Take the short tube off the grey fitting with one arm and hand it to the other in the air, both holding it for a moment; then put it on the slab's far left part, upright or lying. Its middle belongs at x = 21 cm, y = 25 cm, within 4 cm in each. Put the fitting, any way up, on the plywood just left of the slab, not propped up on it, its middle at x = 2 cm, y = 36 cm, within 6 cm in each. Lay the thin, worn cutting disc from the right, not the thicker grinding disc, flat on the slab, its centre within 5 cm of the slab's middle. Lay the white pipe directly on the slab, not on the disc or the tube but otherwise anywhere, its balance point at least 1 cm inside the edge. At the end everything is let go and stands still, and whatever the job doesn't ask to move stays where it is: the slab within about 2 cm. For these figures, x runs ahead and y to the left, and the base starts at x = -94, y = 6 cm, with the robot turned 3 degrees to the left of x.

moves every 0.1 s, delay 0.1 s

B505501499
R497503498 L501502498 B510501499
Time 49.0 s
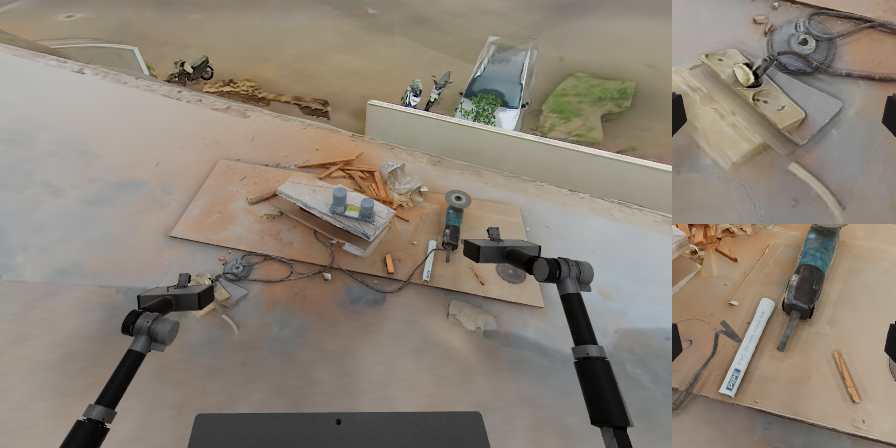C549 R601685394498565576600502501082e609651250 L397706369500571570600497503082e392654227 E500548

R497503498 L501502498 B515502500
R498502499 L500501498 B518502500
R498502499 B520503500
R498502499 B520503500
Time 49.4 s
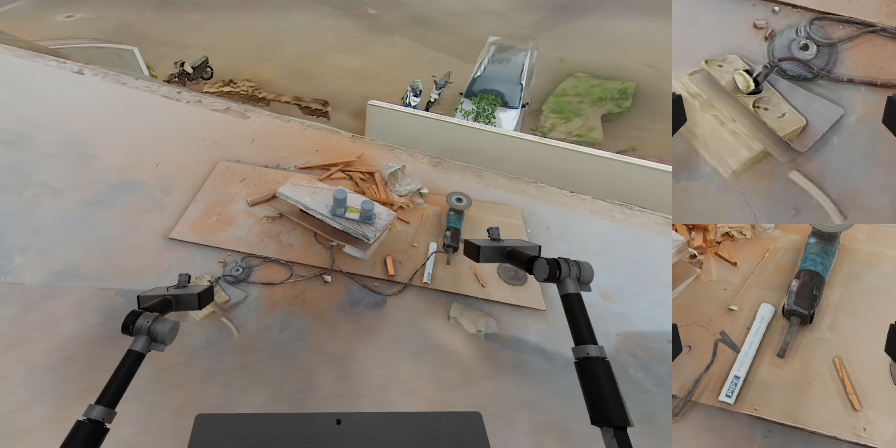C549 R603686398498565576600502501082e611652253 L399706372500571570600497503082e395654230 E500548

R498502499 B520503500
B520503500
B520503500
B520503500
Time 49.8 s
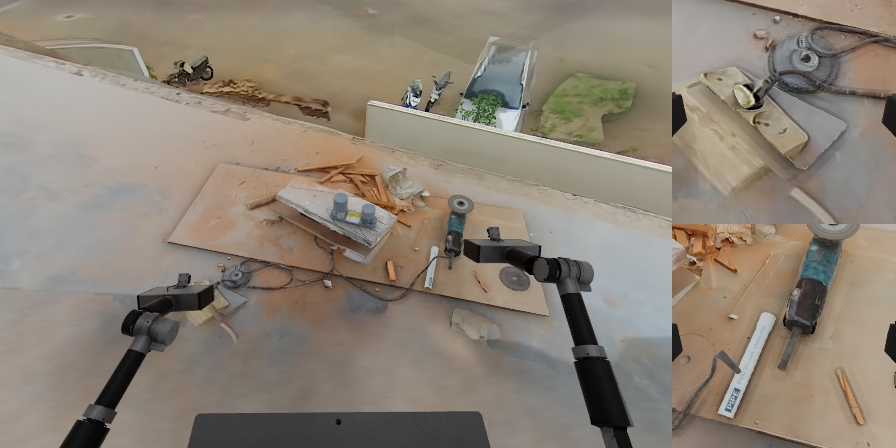C549 R604689392499565576600502499082e610655247 L400710370501571570600497502082e393658227 E500548

B520504500
B520504500
B520504500
B520503500
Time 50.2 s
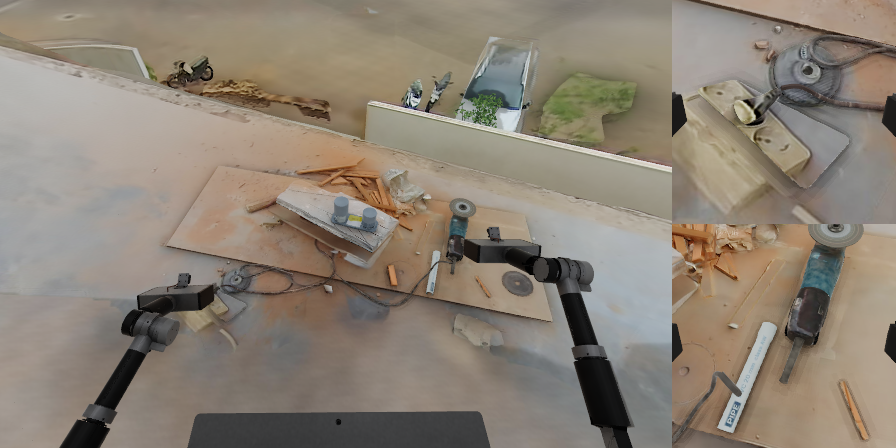C548 R602684396499565576600502500082e609650251 L398705373501571570600497502082e392653230 E500548

B520503500
B520503500
B520503500
B520503500
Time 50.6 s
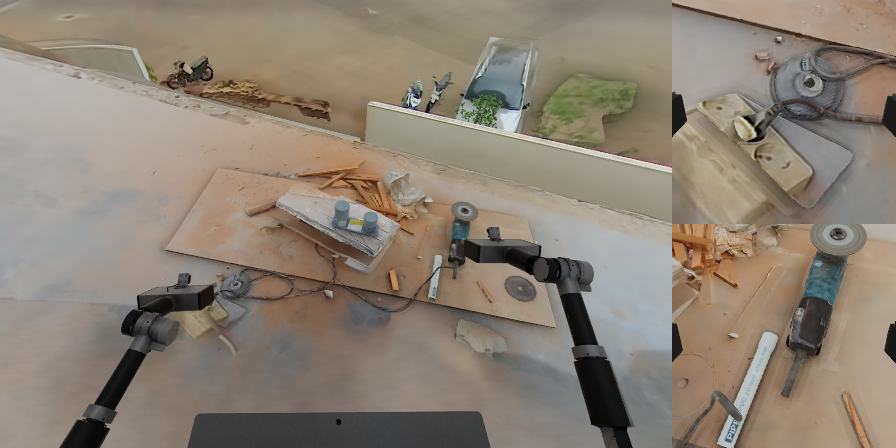C549 R603685399498565576600502501082e612651254 L400705372500571570600497504082e396653229 E500548

B520503500
B519503500
B519503500
B519504500
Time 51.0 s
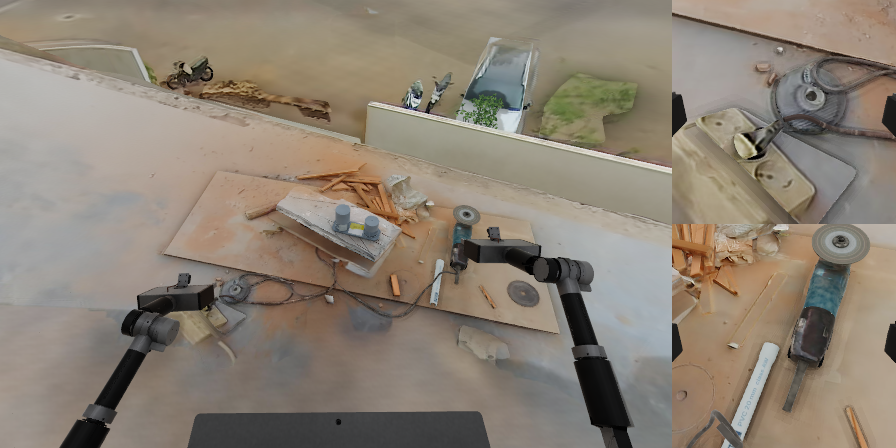C549 R604686396499565576600502500082e611652251 L400707372501571570600497502082e394655230 E500548

B520504500
B520504500
B520503500
B520503500
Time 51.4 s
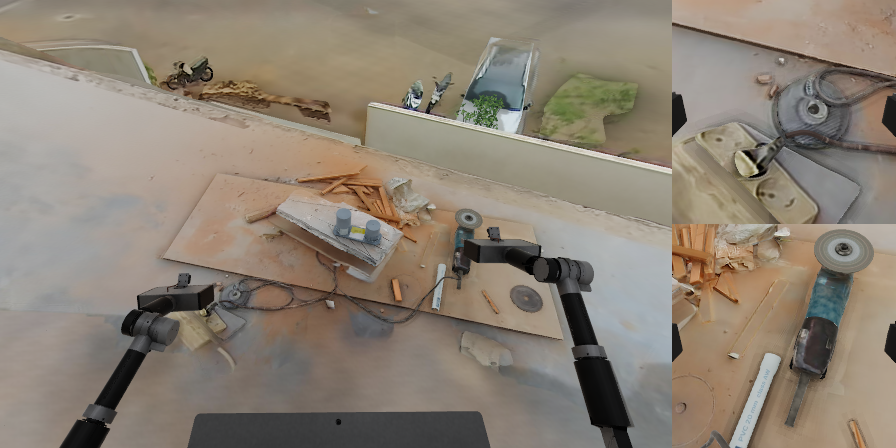C549 R601687399499565576600502500082e608653254 L397708376501571570600497502082e391656233 E500548

B520503500
B520503500
B520503500
B520503500
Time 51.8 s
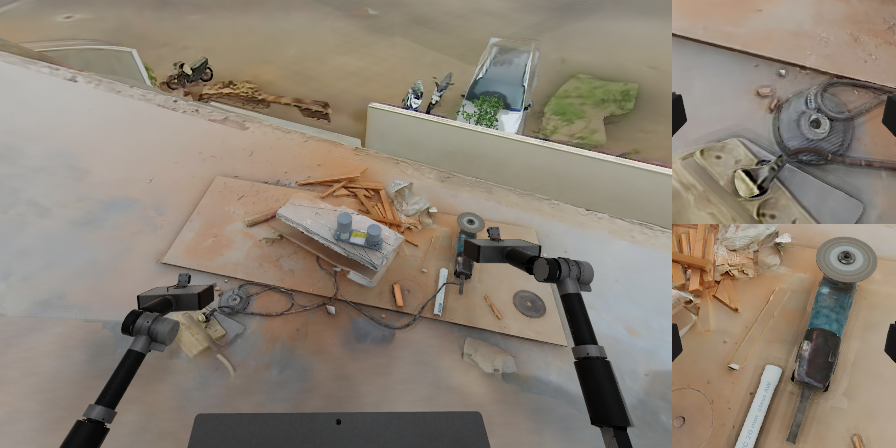C548 R602685397499565576600502500082e610651252 L398706373500571570600497503082e393654230 E500548

B520503500
B520504500
B520504500
B520504500
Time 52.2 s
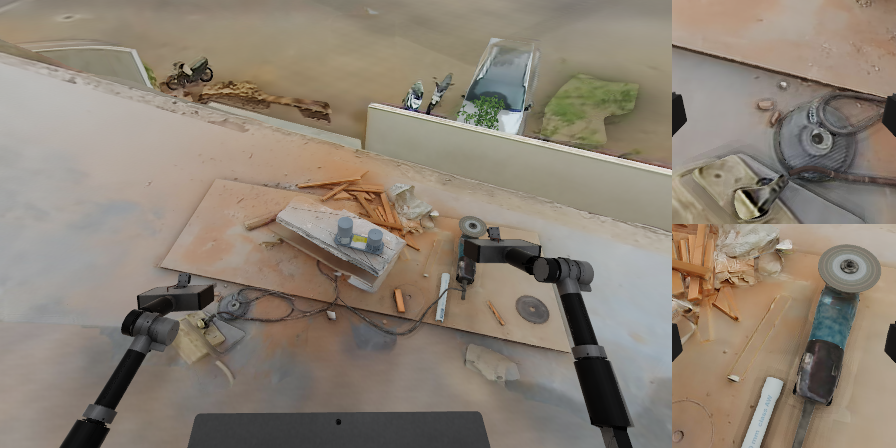C548 R606685398500565576600502499082e611651253 L401705377502571570600497501082e394653234 E500548

B520503500
B520503500
B520503500
B520503500
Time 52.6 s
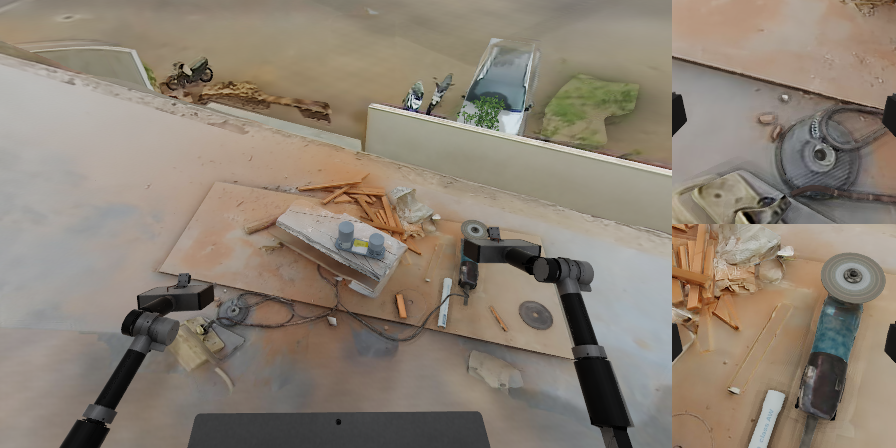C549 R602685401499565576600502500082e610651256 L398705376500571570600497503082e393653234 E500548

B520503500
B519503500
B519503500
B519503500
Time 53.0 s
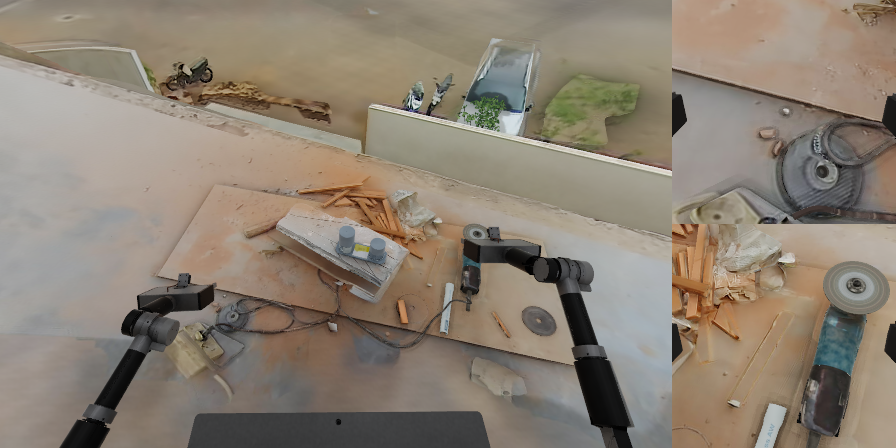C549 R598688401498565576600502501082e607654255 L394709374500571570600497504082e391657232 E500548

B520504500
B520504500
B520504500
B520503500
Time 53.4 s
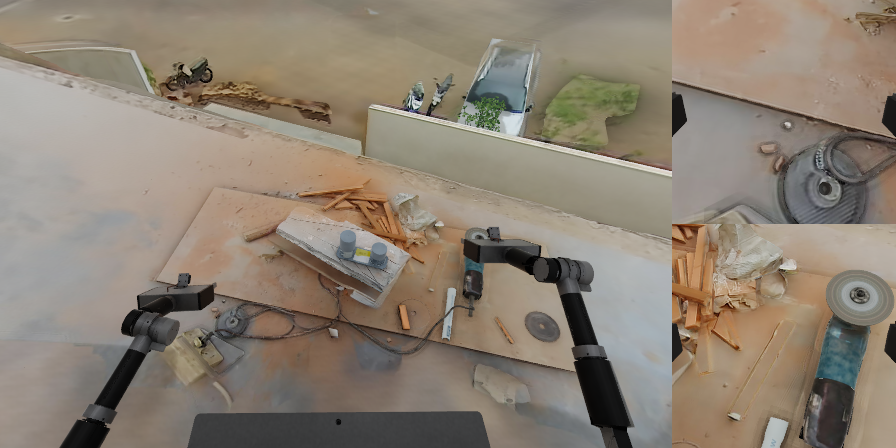C548 R602683399499565576600502500082e610649254 L398703374500571570600497503082e393651232 E500548

B520503500
B520503500
B520503500
B520503500
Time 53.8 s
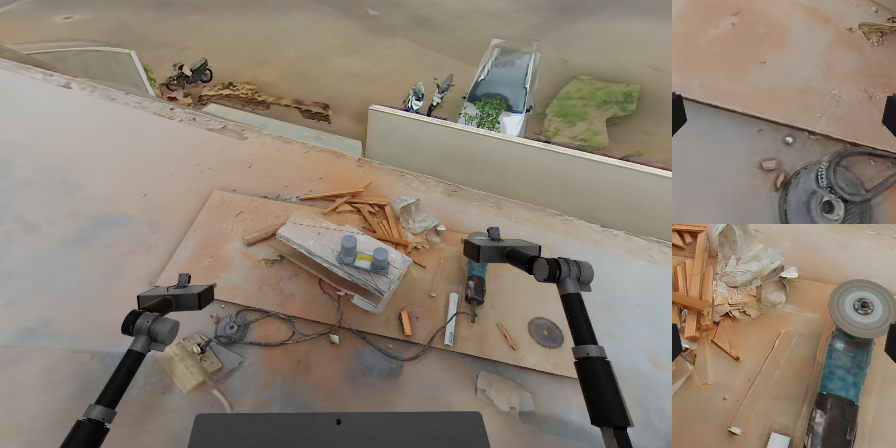C548 R604684395500565576600502498082e609650249 L400705374502571570600497501082e392653231 E500548

B520503500
B520503500
B520504500
B520504499
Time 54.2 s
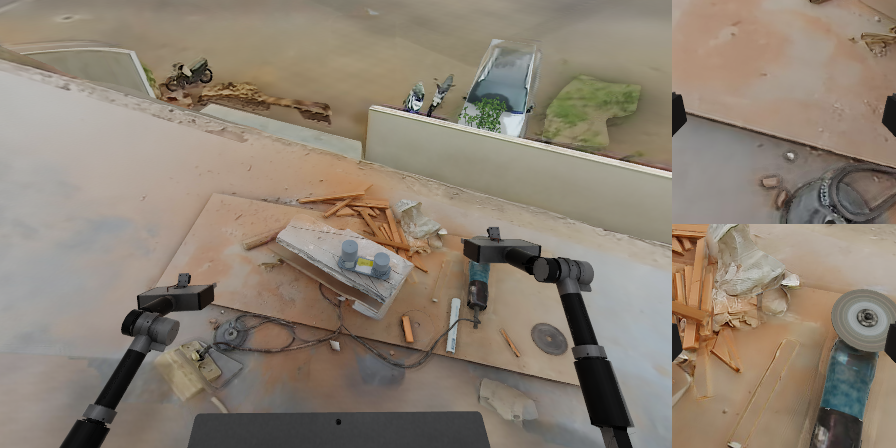C549 R603685397498565576600502501082e611651252 L399706372500571570600497503082e395653230 E500548

B520504500
B520503500
B520503500
B520503500
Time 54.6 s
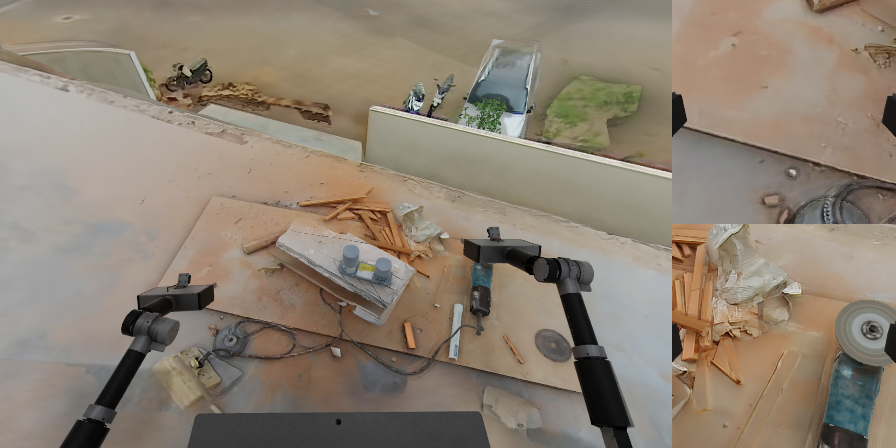C548 R602685400498565576600502501082e610651255 L398705375500571570600497503082e394653232 E500548

B520503500
B519503500
B519503500
B519503500
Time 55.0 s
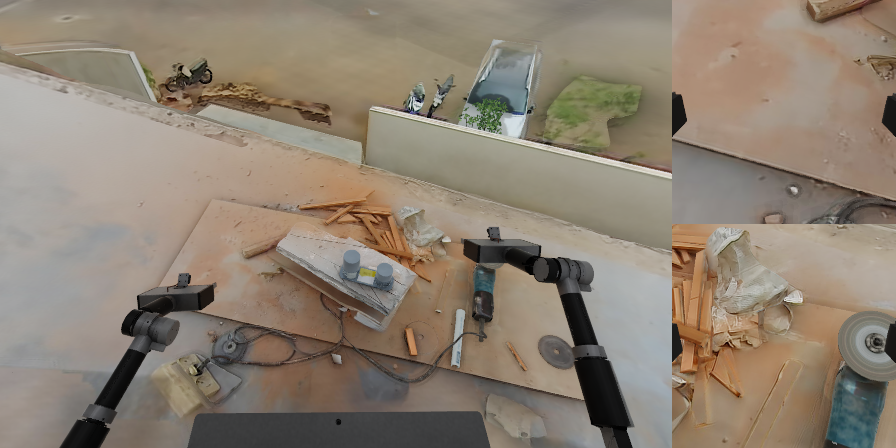C548 R600685400498565576600502501082e608651254 L397706374500571570600497503082e392654232 E500548

B520504500
B520504500
B520504500
B520503500
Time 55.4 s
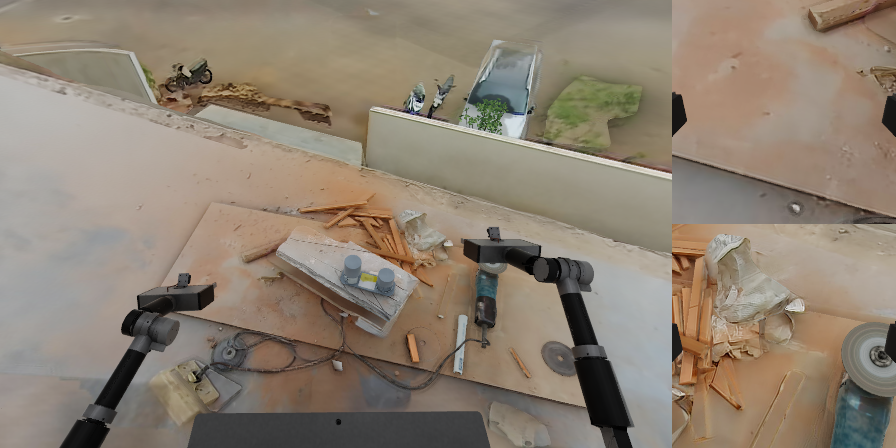C548 R602686397499565576600502500082e609652252 L398707372500571570600497503082e393655230 E500548

B520503500
B520503500
B520503500
B520503500
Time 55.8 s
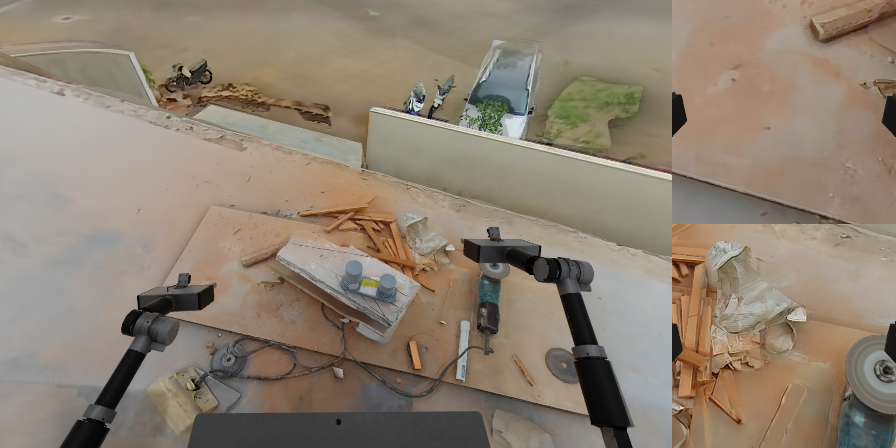C548 R603685399499565576600502500082e610650253 L399705374500571570600497503082e394653232 E500548

B520503500
B520503500
B520504500
B520504500
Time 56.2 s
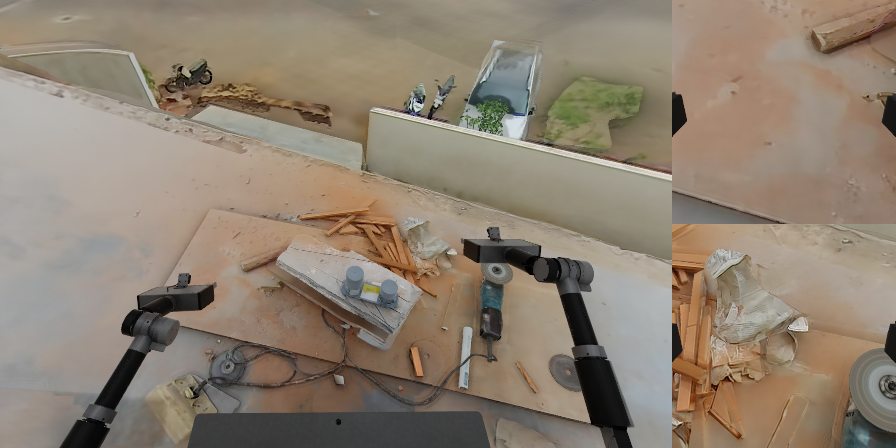C548 R606686395499565576600502500082e613652250 L402707372501571570600497502082e396655229 E500548

B520504500
B520503500
B520503500
B520503500
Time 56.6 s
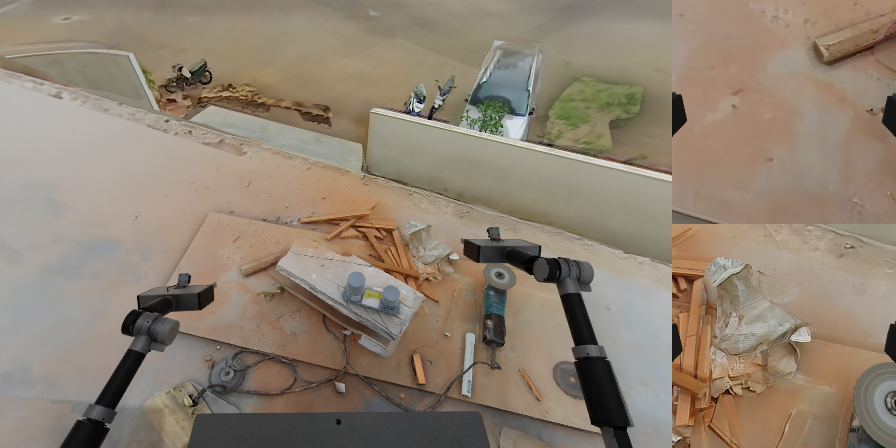C549 R604685396500565576600502499082e609651250 L399706374501571570600497501082e393654231 E500548

B520503500
B519503500
B519503500
B519503500
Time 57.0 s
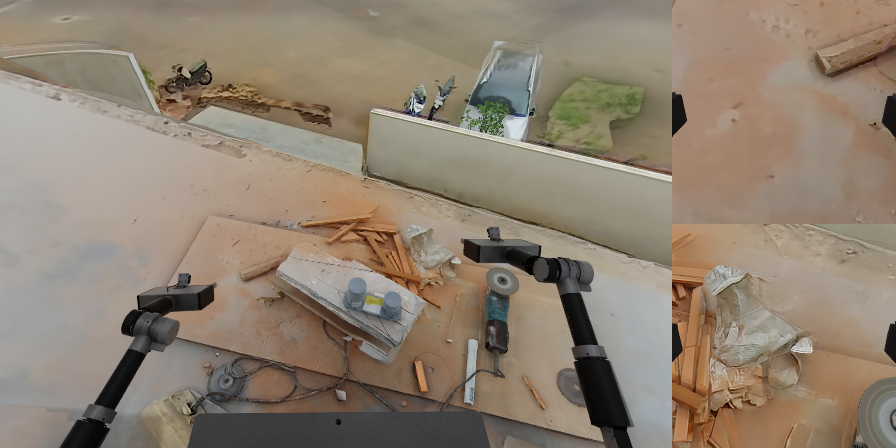C549 R600683397498565576600502501082e609649252 L396704370500571570600497504082e393652228 E500548

B515503500
B510502500
B506502500
hold
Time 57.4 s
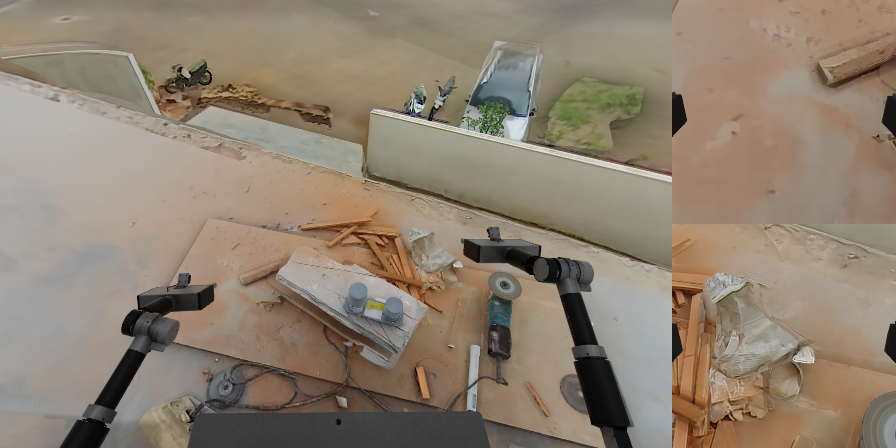C548 R602684399499565576600502500082e610650254 L398705374501571570600497503082e393653232 E500548

hold
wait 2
L505501501500502500500e500500501
L519502504500506499500e500500505
L538502507501511498500e499500509
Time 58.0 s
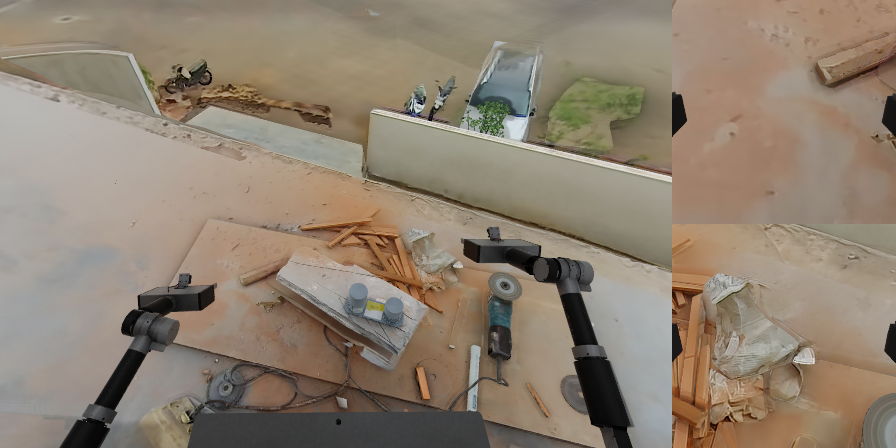C548 R602684399499565576600502500082e610650254 L400706374502572570600496500082e393653233 E500548

L555503509501516497500e499500513
L568503508502520496500e499500517
L578500507503523496500e499499520
L585499502504526496500e499499522
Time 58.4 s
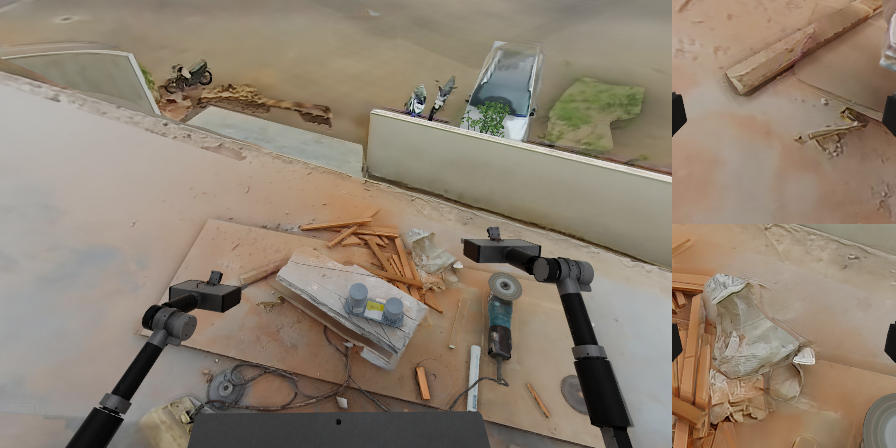C548 R602684399499565576600502500082e610650254 L421707377520570569597492479082e393653237 E500548

L588496498506527496500e499498524
L586495493506526496500e498497524
L583493488507525495500e499496525
L576492485508523495500e499496524
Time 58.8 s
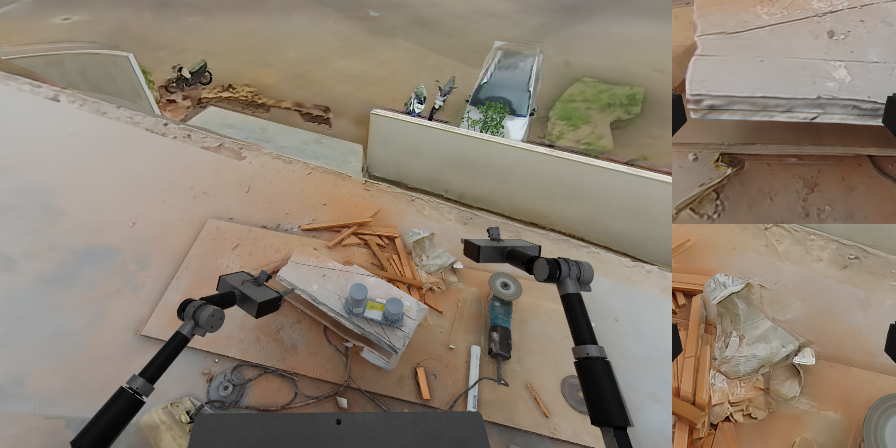C548 R602684399499565576600502500082e610650254 L463706376553561558578490439082e393652248 E500548

L568493482508521496500e499495523
L560493481507519497500e499495522
L550494482507516498500e500495520
L540496484507513498500e500495517
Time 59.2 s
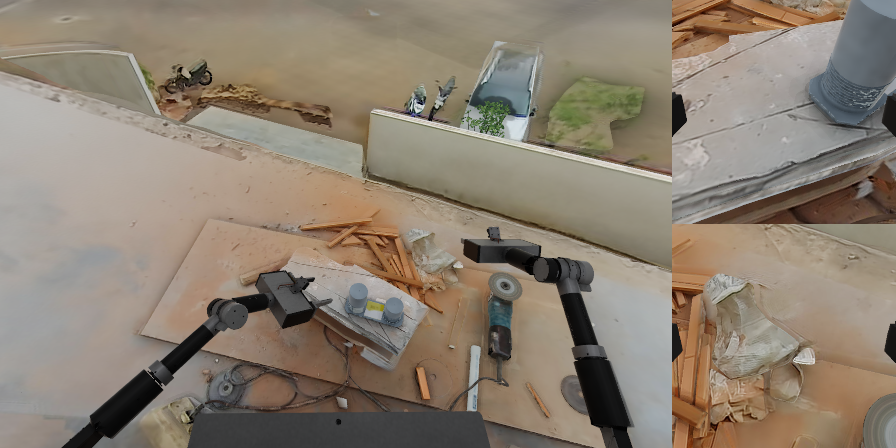C548 R602684399499565576600502500082e610650254 L491702368573552546556495417082e392650257 E500548

L530498486505510498500e499496514
L521498490503507499500e500497511
L511499495502504499500e500498506
L504499499e500499502
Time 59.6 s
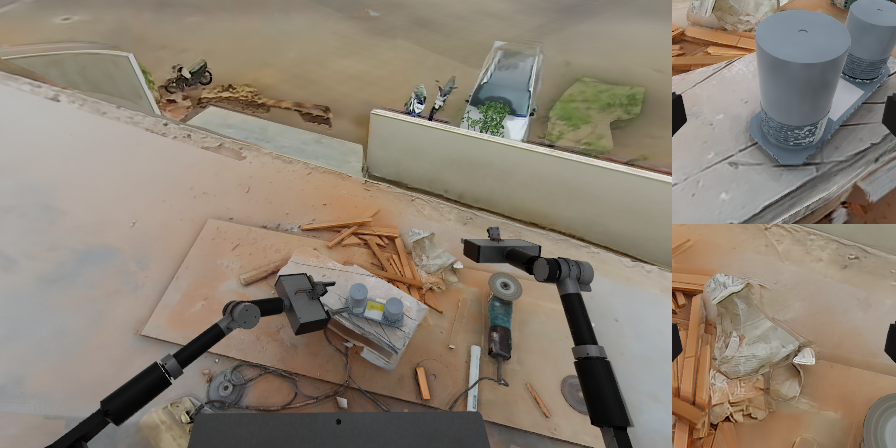C548 R602684399499565576600502500082e610650254 L502701363579547539545499410082e392649262 E500548

hold
hold
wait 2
R487503495498495499500e502500498
R451510479495483497500e505501494
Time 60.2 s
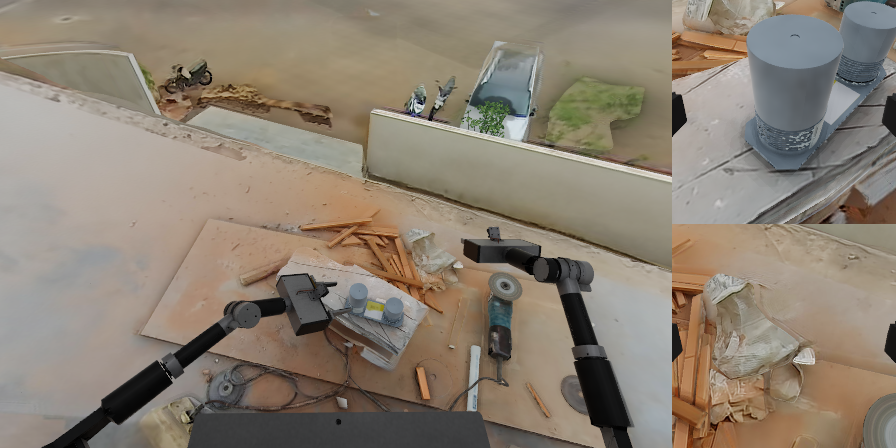C548 R602684399499565576600502500082e610650254 L503701363580546538543500410082e392649263 E500548

R412519455491470494500e508502488
R391526429488460493500e511502486
R393527413488457494500e512501485
R414523414490463495500e511501487
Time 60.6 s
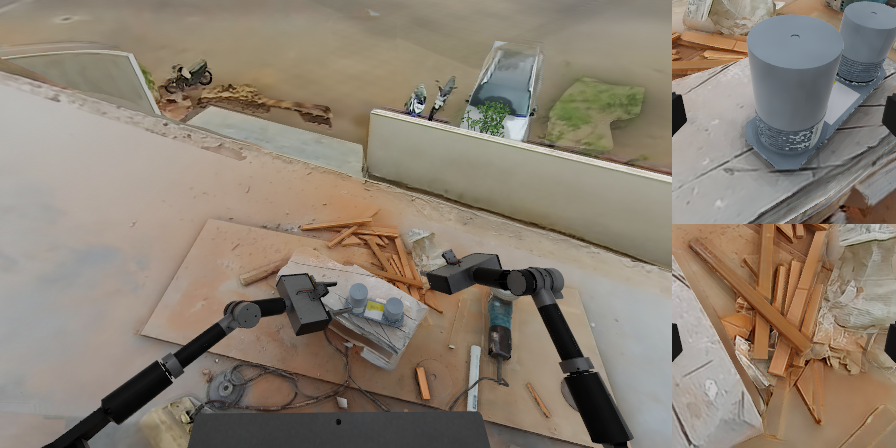C548 R569692381475575562592498540082e612651250 L503701363580546538543500410082e392649263 E500548

R448515439493476497500e507500492
R481506475497490499500e503500497
R497501496
hold
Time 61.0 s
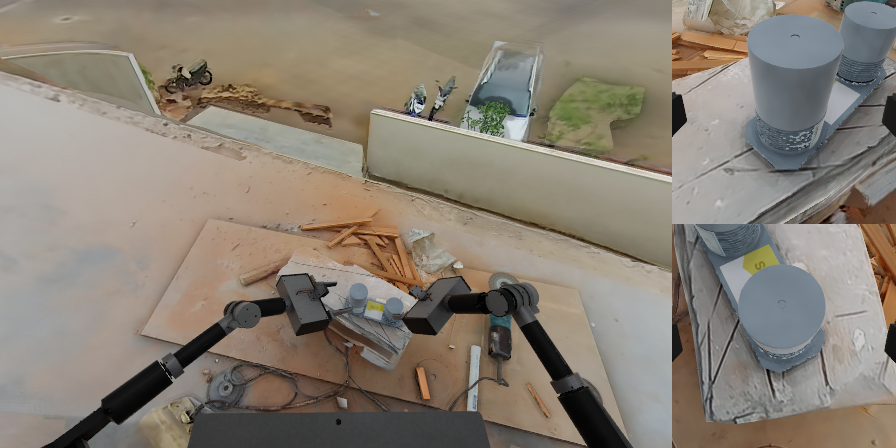C548 R544699355459582540570500571082e615651246 L503701363580546538543500410082e392649263 E500548

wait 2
R498503501 L505504501
R497507503 L509508502
R496509503 L510508502
R496508503 L510507502
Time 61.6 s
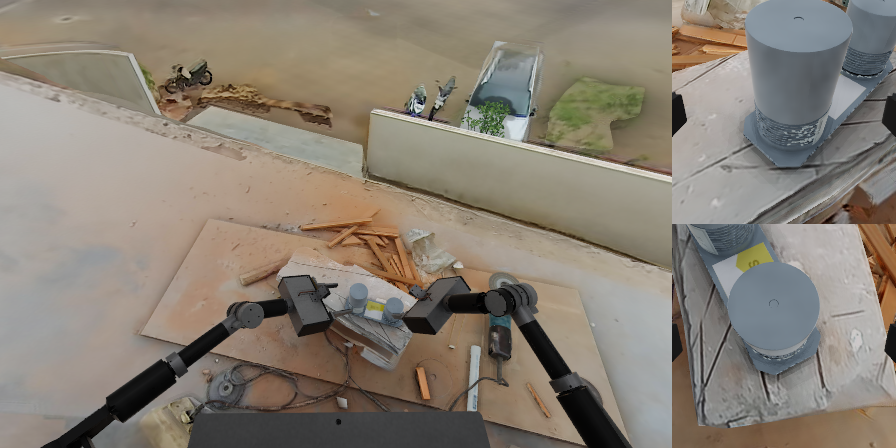C548 R545701356459582541570500571082e615651246 L505704364579547538543500410082e394649264 E500548

R497507502 L509507502
R497507502 L509506502
R497506502 L508505502
R498503501 L505502501
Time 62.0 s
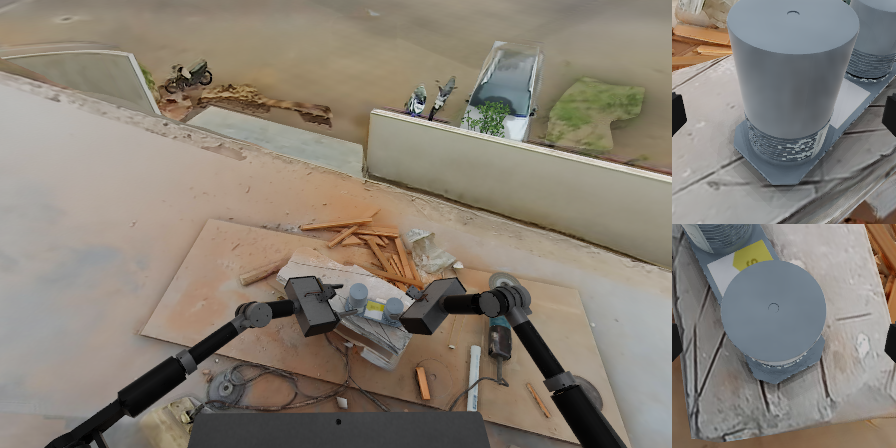C548 R543704357459582541570500571082e614652247 L508707364580547538543500410082e397648266 E500548

R498504501 L504502502
R497505502 L505503503
R497505503 L506503503
R497505503 L505502502
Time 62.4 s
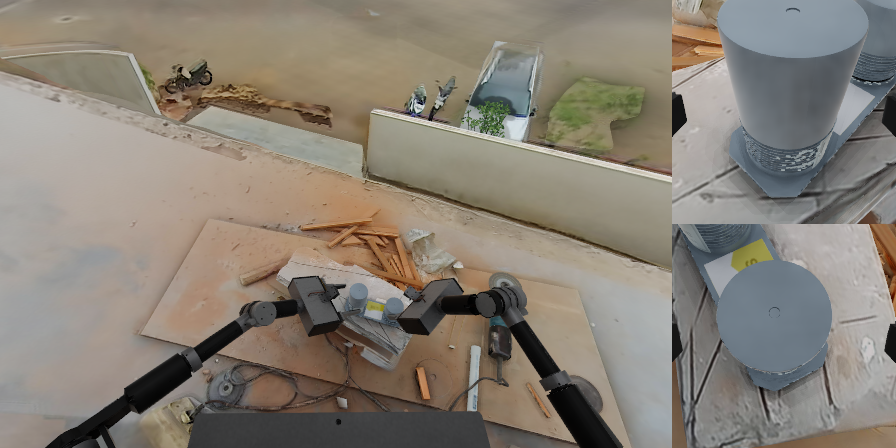C548 R542706358459582540570500571082e613652248 L510708365580547538543500410082e399648267 E500548

R498505502 L505502502
R498504502 L504502502
R498503502 L504501502
R498503501 L504501501
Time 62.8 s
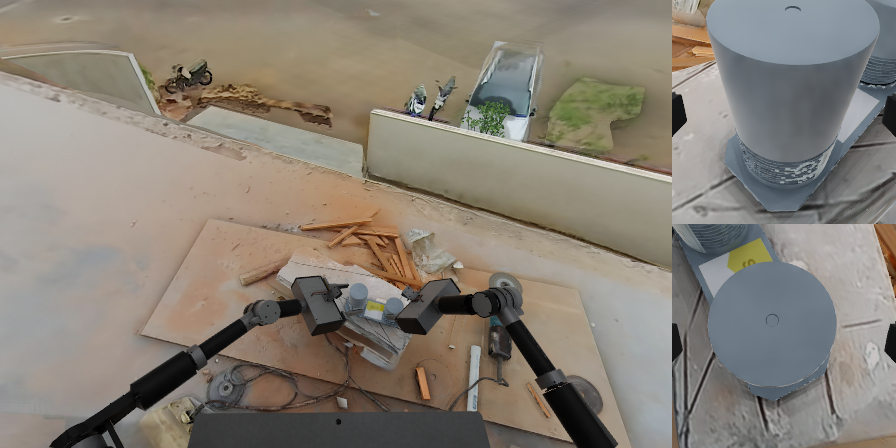C548 R542708359459582540570500571082e612652248 L512709366580547538543500410082e401647269 E500548

R498503501 L503501501
R498503501 L503502501
R499503502 L503501502
R499503501 L504501501
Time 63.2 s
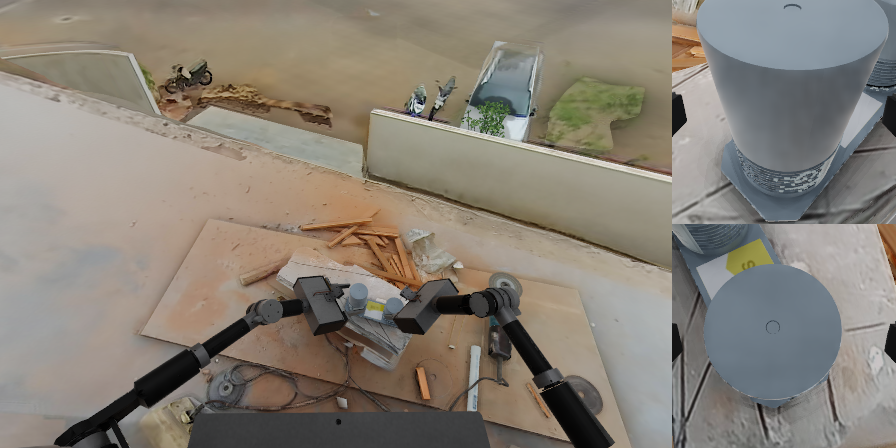C548 R541709359459582541570500571082e611652249 L513710367580547538543500410082e402647270 E500548

R498503501 L503501502
R498503502 L503502502
R498503502 L503501502
R498503501 L504501501
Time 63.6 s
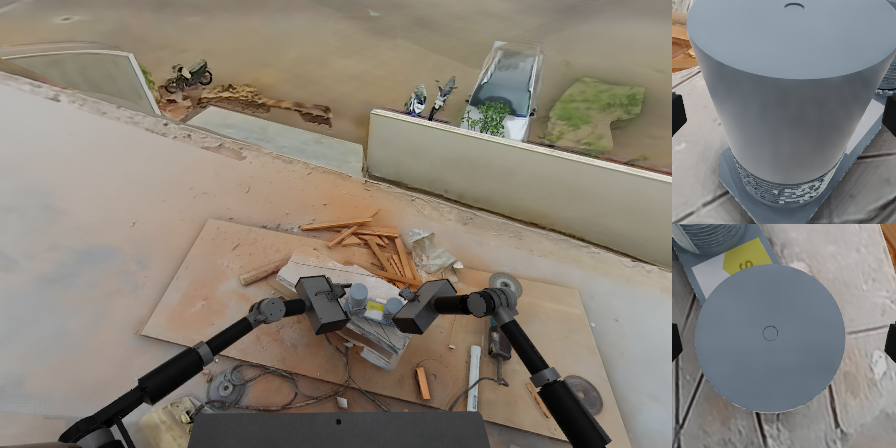C548 R540710360459582540570500571082e610652249 L515711367580547538543500410082e403646271 E500548

R498503501 L503501501
hold
hold
hold
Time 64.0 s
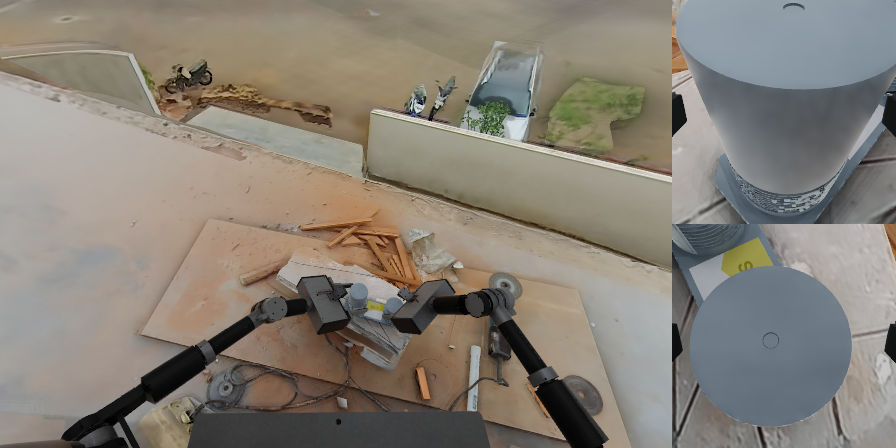C548 R540711360459582540570500571082e610652250 L516711368580547538543500410082e404646271 E500548

hold
R500499500500500500460 L501500500500500500460
R500500500500500500460 L500500500500500500460
R500500500500500500460 L500500500500500500460
R500500500500500500460 L500500500500500500460
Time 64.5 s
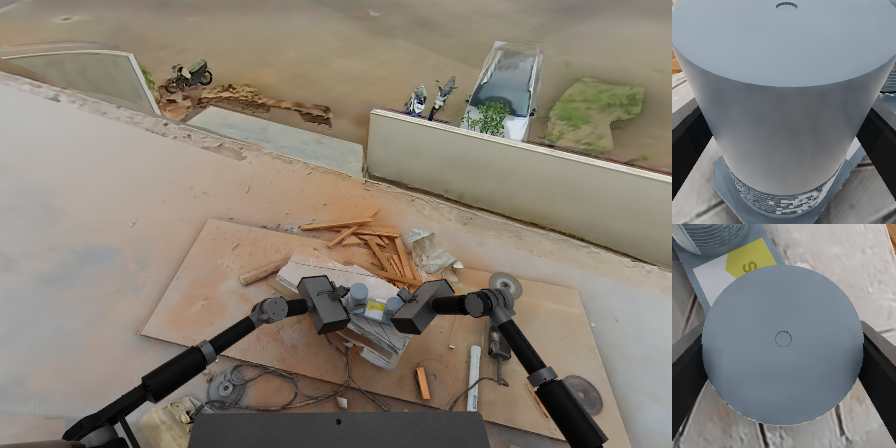C548 R539711360459582540570500571048e610652250 L516711368580547538544500410053e405646271 E500548

R500500500500500500460 L500500500500500500460
R500500500500500500460 L500500500500500500460
hold
hold
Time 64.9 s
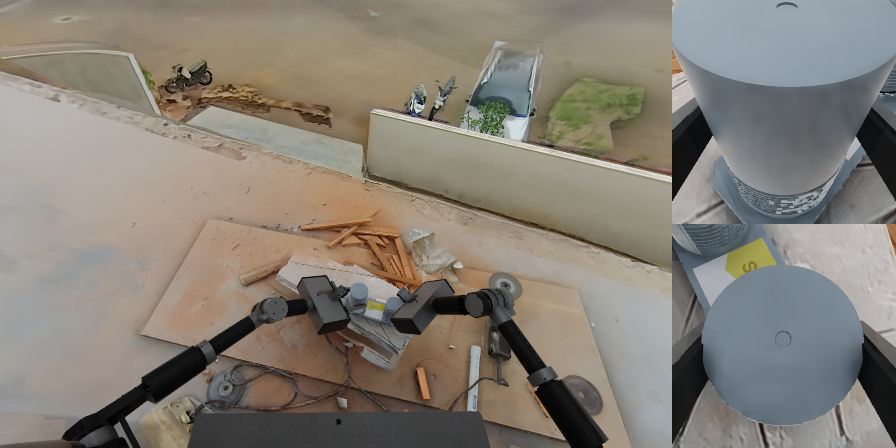C548 R539711360459582540570500571048e610652250 L516711368580547538544500410053e405646271 E500548

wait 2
R501495500
R500489500
R500488500
R500487501
R499487501
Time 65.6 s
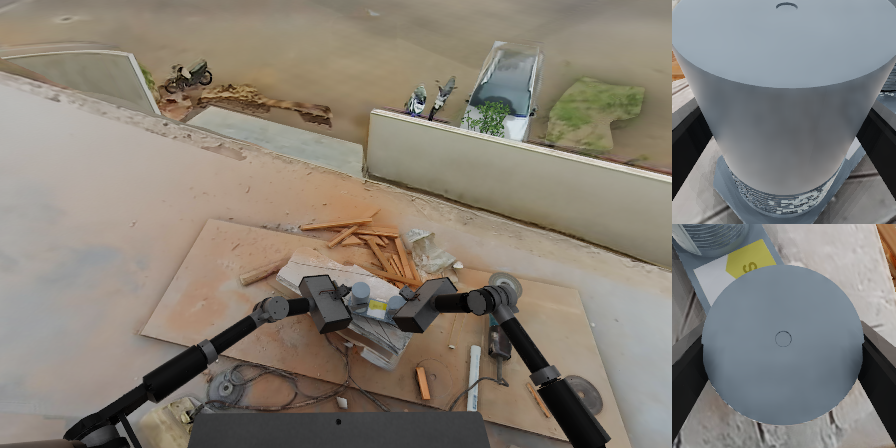C548 R541709360461583540570499571048e610652250 L517710367580546538543499410053e405646272 E500548

R498486501
R497486500
R500489500
R500491500
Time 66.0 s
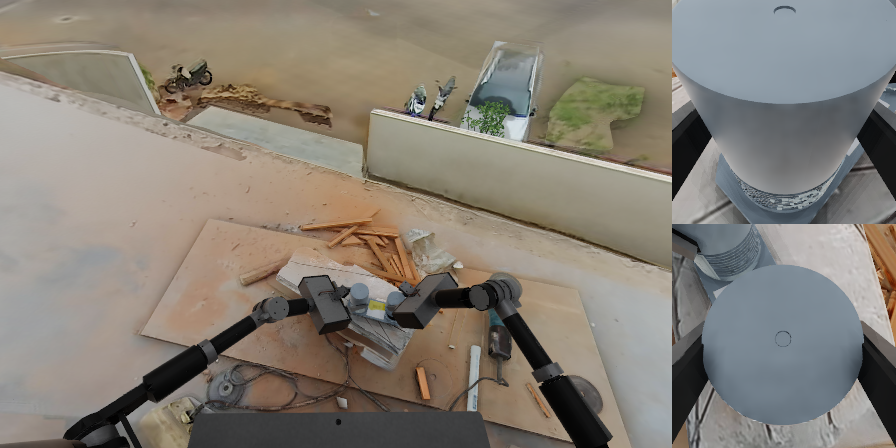C548 R539703360459582540570500572048e610651251 L517711367580547538543500410053e405646272 E500548

R500492501 Le495498504
R500492501 Le495498505
R500492500
R500494500
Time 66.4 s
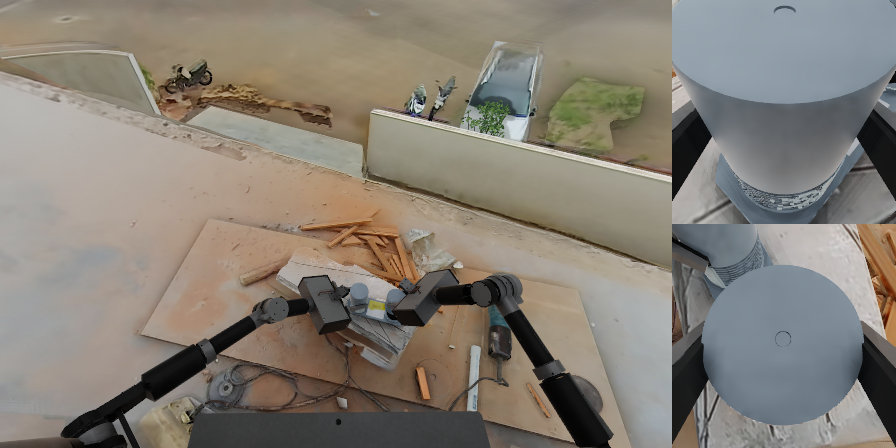C548 R539699360459582540570500572048e610651252 L517711367580547538543500410053e404646273 E500548

R500492500 L500494500
R500489500 L500488500
R500492501 L500491500
R500492501 L500491500
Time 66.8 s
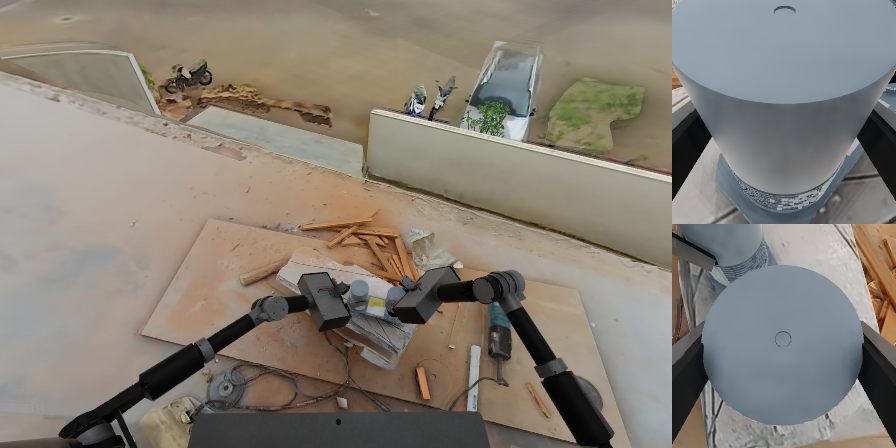C548 R539696360459582540570500572048e611651252 L517707368580546539543500410053e403646272 E500548

R500489500 L500488500
R500492500 L500490500
R500497500 L500496500
hold
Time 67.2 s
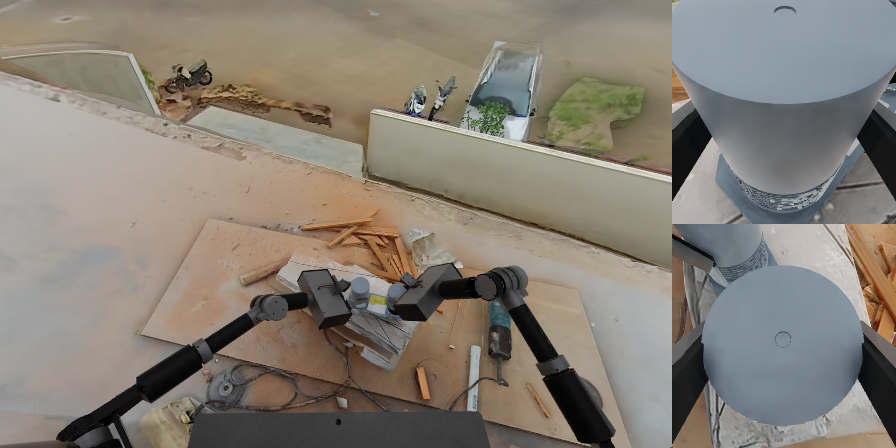C548 R539693360459582540570500572048e611651253 L517704368580546538543500410053e402646271 E500548

hold
hold
L494500499500499500490e498502494
L479498498498495497490e492508479
L456496496497491495490e485513459
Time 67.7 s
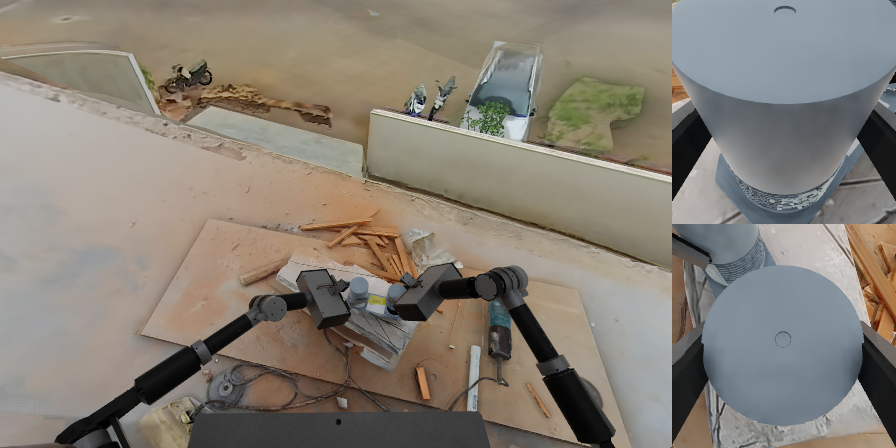C548 R539693360459582540570500572048e611651253 L515703368580546539544500410053e401647268 E500548

L431497494497487495490e478515442
L409498492498484497490e475513431
L394498487499483500490e474507425
L390496481500483502490e475501426
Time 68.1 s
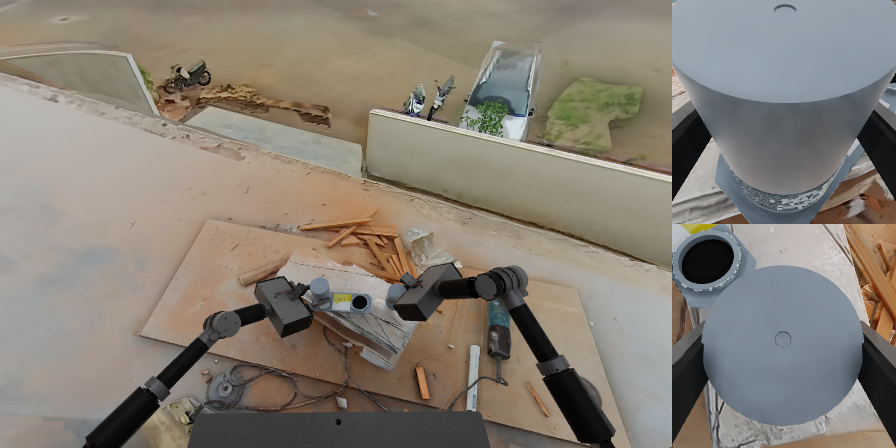C548 R539693360459582540570500572048e611651253 L489701366575543551558494419053e394652249 E500548

L397494478500485504490e478496434
L417493479500489505490e483493448
L450494485501494504490e490494469
L481498493e496497487
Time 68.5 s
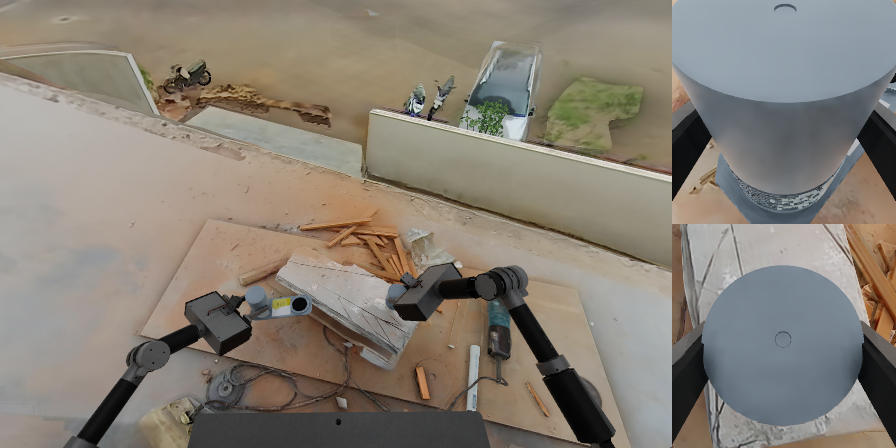C548 R539693360459582540570500572048e611651253 L444699357559546566575498434053e385652221 E500548

L496500498
hold
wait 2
L501504500e500500501
L502514500500501499490e500500504
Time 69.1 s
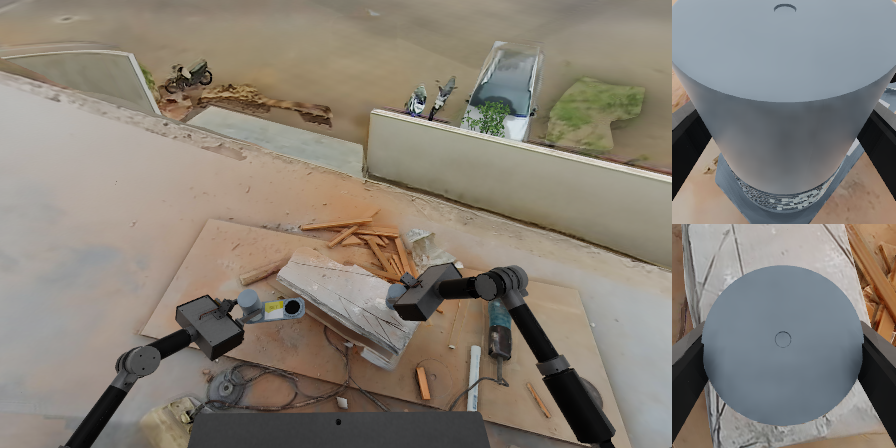C548 R539693360459582540570500572048e611651253 L442699356558547567576499435053e384651218 E500548

L502525500e500501507
L500534500500501500490e499501509
L497540500e499501511
L493543500500499500490e500501512
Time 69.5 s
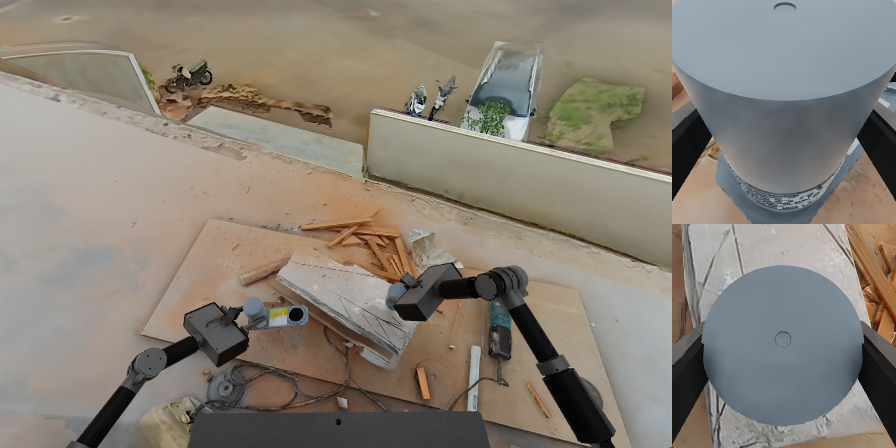C548 R539693360459582540570500572048e611651253 L443711355560546566574499433053e384651221 E500548

L490542500500498500490e500501511
L489537499500497501490e500501510
L489529500499497501490e499500508
L493518499499498501490e499500505
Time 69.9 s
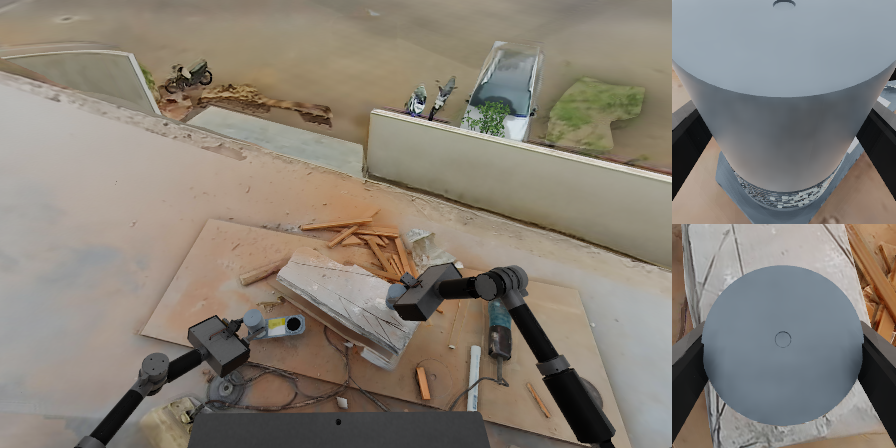C548 R539693360459582540570500572048e611651253 L439727355558546567576499435053e384652225 E500548

L497507501e500500502
hold
hold
hold
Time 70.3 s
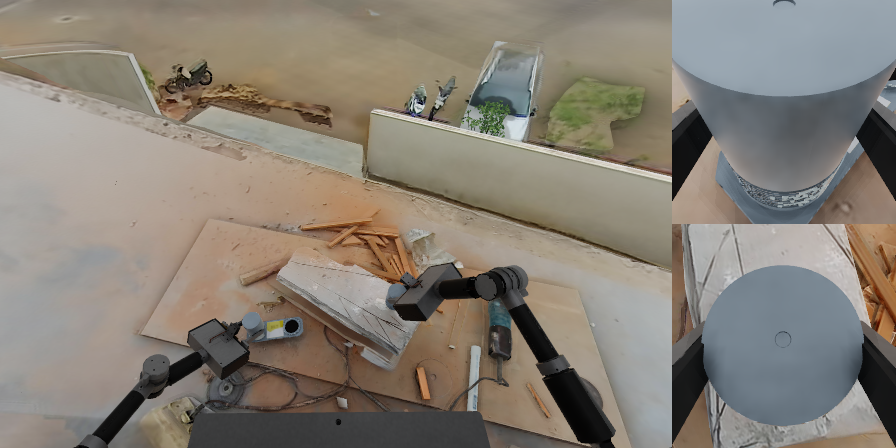C548 R539693360459582540570500572048e611651253 L438730355556547568577500436053e384652226 E500548

hold
L500505500
L499511500
L499514500
L499510500
L500505501
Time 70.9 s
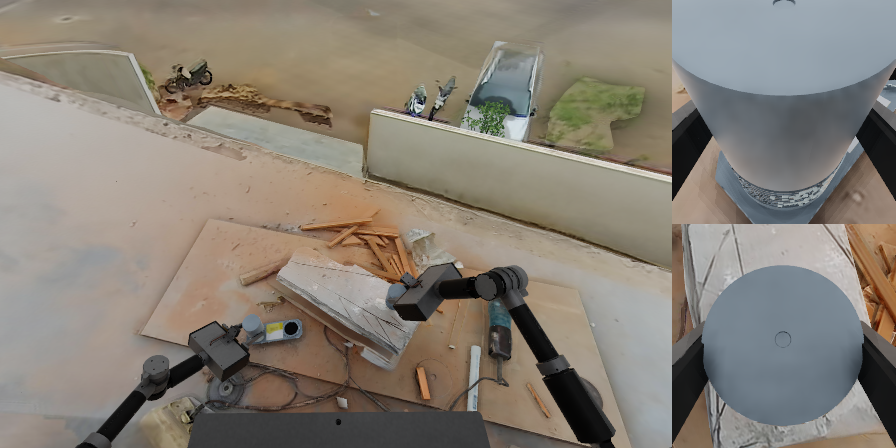C548 R539693360459582540570500572048e611651253 L437735355556548568577501437053e385652228 E500548

L500502501500500500529
L500501500500500500529
L500500500500500500521
hold
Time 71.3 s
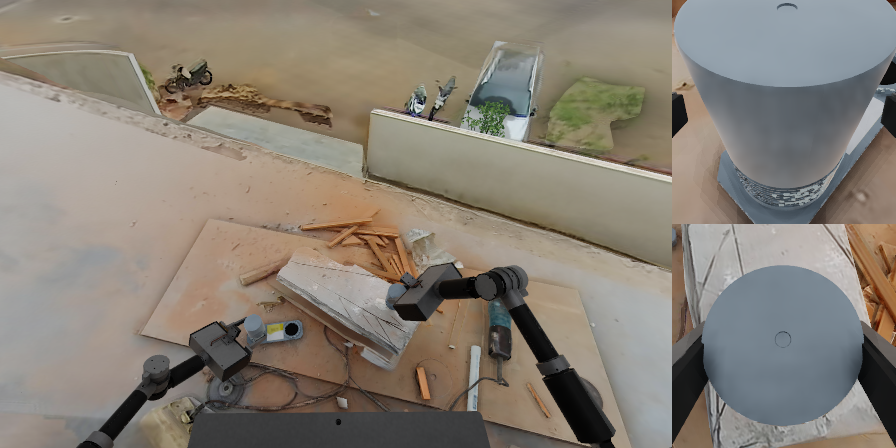C548 R539693360459582540570500572048e611651253 L437736355556547568577501437081e386652229 E500548

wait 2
L500494500
L500488500
L501486499
L500488498
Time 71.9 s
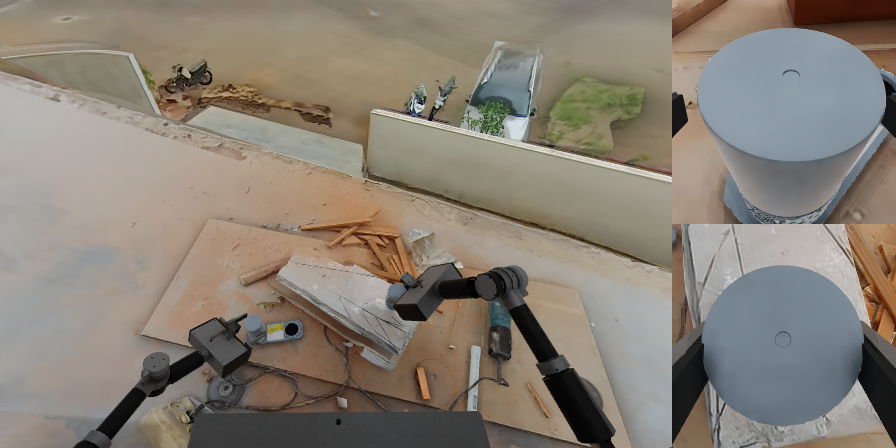C548 R539693360459582540570500572048e611651253 L438731356556547569577500437081e385652228 E500548

L500487499
L500487499
L500486499
L500487499
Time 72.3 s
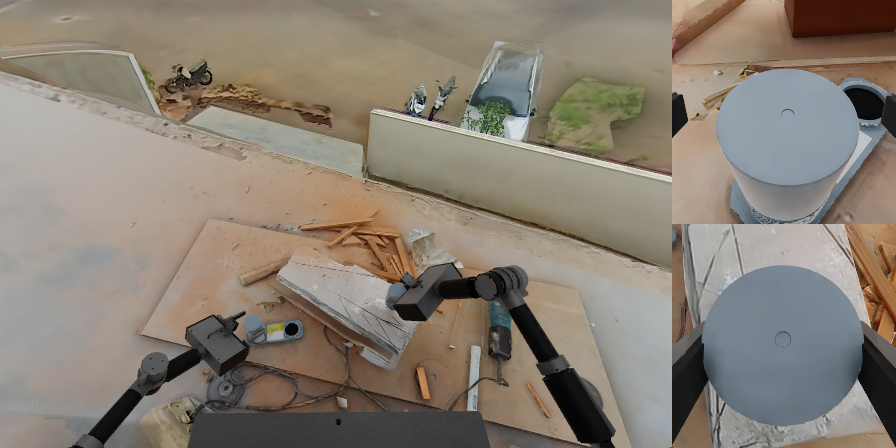C548 R539693360459582540570500572048e611651253 L437726356556547568577500437081e382651225 E500548

L500493500
hold
hold
hold
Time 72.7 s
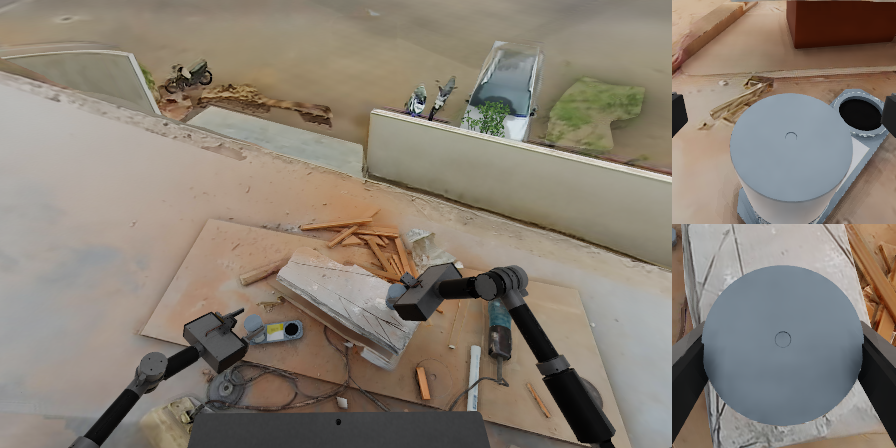C548 R539693360459582540570500572048e609651254 L437723357556546569578501437081e382651224 E500548

R491501508500501501490e492500506
R468503526500504501490e471497524
R439501542500505501490e449492542
R421495546500503501490e438484550
R422490537500502500490e441480545
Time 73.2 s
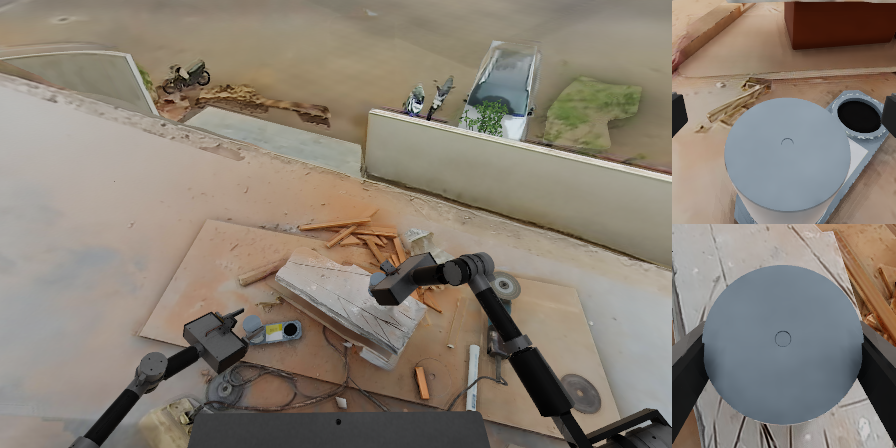C548 R523694372461582542574500567048e598649264 L437723357556546569578501437081e382651224 E500548

R445490522e460484529
R476493508e483493511
R495498502
hold
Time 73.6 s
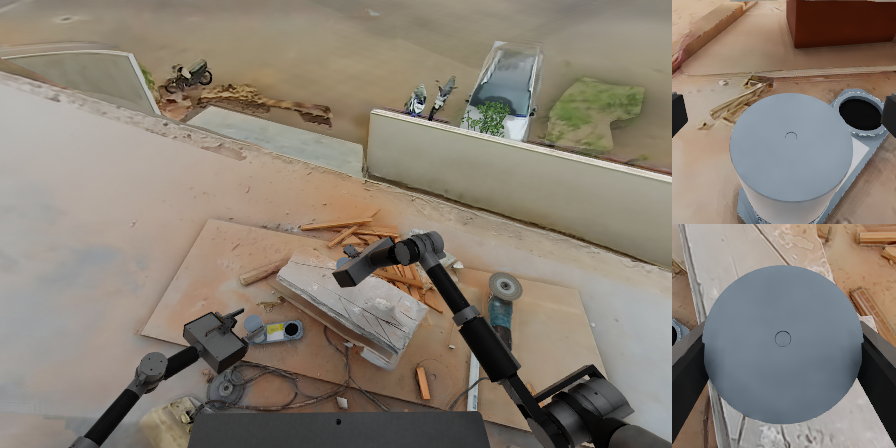C548 R504691380461581543575500566048e583644275 L437723357556546569578501437081e382651224 E500548

hold
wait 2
L517494507501502498500e505502509
L561476523503509494500e519505532
L606451539507517490500e533506558
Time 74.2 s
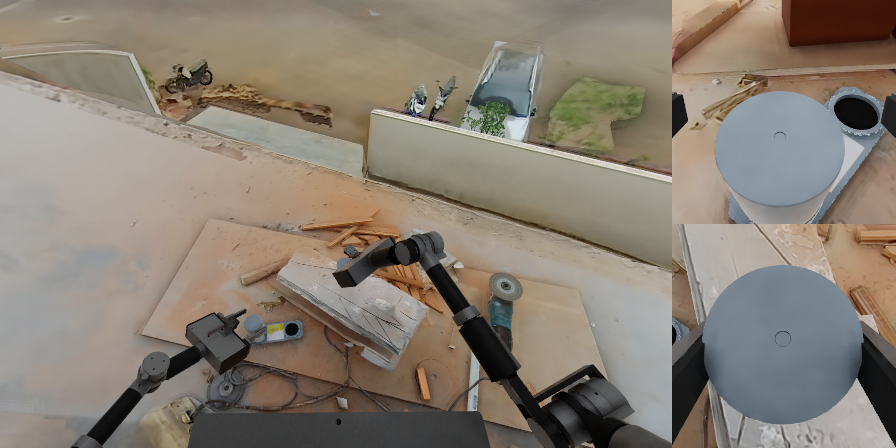C548 R504691380461582543575500566048e583644275 L443722358559545567575499434081e384651228 E500548

L628428544510521488500e540501572
L617425534510521490500e538495568
L578445519508515494500e526494546
L531476508504505498500e511496519
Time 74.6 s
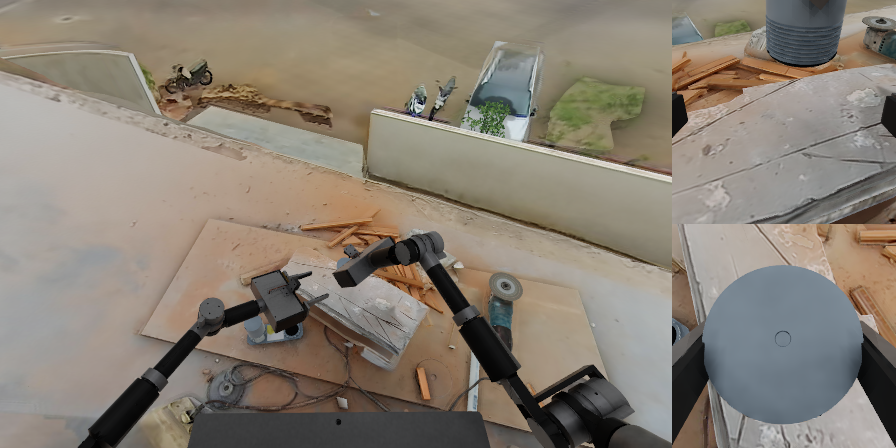C548 R505691380462582543575500566048e583644275 L487698371580529553555499417081e396652251 E500548

L505495503
hold
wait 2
L505502503
L509505506
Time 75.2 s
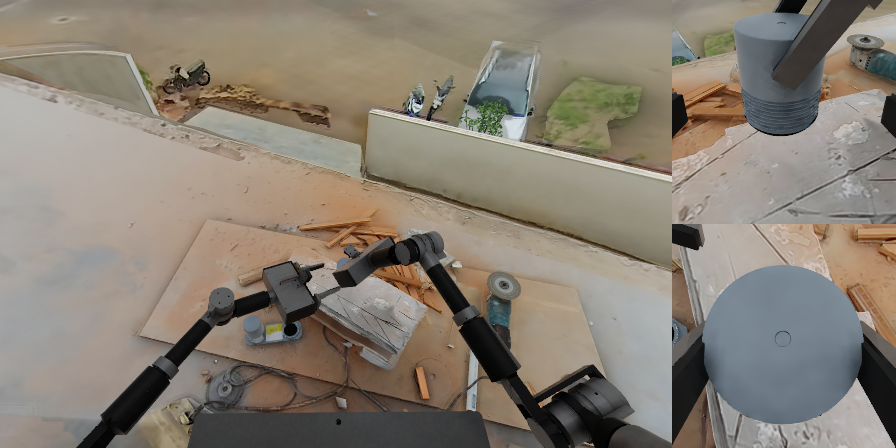C548 R505691380462582543575500566048e583644275 L495692373583526549551501414081e400651256 E500548

L509506506
L509504506
L508504506
L507503505
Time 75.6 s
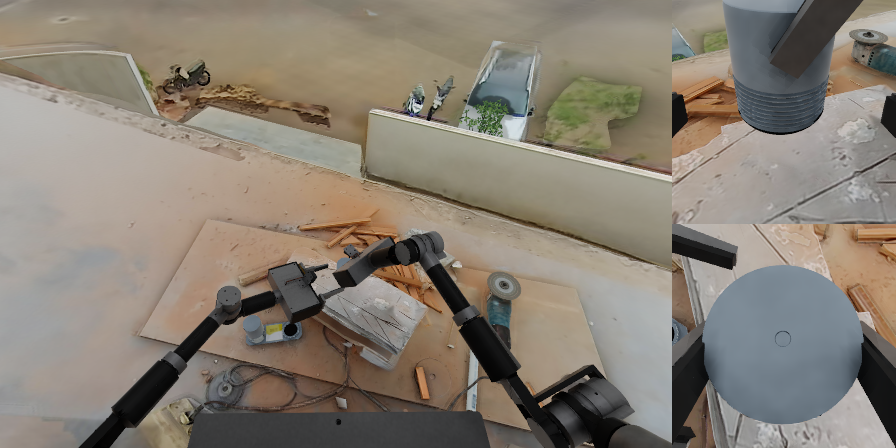C548 R505691380462582543575500566047e583644275 L499695375583526549551501414081e403650259 E500548

L504502504
L504501503e498498508
L505501503e498497509
L506502503
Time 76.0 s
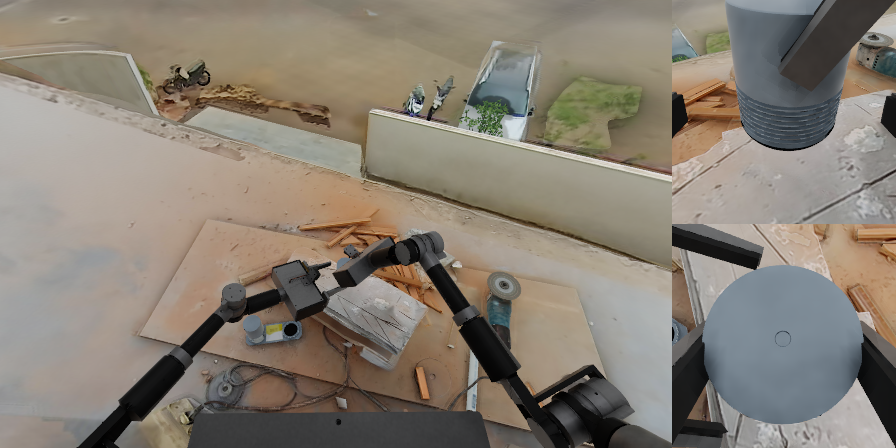C548 R505691380462582543575500566047e583644275 L501696377583526550552500414081e404649262 E500548

L505502503
L504501503
L504500503
L504500503
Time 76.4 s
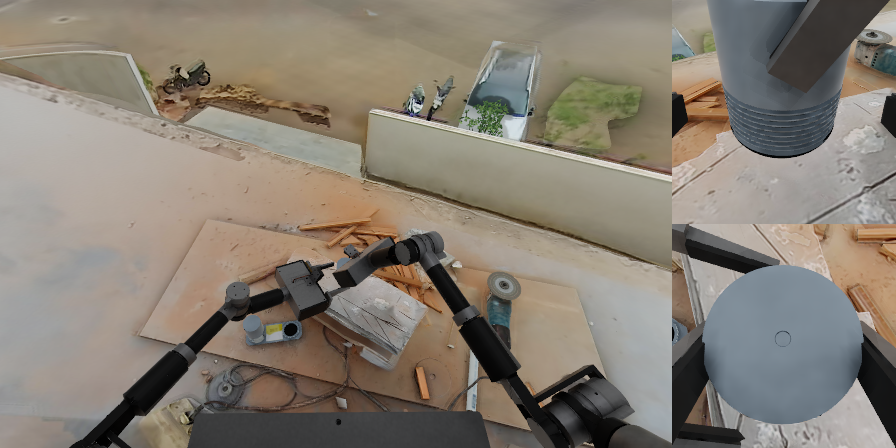C548 R505691380462582543575500566047e583644275 L503697378583526549551500414081e405649264 E500548

L504500502e498498507
L503501502e496498507
L504501501
L503501502
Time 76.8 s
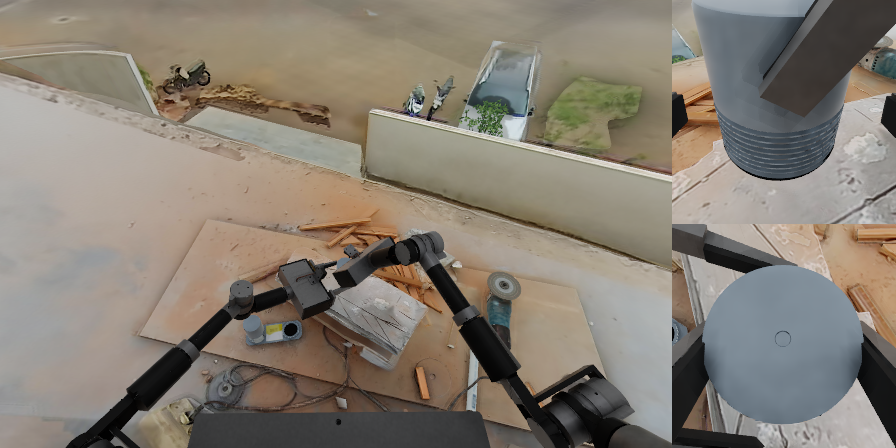C548 R505691380462582543575500566047e583644275 L505697379583526549551500414081e405648266 E500548

L503500502
L503501502
L504501502
L503500502e498497507
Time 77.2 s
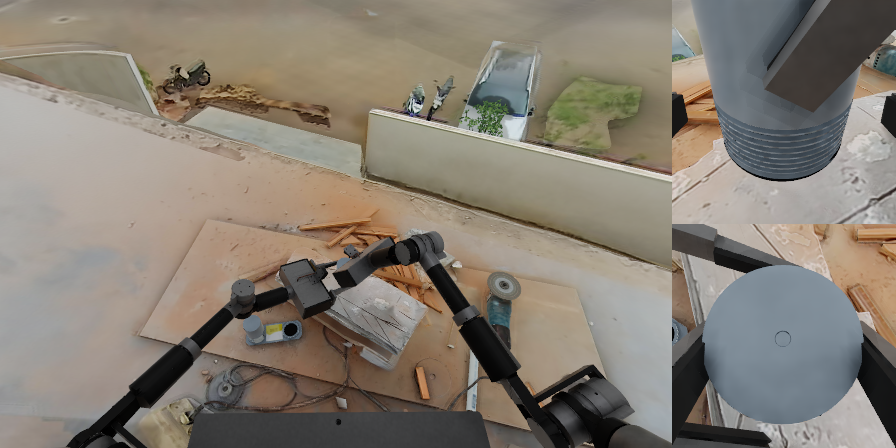C548 R505691380462582543575500566047e583644275 L505698380583526549551501414081e406648267 E500548

L503500502e497497507
L504501501
L502501501500500500493
L500500500500500500493
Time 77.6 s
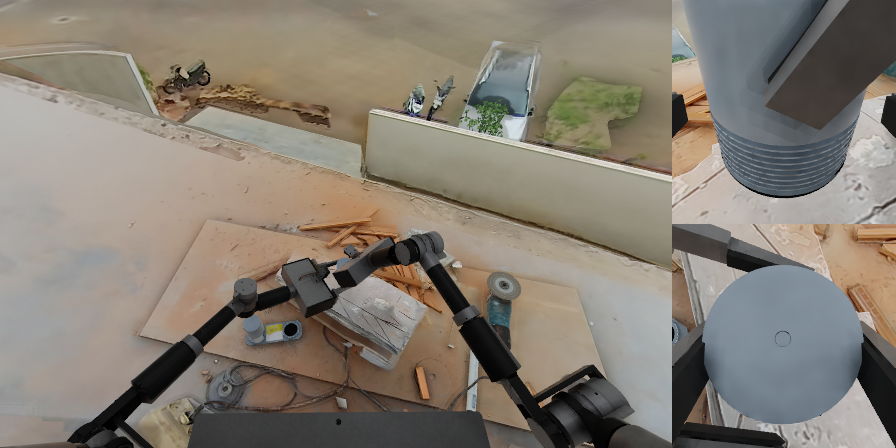C548 R505691380462582543575500566047e583644275 L506698381583526549551500414079e406647269 E500548

L500499500500501500485
L500500500500501500485
L500500501500500500485
L500500500500500500485
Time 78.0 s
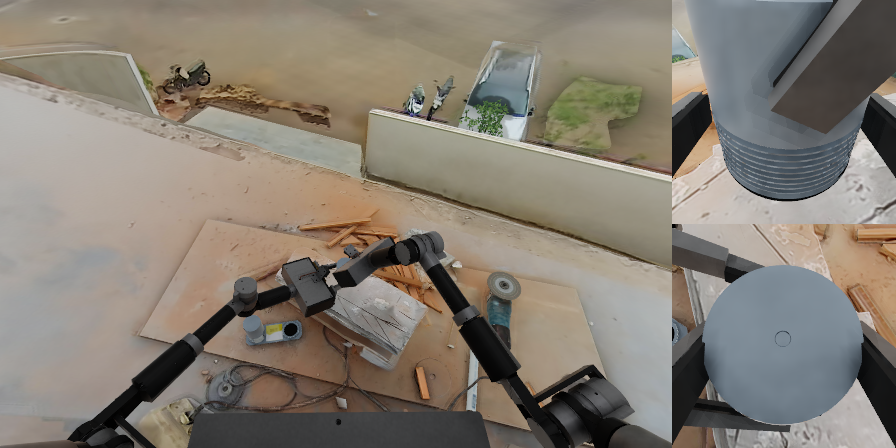C548 R505691380462582543575500566047e583644275 L507698381583526549551500414057e406647269 E500548

L500499500500500500485
L500500500500500500485
L500500500500500500485
L500500500500500500493
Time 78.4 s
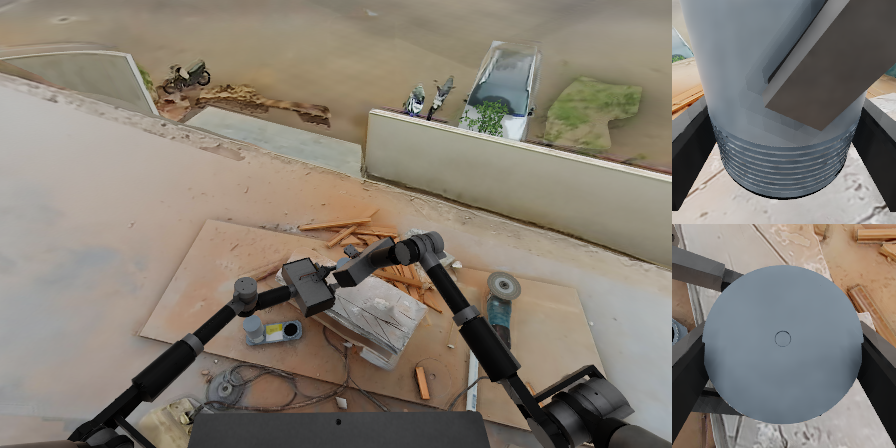C548 R505691380461582543575500566047e583644275 L507698381583526549551500414047e406647269 E500548

L500500500500500500493
L500500500500500500493
hold
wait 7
R500500500501500499516
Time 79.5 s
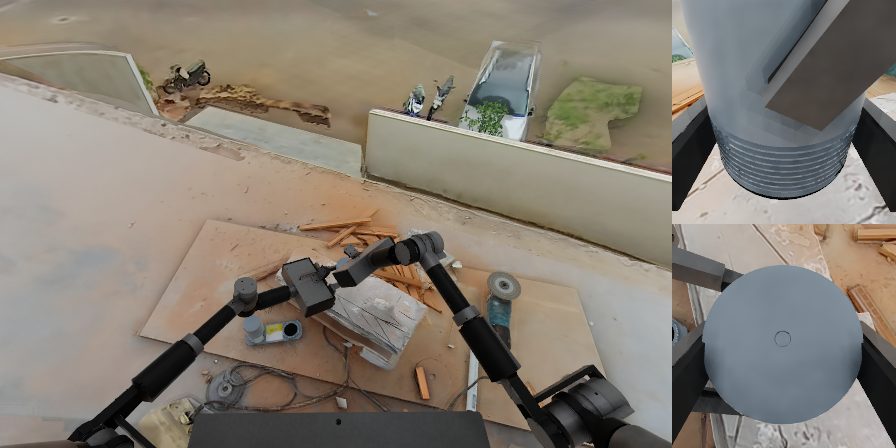C548 R505691380461582543575500566047e583644275 L507698381583526549551500414047e406647269 E500548

R500500500501500499516
R500500500500500500513
hold
hold
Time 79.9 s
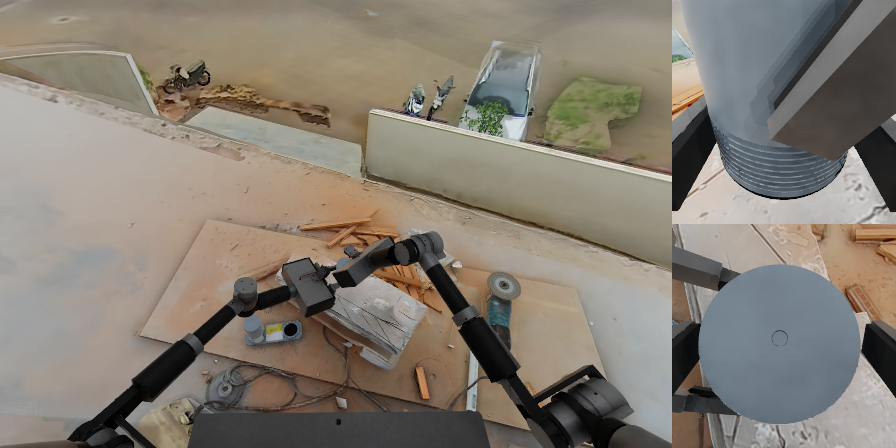C548 R505691381462582544575499566063e583644275 L507698381583526549551500414047e406647269 E500548

hold
R502495497
R504490495
R505488494
R505490495
R505490495500500500519
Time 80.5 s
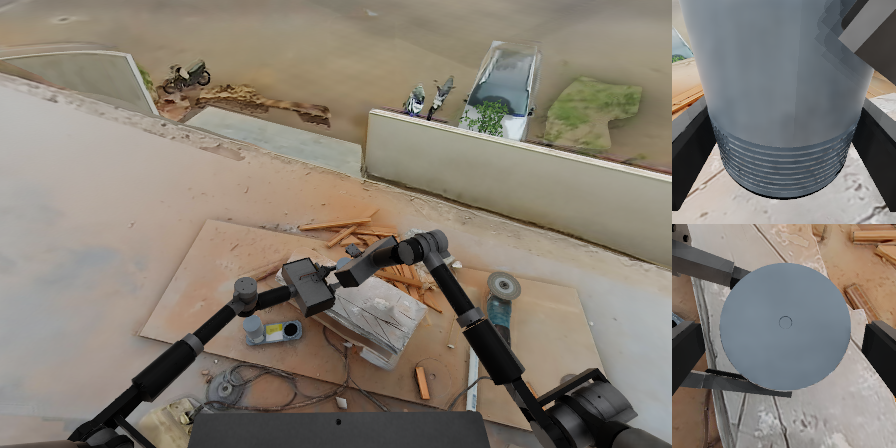C548 R506688379462582544575499566063e584644274 L507698381583526549551500414047e406647269 E500548

R505489494500500500519
R505488495500500500505
R505490495
R503495498
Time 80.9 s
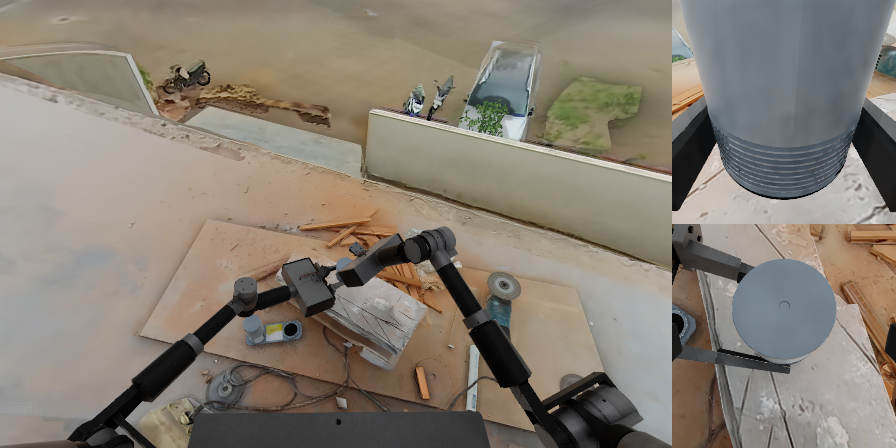C548 R508683376462582543575499567082e585645273 L507698381583526549551500414047e406647269 E500548

hold
hold
hold
L495502506500498500490e502500500
L482506520501494500490e506498503
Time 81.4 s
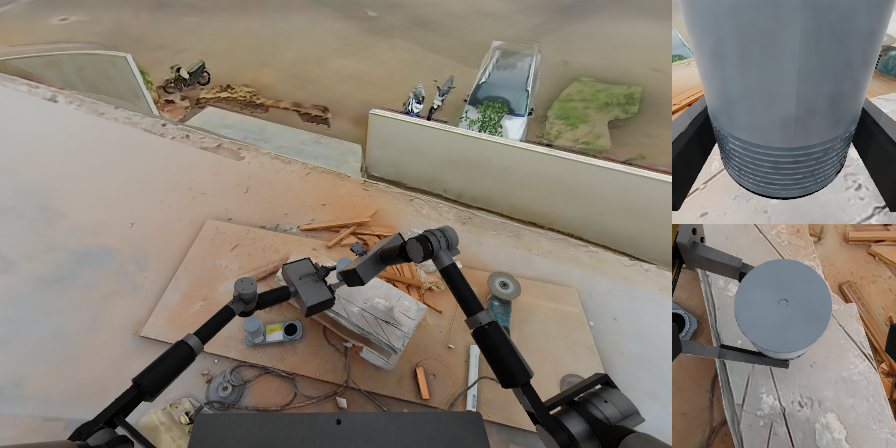C548 R509682376462582544575499567082e586645272 L506698381583526549551500414047e406646270 E500548

L466511535502490501490e511496506
L455517543502487501490e515494509
L453521541501485500490e519492511
L457523533500484499490e520492511
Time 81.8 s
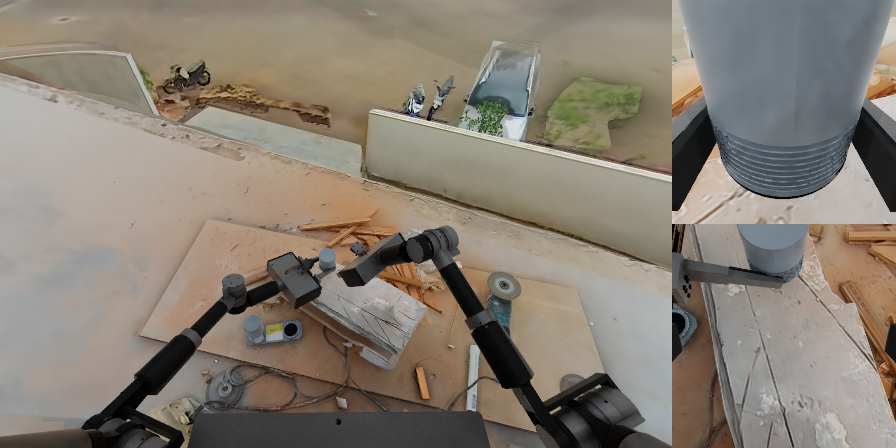C548 R509682376462582544575499567082e586645272 L491705395574526562564504423047e411645272 E500548

L467523523499485498490e520491509
L478521513498488498490e519492508
L488515506497491498490e516493505
L495508502498494498490e510496502
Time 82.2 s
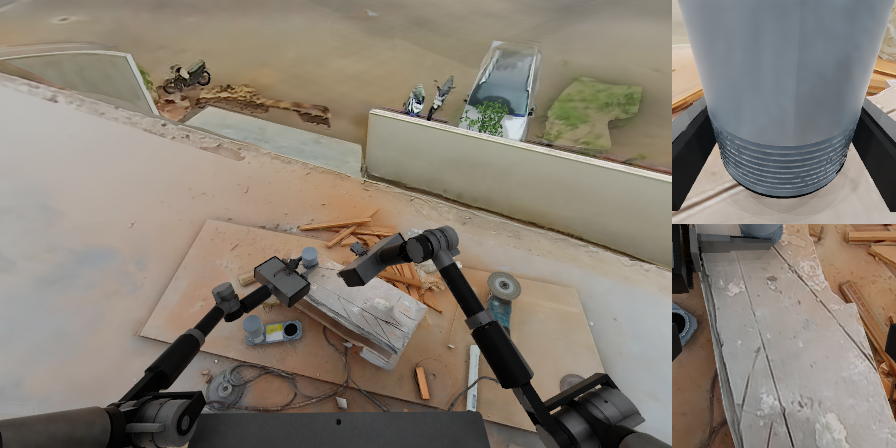C548 R509682376462582544575499567082e586645272 L478715403561526575577502437047e418641276 E500548

L500503500e504498502
hold
hold
hold
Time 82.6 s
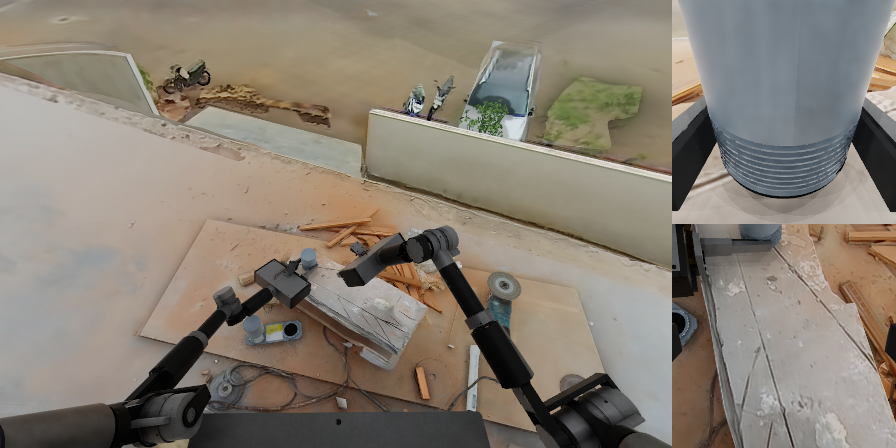C548 R509682376462582544575499567082e586645272 L478716403559526577579500439047e421641277 E500548

hold
L500502501
L500504501
L499503501
L499503500
L499503500
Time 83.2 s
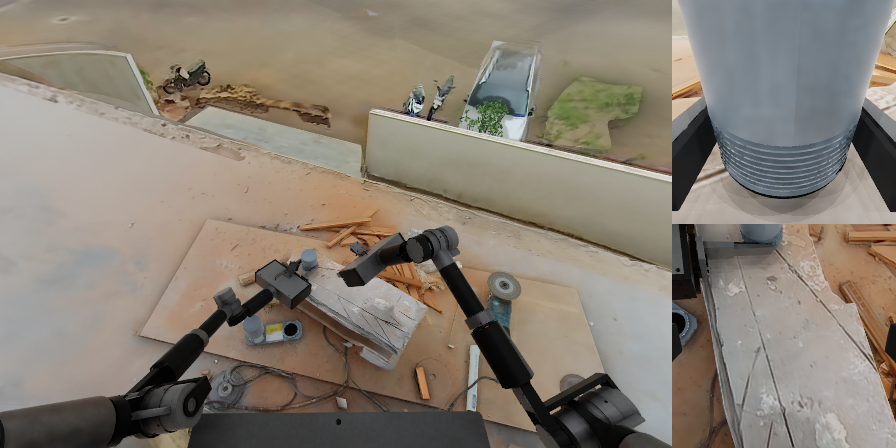C548 R509682376462582544575499567082e586645272 L478717403559526577579500439047e420639279 E500548

L499503501
L499504501e492495511
L499503501e492495511
L499504500
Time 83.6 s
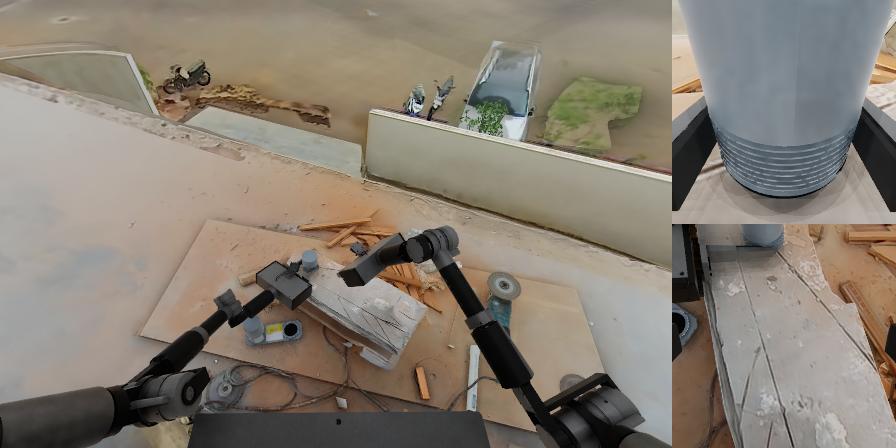C548 R509682376462582544575499567082e586645272 L478719403558526577580499440047e419637283 E500548

L500503501
L499503502
L499503501
L499502501
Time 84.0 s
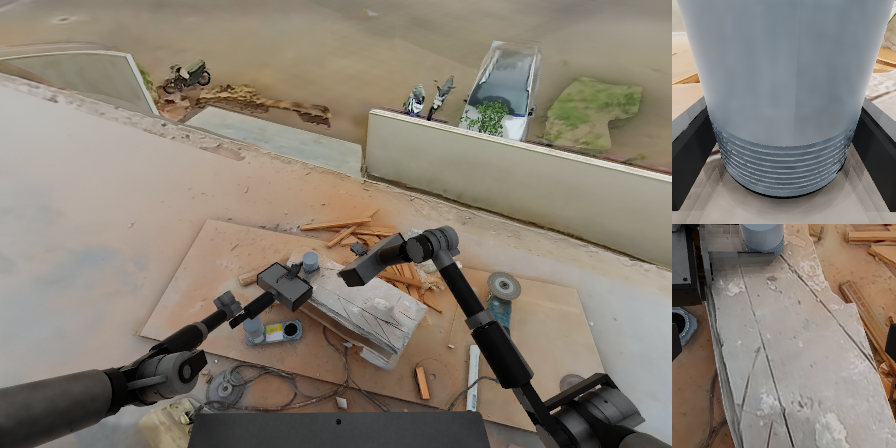C548 R509682376462582543575499567082e586645272 L479720403559526576579500439047e418634288 E500548

L500502500500500500535
L499501501500500500535
L499500501500500500517
L500500500
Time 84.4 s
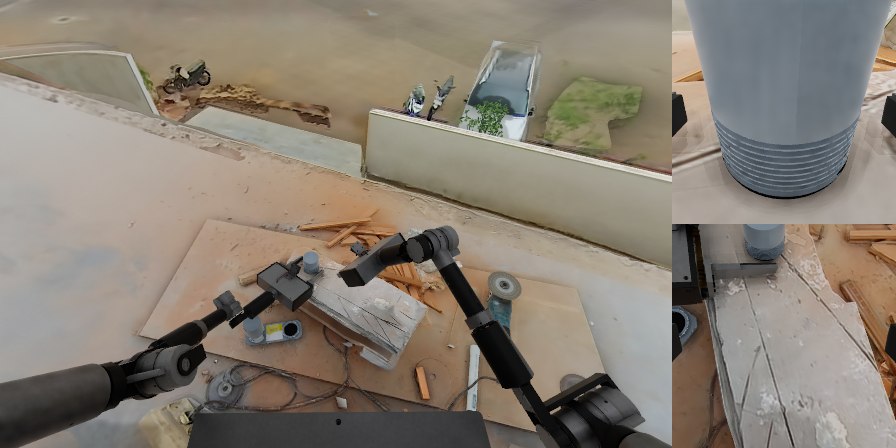C548 R509682376462582543575499566082e586645272 L479720403559526576579500439082e417633290 E500548

hold
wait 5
L500496500501500498500e500502498
L499483498506499493500e502509488
L494469494511497488500e506517474
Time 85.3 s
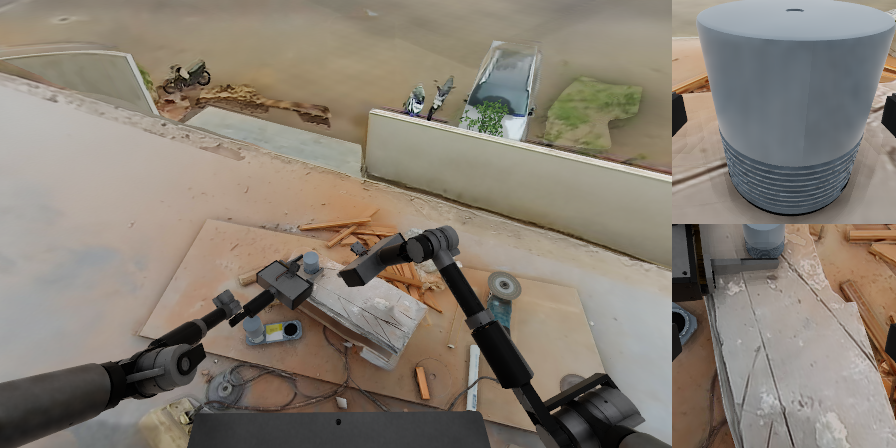C548 R509682376462582543575499566082e586645272 L479717404560522577579499439082e417634288 E500548

L484460487515496485500e509523461
L474455478517495485500e510524454
L466455471517495487500e511523450
L464460465517495490500e509518455
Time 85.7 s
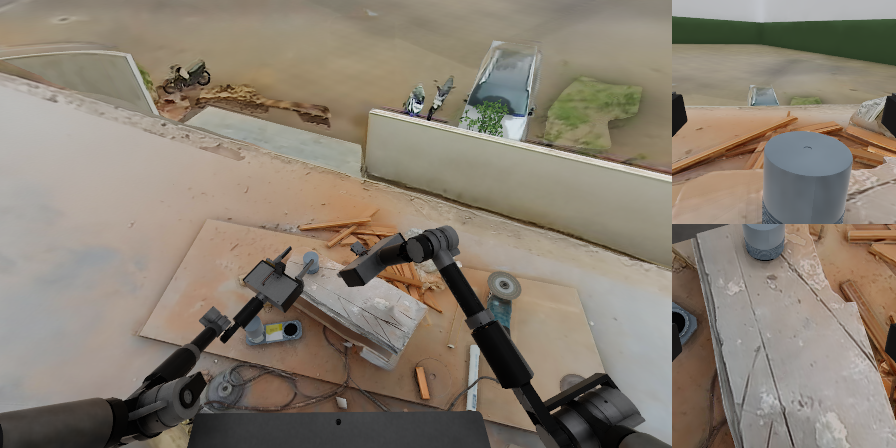C548 R509682376462582543575499566082e586645272 L470698398557491582582497443082e420641275 E500548

L468470468514496493500e507512465
L479483478508498497500e504507478
L491495491e502503490
L499500498
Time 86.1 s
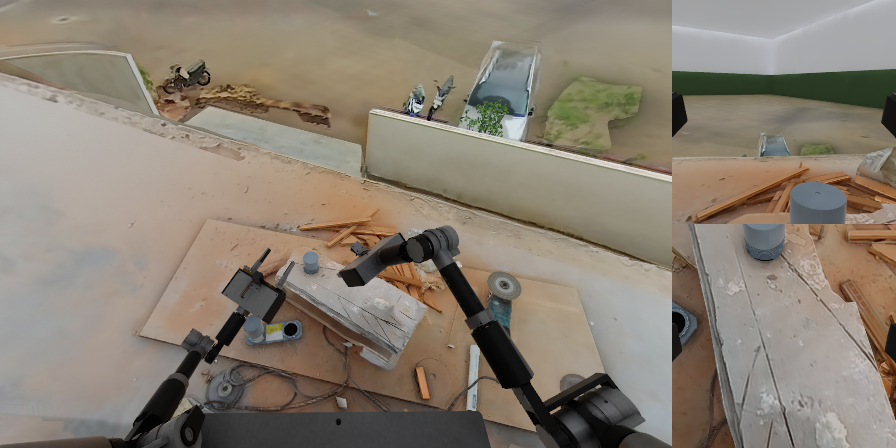C548 R509682376462582543575499566082e586645272 L459686387551472581584499446082e422646262 E500548

hold
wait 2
R514510496497504501500e506504493
R554535485489514503500e523511478
R604564467480526504500e544517459
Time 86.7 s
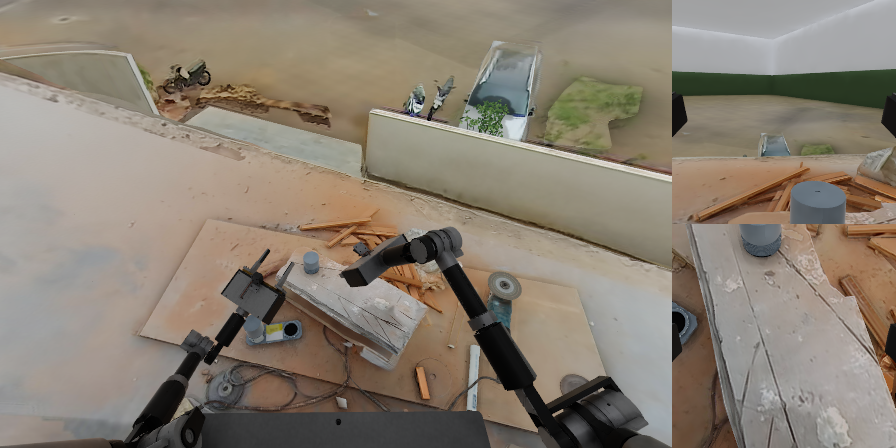C548 R514685374463583542578504562082e589646269 L459686387551472581585499447082e423646262 E500548

R646579446474535503500e561517442
R595549463484522501500e539509462
R602542452484524499500e542503458
R641545425479535499500e559498440
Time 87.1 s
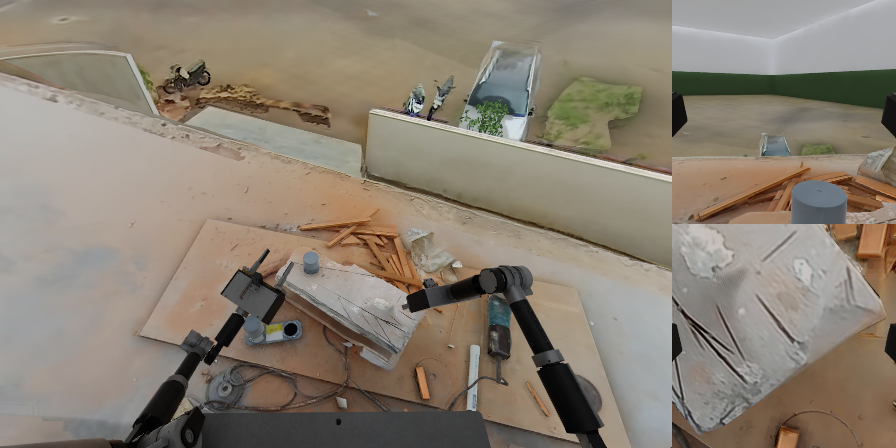C548 R560709358474592529595520523082e608651252 L459686387551472581585499447082e423646261 E500548

R601531447486522497500e542497457
R585517451490518497500e536492463
R594511443489523497500e541488458
R579508453491517495500e533488467
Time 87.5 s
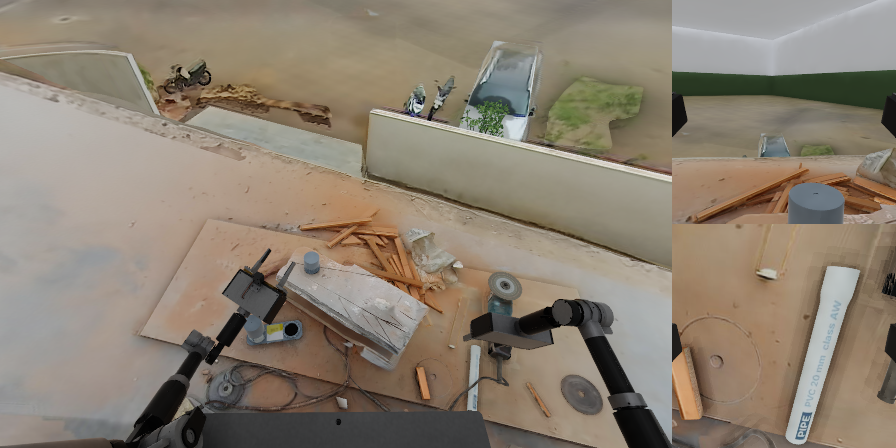C548 R604720334485597516597518482082e624649234 L459686387551472581584499446082e423646262 E500548

R531501482497506498500e513495488
R506500496
hold
hold
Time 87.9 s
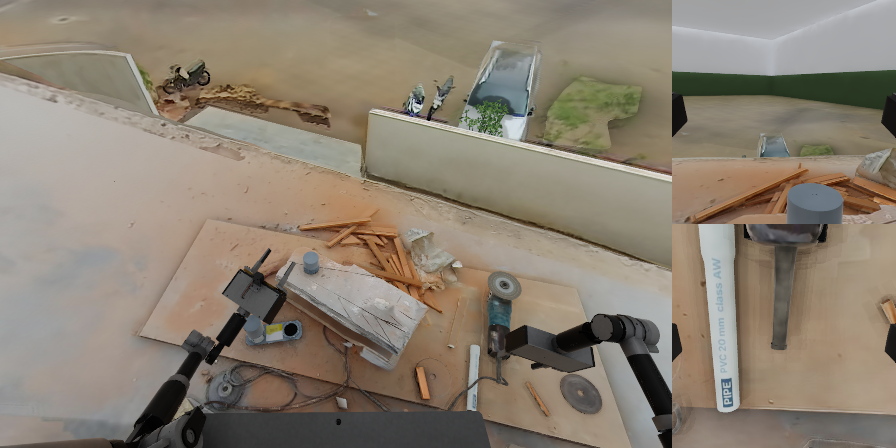C548 R618721325489599512595514472082e633647227 L460686387551472581584499446082e423646261 E500548

hold
R513509496498503499500e503499499
R547530484495511498500e511495495
R583549467492520496500e520491489
R604554451491525494500e525488487
R597545447492523494500e523488488
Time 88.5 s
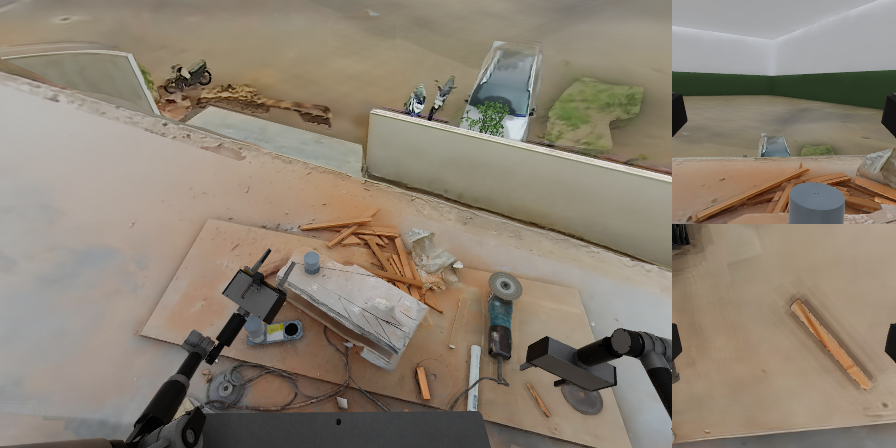C548 R642736317495600507587508452082e637644225 L460686387551472581584499446082e423646262 E500548

R565528460494515496500e515491492
R526510483498506498500e506497497
R505502497
hold
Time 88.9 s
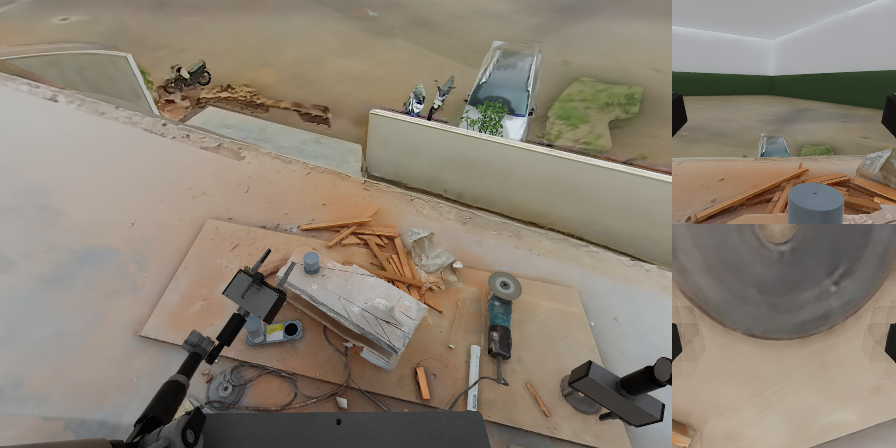C548 R665745304501600501577500436082e643641222 L460686387551472581584499446082e423646262 E500548

hold
hold
R500502498
R499504497
R498504496
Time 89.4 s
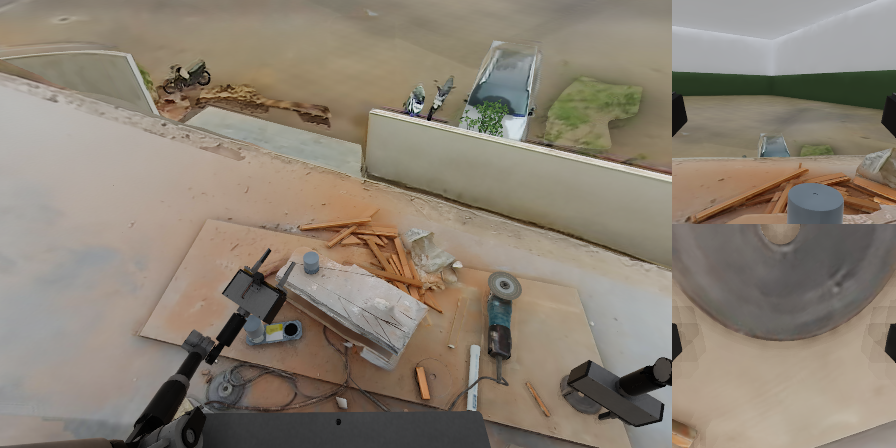C548 R665745304501600501577500436082e643641222 L460686387551472581584499446082e423646262 E500548

R498504497
R498504497
R498504497
R499504498
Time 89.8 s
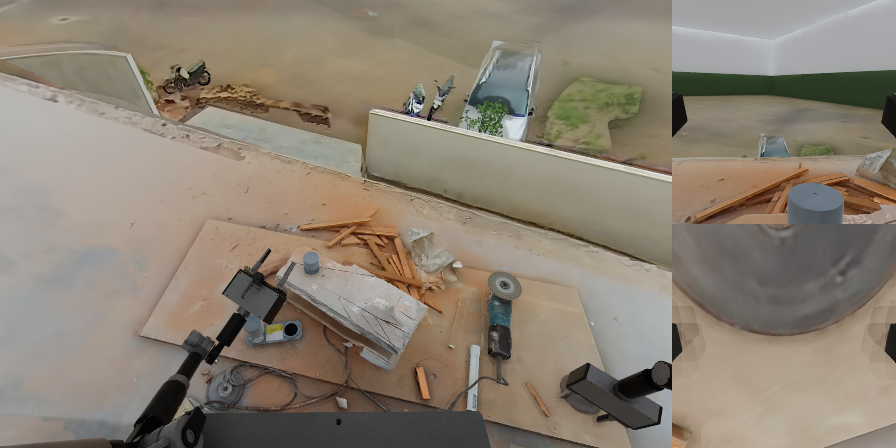C548 R664747303501600502577500436082e642641221 L460686387551472581584499446082e423646262 E500548

R499503498
R499503498
R500502500
R501502502
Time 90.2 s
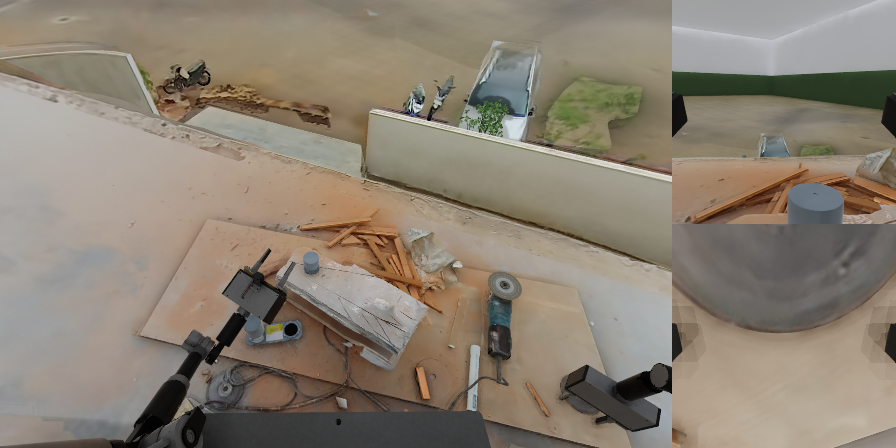C548 R664748302501600501577500436082e642642221 L460686387551472581584499446082e423646262 E500548

R501502503
R501502504
R501502504
R501501503
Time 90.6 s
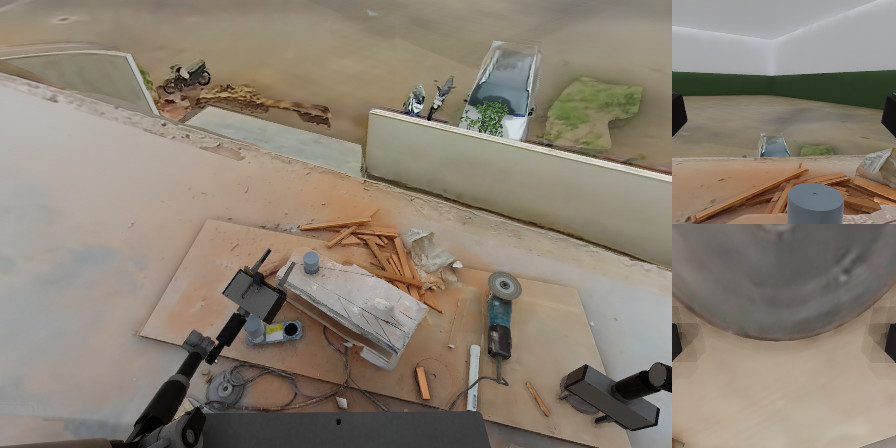C548 R664749303501600501577500436082e642642222 L460686387551472581584499446082e423646262 E500548

hold
hold
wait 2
R500501501
R501502502
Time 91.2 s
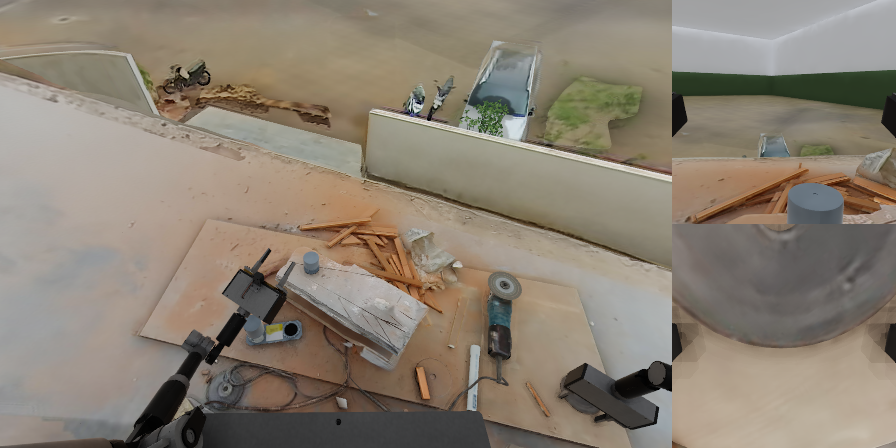C548 R664749303501600501577500436082e641642223 L460686387551472581584499446082e423646262 E500548

R502502503
R502501503
R501501502
R501502502
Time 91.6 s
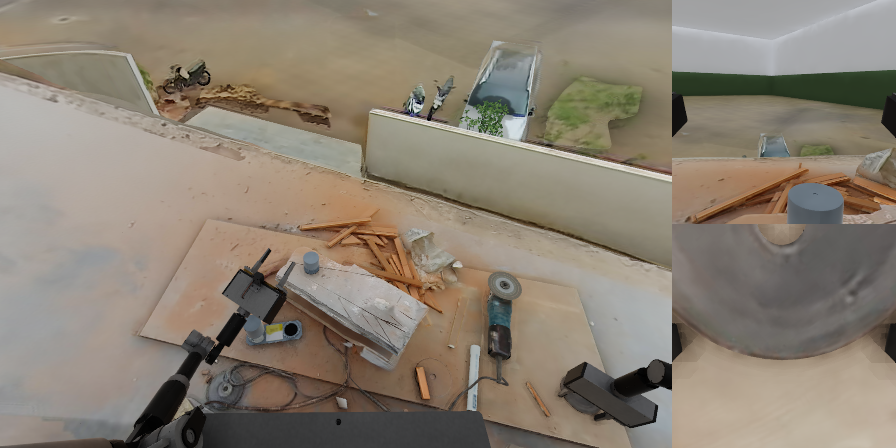C548 R665750304501600501577500436082e641642224 L460686387551472581584499446082e423646262 E500548

R501503502
R501502501
hold
hold
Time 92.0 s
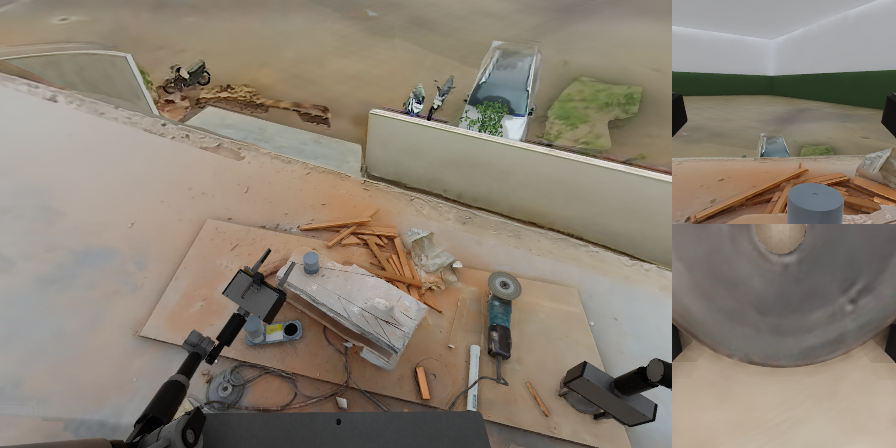C548 R665750305500600501577500436082e641642225 L460686387551472581584499446082e423646262 E500548

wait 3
R500500500
R500500500500499500495
R500500500500499500495
R500500500500500500494
R500500500500500500494
R500500500500500500495
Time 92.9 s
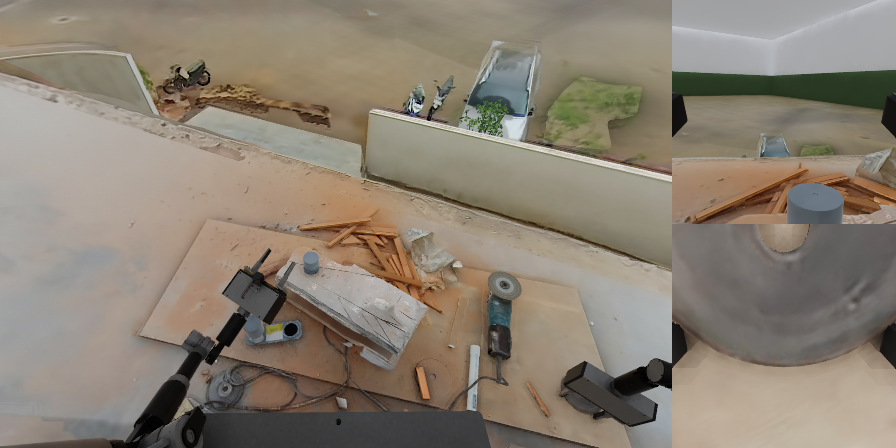C548 R665750305501600501577500436078e642642225 L460686387551472581584499446082e423646262 E500548

R500501500500500500495
R500497500500500500507
R500492500
R501489500
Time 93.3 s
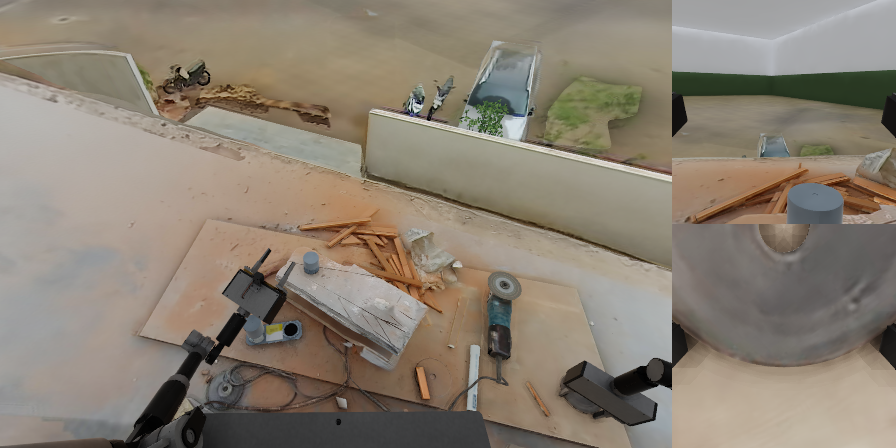C548 R665749305501600501577500437078e642642224 L460686387551472581584499446082e423646262 E500548

R500487500
R501492501
R501498500
hold
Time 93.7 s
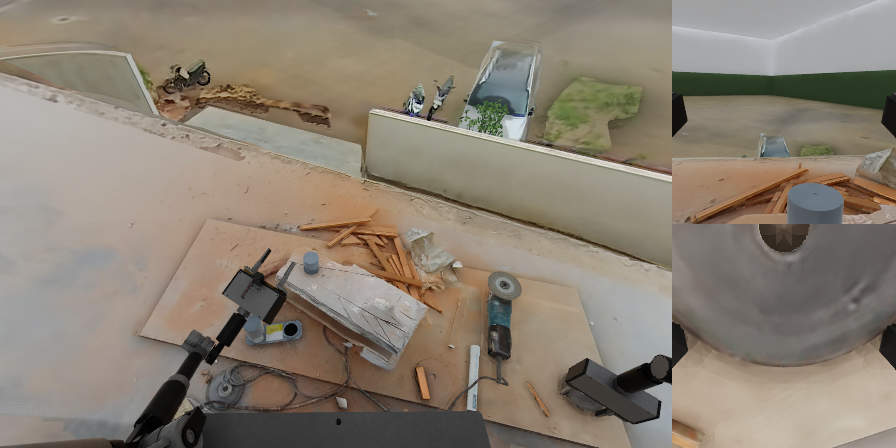C548 R664746305500600501578500437078e642642223 L460686387551472581584499446082e423646262 E500548

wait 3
R494497504500499501500e499501503
R478487515500497503500e495504509
R458474528500494505500e489507516
R441461539500491506500e484510524
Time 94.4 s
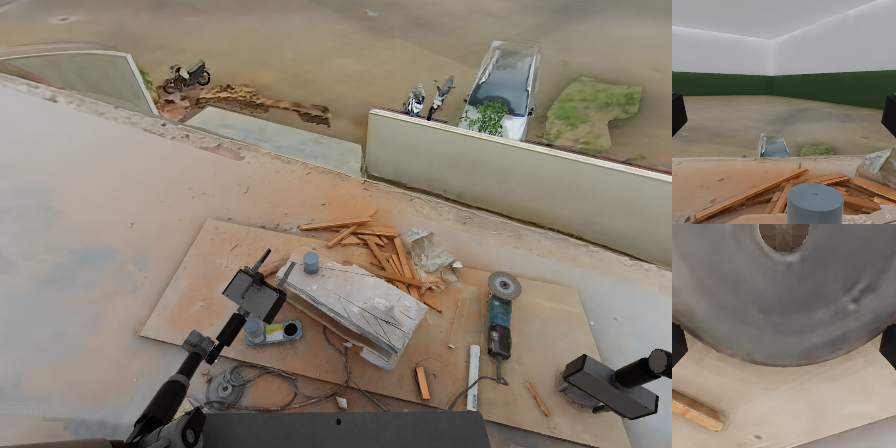C548 R659741308498600500579502439078e641642225 L460686387551472581584499446082e423646262 E500548

R431449543500488506500e481510529
R427439542501487506500e479510533
R430432536501487505500e478508534
R436431527501487504500e478507534
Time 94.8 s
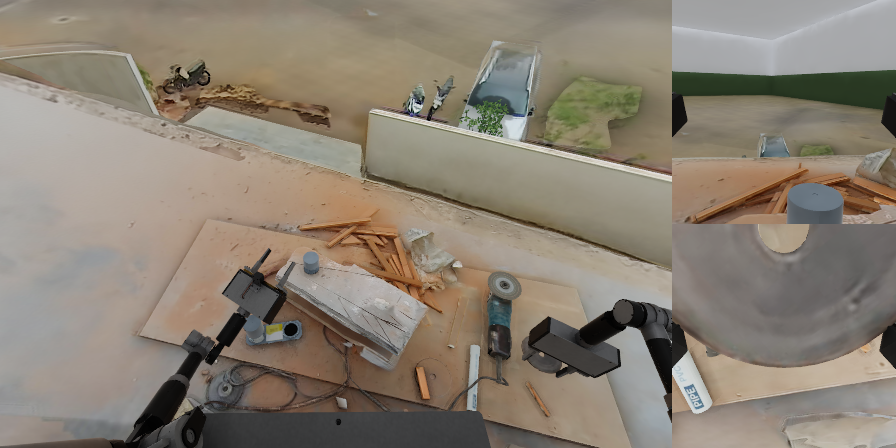C548 R630719324489599498588509454078e634646237 L460686387551472581584499446082e423646262 E500548

R444434520502488502500e479505532
R455443512502490501500e482503527
R468456507501492501500e486501521
R482474504501495500500e492501514
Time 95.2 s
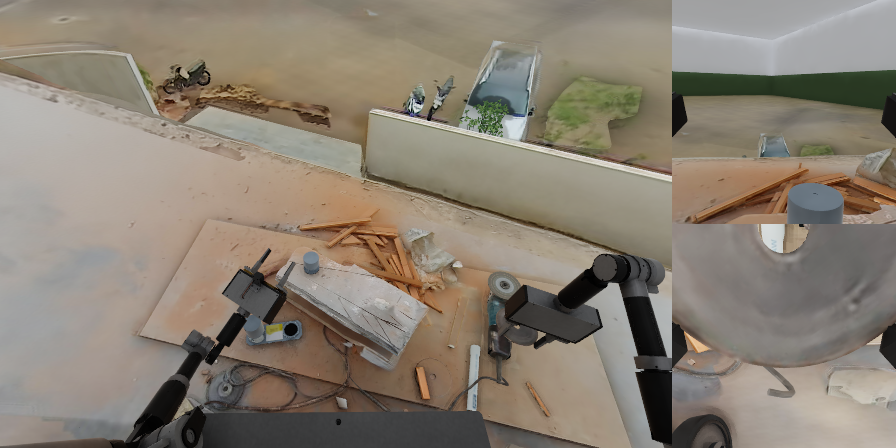C548 R609693330486599496594512468078e626648248 L460686387551472581584499446082e423646262 E500548

R493490502e497500505
R499499500
R500500500
hold
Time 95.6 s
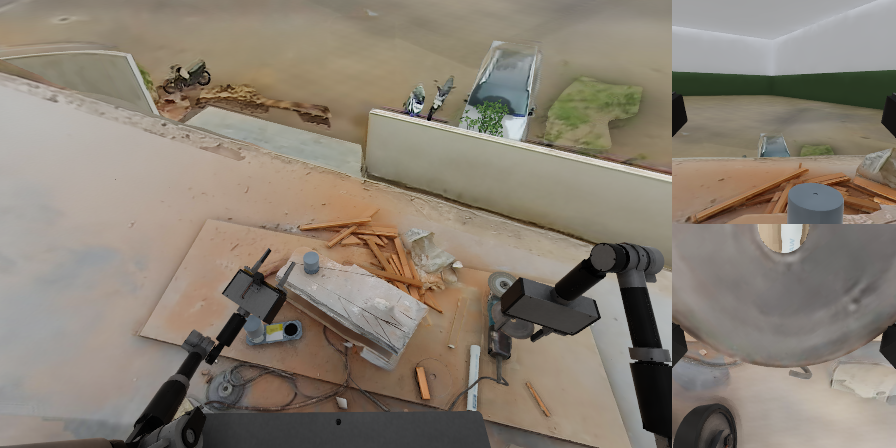C548 R606689331487599497595512471078e624648252 L460686387551472581584499446082e423646262 E500548

hold
R496503503e497501502
R486510512500498502500e490502508
R472518522501495503500e480502516
R458525532502493503500e471502523
R443530537502490503500e463500529
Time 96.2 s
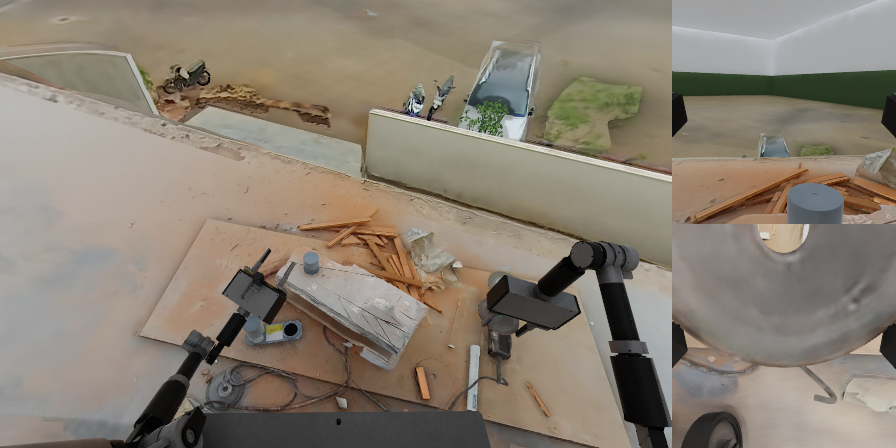C548 R598694337485599497596514475078e618648256 L460686387551472581584499446082e423646262 E500548

R431532540502487503500e456497534
R422531540502484502500e452493537
R416529538503481500500e449489538
R414525534505479498500e448485535
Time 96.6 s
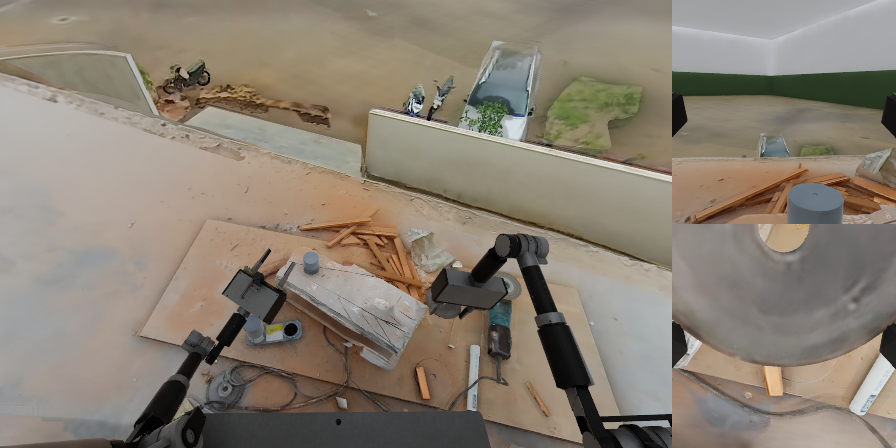C548 R569708354483598497598517496078e600646269 L460686387551472581584499446082e423646261 E500548

R415521528506479497500e448482532
R420516523506478495500e451479529
R428511518506478494500e455477525
R439507515507480494500e461479520
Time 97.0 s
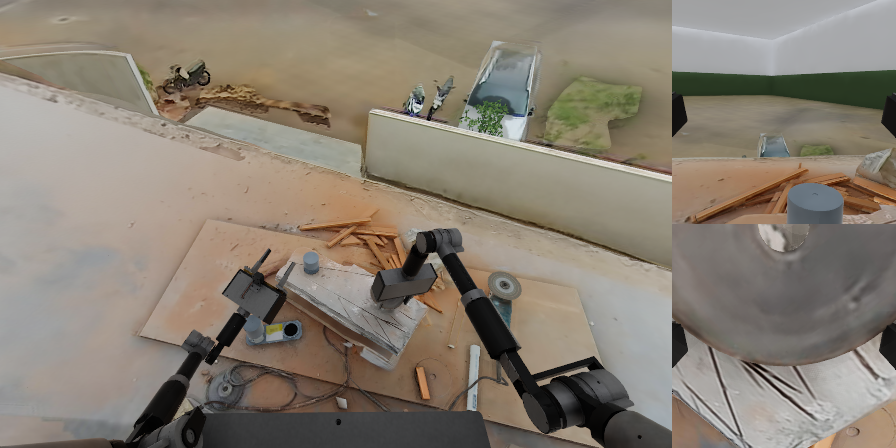C548 R536718365489599501595510528077e580639282 L460686387551472581584499446082e423646261 E500548

R452504511506483495500e468482514
R466502507505487496500e476486509
R480500503503493498500e486492505
R493500500e495497502
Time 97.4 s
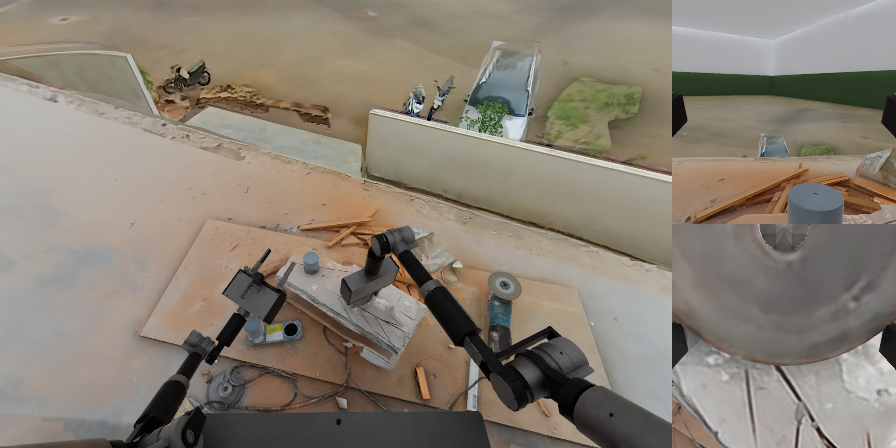C548 R518719369495600508587501549077e568632288 L460686387551472581584499446082e423646261 E500548

R499501500
hold
hold
hold
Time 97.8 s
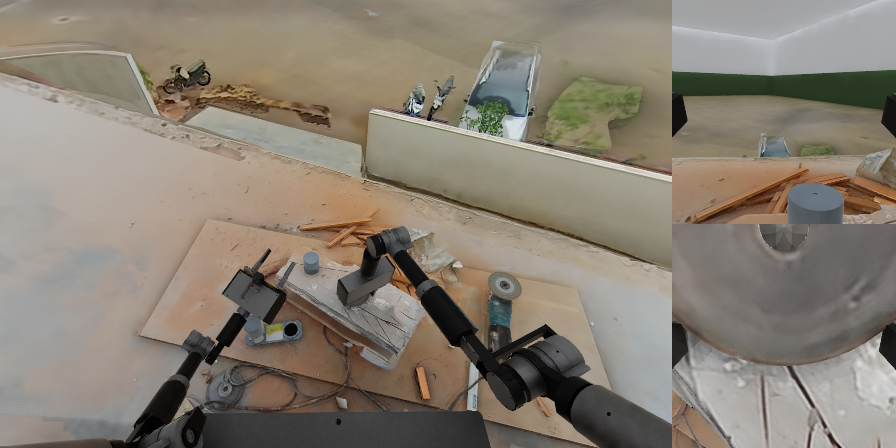C548 R517719369495600508587501550077e566631288 L460686387551472581584499446082e423646261 E500548

hold
R499505500
R499509500
R500510500
R500510500
R500507500
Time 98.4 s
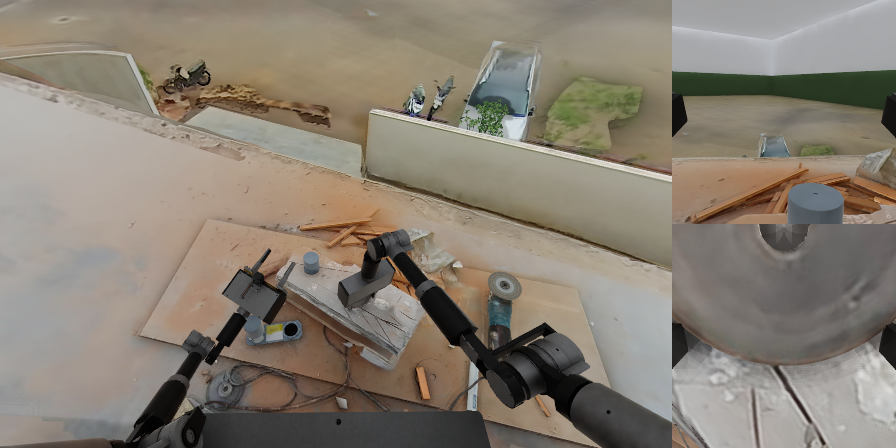C548 R517723369495600508587500550077e566631288 L460686387551472581584499446082e423646261 E500548

R500505500
R500505500
R500503500500500500514
R500501500500500500505e504499504
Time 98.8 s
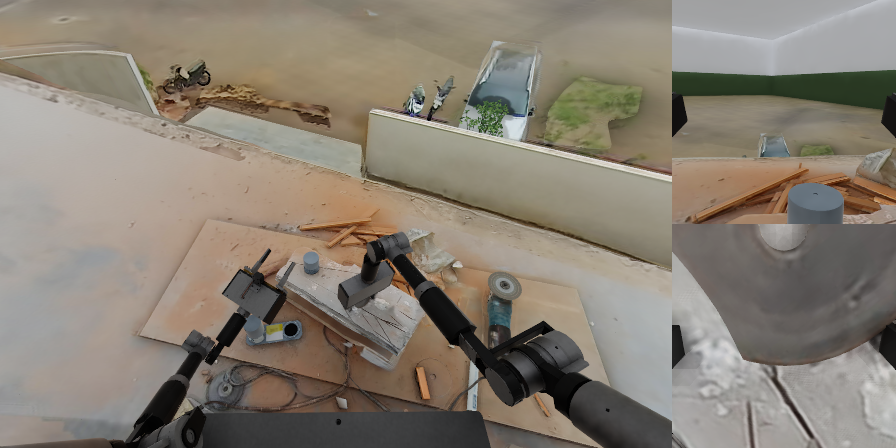C548 R517725370495600508586500550078e566630289 L460686387551472581584499446082e423646261 E500548

Re504499504
hold
hold
hold
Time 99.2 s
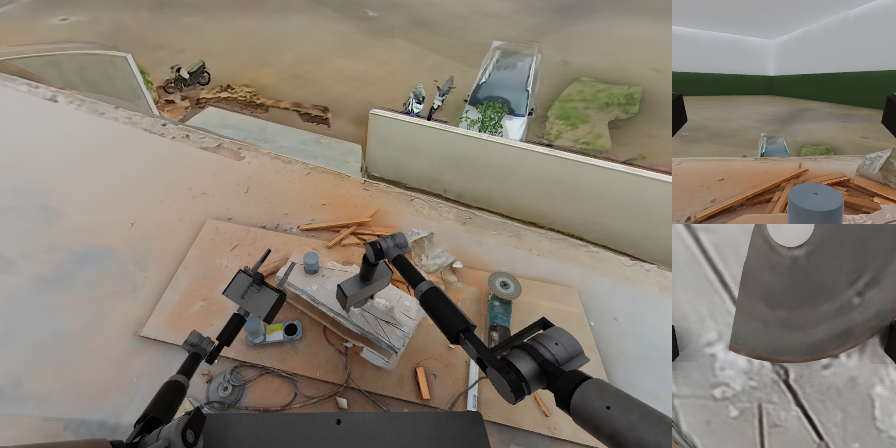C548 R516725369495600508586500551082e567630289 L460686387551472581584499446082e423646261 E500548

R501499498
R503499496
R503499496
R502496496
R501491497
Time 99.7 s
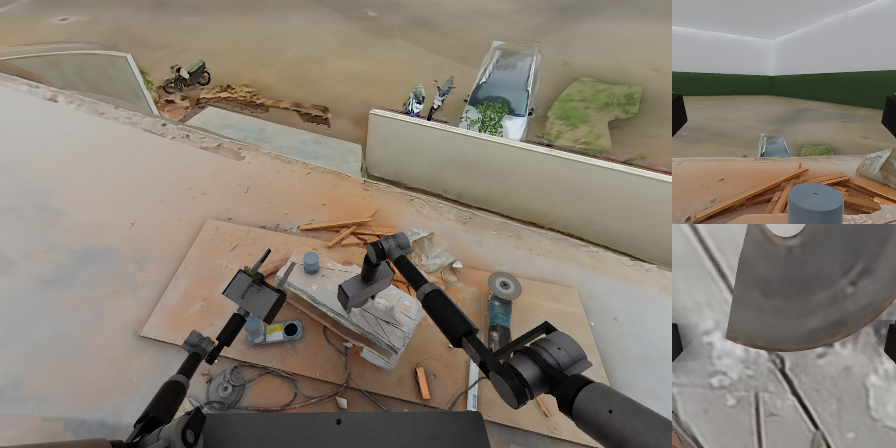C548 R517724369495599508586500551082e568632288 L460686387551472581584499446082e423646261 E500548

R501489499500500500495
R500488500500500500495
R500493500500500500494e506500503
R500499500500500500494e505500503
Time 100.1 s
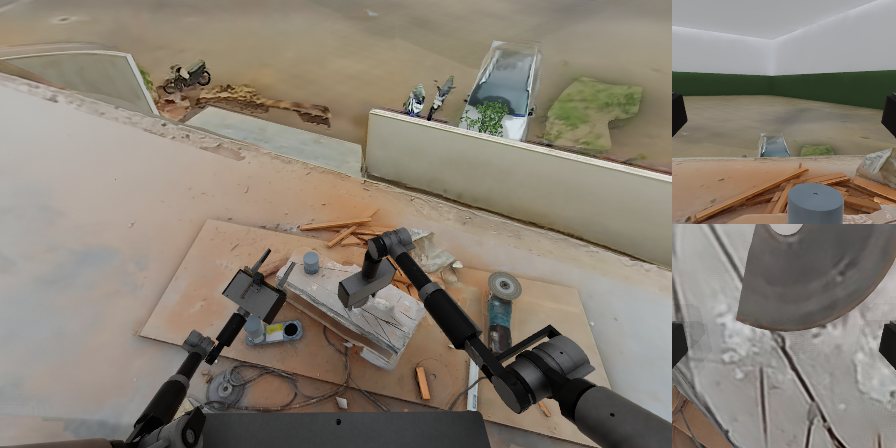C548 R517719368495600508586500551076e569633287 L460686387551472581584499446082e423646261 E500548

R502501501500500499494
R500500500500500500494
R500500500500500500494
R500500500500500500494
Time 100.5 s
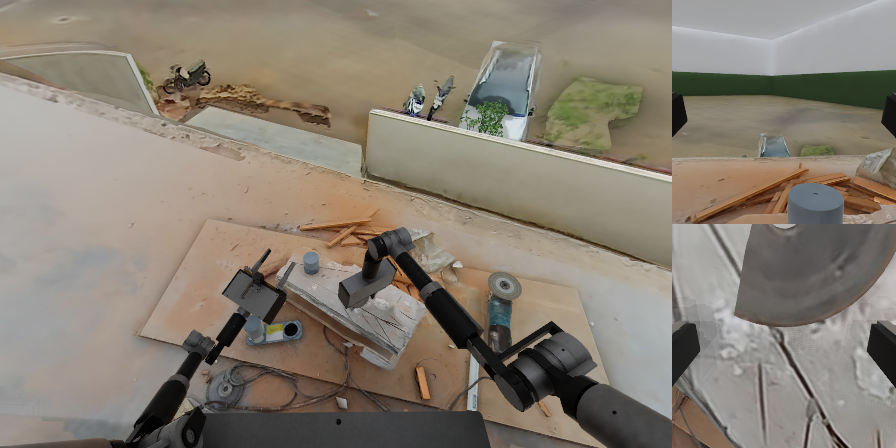C548 R518720367495600508586500551066e570633288 L460686387551472581584499446082e423646261 E500548

hold
hold
hold
R504500499500502500500e503503498
R515498496499506501500e513510492
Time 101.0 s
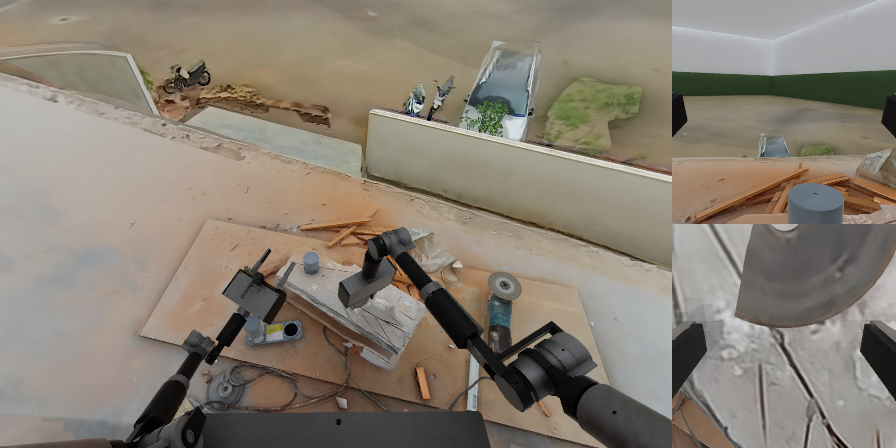C548 R518719368495600508586500550062e571634287 L460686387551472581584499446082e423646261 E500548

R530496491499512502500e525518485
R544493485499516503500e536524477
R555491479498518503500e543525470
R560489473499519501500e545524467
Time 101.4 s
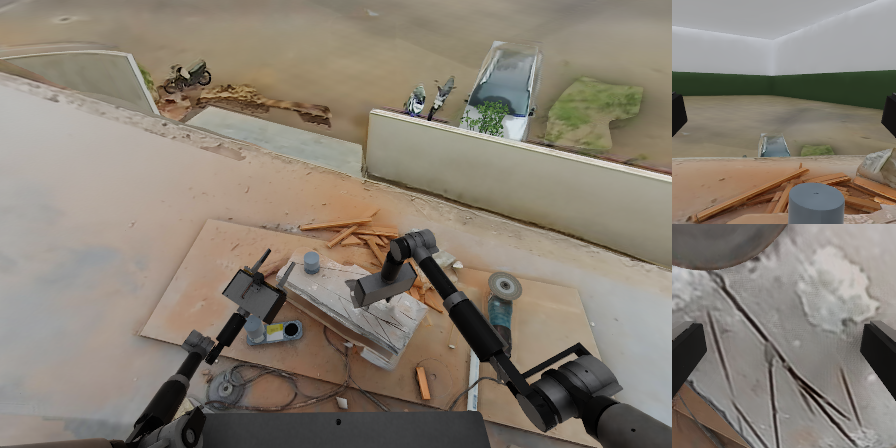C548 R531716363493599508594504533062e581640280 L460686387551472581584499446082e423646261 E500548

R558487469499517500500e545520465
R552486468499514500500e540516467
R541488473500511499500e532511472
R525493482500506499500e520506482
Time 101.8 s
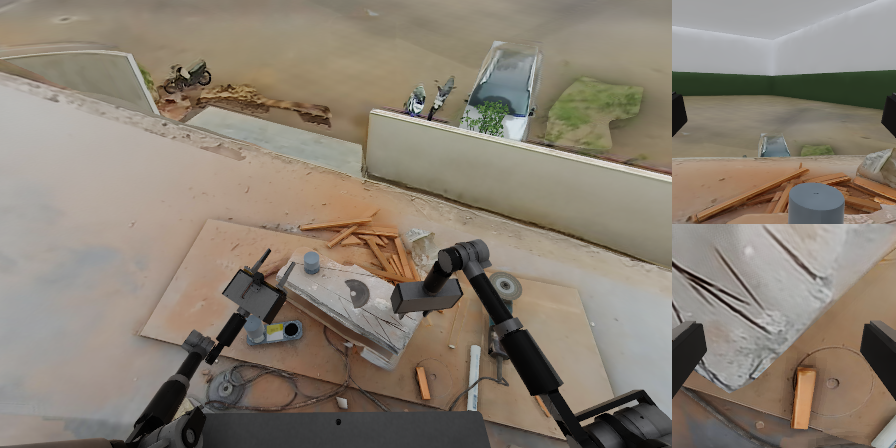C548 R554710351494600508599505510062e598648268 L460686387551472581584499446082e423646262 E500548

R510498493e508502493
R502500499
hold
hold
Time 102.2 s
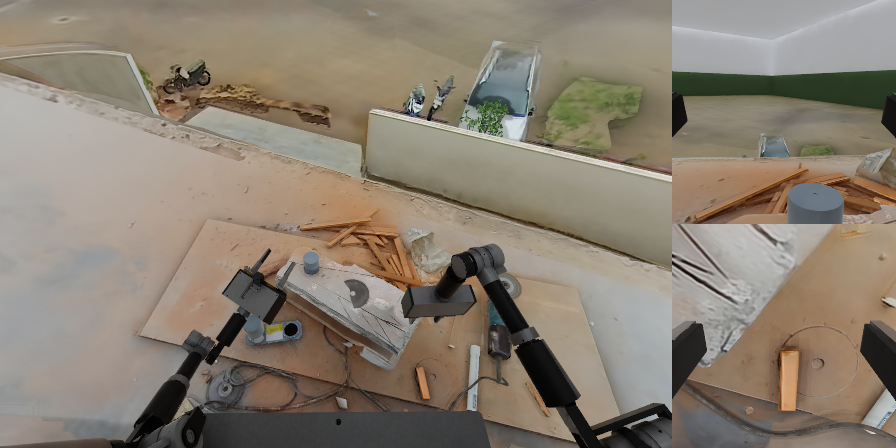C548 R558708348495600507600504507062e603649263 L460686387551472581584499446082e423646261 E500548

hold
R511511495500503500500e508502492
R540536483500511499500e527506473
R573561466500519498500e547506453
R592568452499522497500e557502442
R589558450499520496500e553496446
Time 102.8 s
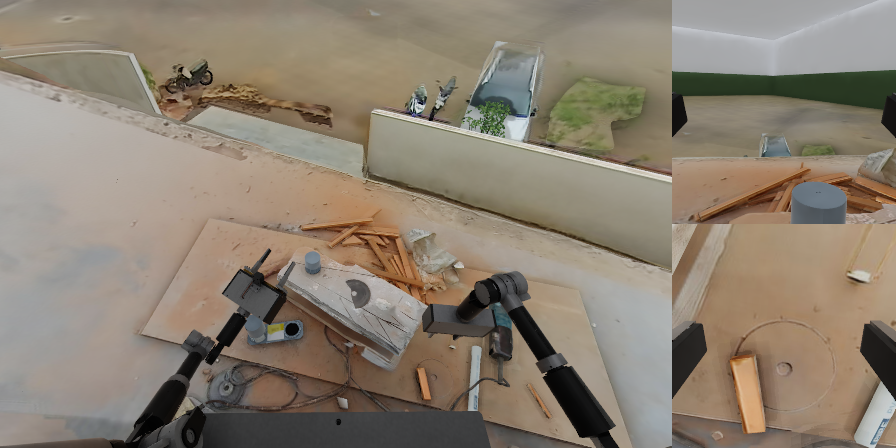C548 R578725339497599510599504487062e615650252 L460686387551472581584499446082e423646262 E500548

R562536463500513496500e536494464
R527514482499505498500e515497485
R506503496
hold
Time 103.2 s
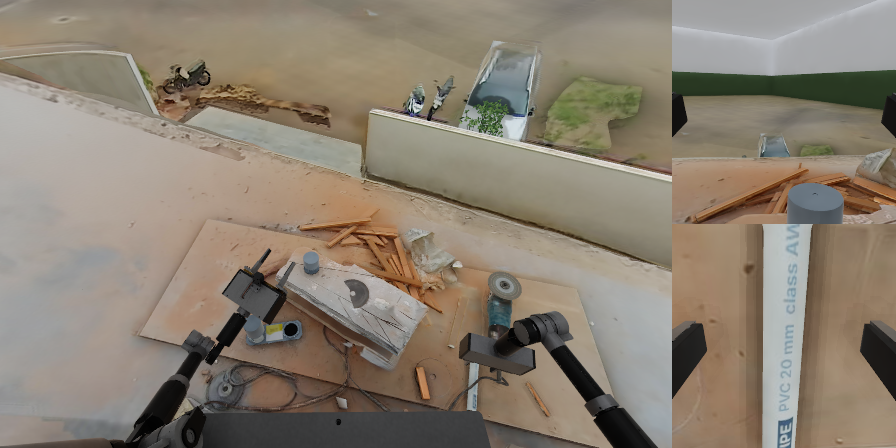C548 R599738327503600509596500471062e628649238 L460686387551472581584499446082e423646262 E500548

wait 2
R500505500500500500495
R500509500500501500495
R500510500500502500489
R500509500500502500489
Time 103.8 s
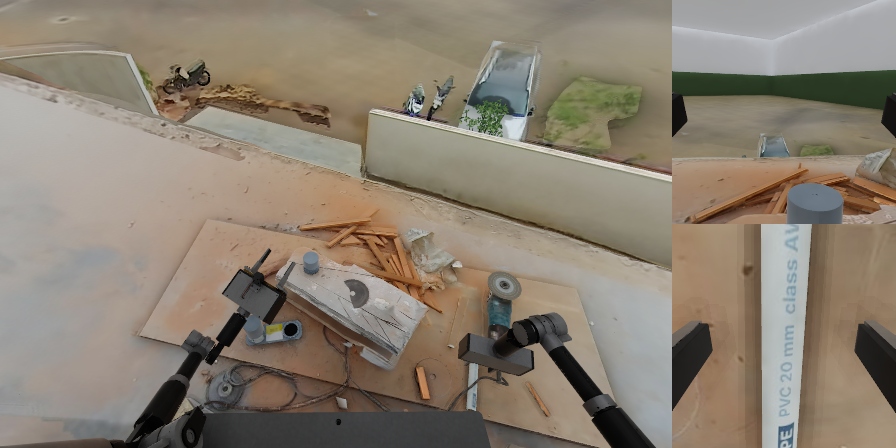C548 R599740327503600509595500470054e628649239 L460686387551472581584499446082e423646262 E500548

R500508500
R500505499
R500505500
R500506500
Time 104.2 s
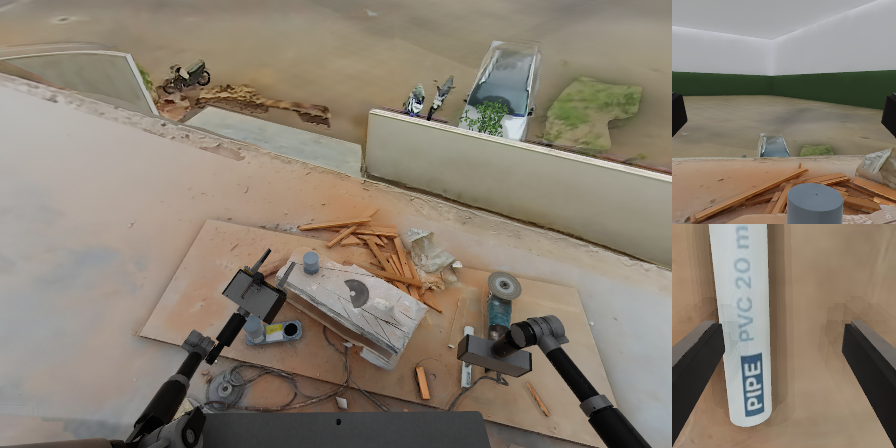C548 R599743327503600509595500469047e627649239 L460686387551472581584499446082e423646262 E500548

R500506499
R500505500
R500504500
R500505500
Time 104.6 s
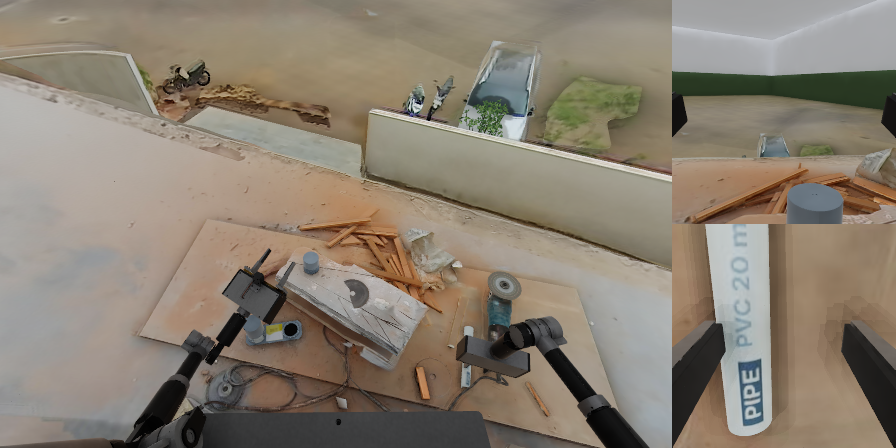C548 R599744328502600509595500469047e626649239 L460686387551472581584499446082e423646262 E500548

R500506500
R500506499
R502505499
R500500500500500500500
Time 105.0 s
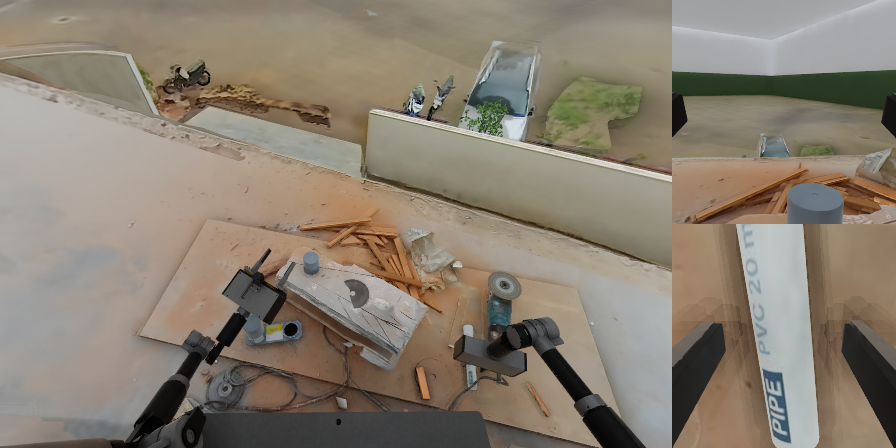C548 R598745329502599510595501469047e625650240 L460686387551472581584499446082e423646262 E500548

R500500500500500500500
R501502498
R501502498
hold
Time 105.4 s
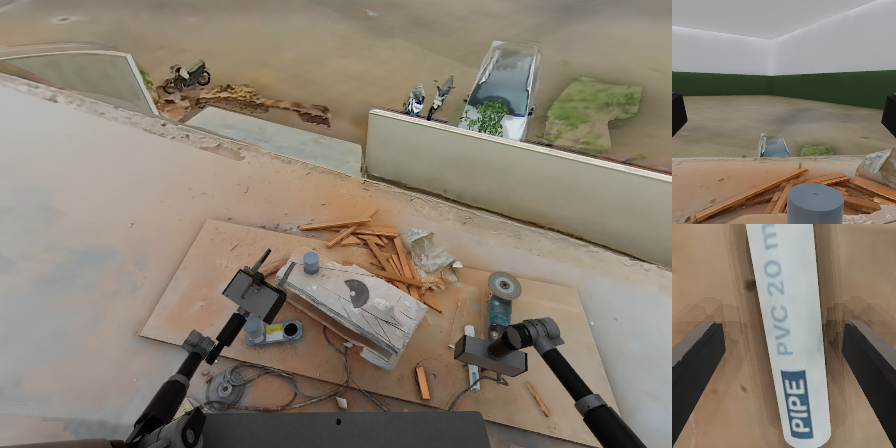C548 R598746329502599510595501469047e625650240 L460686387551472581584499446082e423646262 E500548

hold
R501502501500498500500
R501503502500497500500
R501503503500497500500
R501503503500496500500
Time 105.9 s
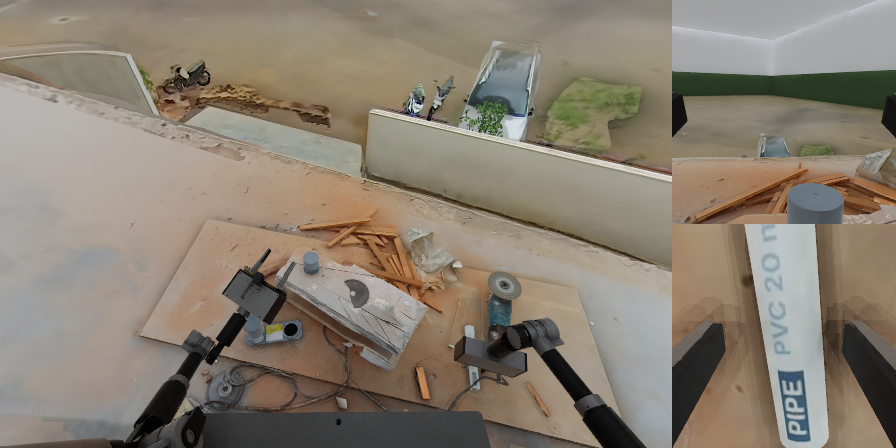C548 R598747329502600509596501471047e625650240 L460686387551472581584499446082e423646262 E500548

R501503503500496499500
R502503503500496499500
R502503503500496500500
R501503502500497500500
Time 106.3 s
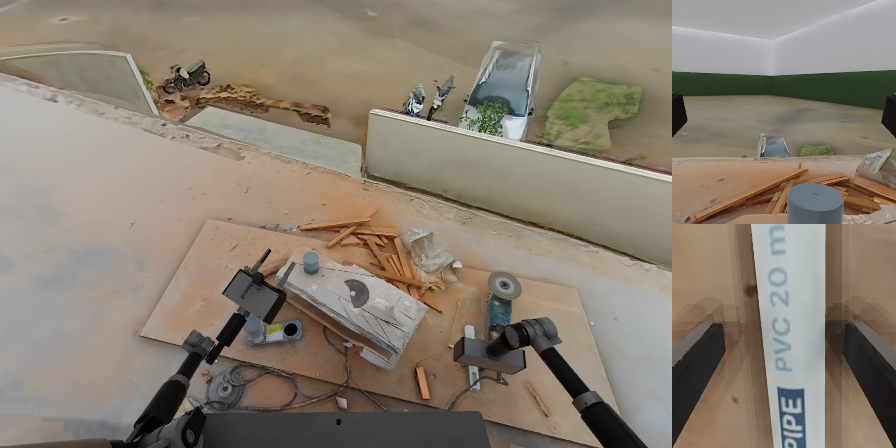C548 R599748330502600510597500477047e626649242 L460686387551472581584499446082e423646262 E500548

R501503503500497500500
R501503502500497500500
R501502502
hold
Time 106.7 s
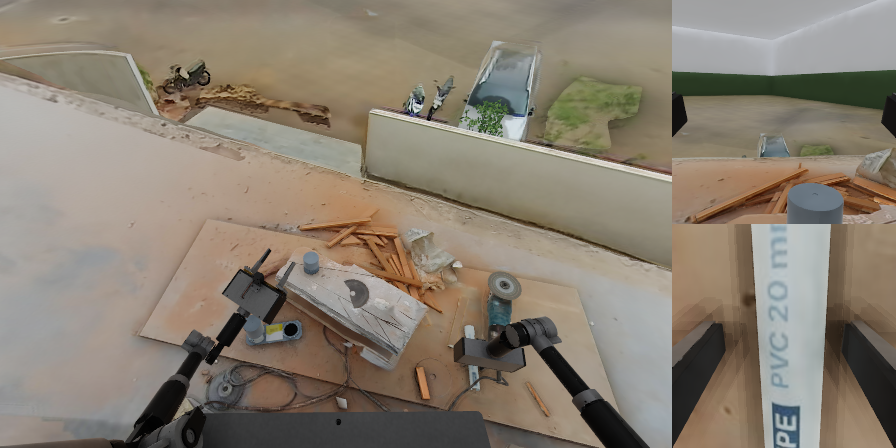C548 R599749331501600510598500481047e626649243 L460686387551472581584499446082e423646262 E500548

hold
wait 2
R500500500500499500495
R500500500500499500495
R500500500500500500489
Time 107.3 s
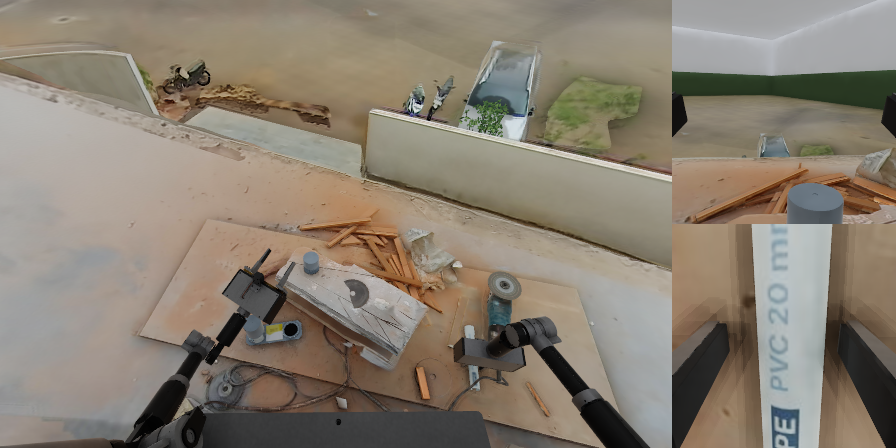C548 R599749331501600509598500482043e626649243 L460686387551472581584499446082e423646262 E500548

R500500500500500500489
R501500500500500500489
R500500500500501500489
R500501500500500500489
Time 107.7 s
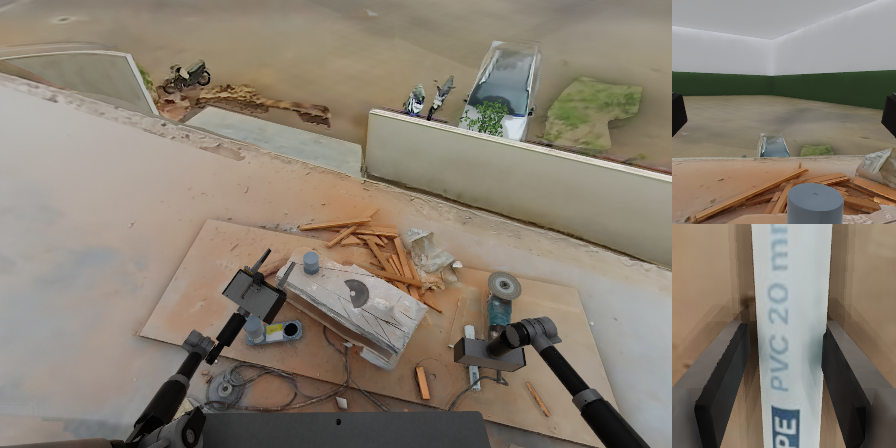C548 R599749331501600509598500482026e626649243 L460686387551472581584499446082e423646262 E500548

R500500500500500500489
R501500500500500500489
R500500500500500500495
R500501500500500500495
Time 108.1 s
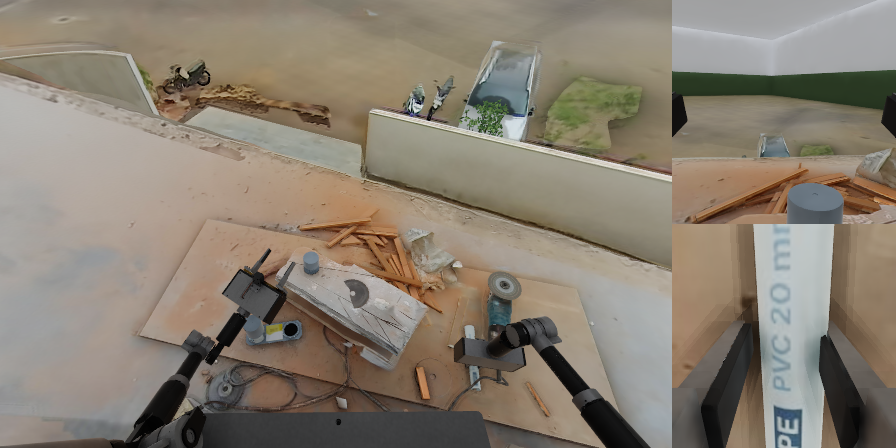C548 R599749331501600509598500482024e626649243 L460686387551472581584499446082e423646262 E500548

R500494500500500500495
R500488500500500500505
R500486500
R500491500
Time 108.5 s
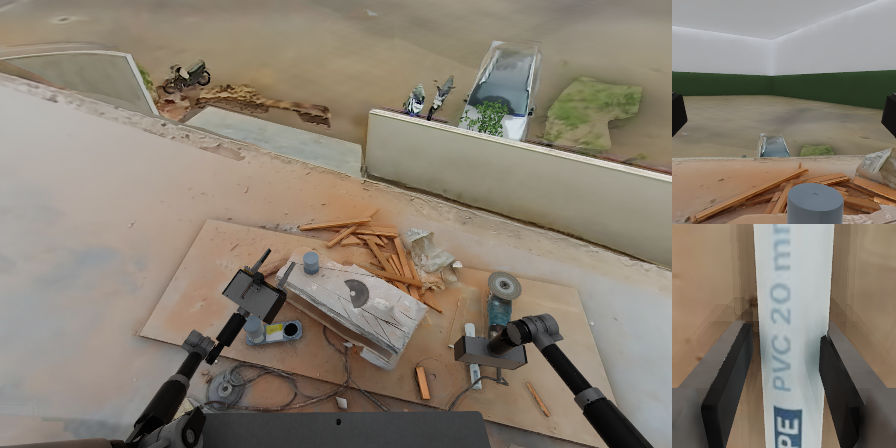C548 R599746331501600510599500483024e627649243 L460686387551472581584499446082e423646262 E500548

R500497500
hold
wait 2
R494480525502503499500e495500517
R480434576507508499500e484497553
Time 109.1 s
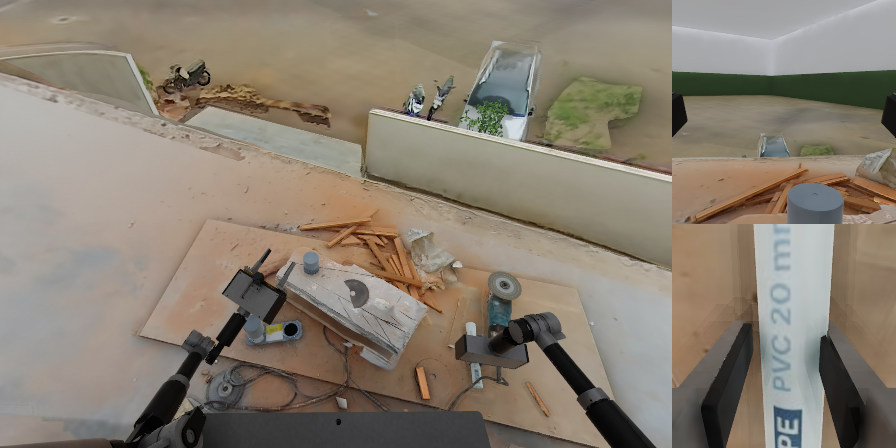C548 R599743332502600509598499482024e627648245 L460686387551472581584499446082e423646261 E500548

R470394611512512499500e476489579
R479429572509507499500e484491551
R487454542506504500500e491492531
R494477518502503500500e496496515
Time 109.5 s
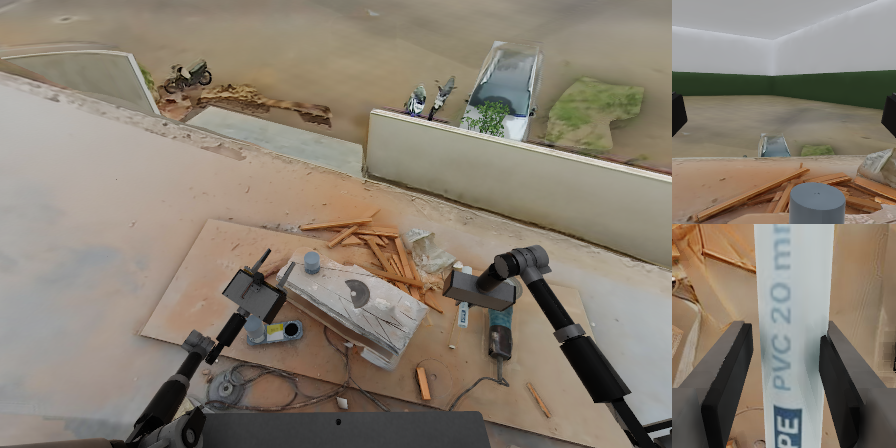C548 R590713363505598520595501470024e621646265 L459686387551472581584499447082e423646261 E500548

R497489510
hold
hold
hold
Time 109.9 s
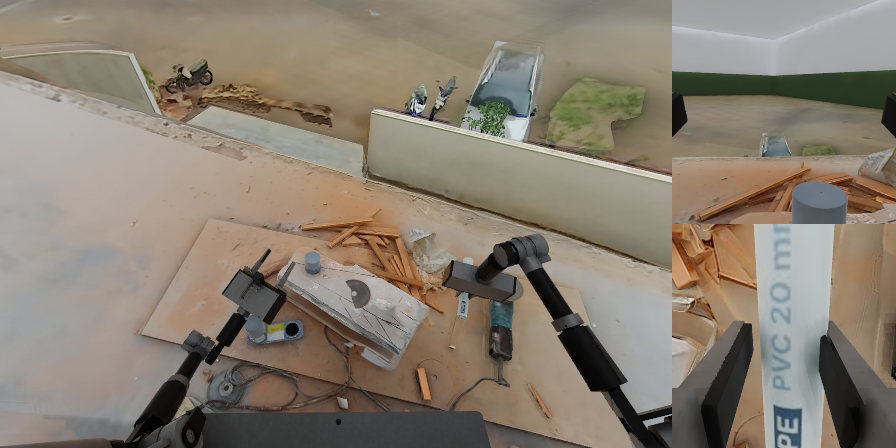C548 R590708367506597522595502468024e618645269 L460686387551472581584499446082e423646262 E500548

hold
R486505499499502501500e489502503
R448516496496508503500e462503511
R405524490493512504500e433502519
R382521482491512504500e417497520
R388511478493510502500e422492515
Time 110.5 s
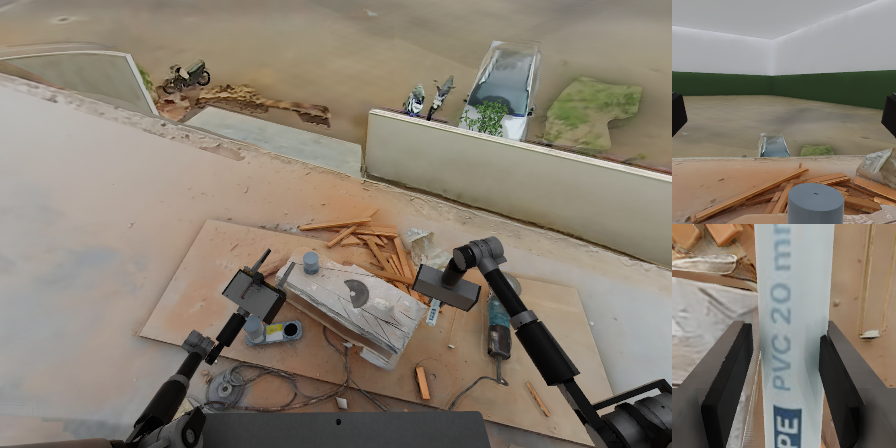C548 R564716363505599514589502455024e602645273 L460686387551472581584499446082e423646261 E500548

R422503483496506501500e447492508
R466500493e477496504
R494500499
hold
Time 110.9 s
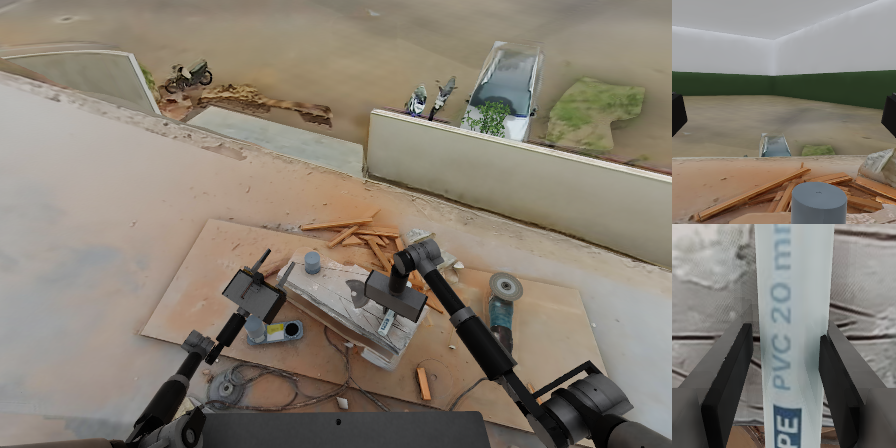C548 R537718357504600508586501448024e583643276 L459686387551472581584499447082e423646261 E500548

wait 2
R500503500
R500505500
R500506500
R500505500
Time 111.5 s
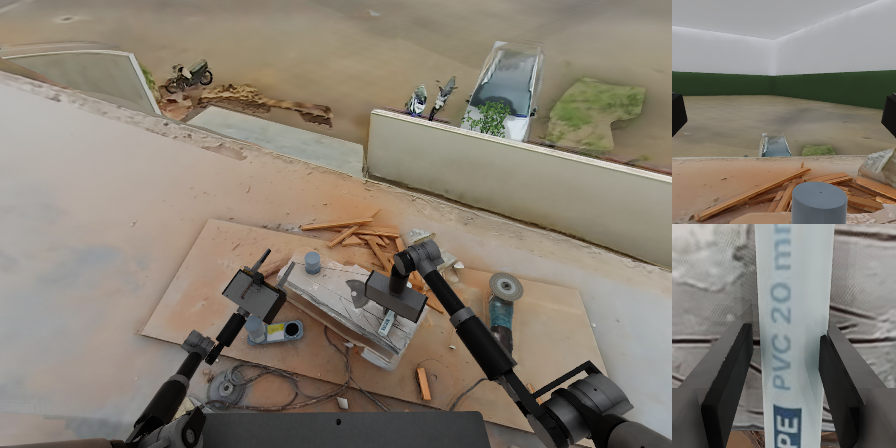C548 R538719357504600508585501448024e583643276 L460686387551472581584499446082e423646261 E500548

R500504500
R500504500
R500504500
R500505500
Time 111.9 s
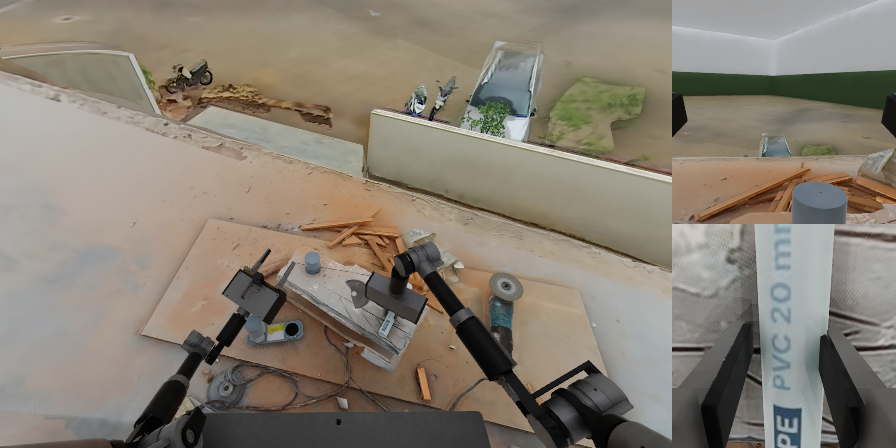C548 R538721357504600508585501448024e583643276 L460686387551472581584499446082e423646261 E500548

R500505500
R500504500
R500504500
R500503500
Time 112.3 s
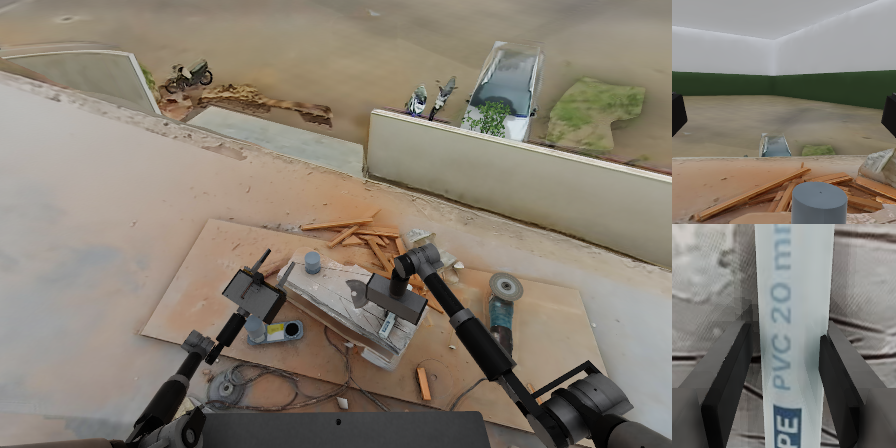C548 R539723357504600508585501447024e583643276 L460686387551472581584499446082e423646261 E500548

R500504500
R500504500
R500503500
R500501500500500500537
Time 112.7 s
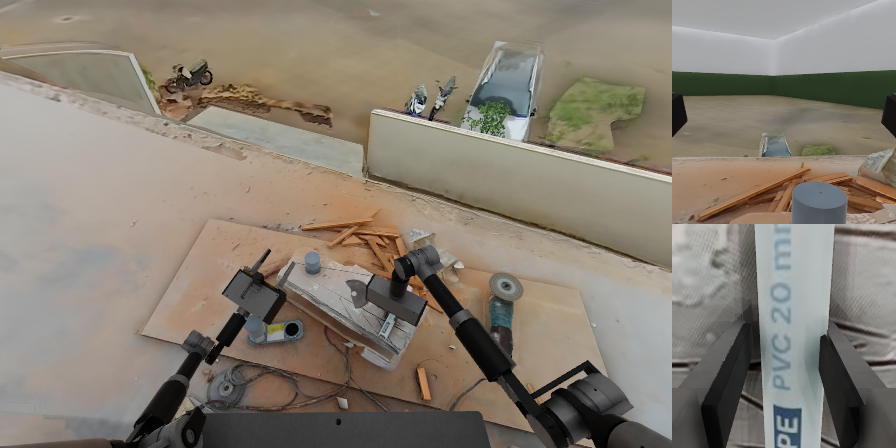C548 R539724357504600508585501447024e583643276 L460686387551472581584499446082e423646261 E500548

R500500500500500500537
R500501500500500500516
hold
hold
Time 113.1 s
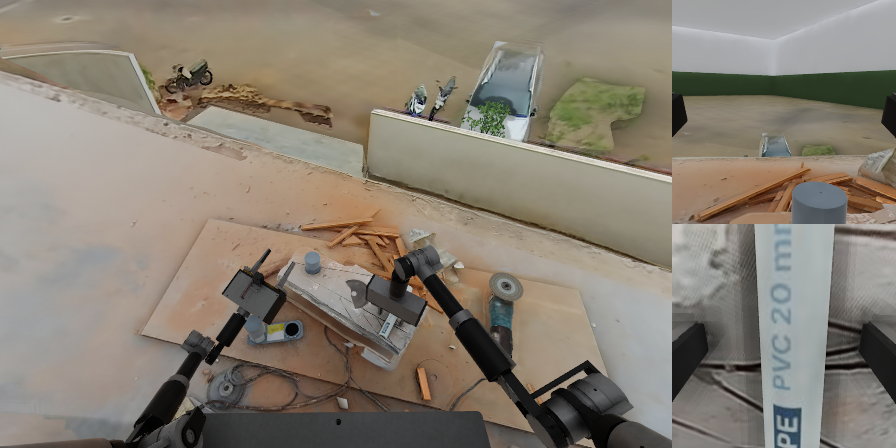C548 R539725357504600508585501447061e583643276 L460686387551472581584499446082e423646261 E500548

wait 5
R505492502e503500502
R514472507e512499505
R526450510500501500500e523498510
R535435510e531497512
R537433505e532496512
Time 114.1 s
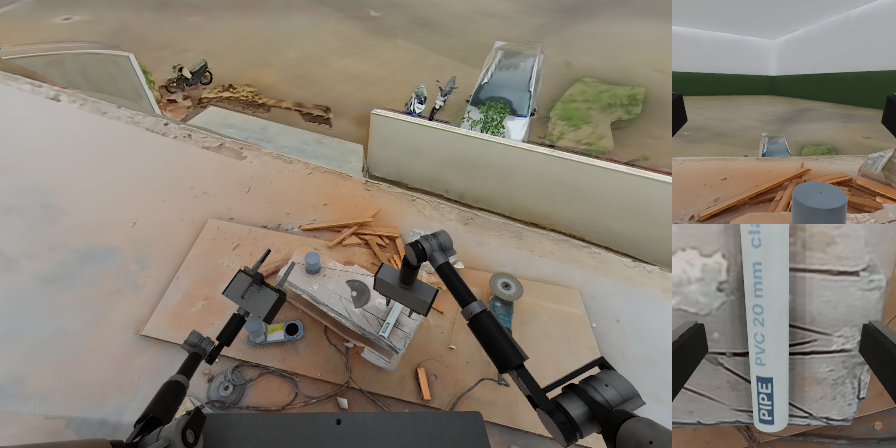C548 R545710359504600507585500447061e588643278 L460686387551472581584499446082e423646261 E500548

R532442500501499500500e528496510
R521463498e518497506
R509486500e507499503
R502498501
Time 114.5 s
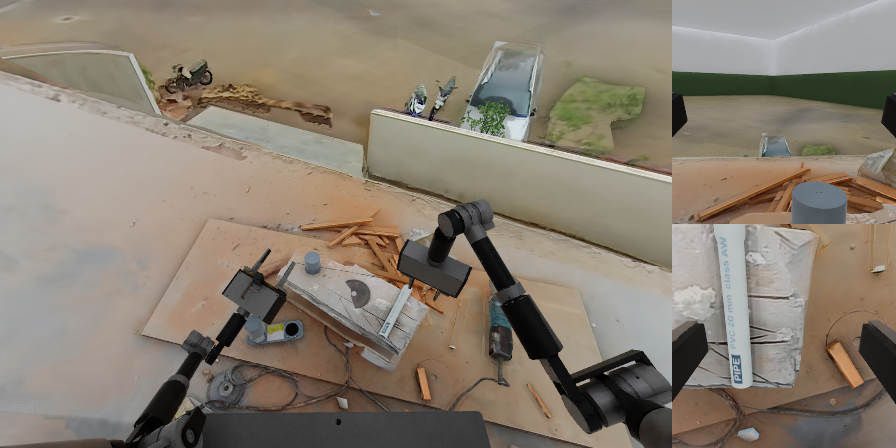C548 R556689359504600508585501447061e598641282 L460686387551472581584499446082e423646262 E500548

hold
hold
hold
hold
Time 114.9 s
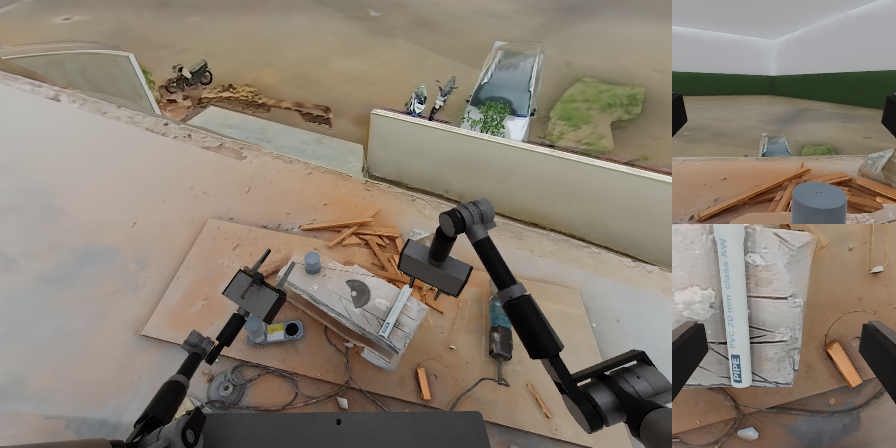C548 R556689359504600508585501447061e598641282 L460686387551472581584499446082e423646261 E500548

hold
hold
hold
hold
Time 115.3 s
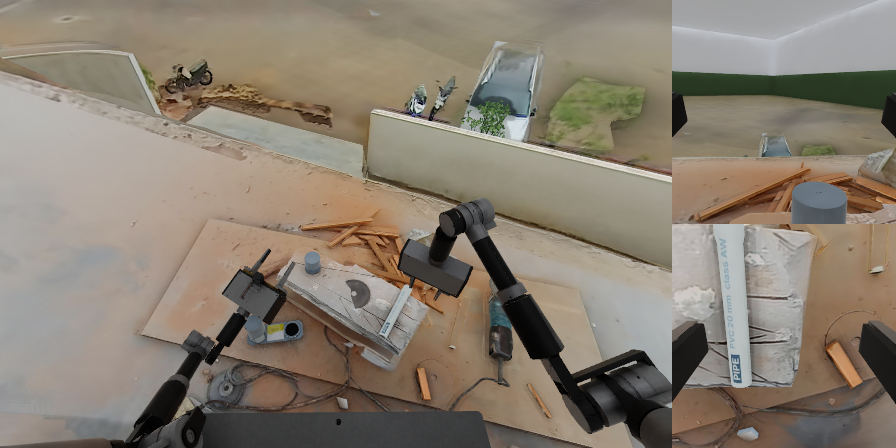C548 R556689359504600508585501448061e598641282 L460686387551472581584499446082e423646261 E500548

hold
hold
hold
hold
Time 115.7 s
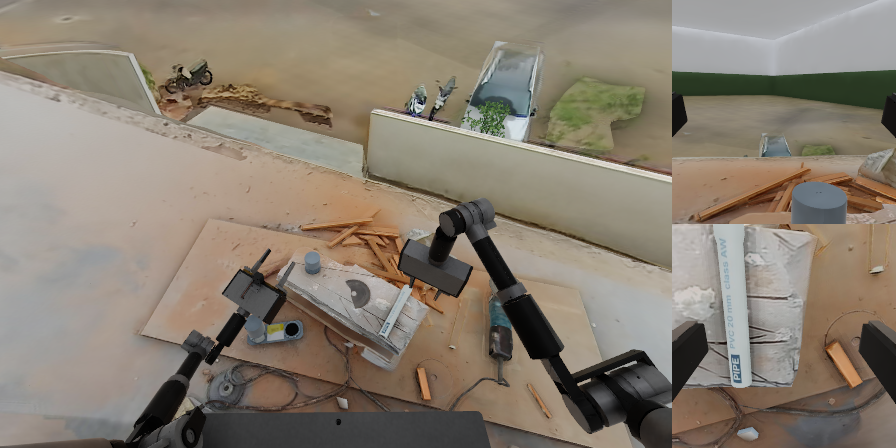C548 R556689359504600508585501448061e598641282 L460686387551472581584499446082e423646261 E500548

done
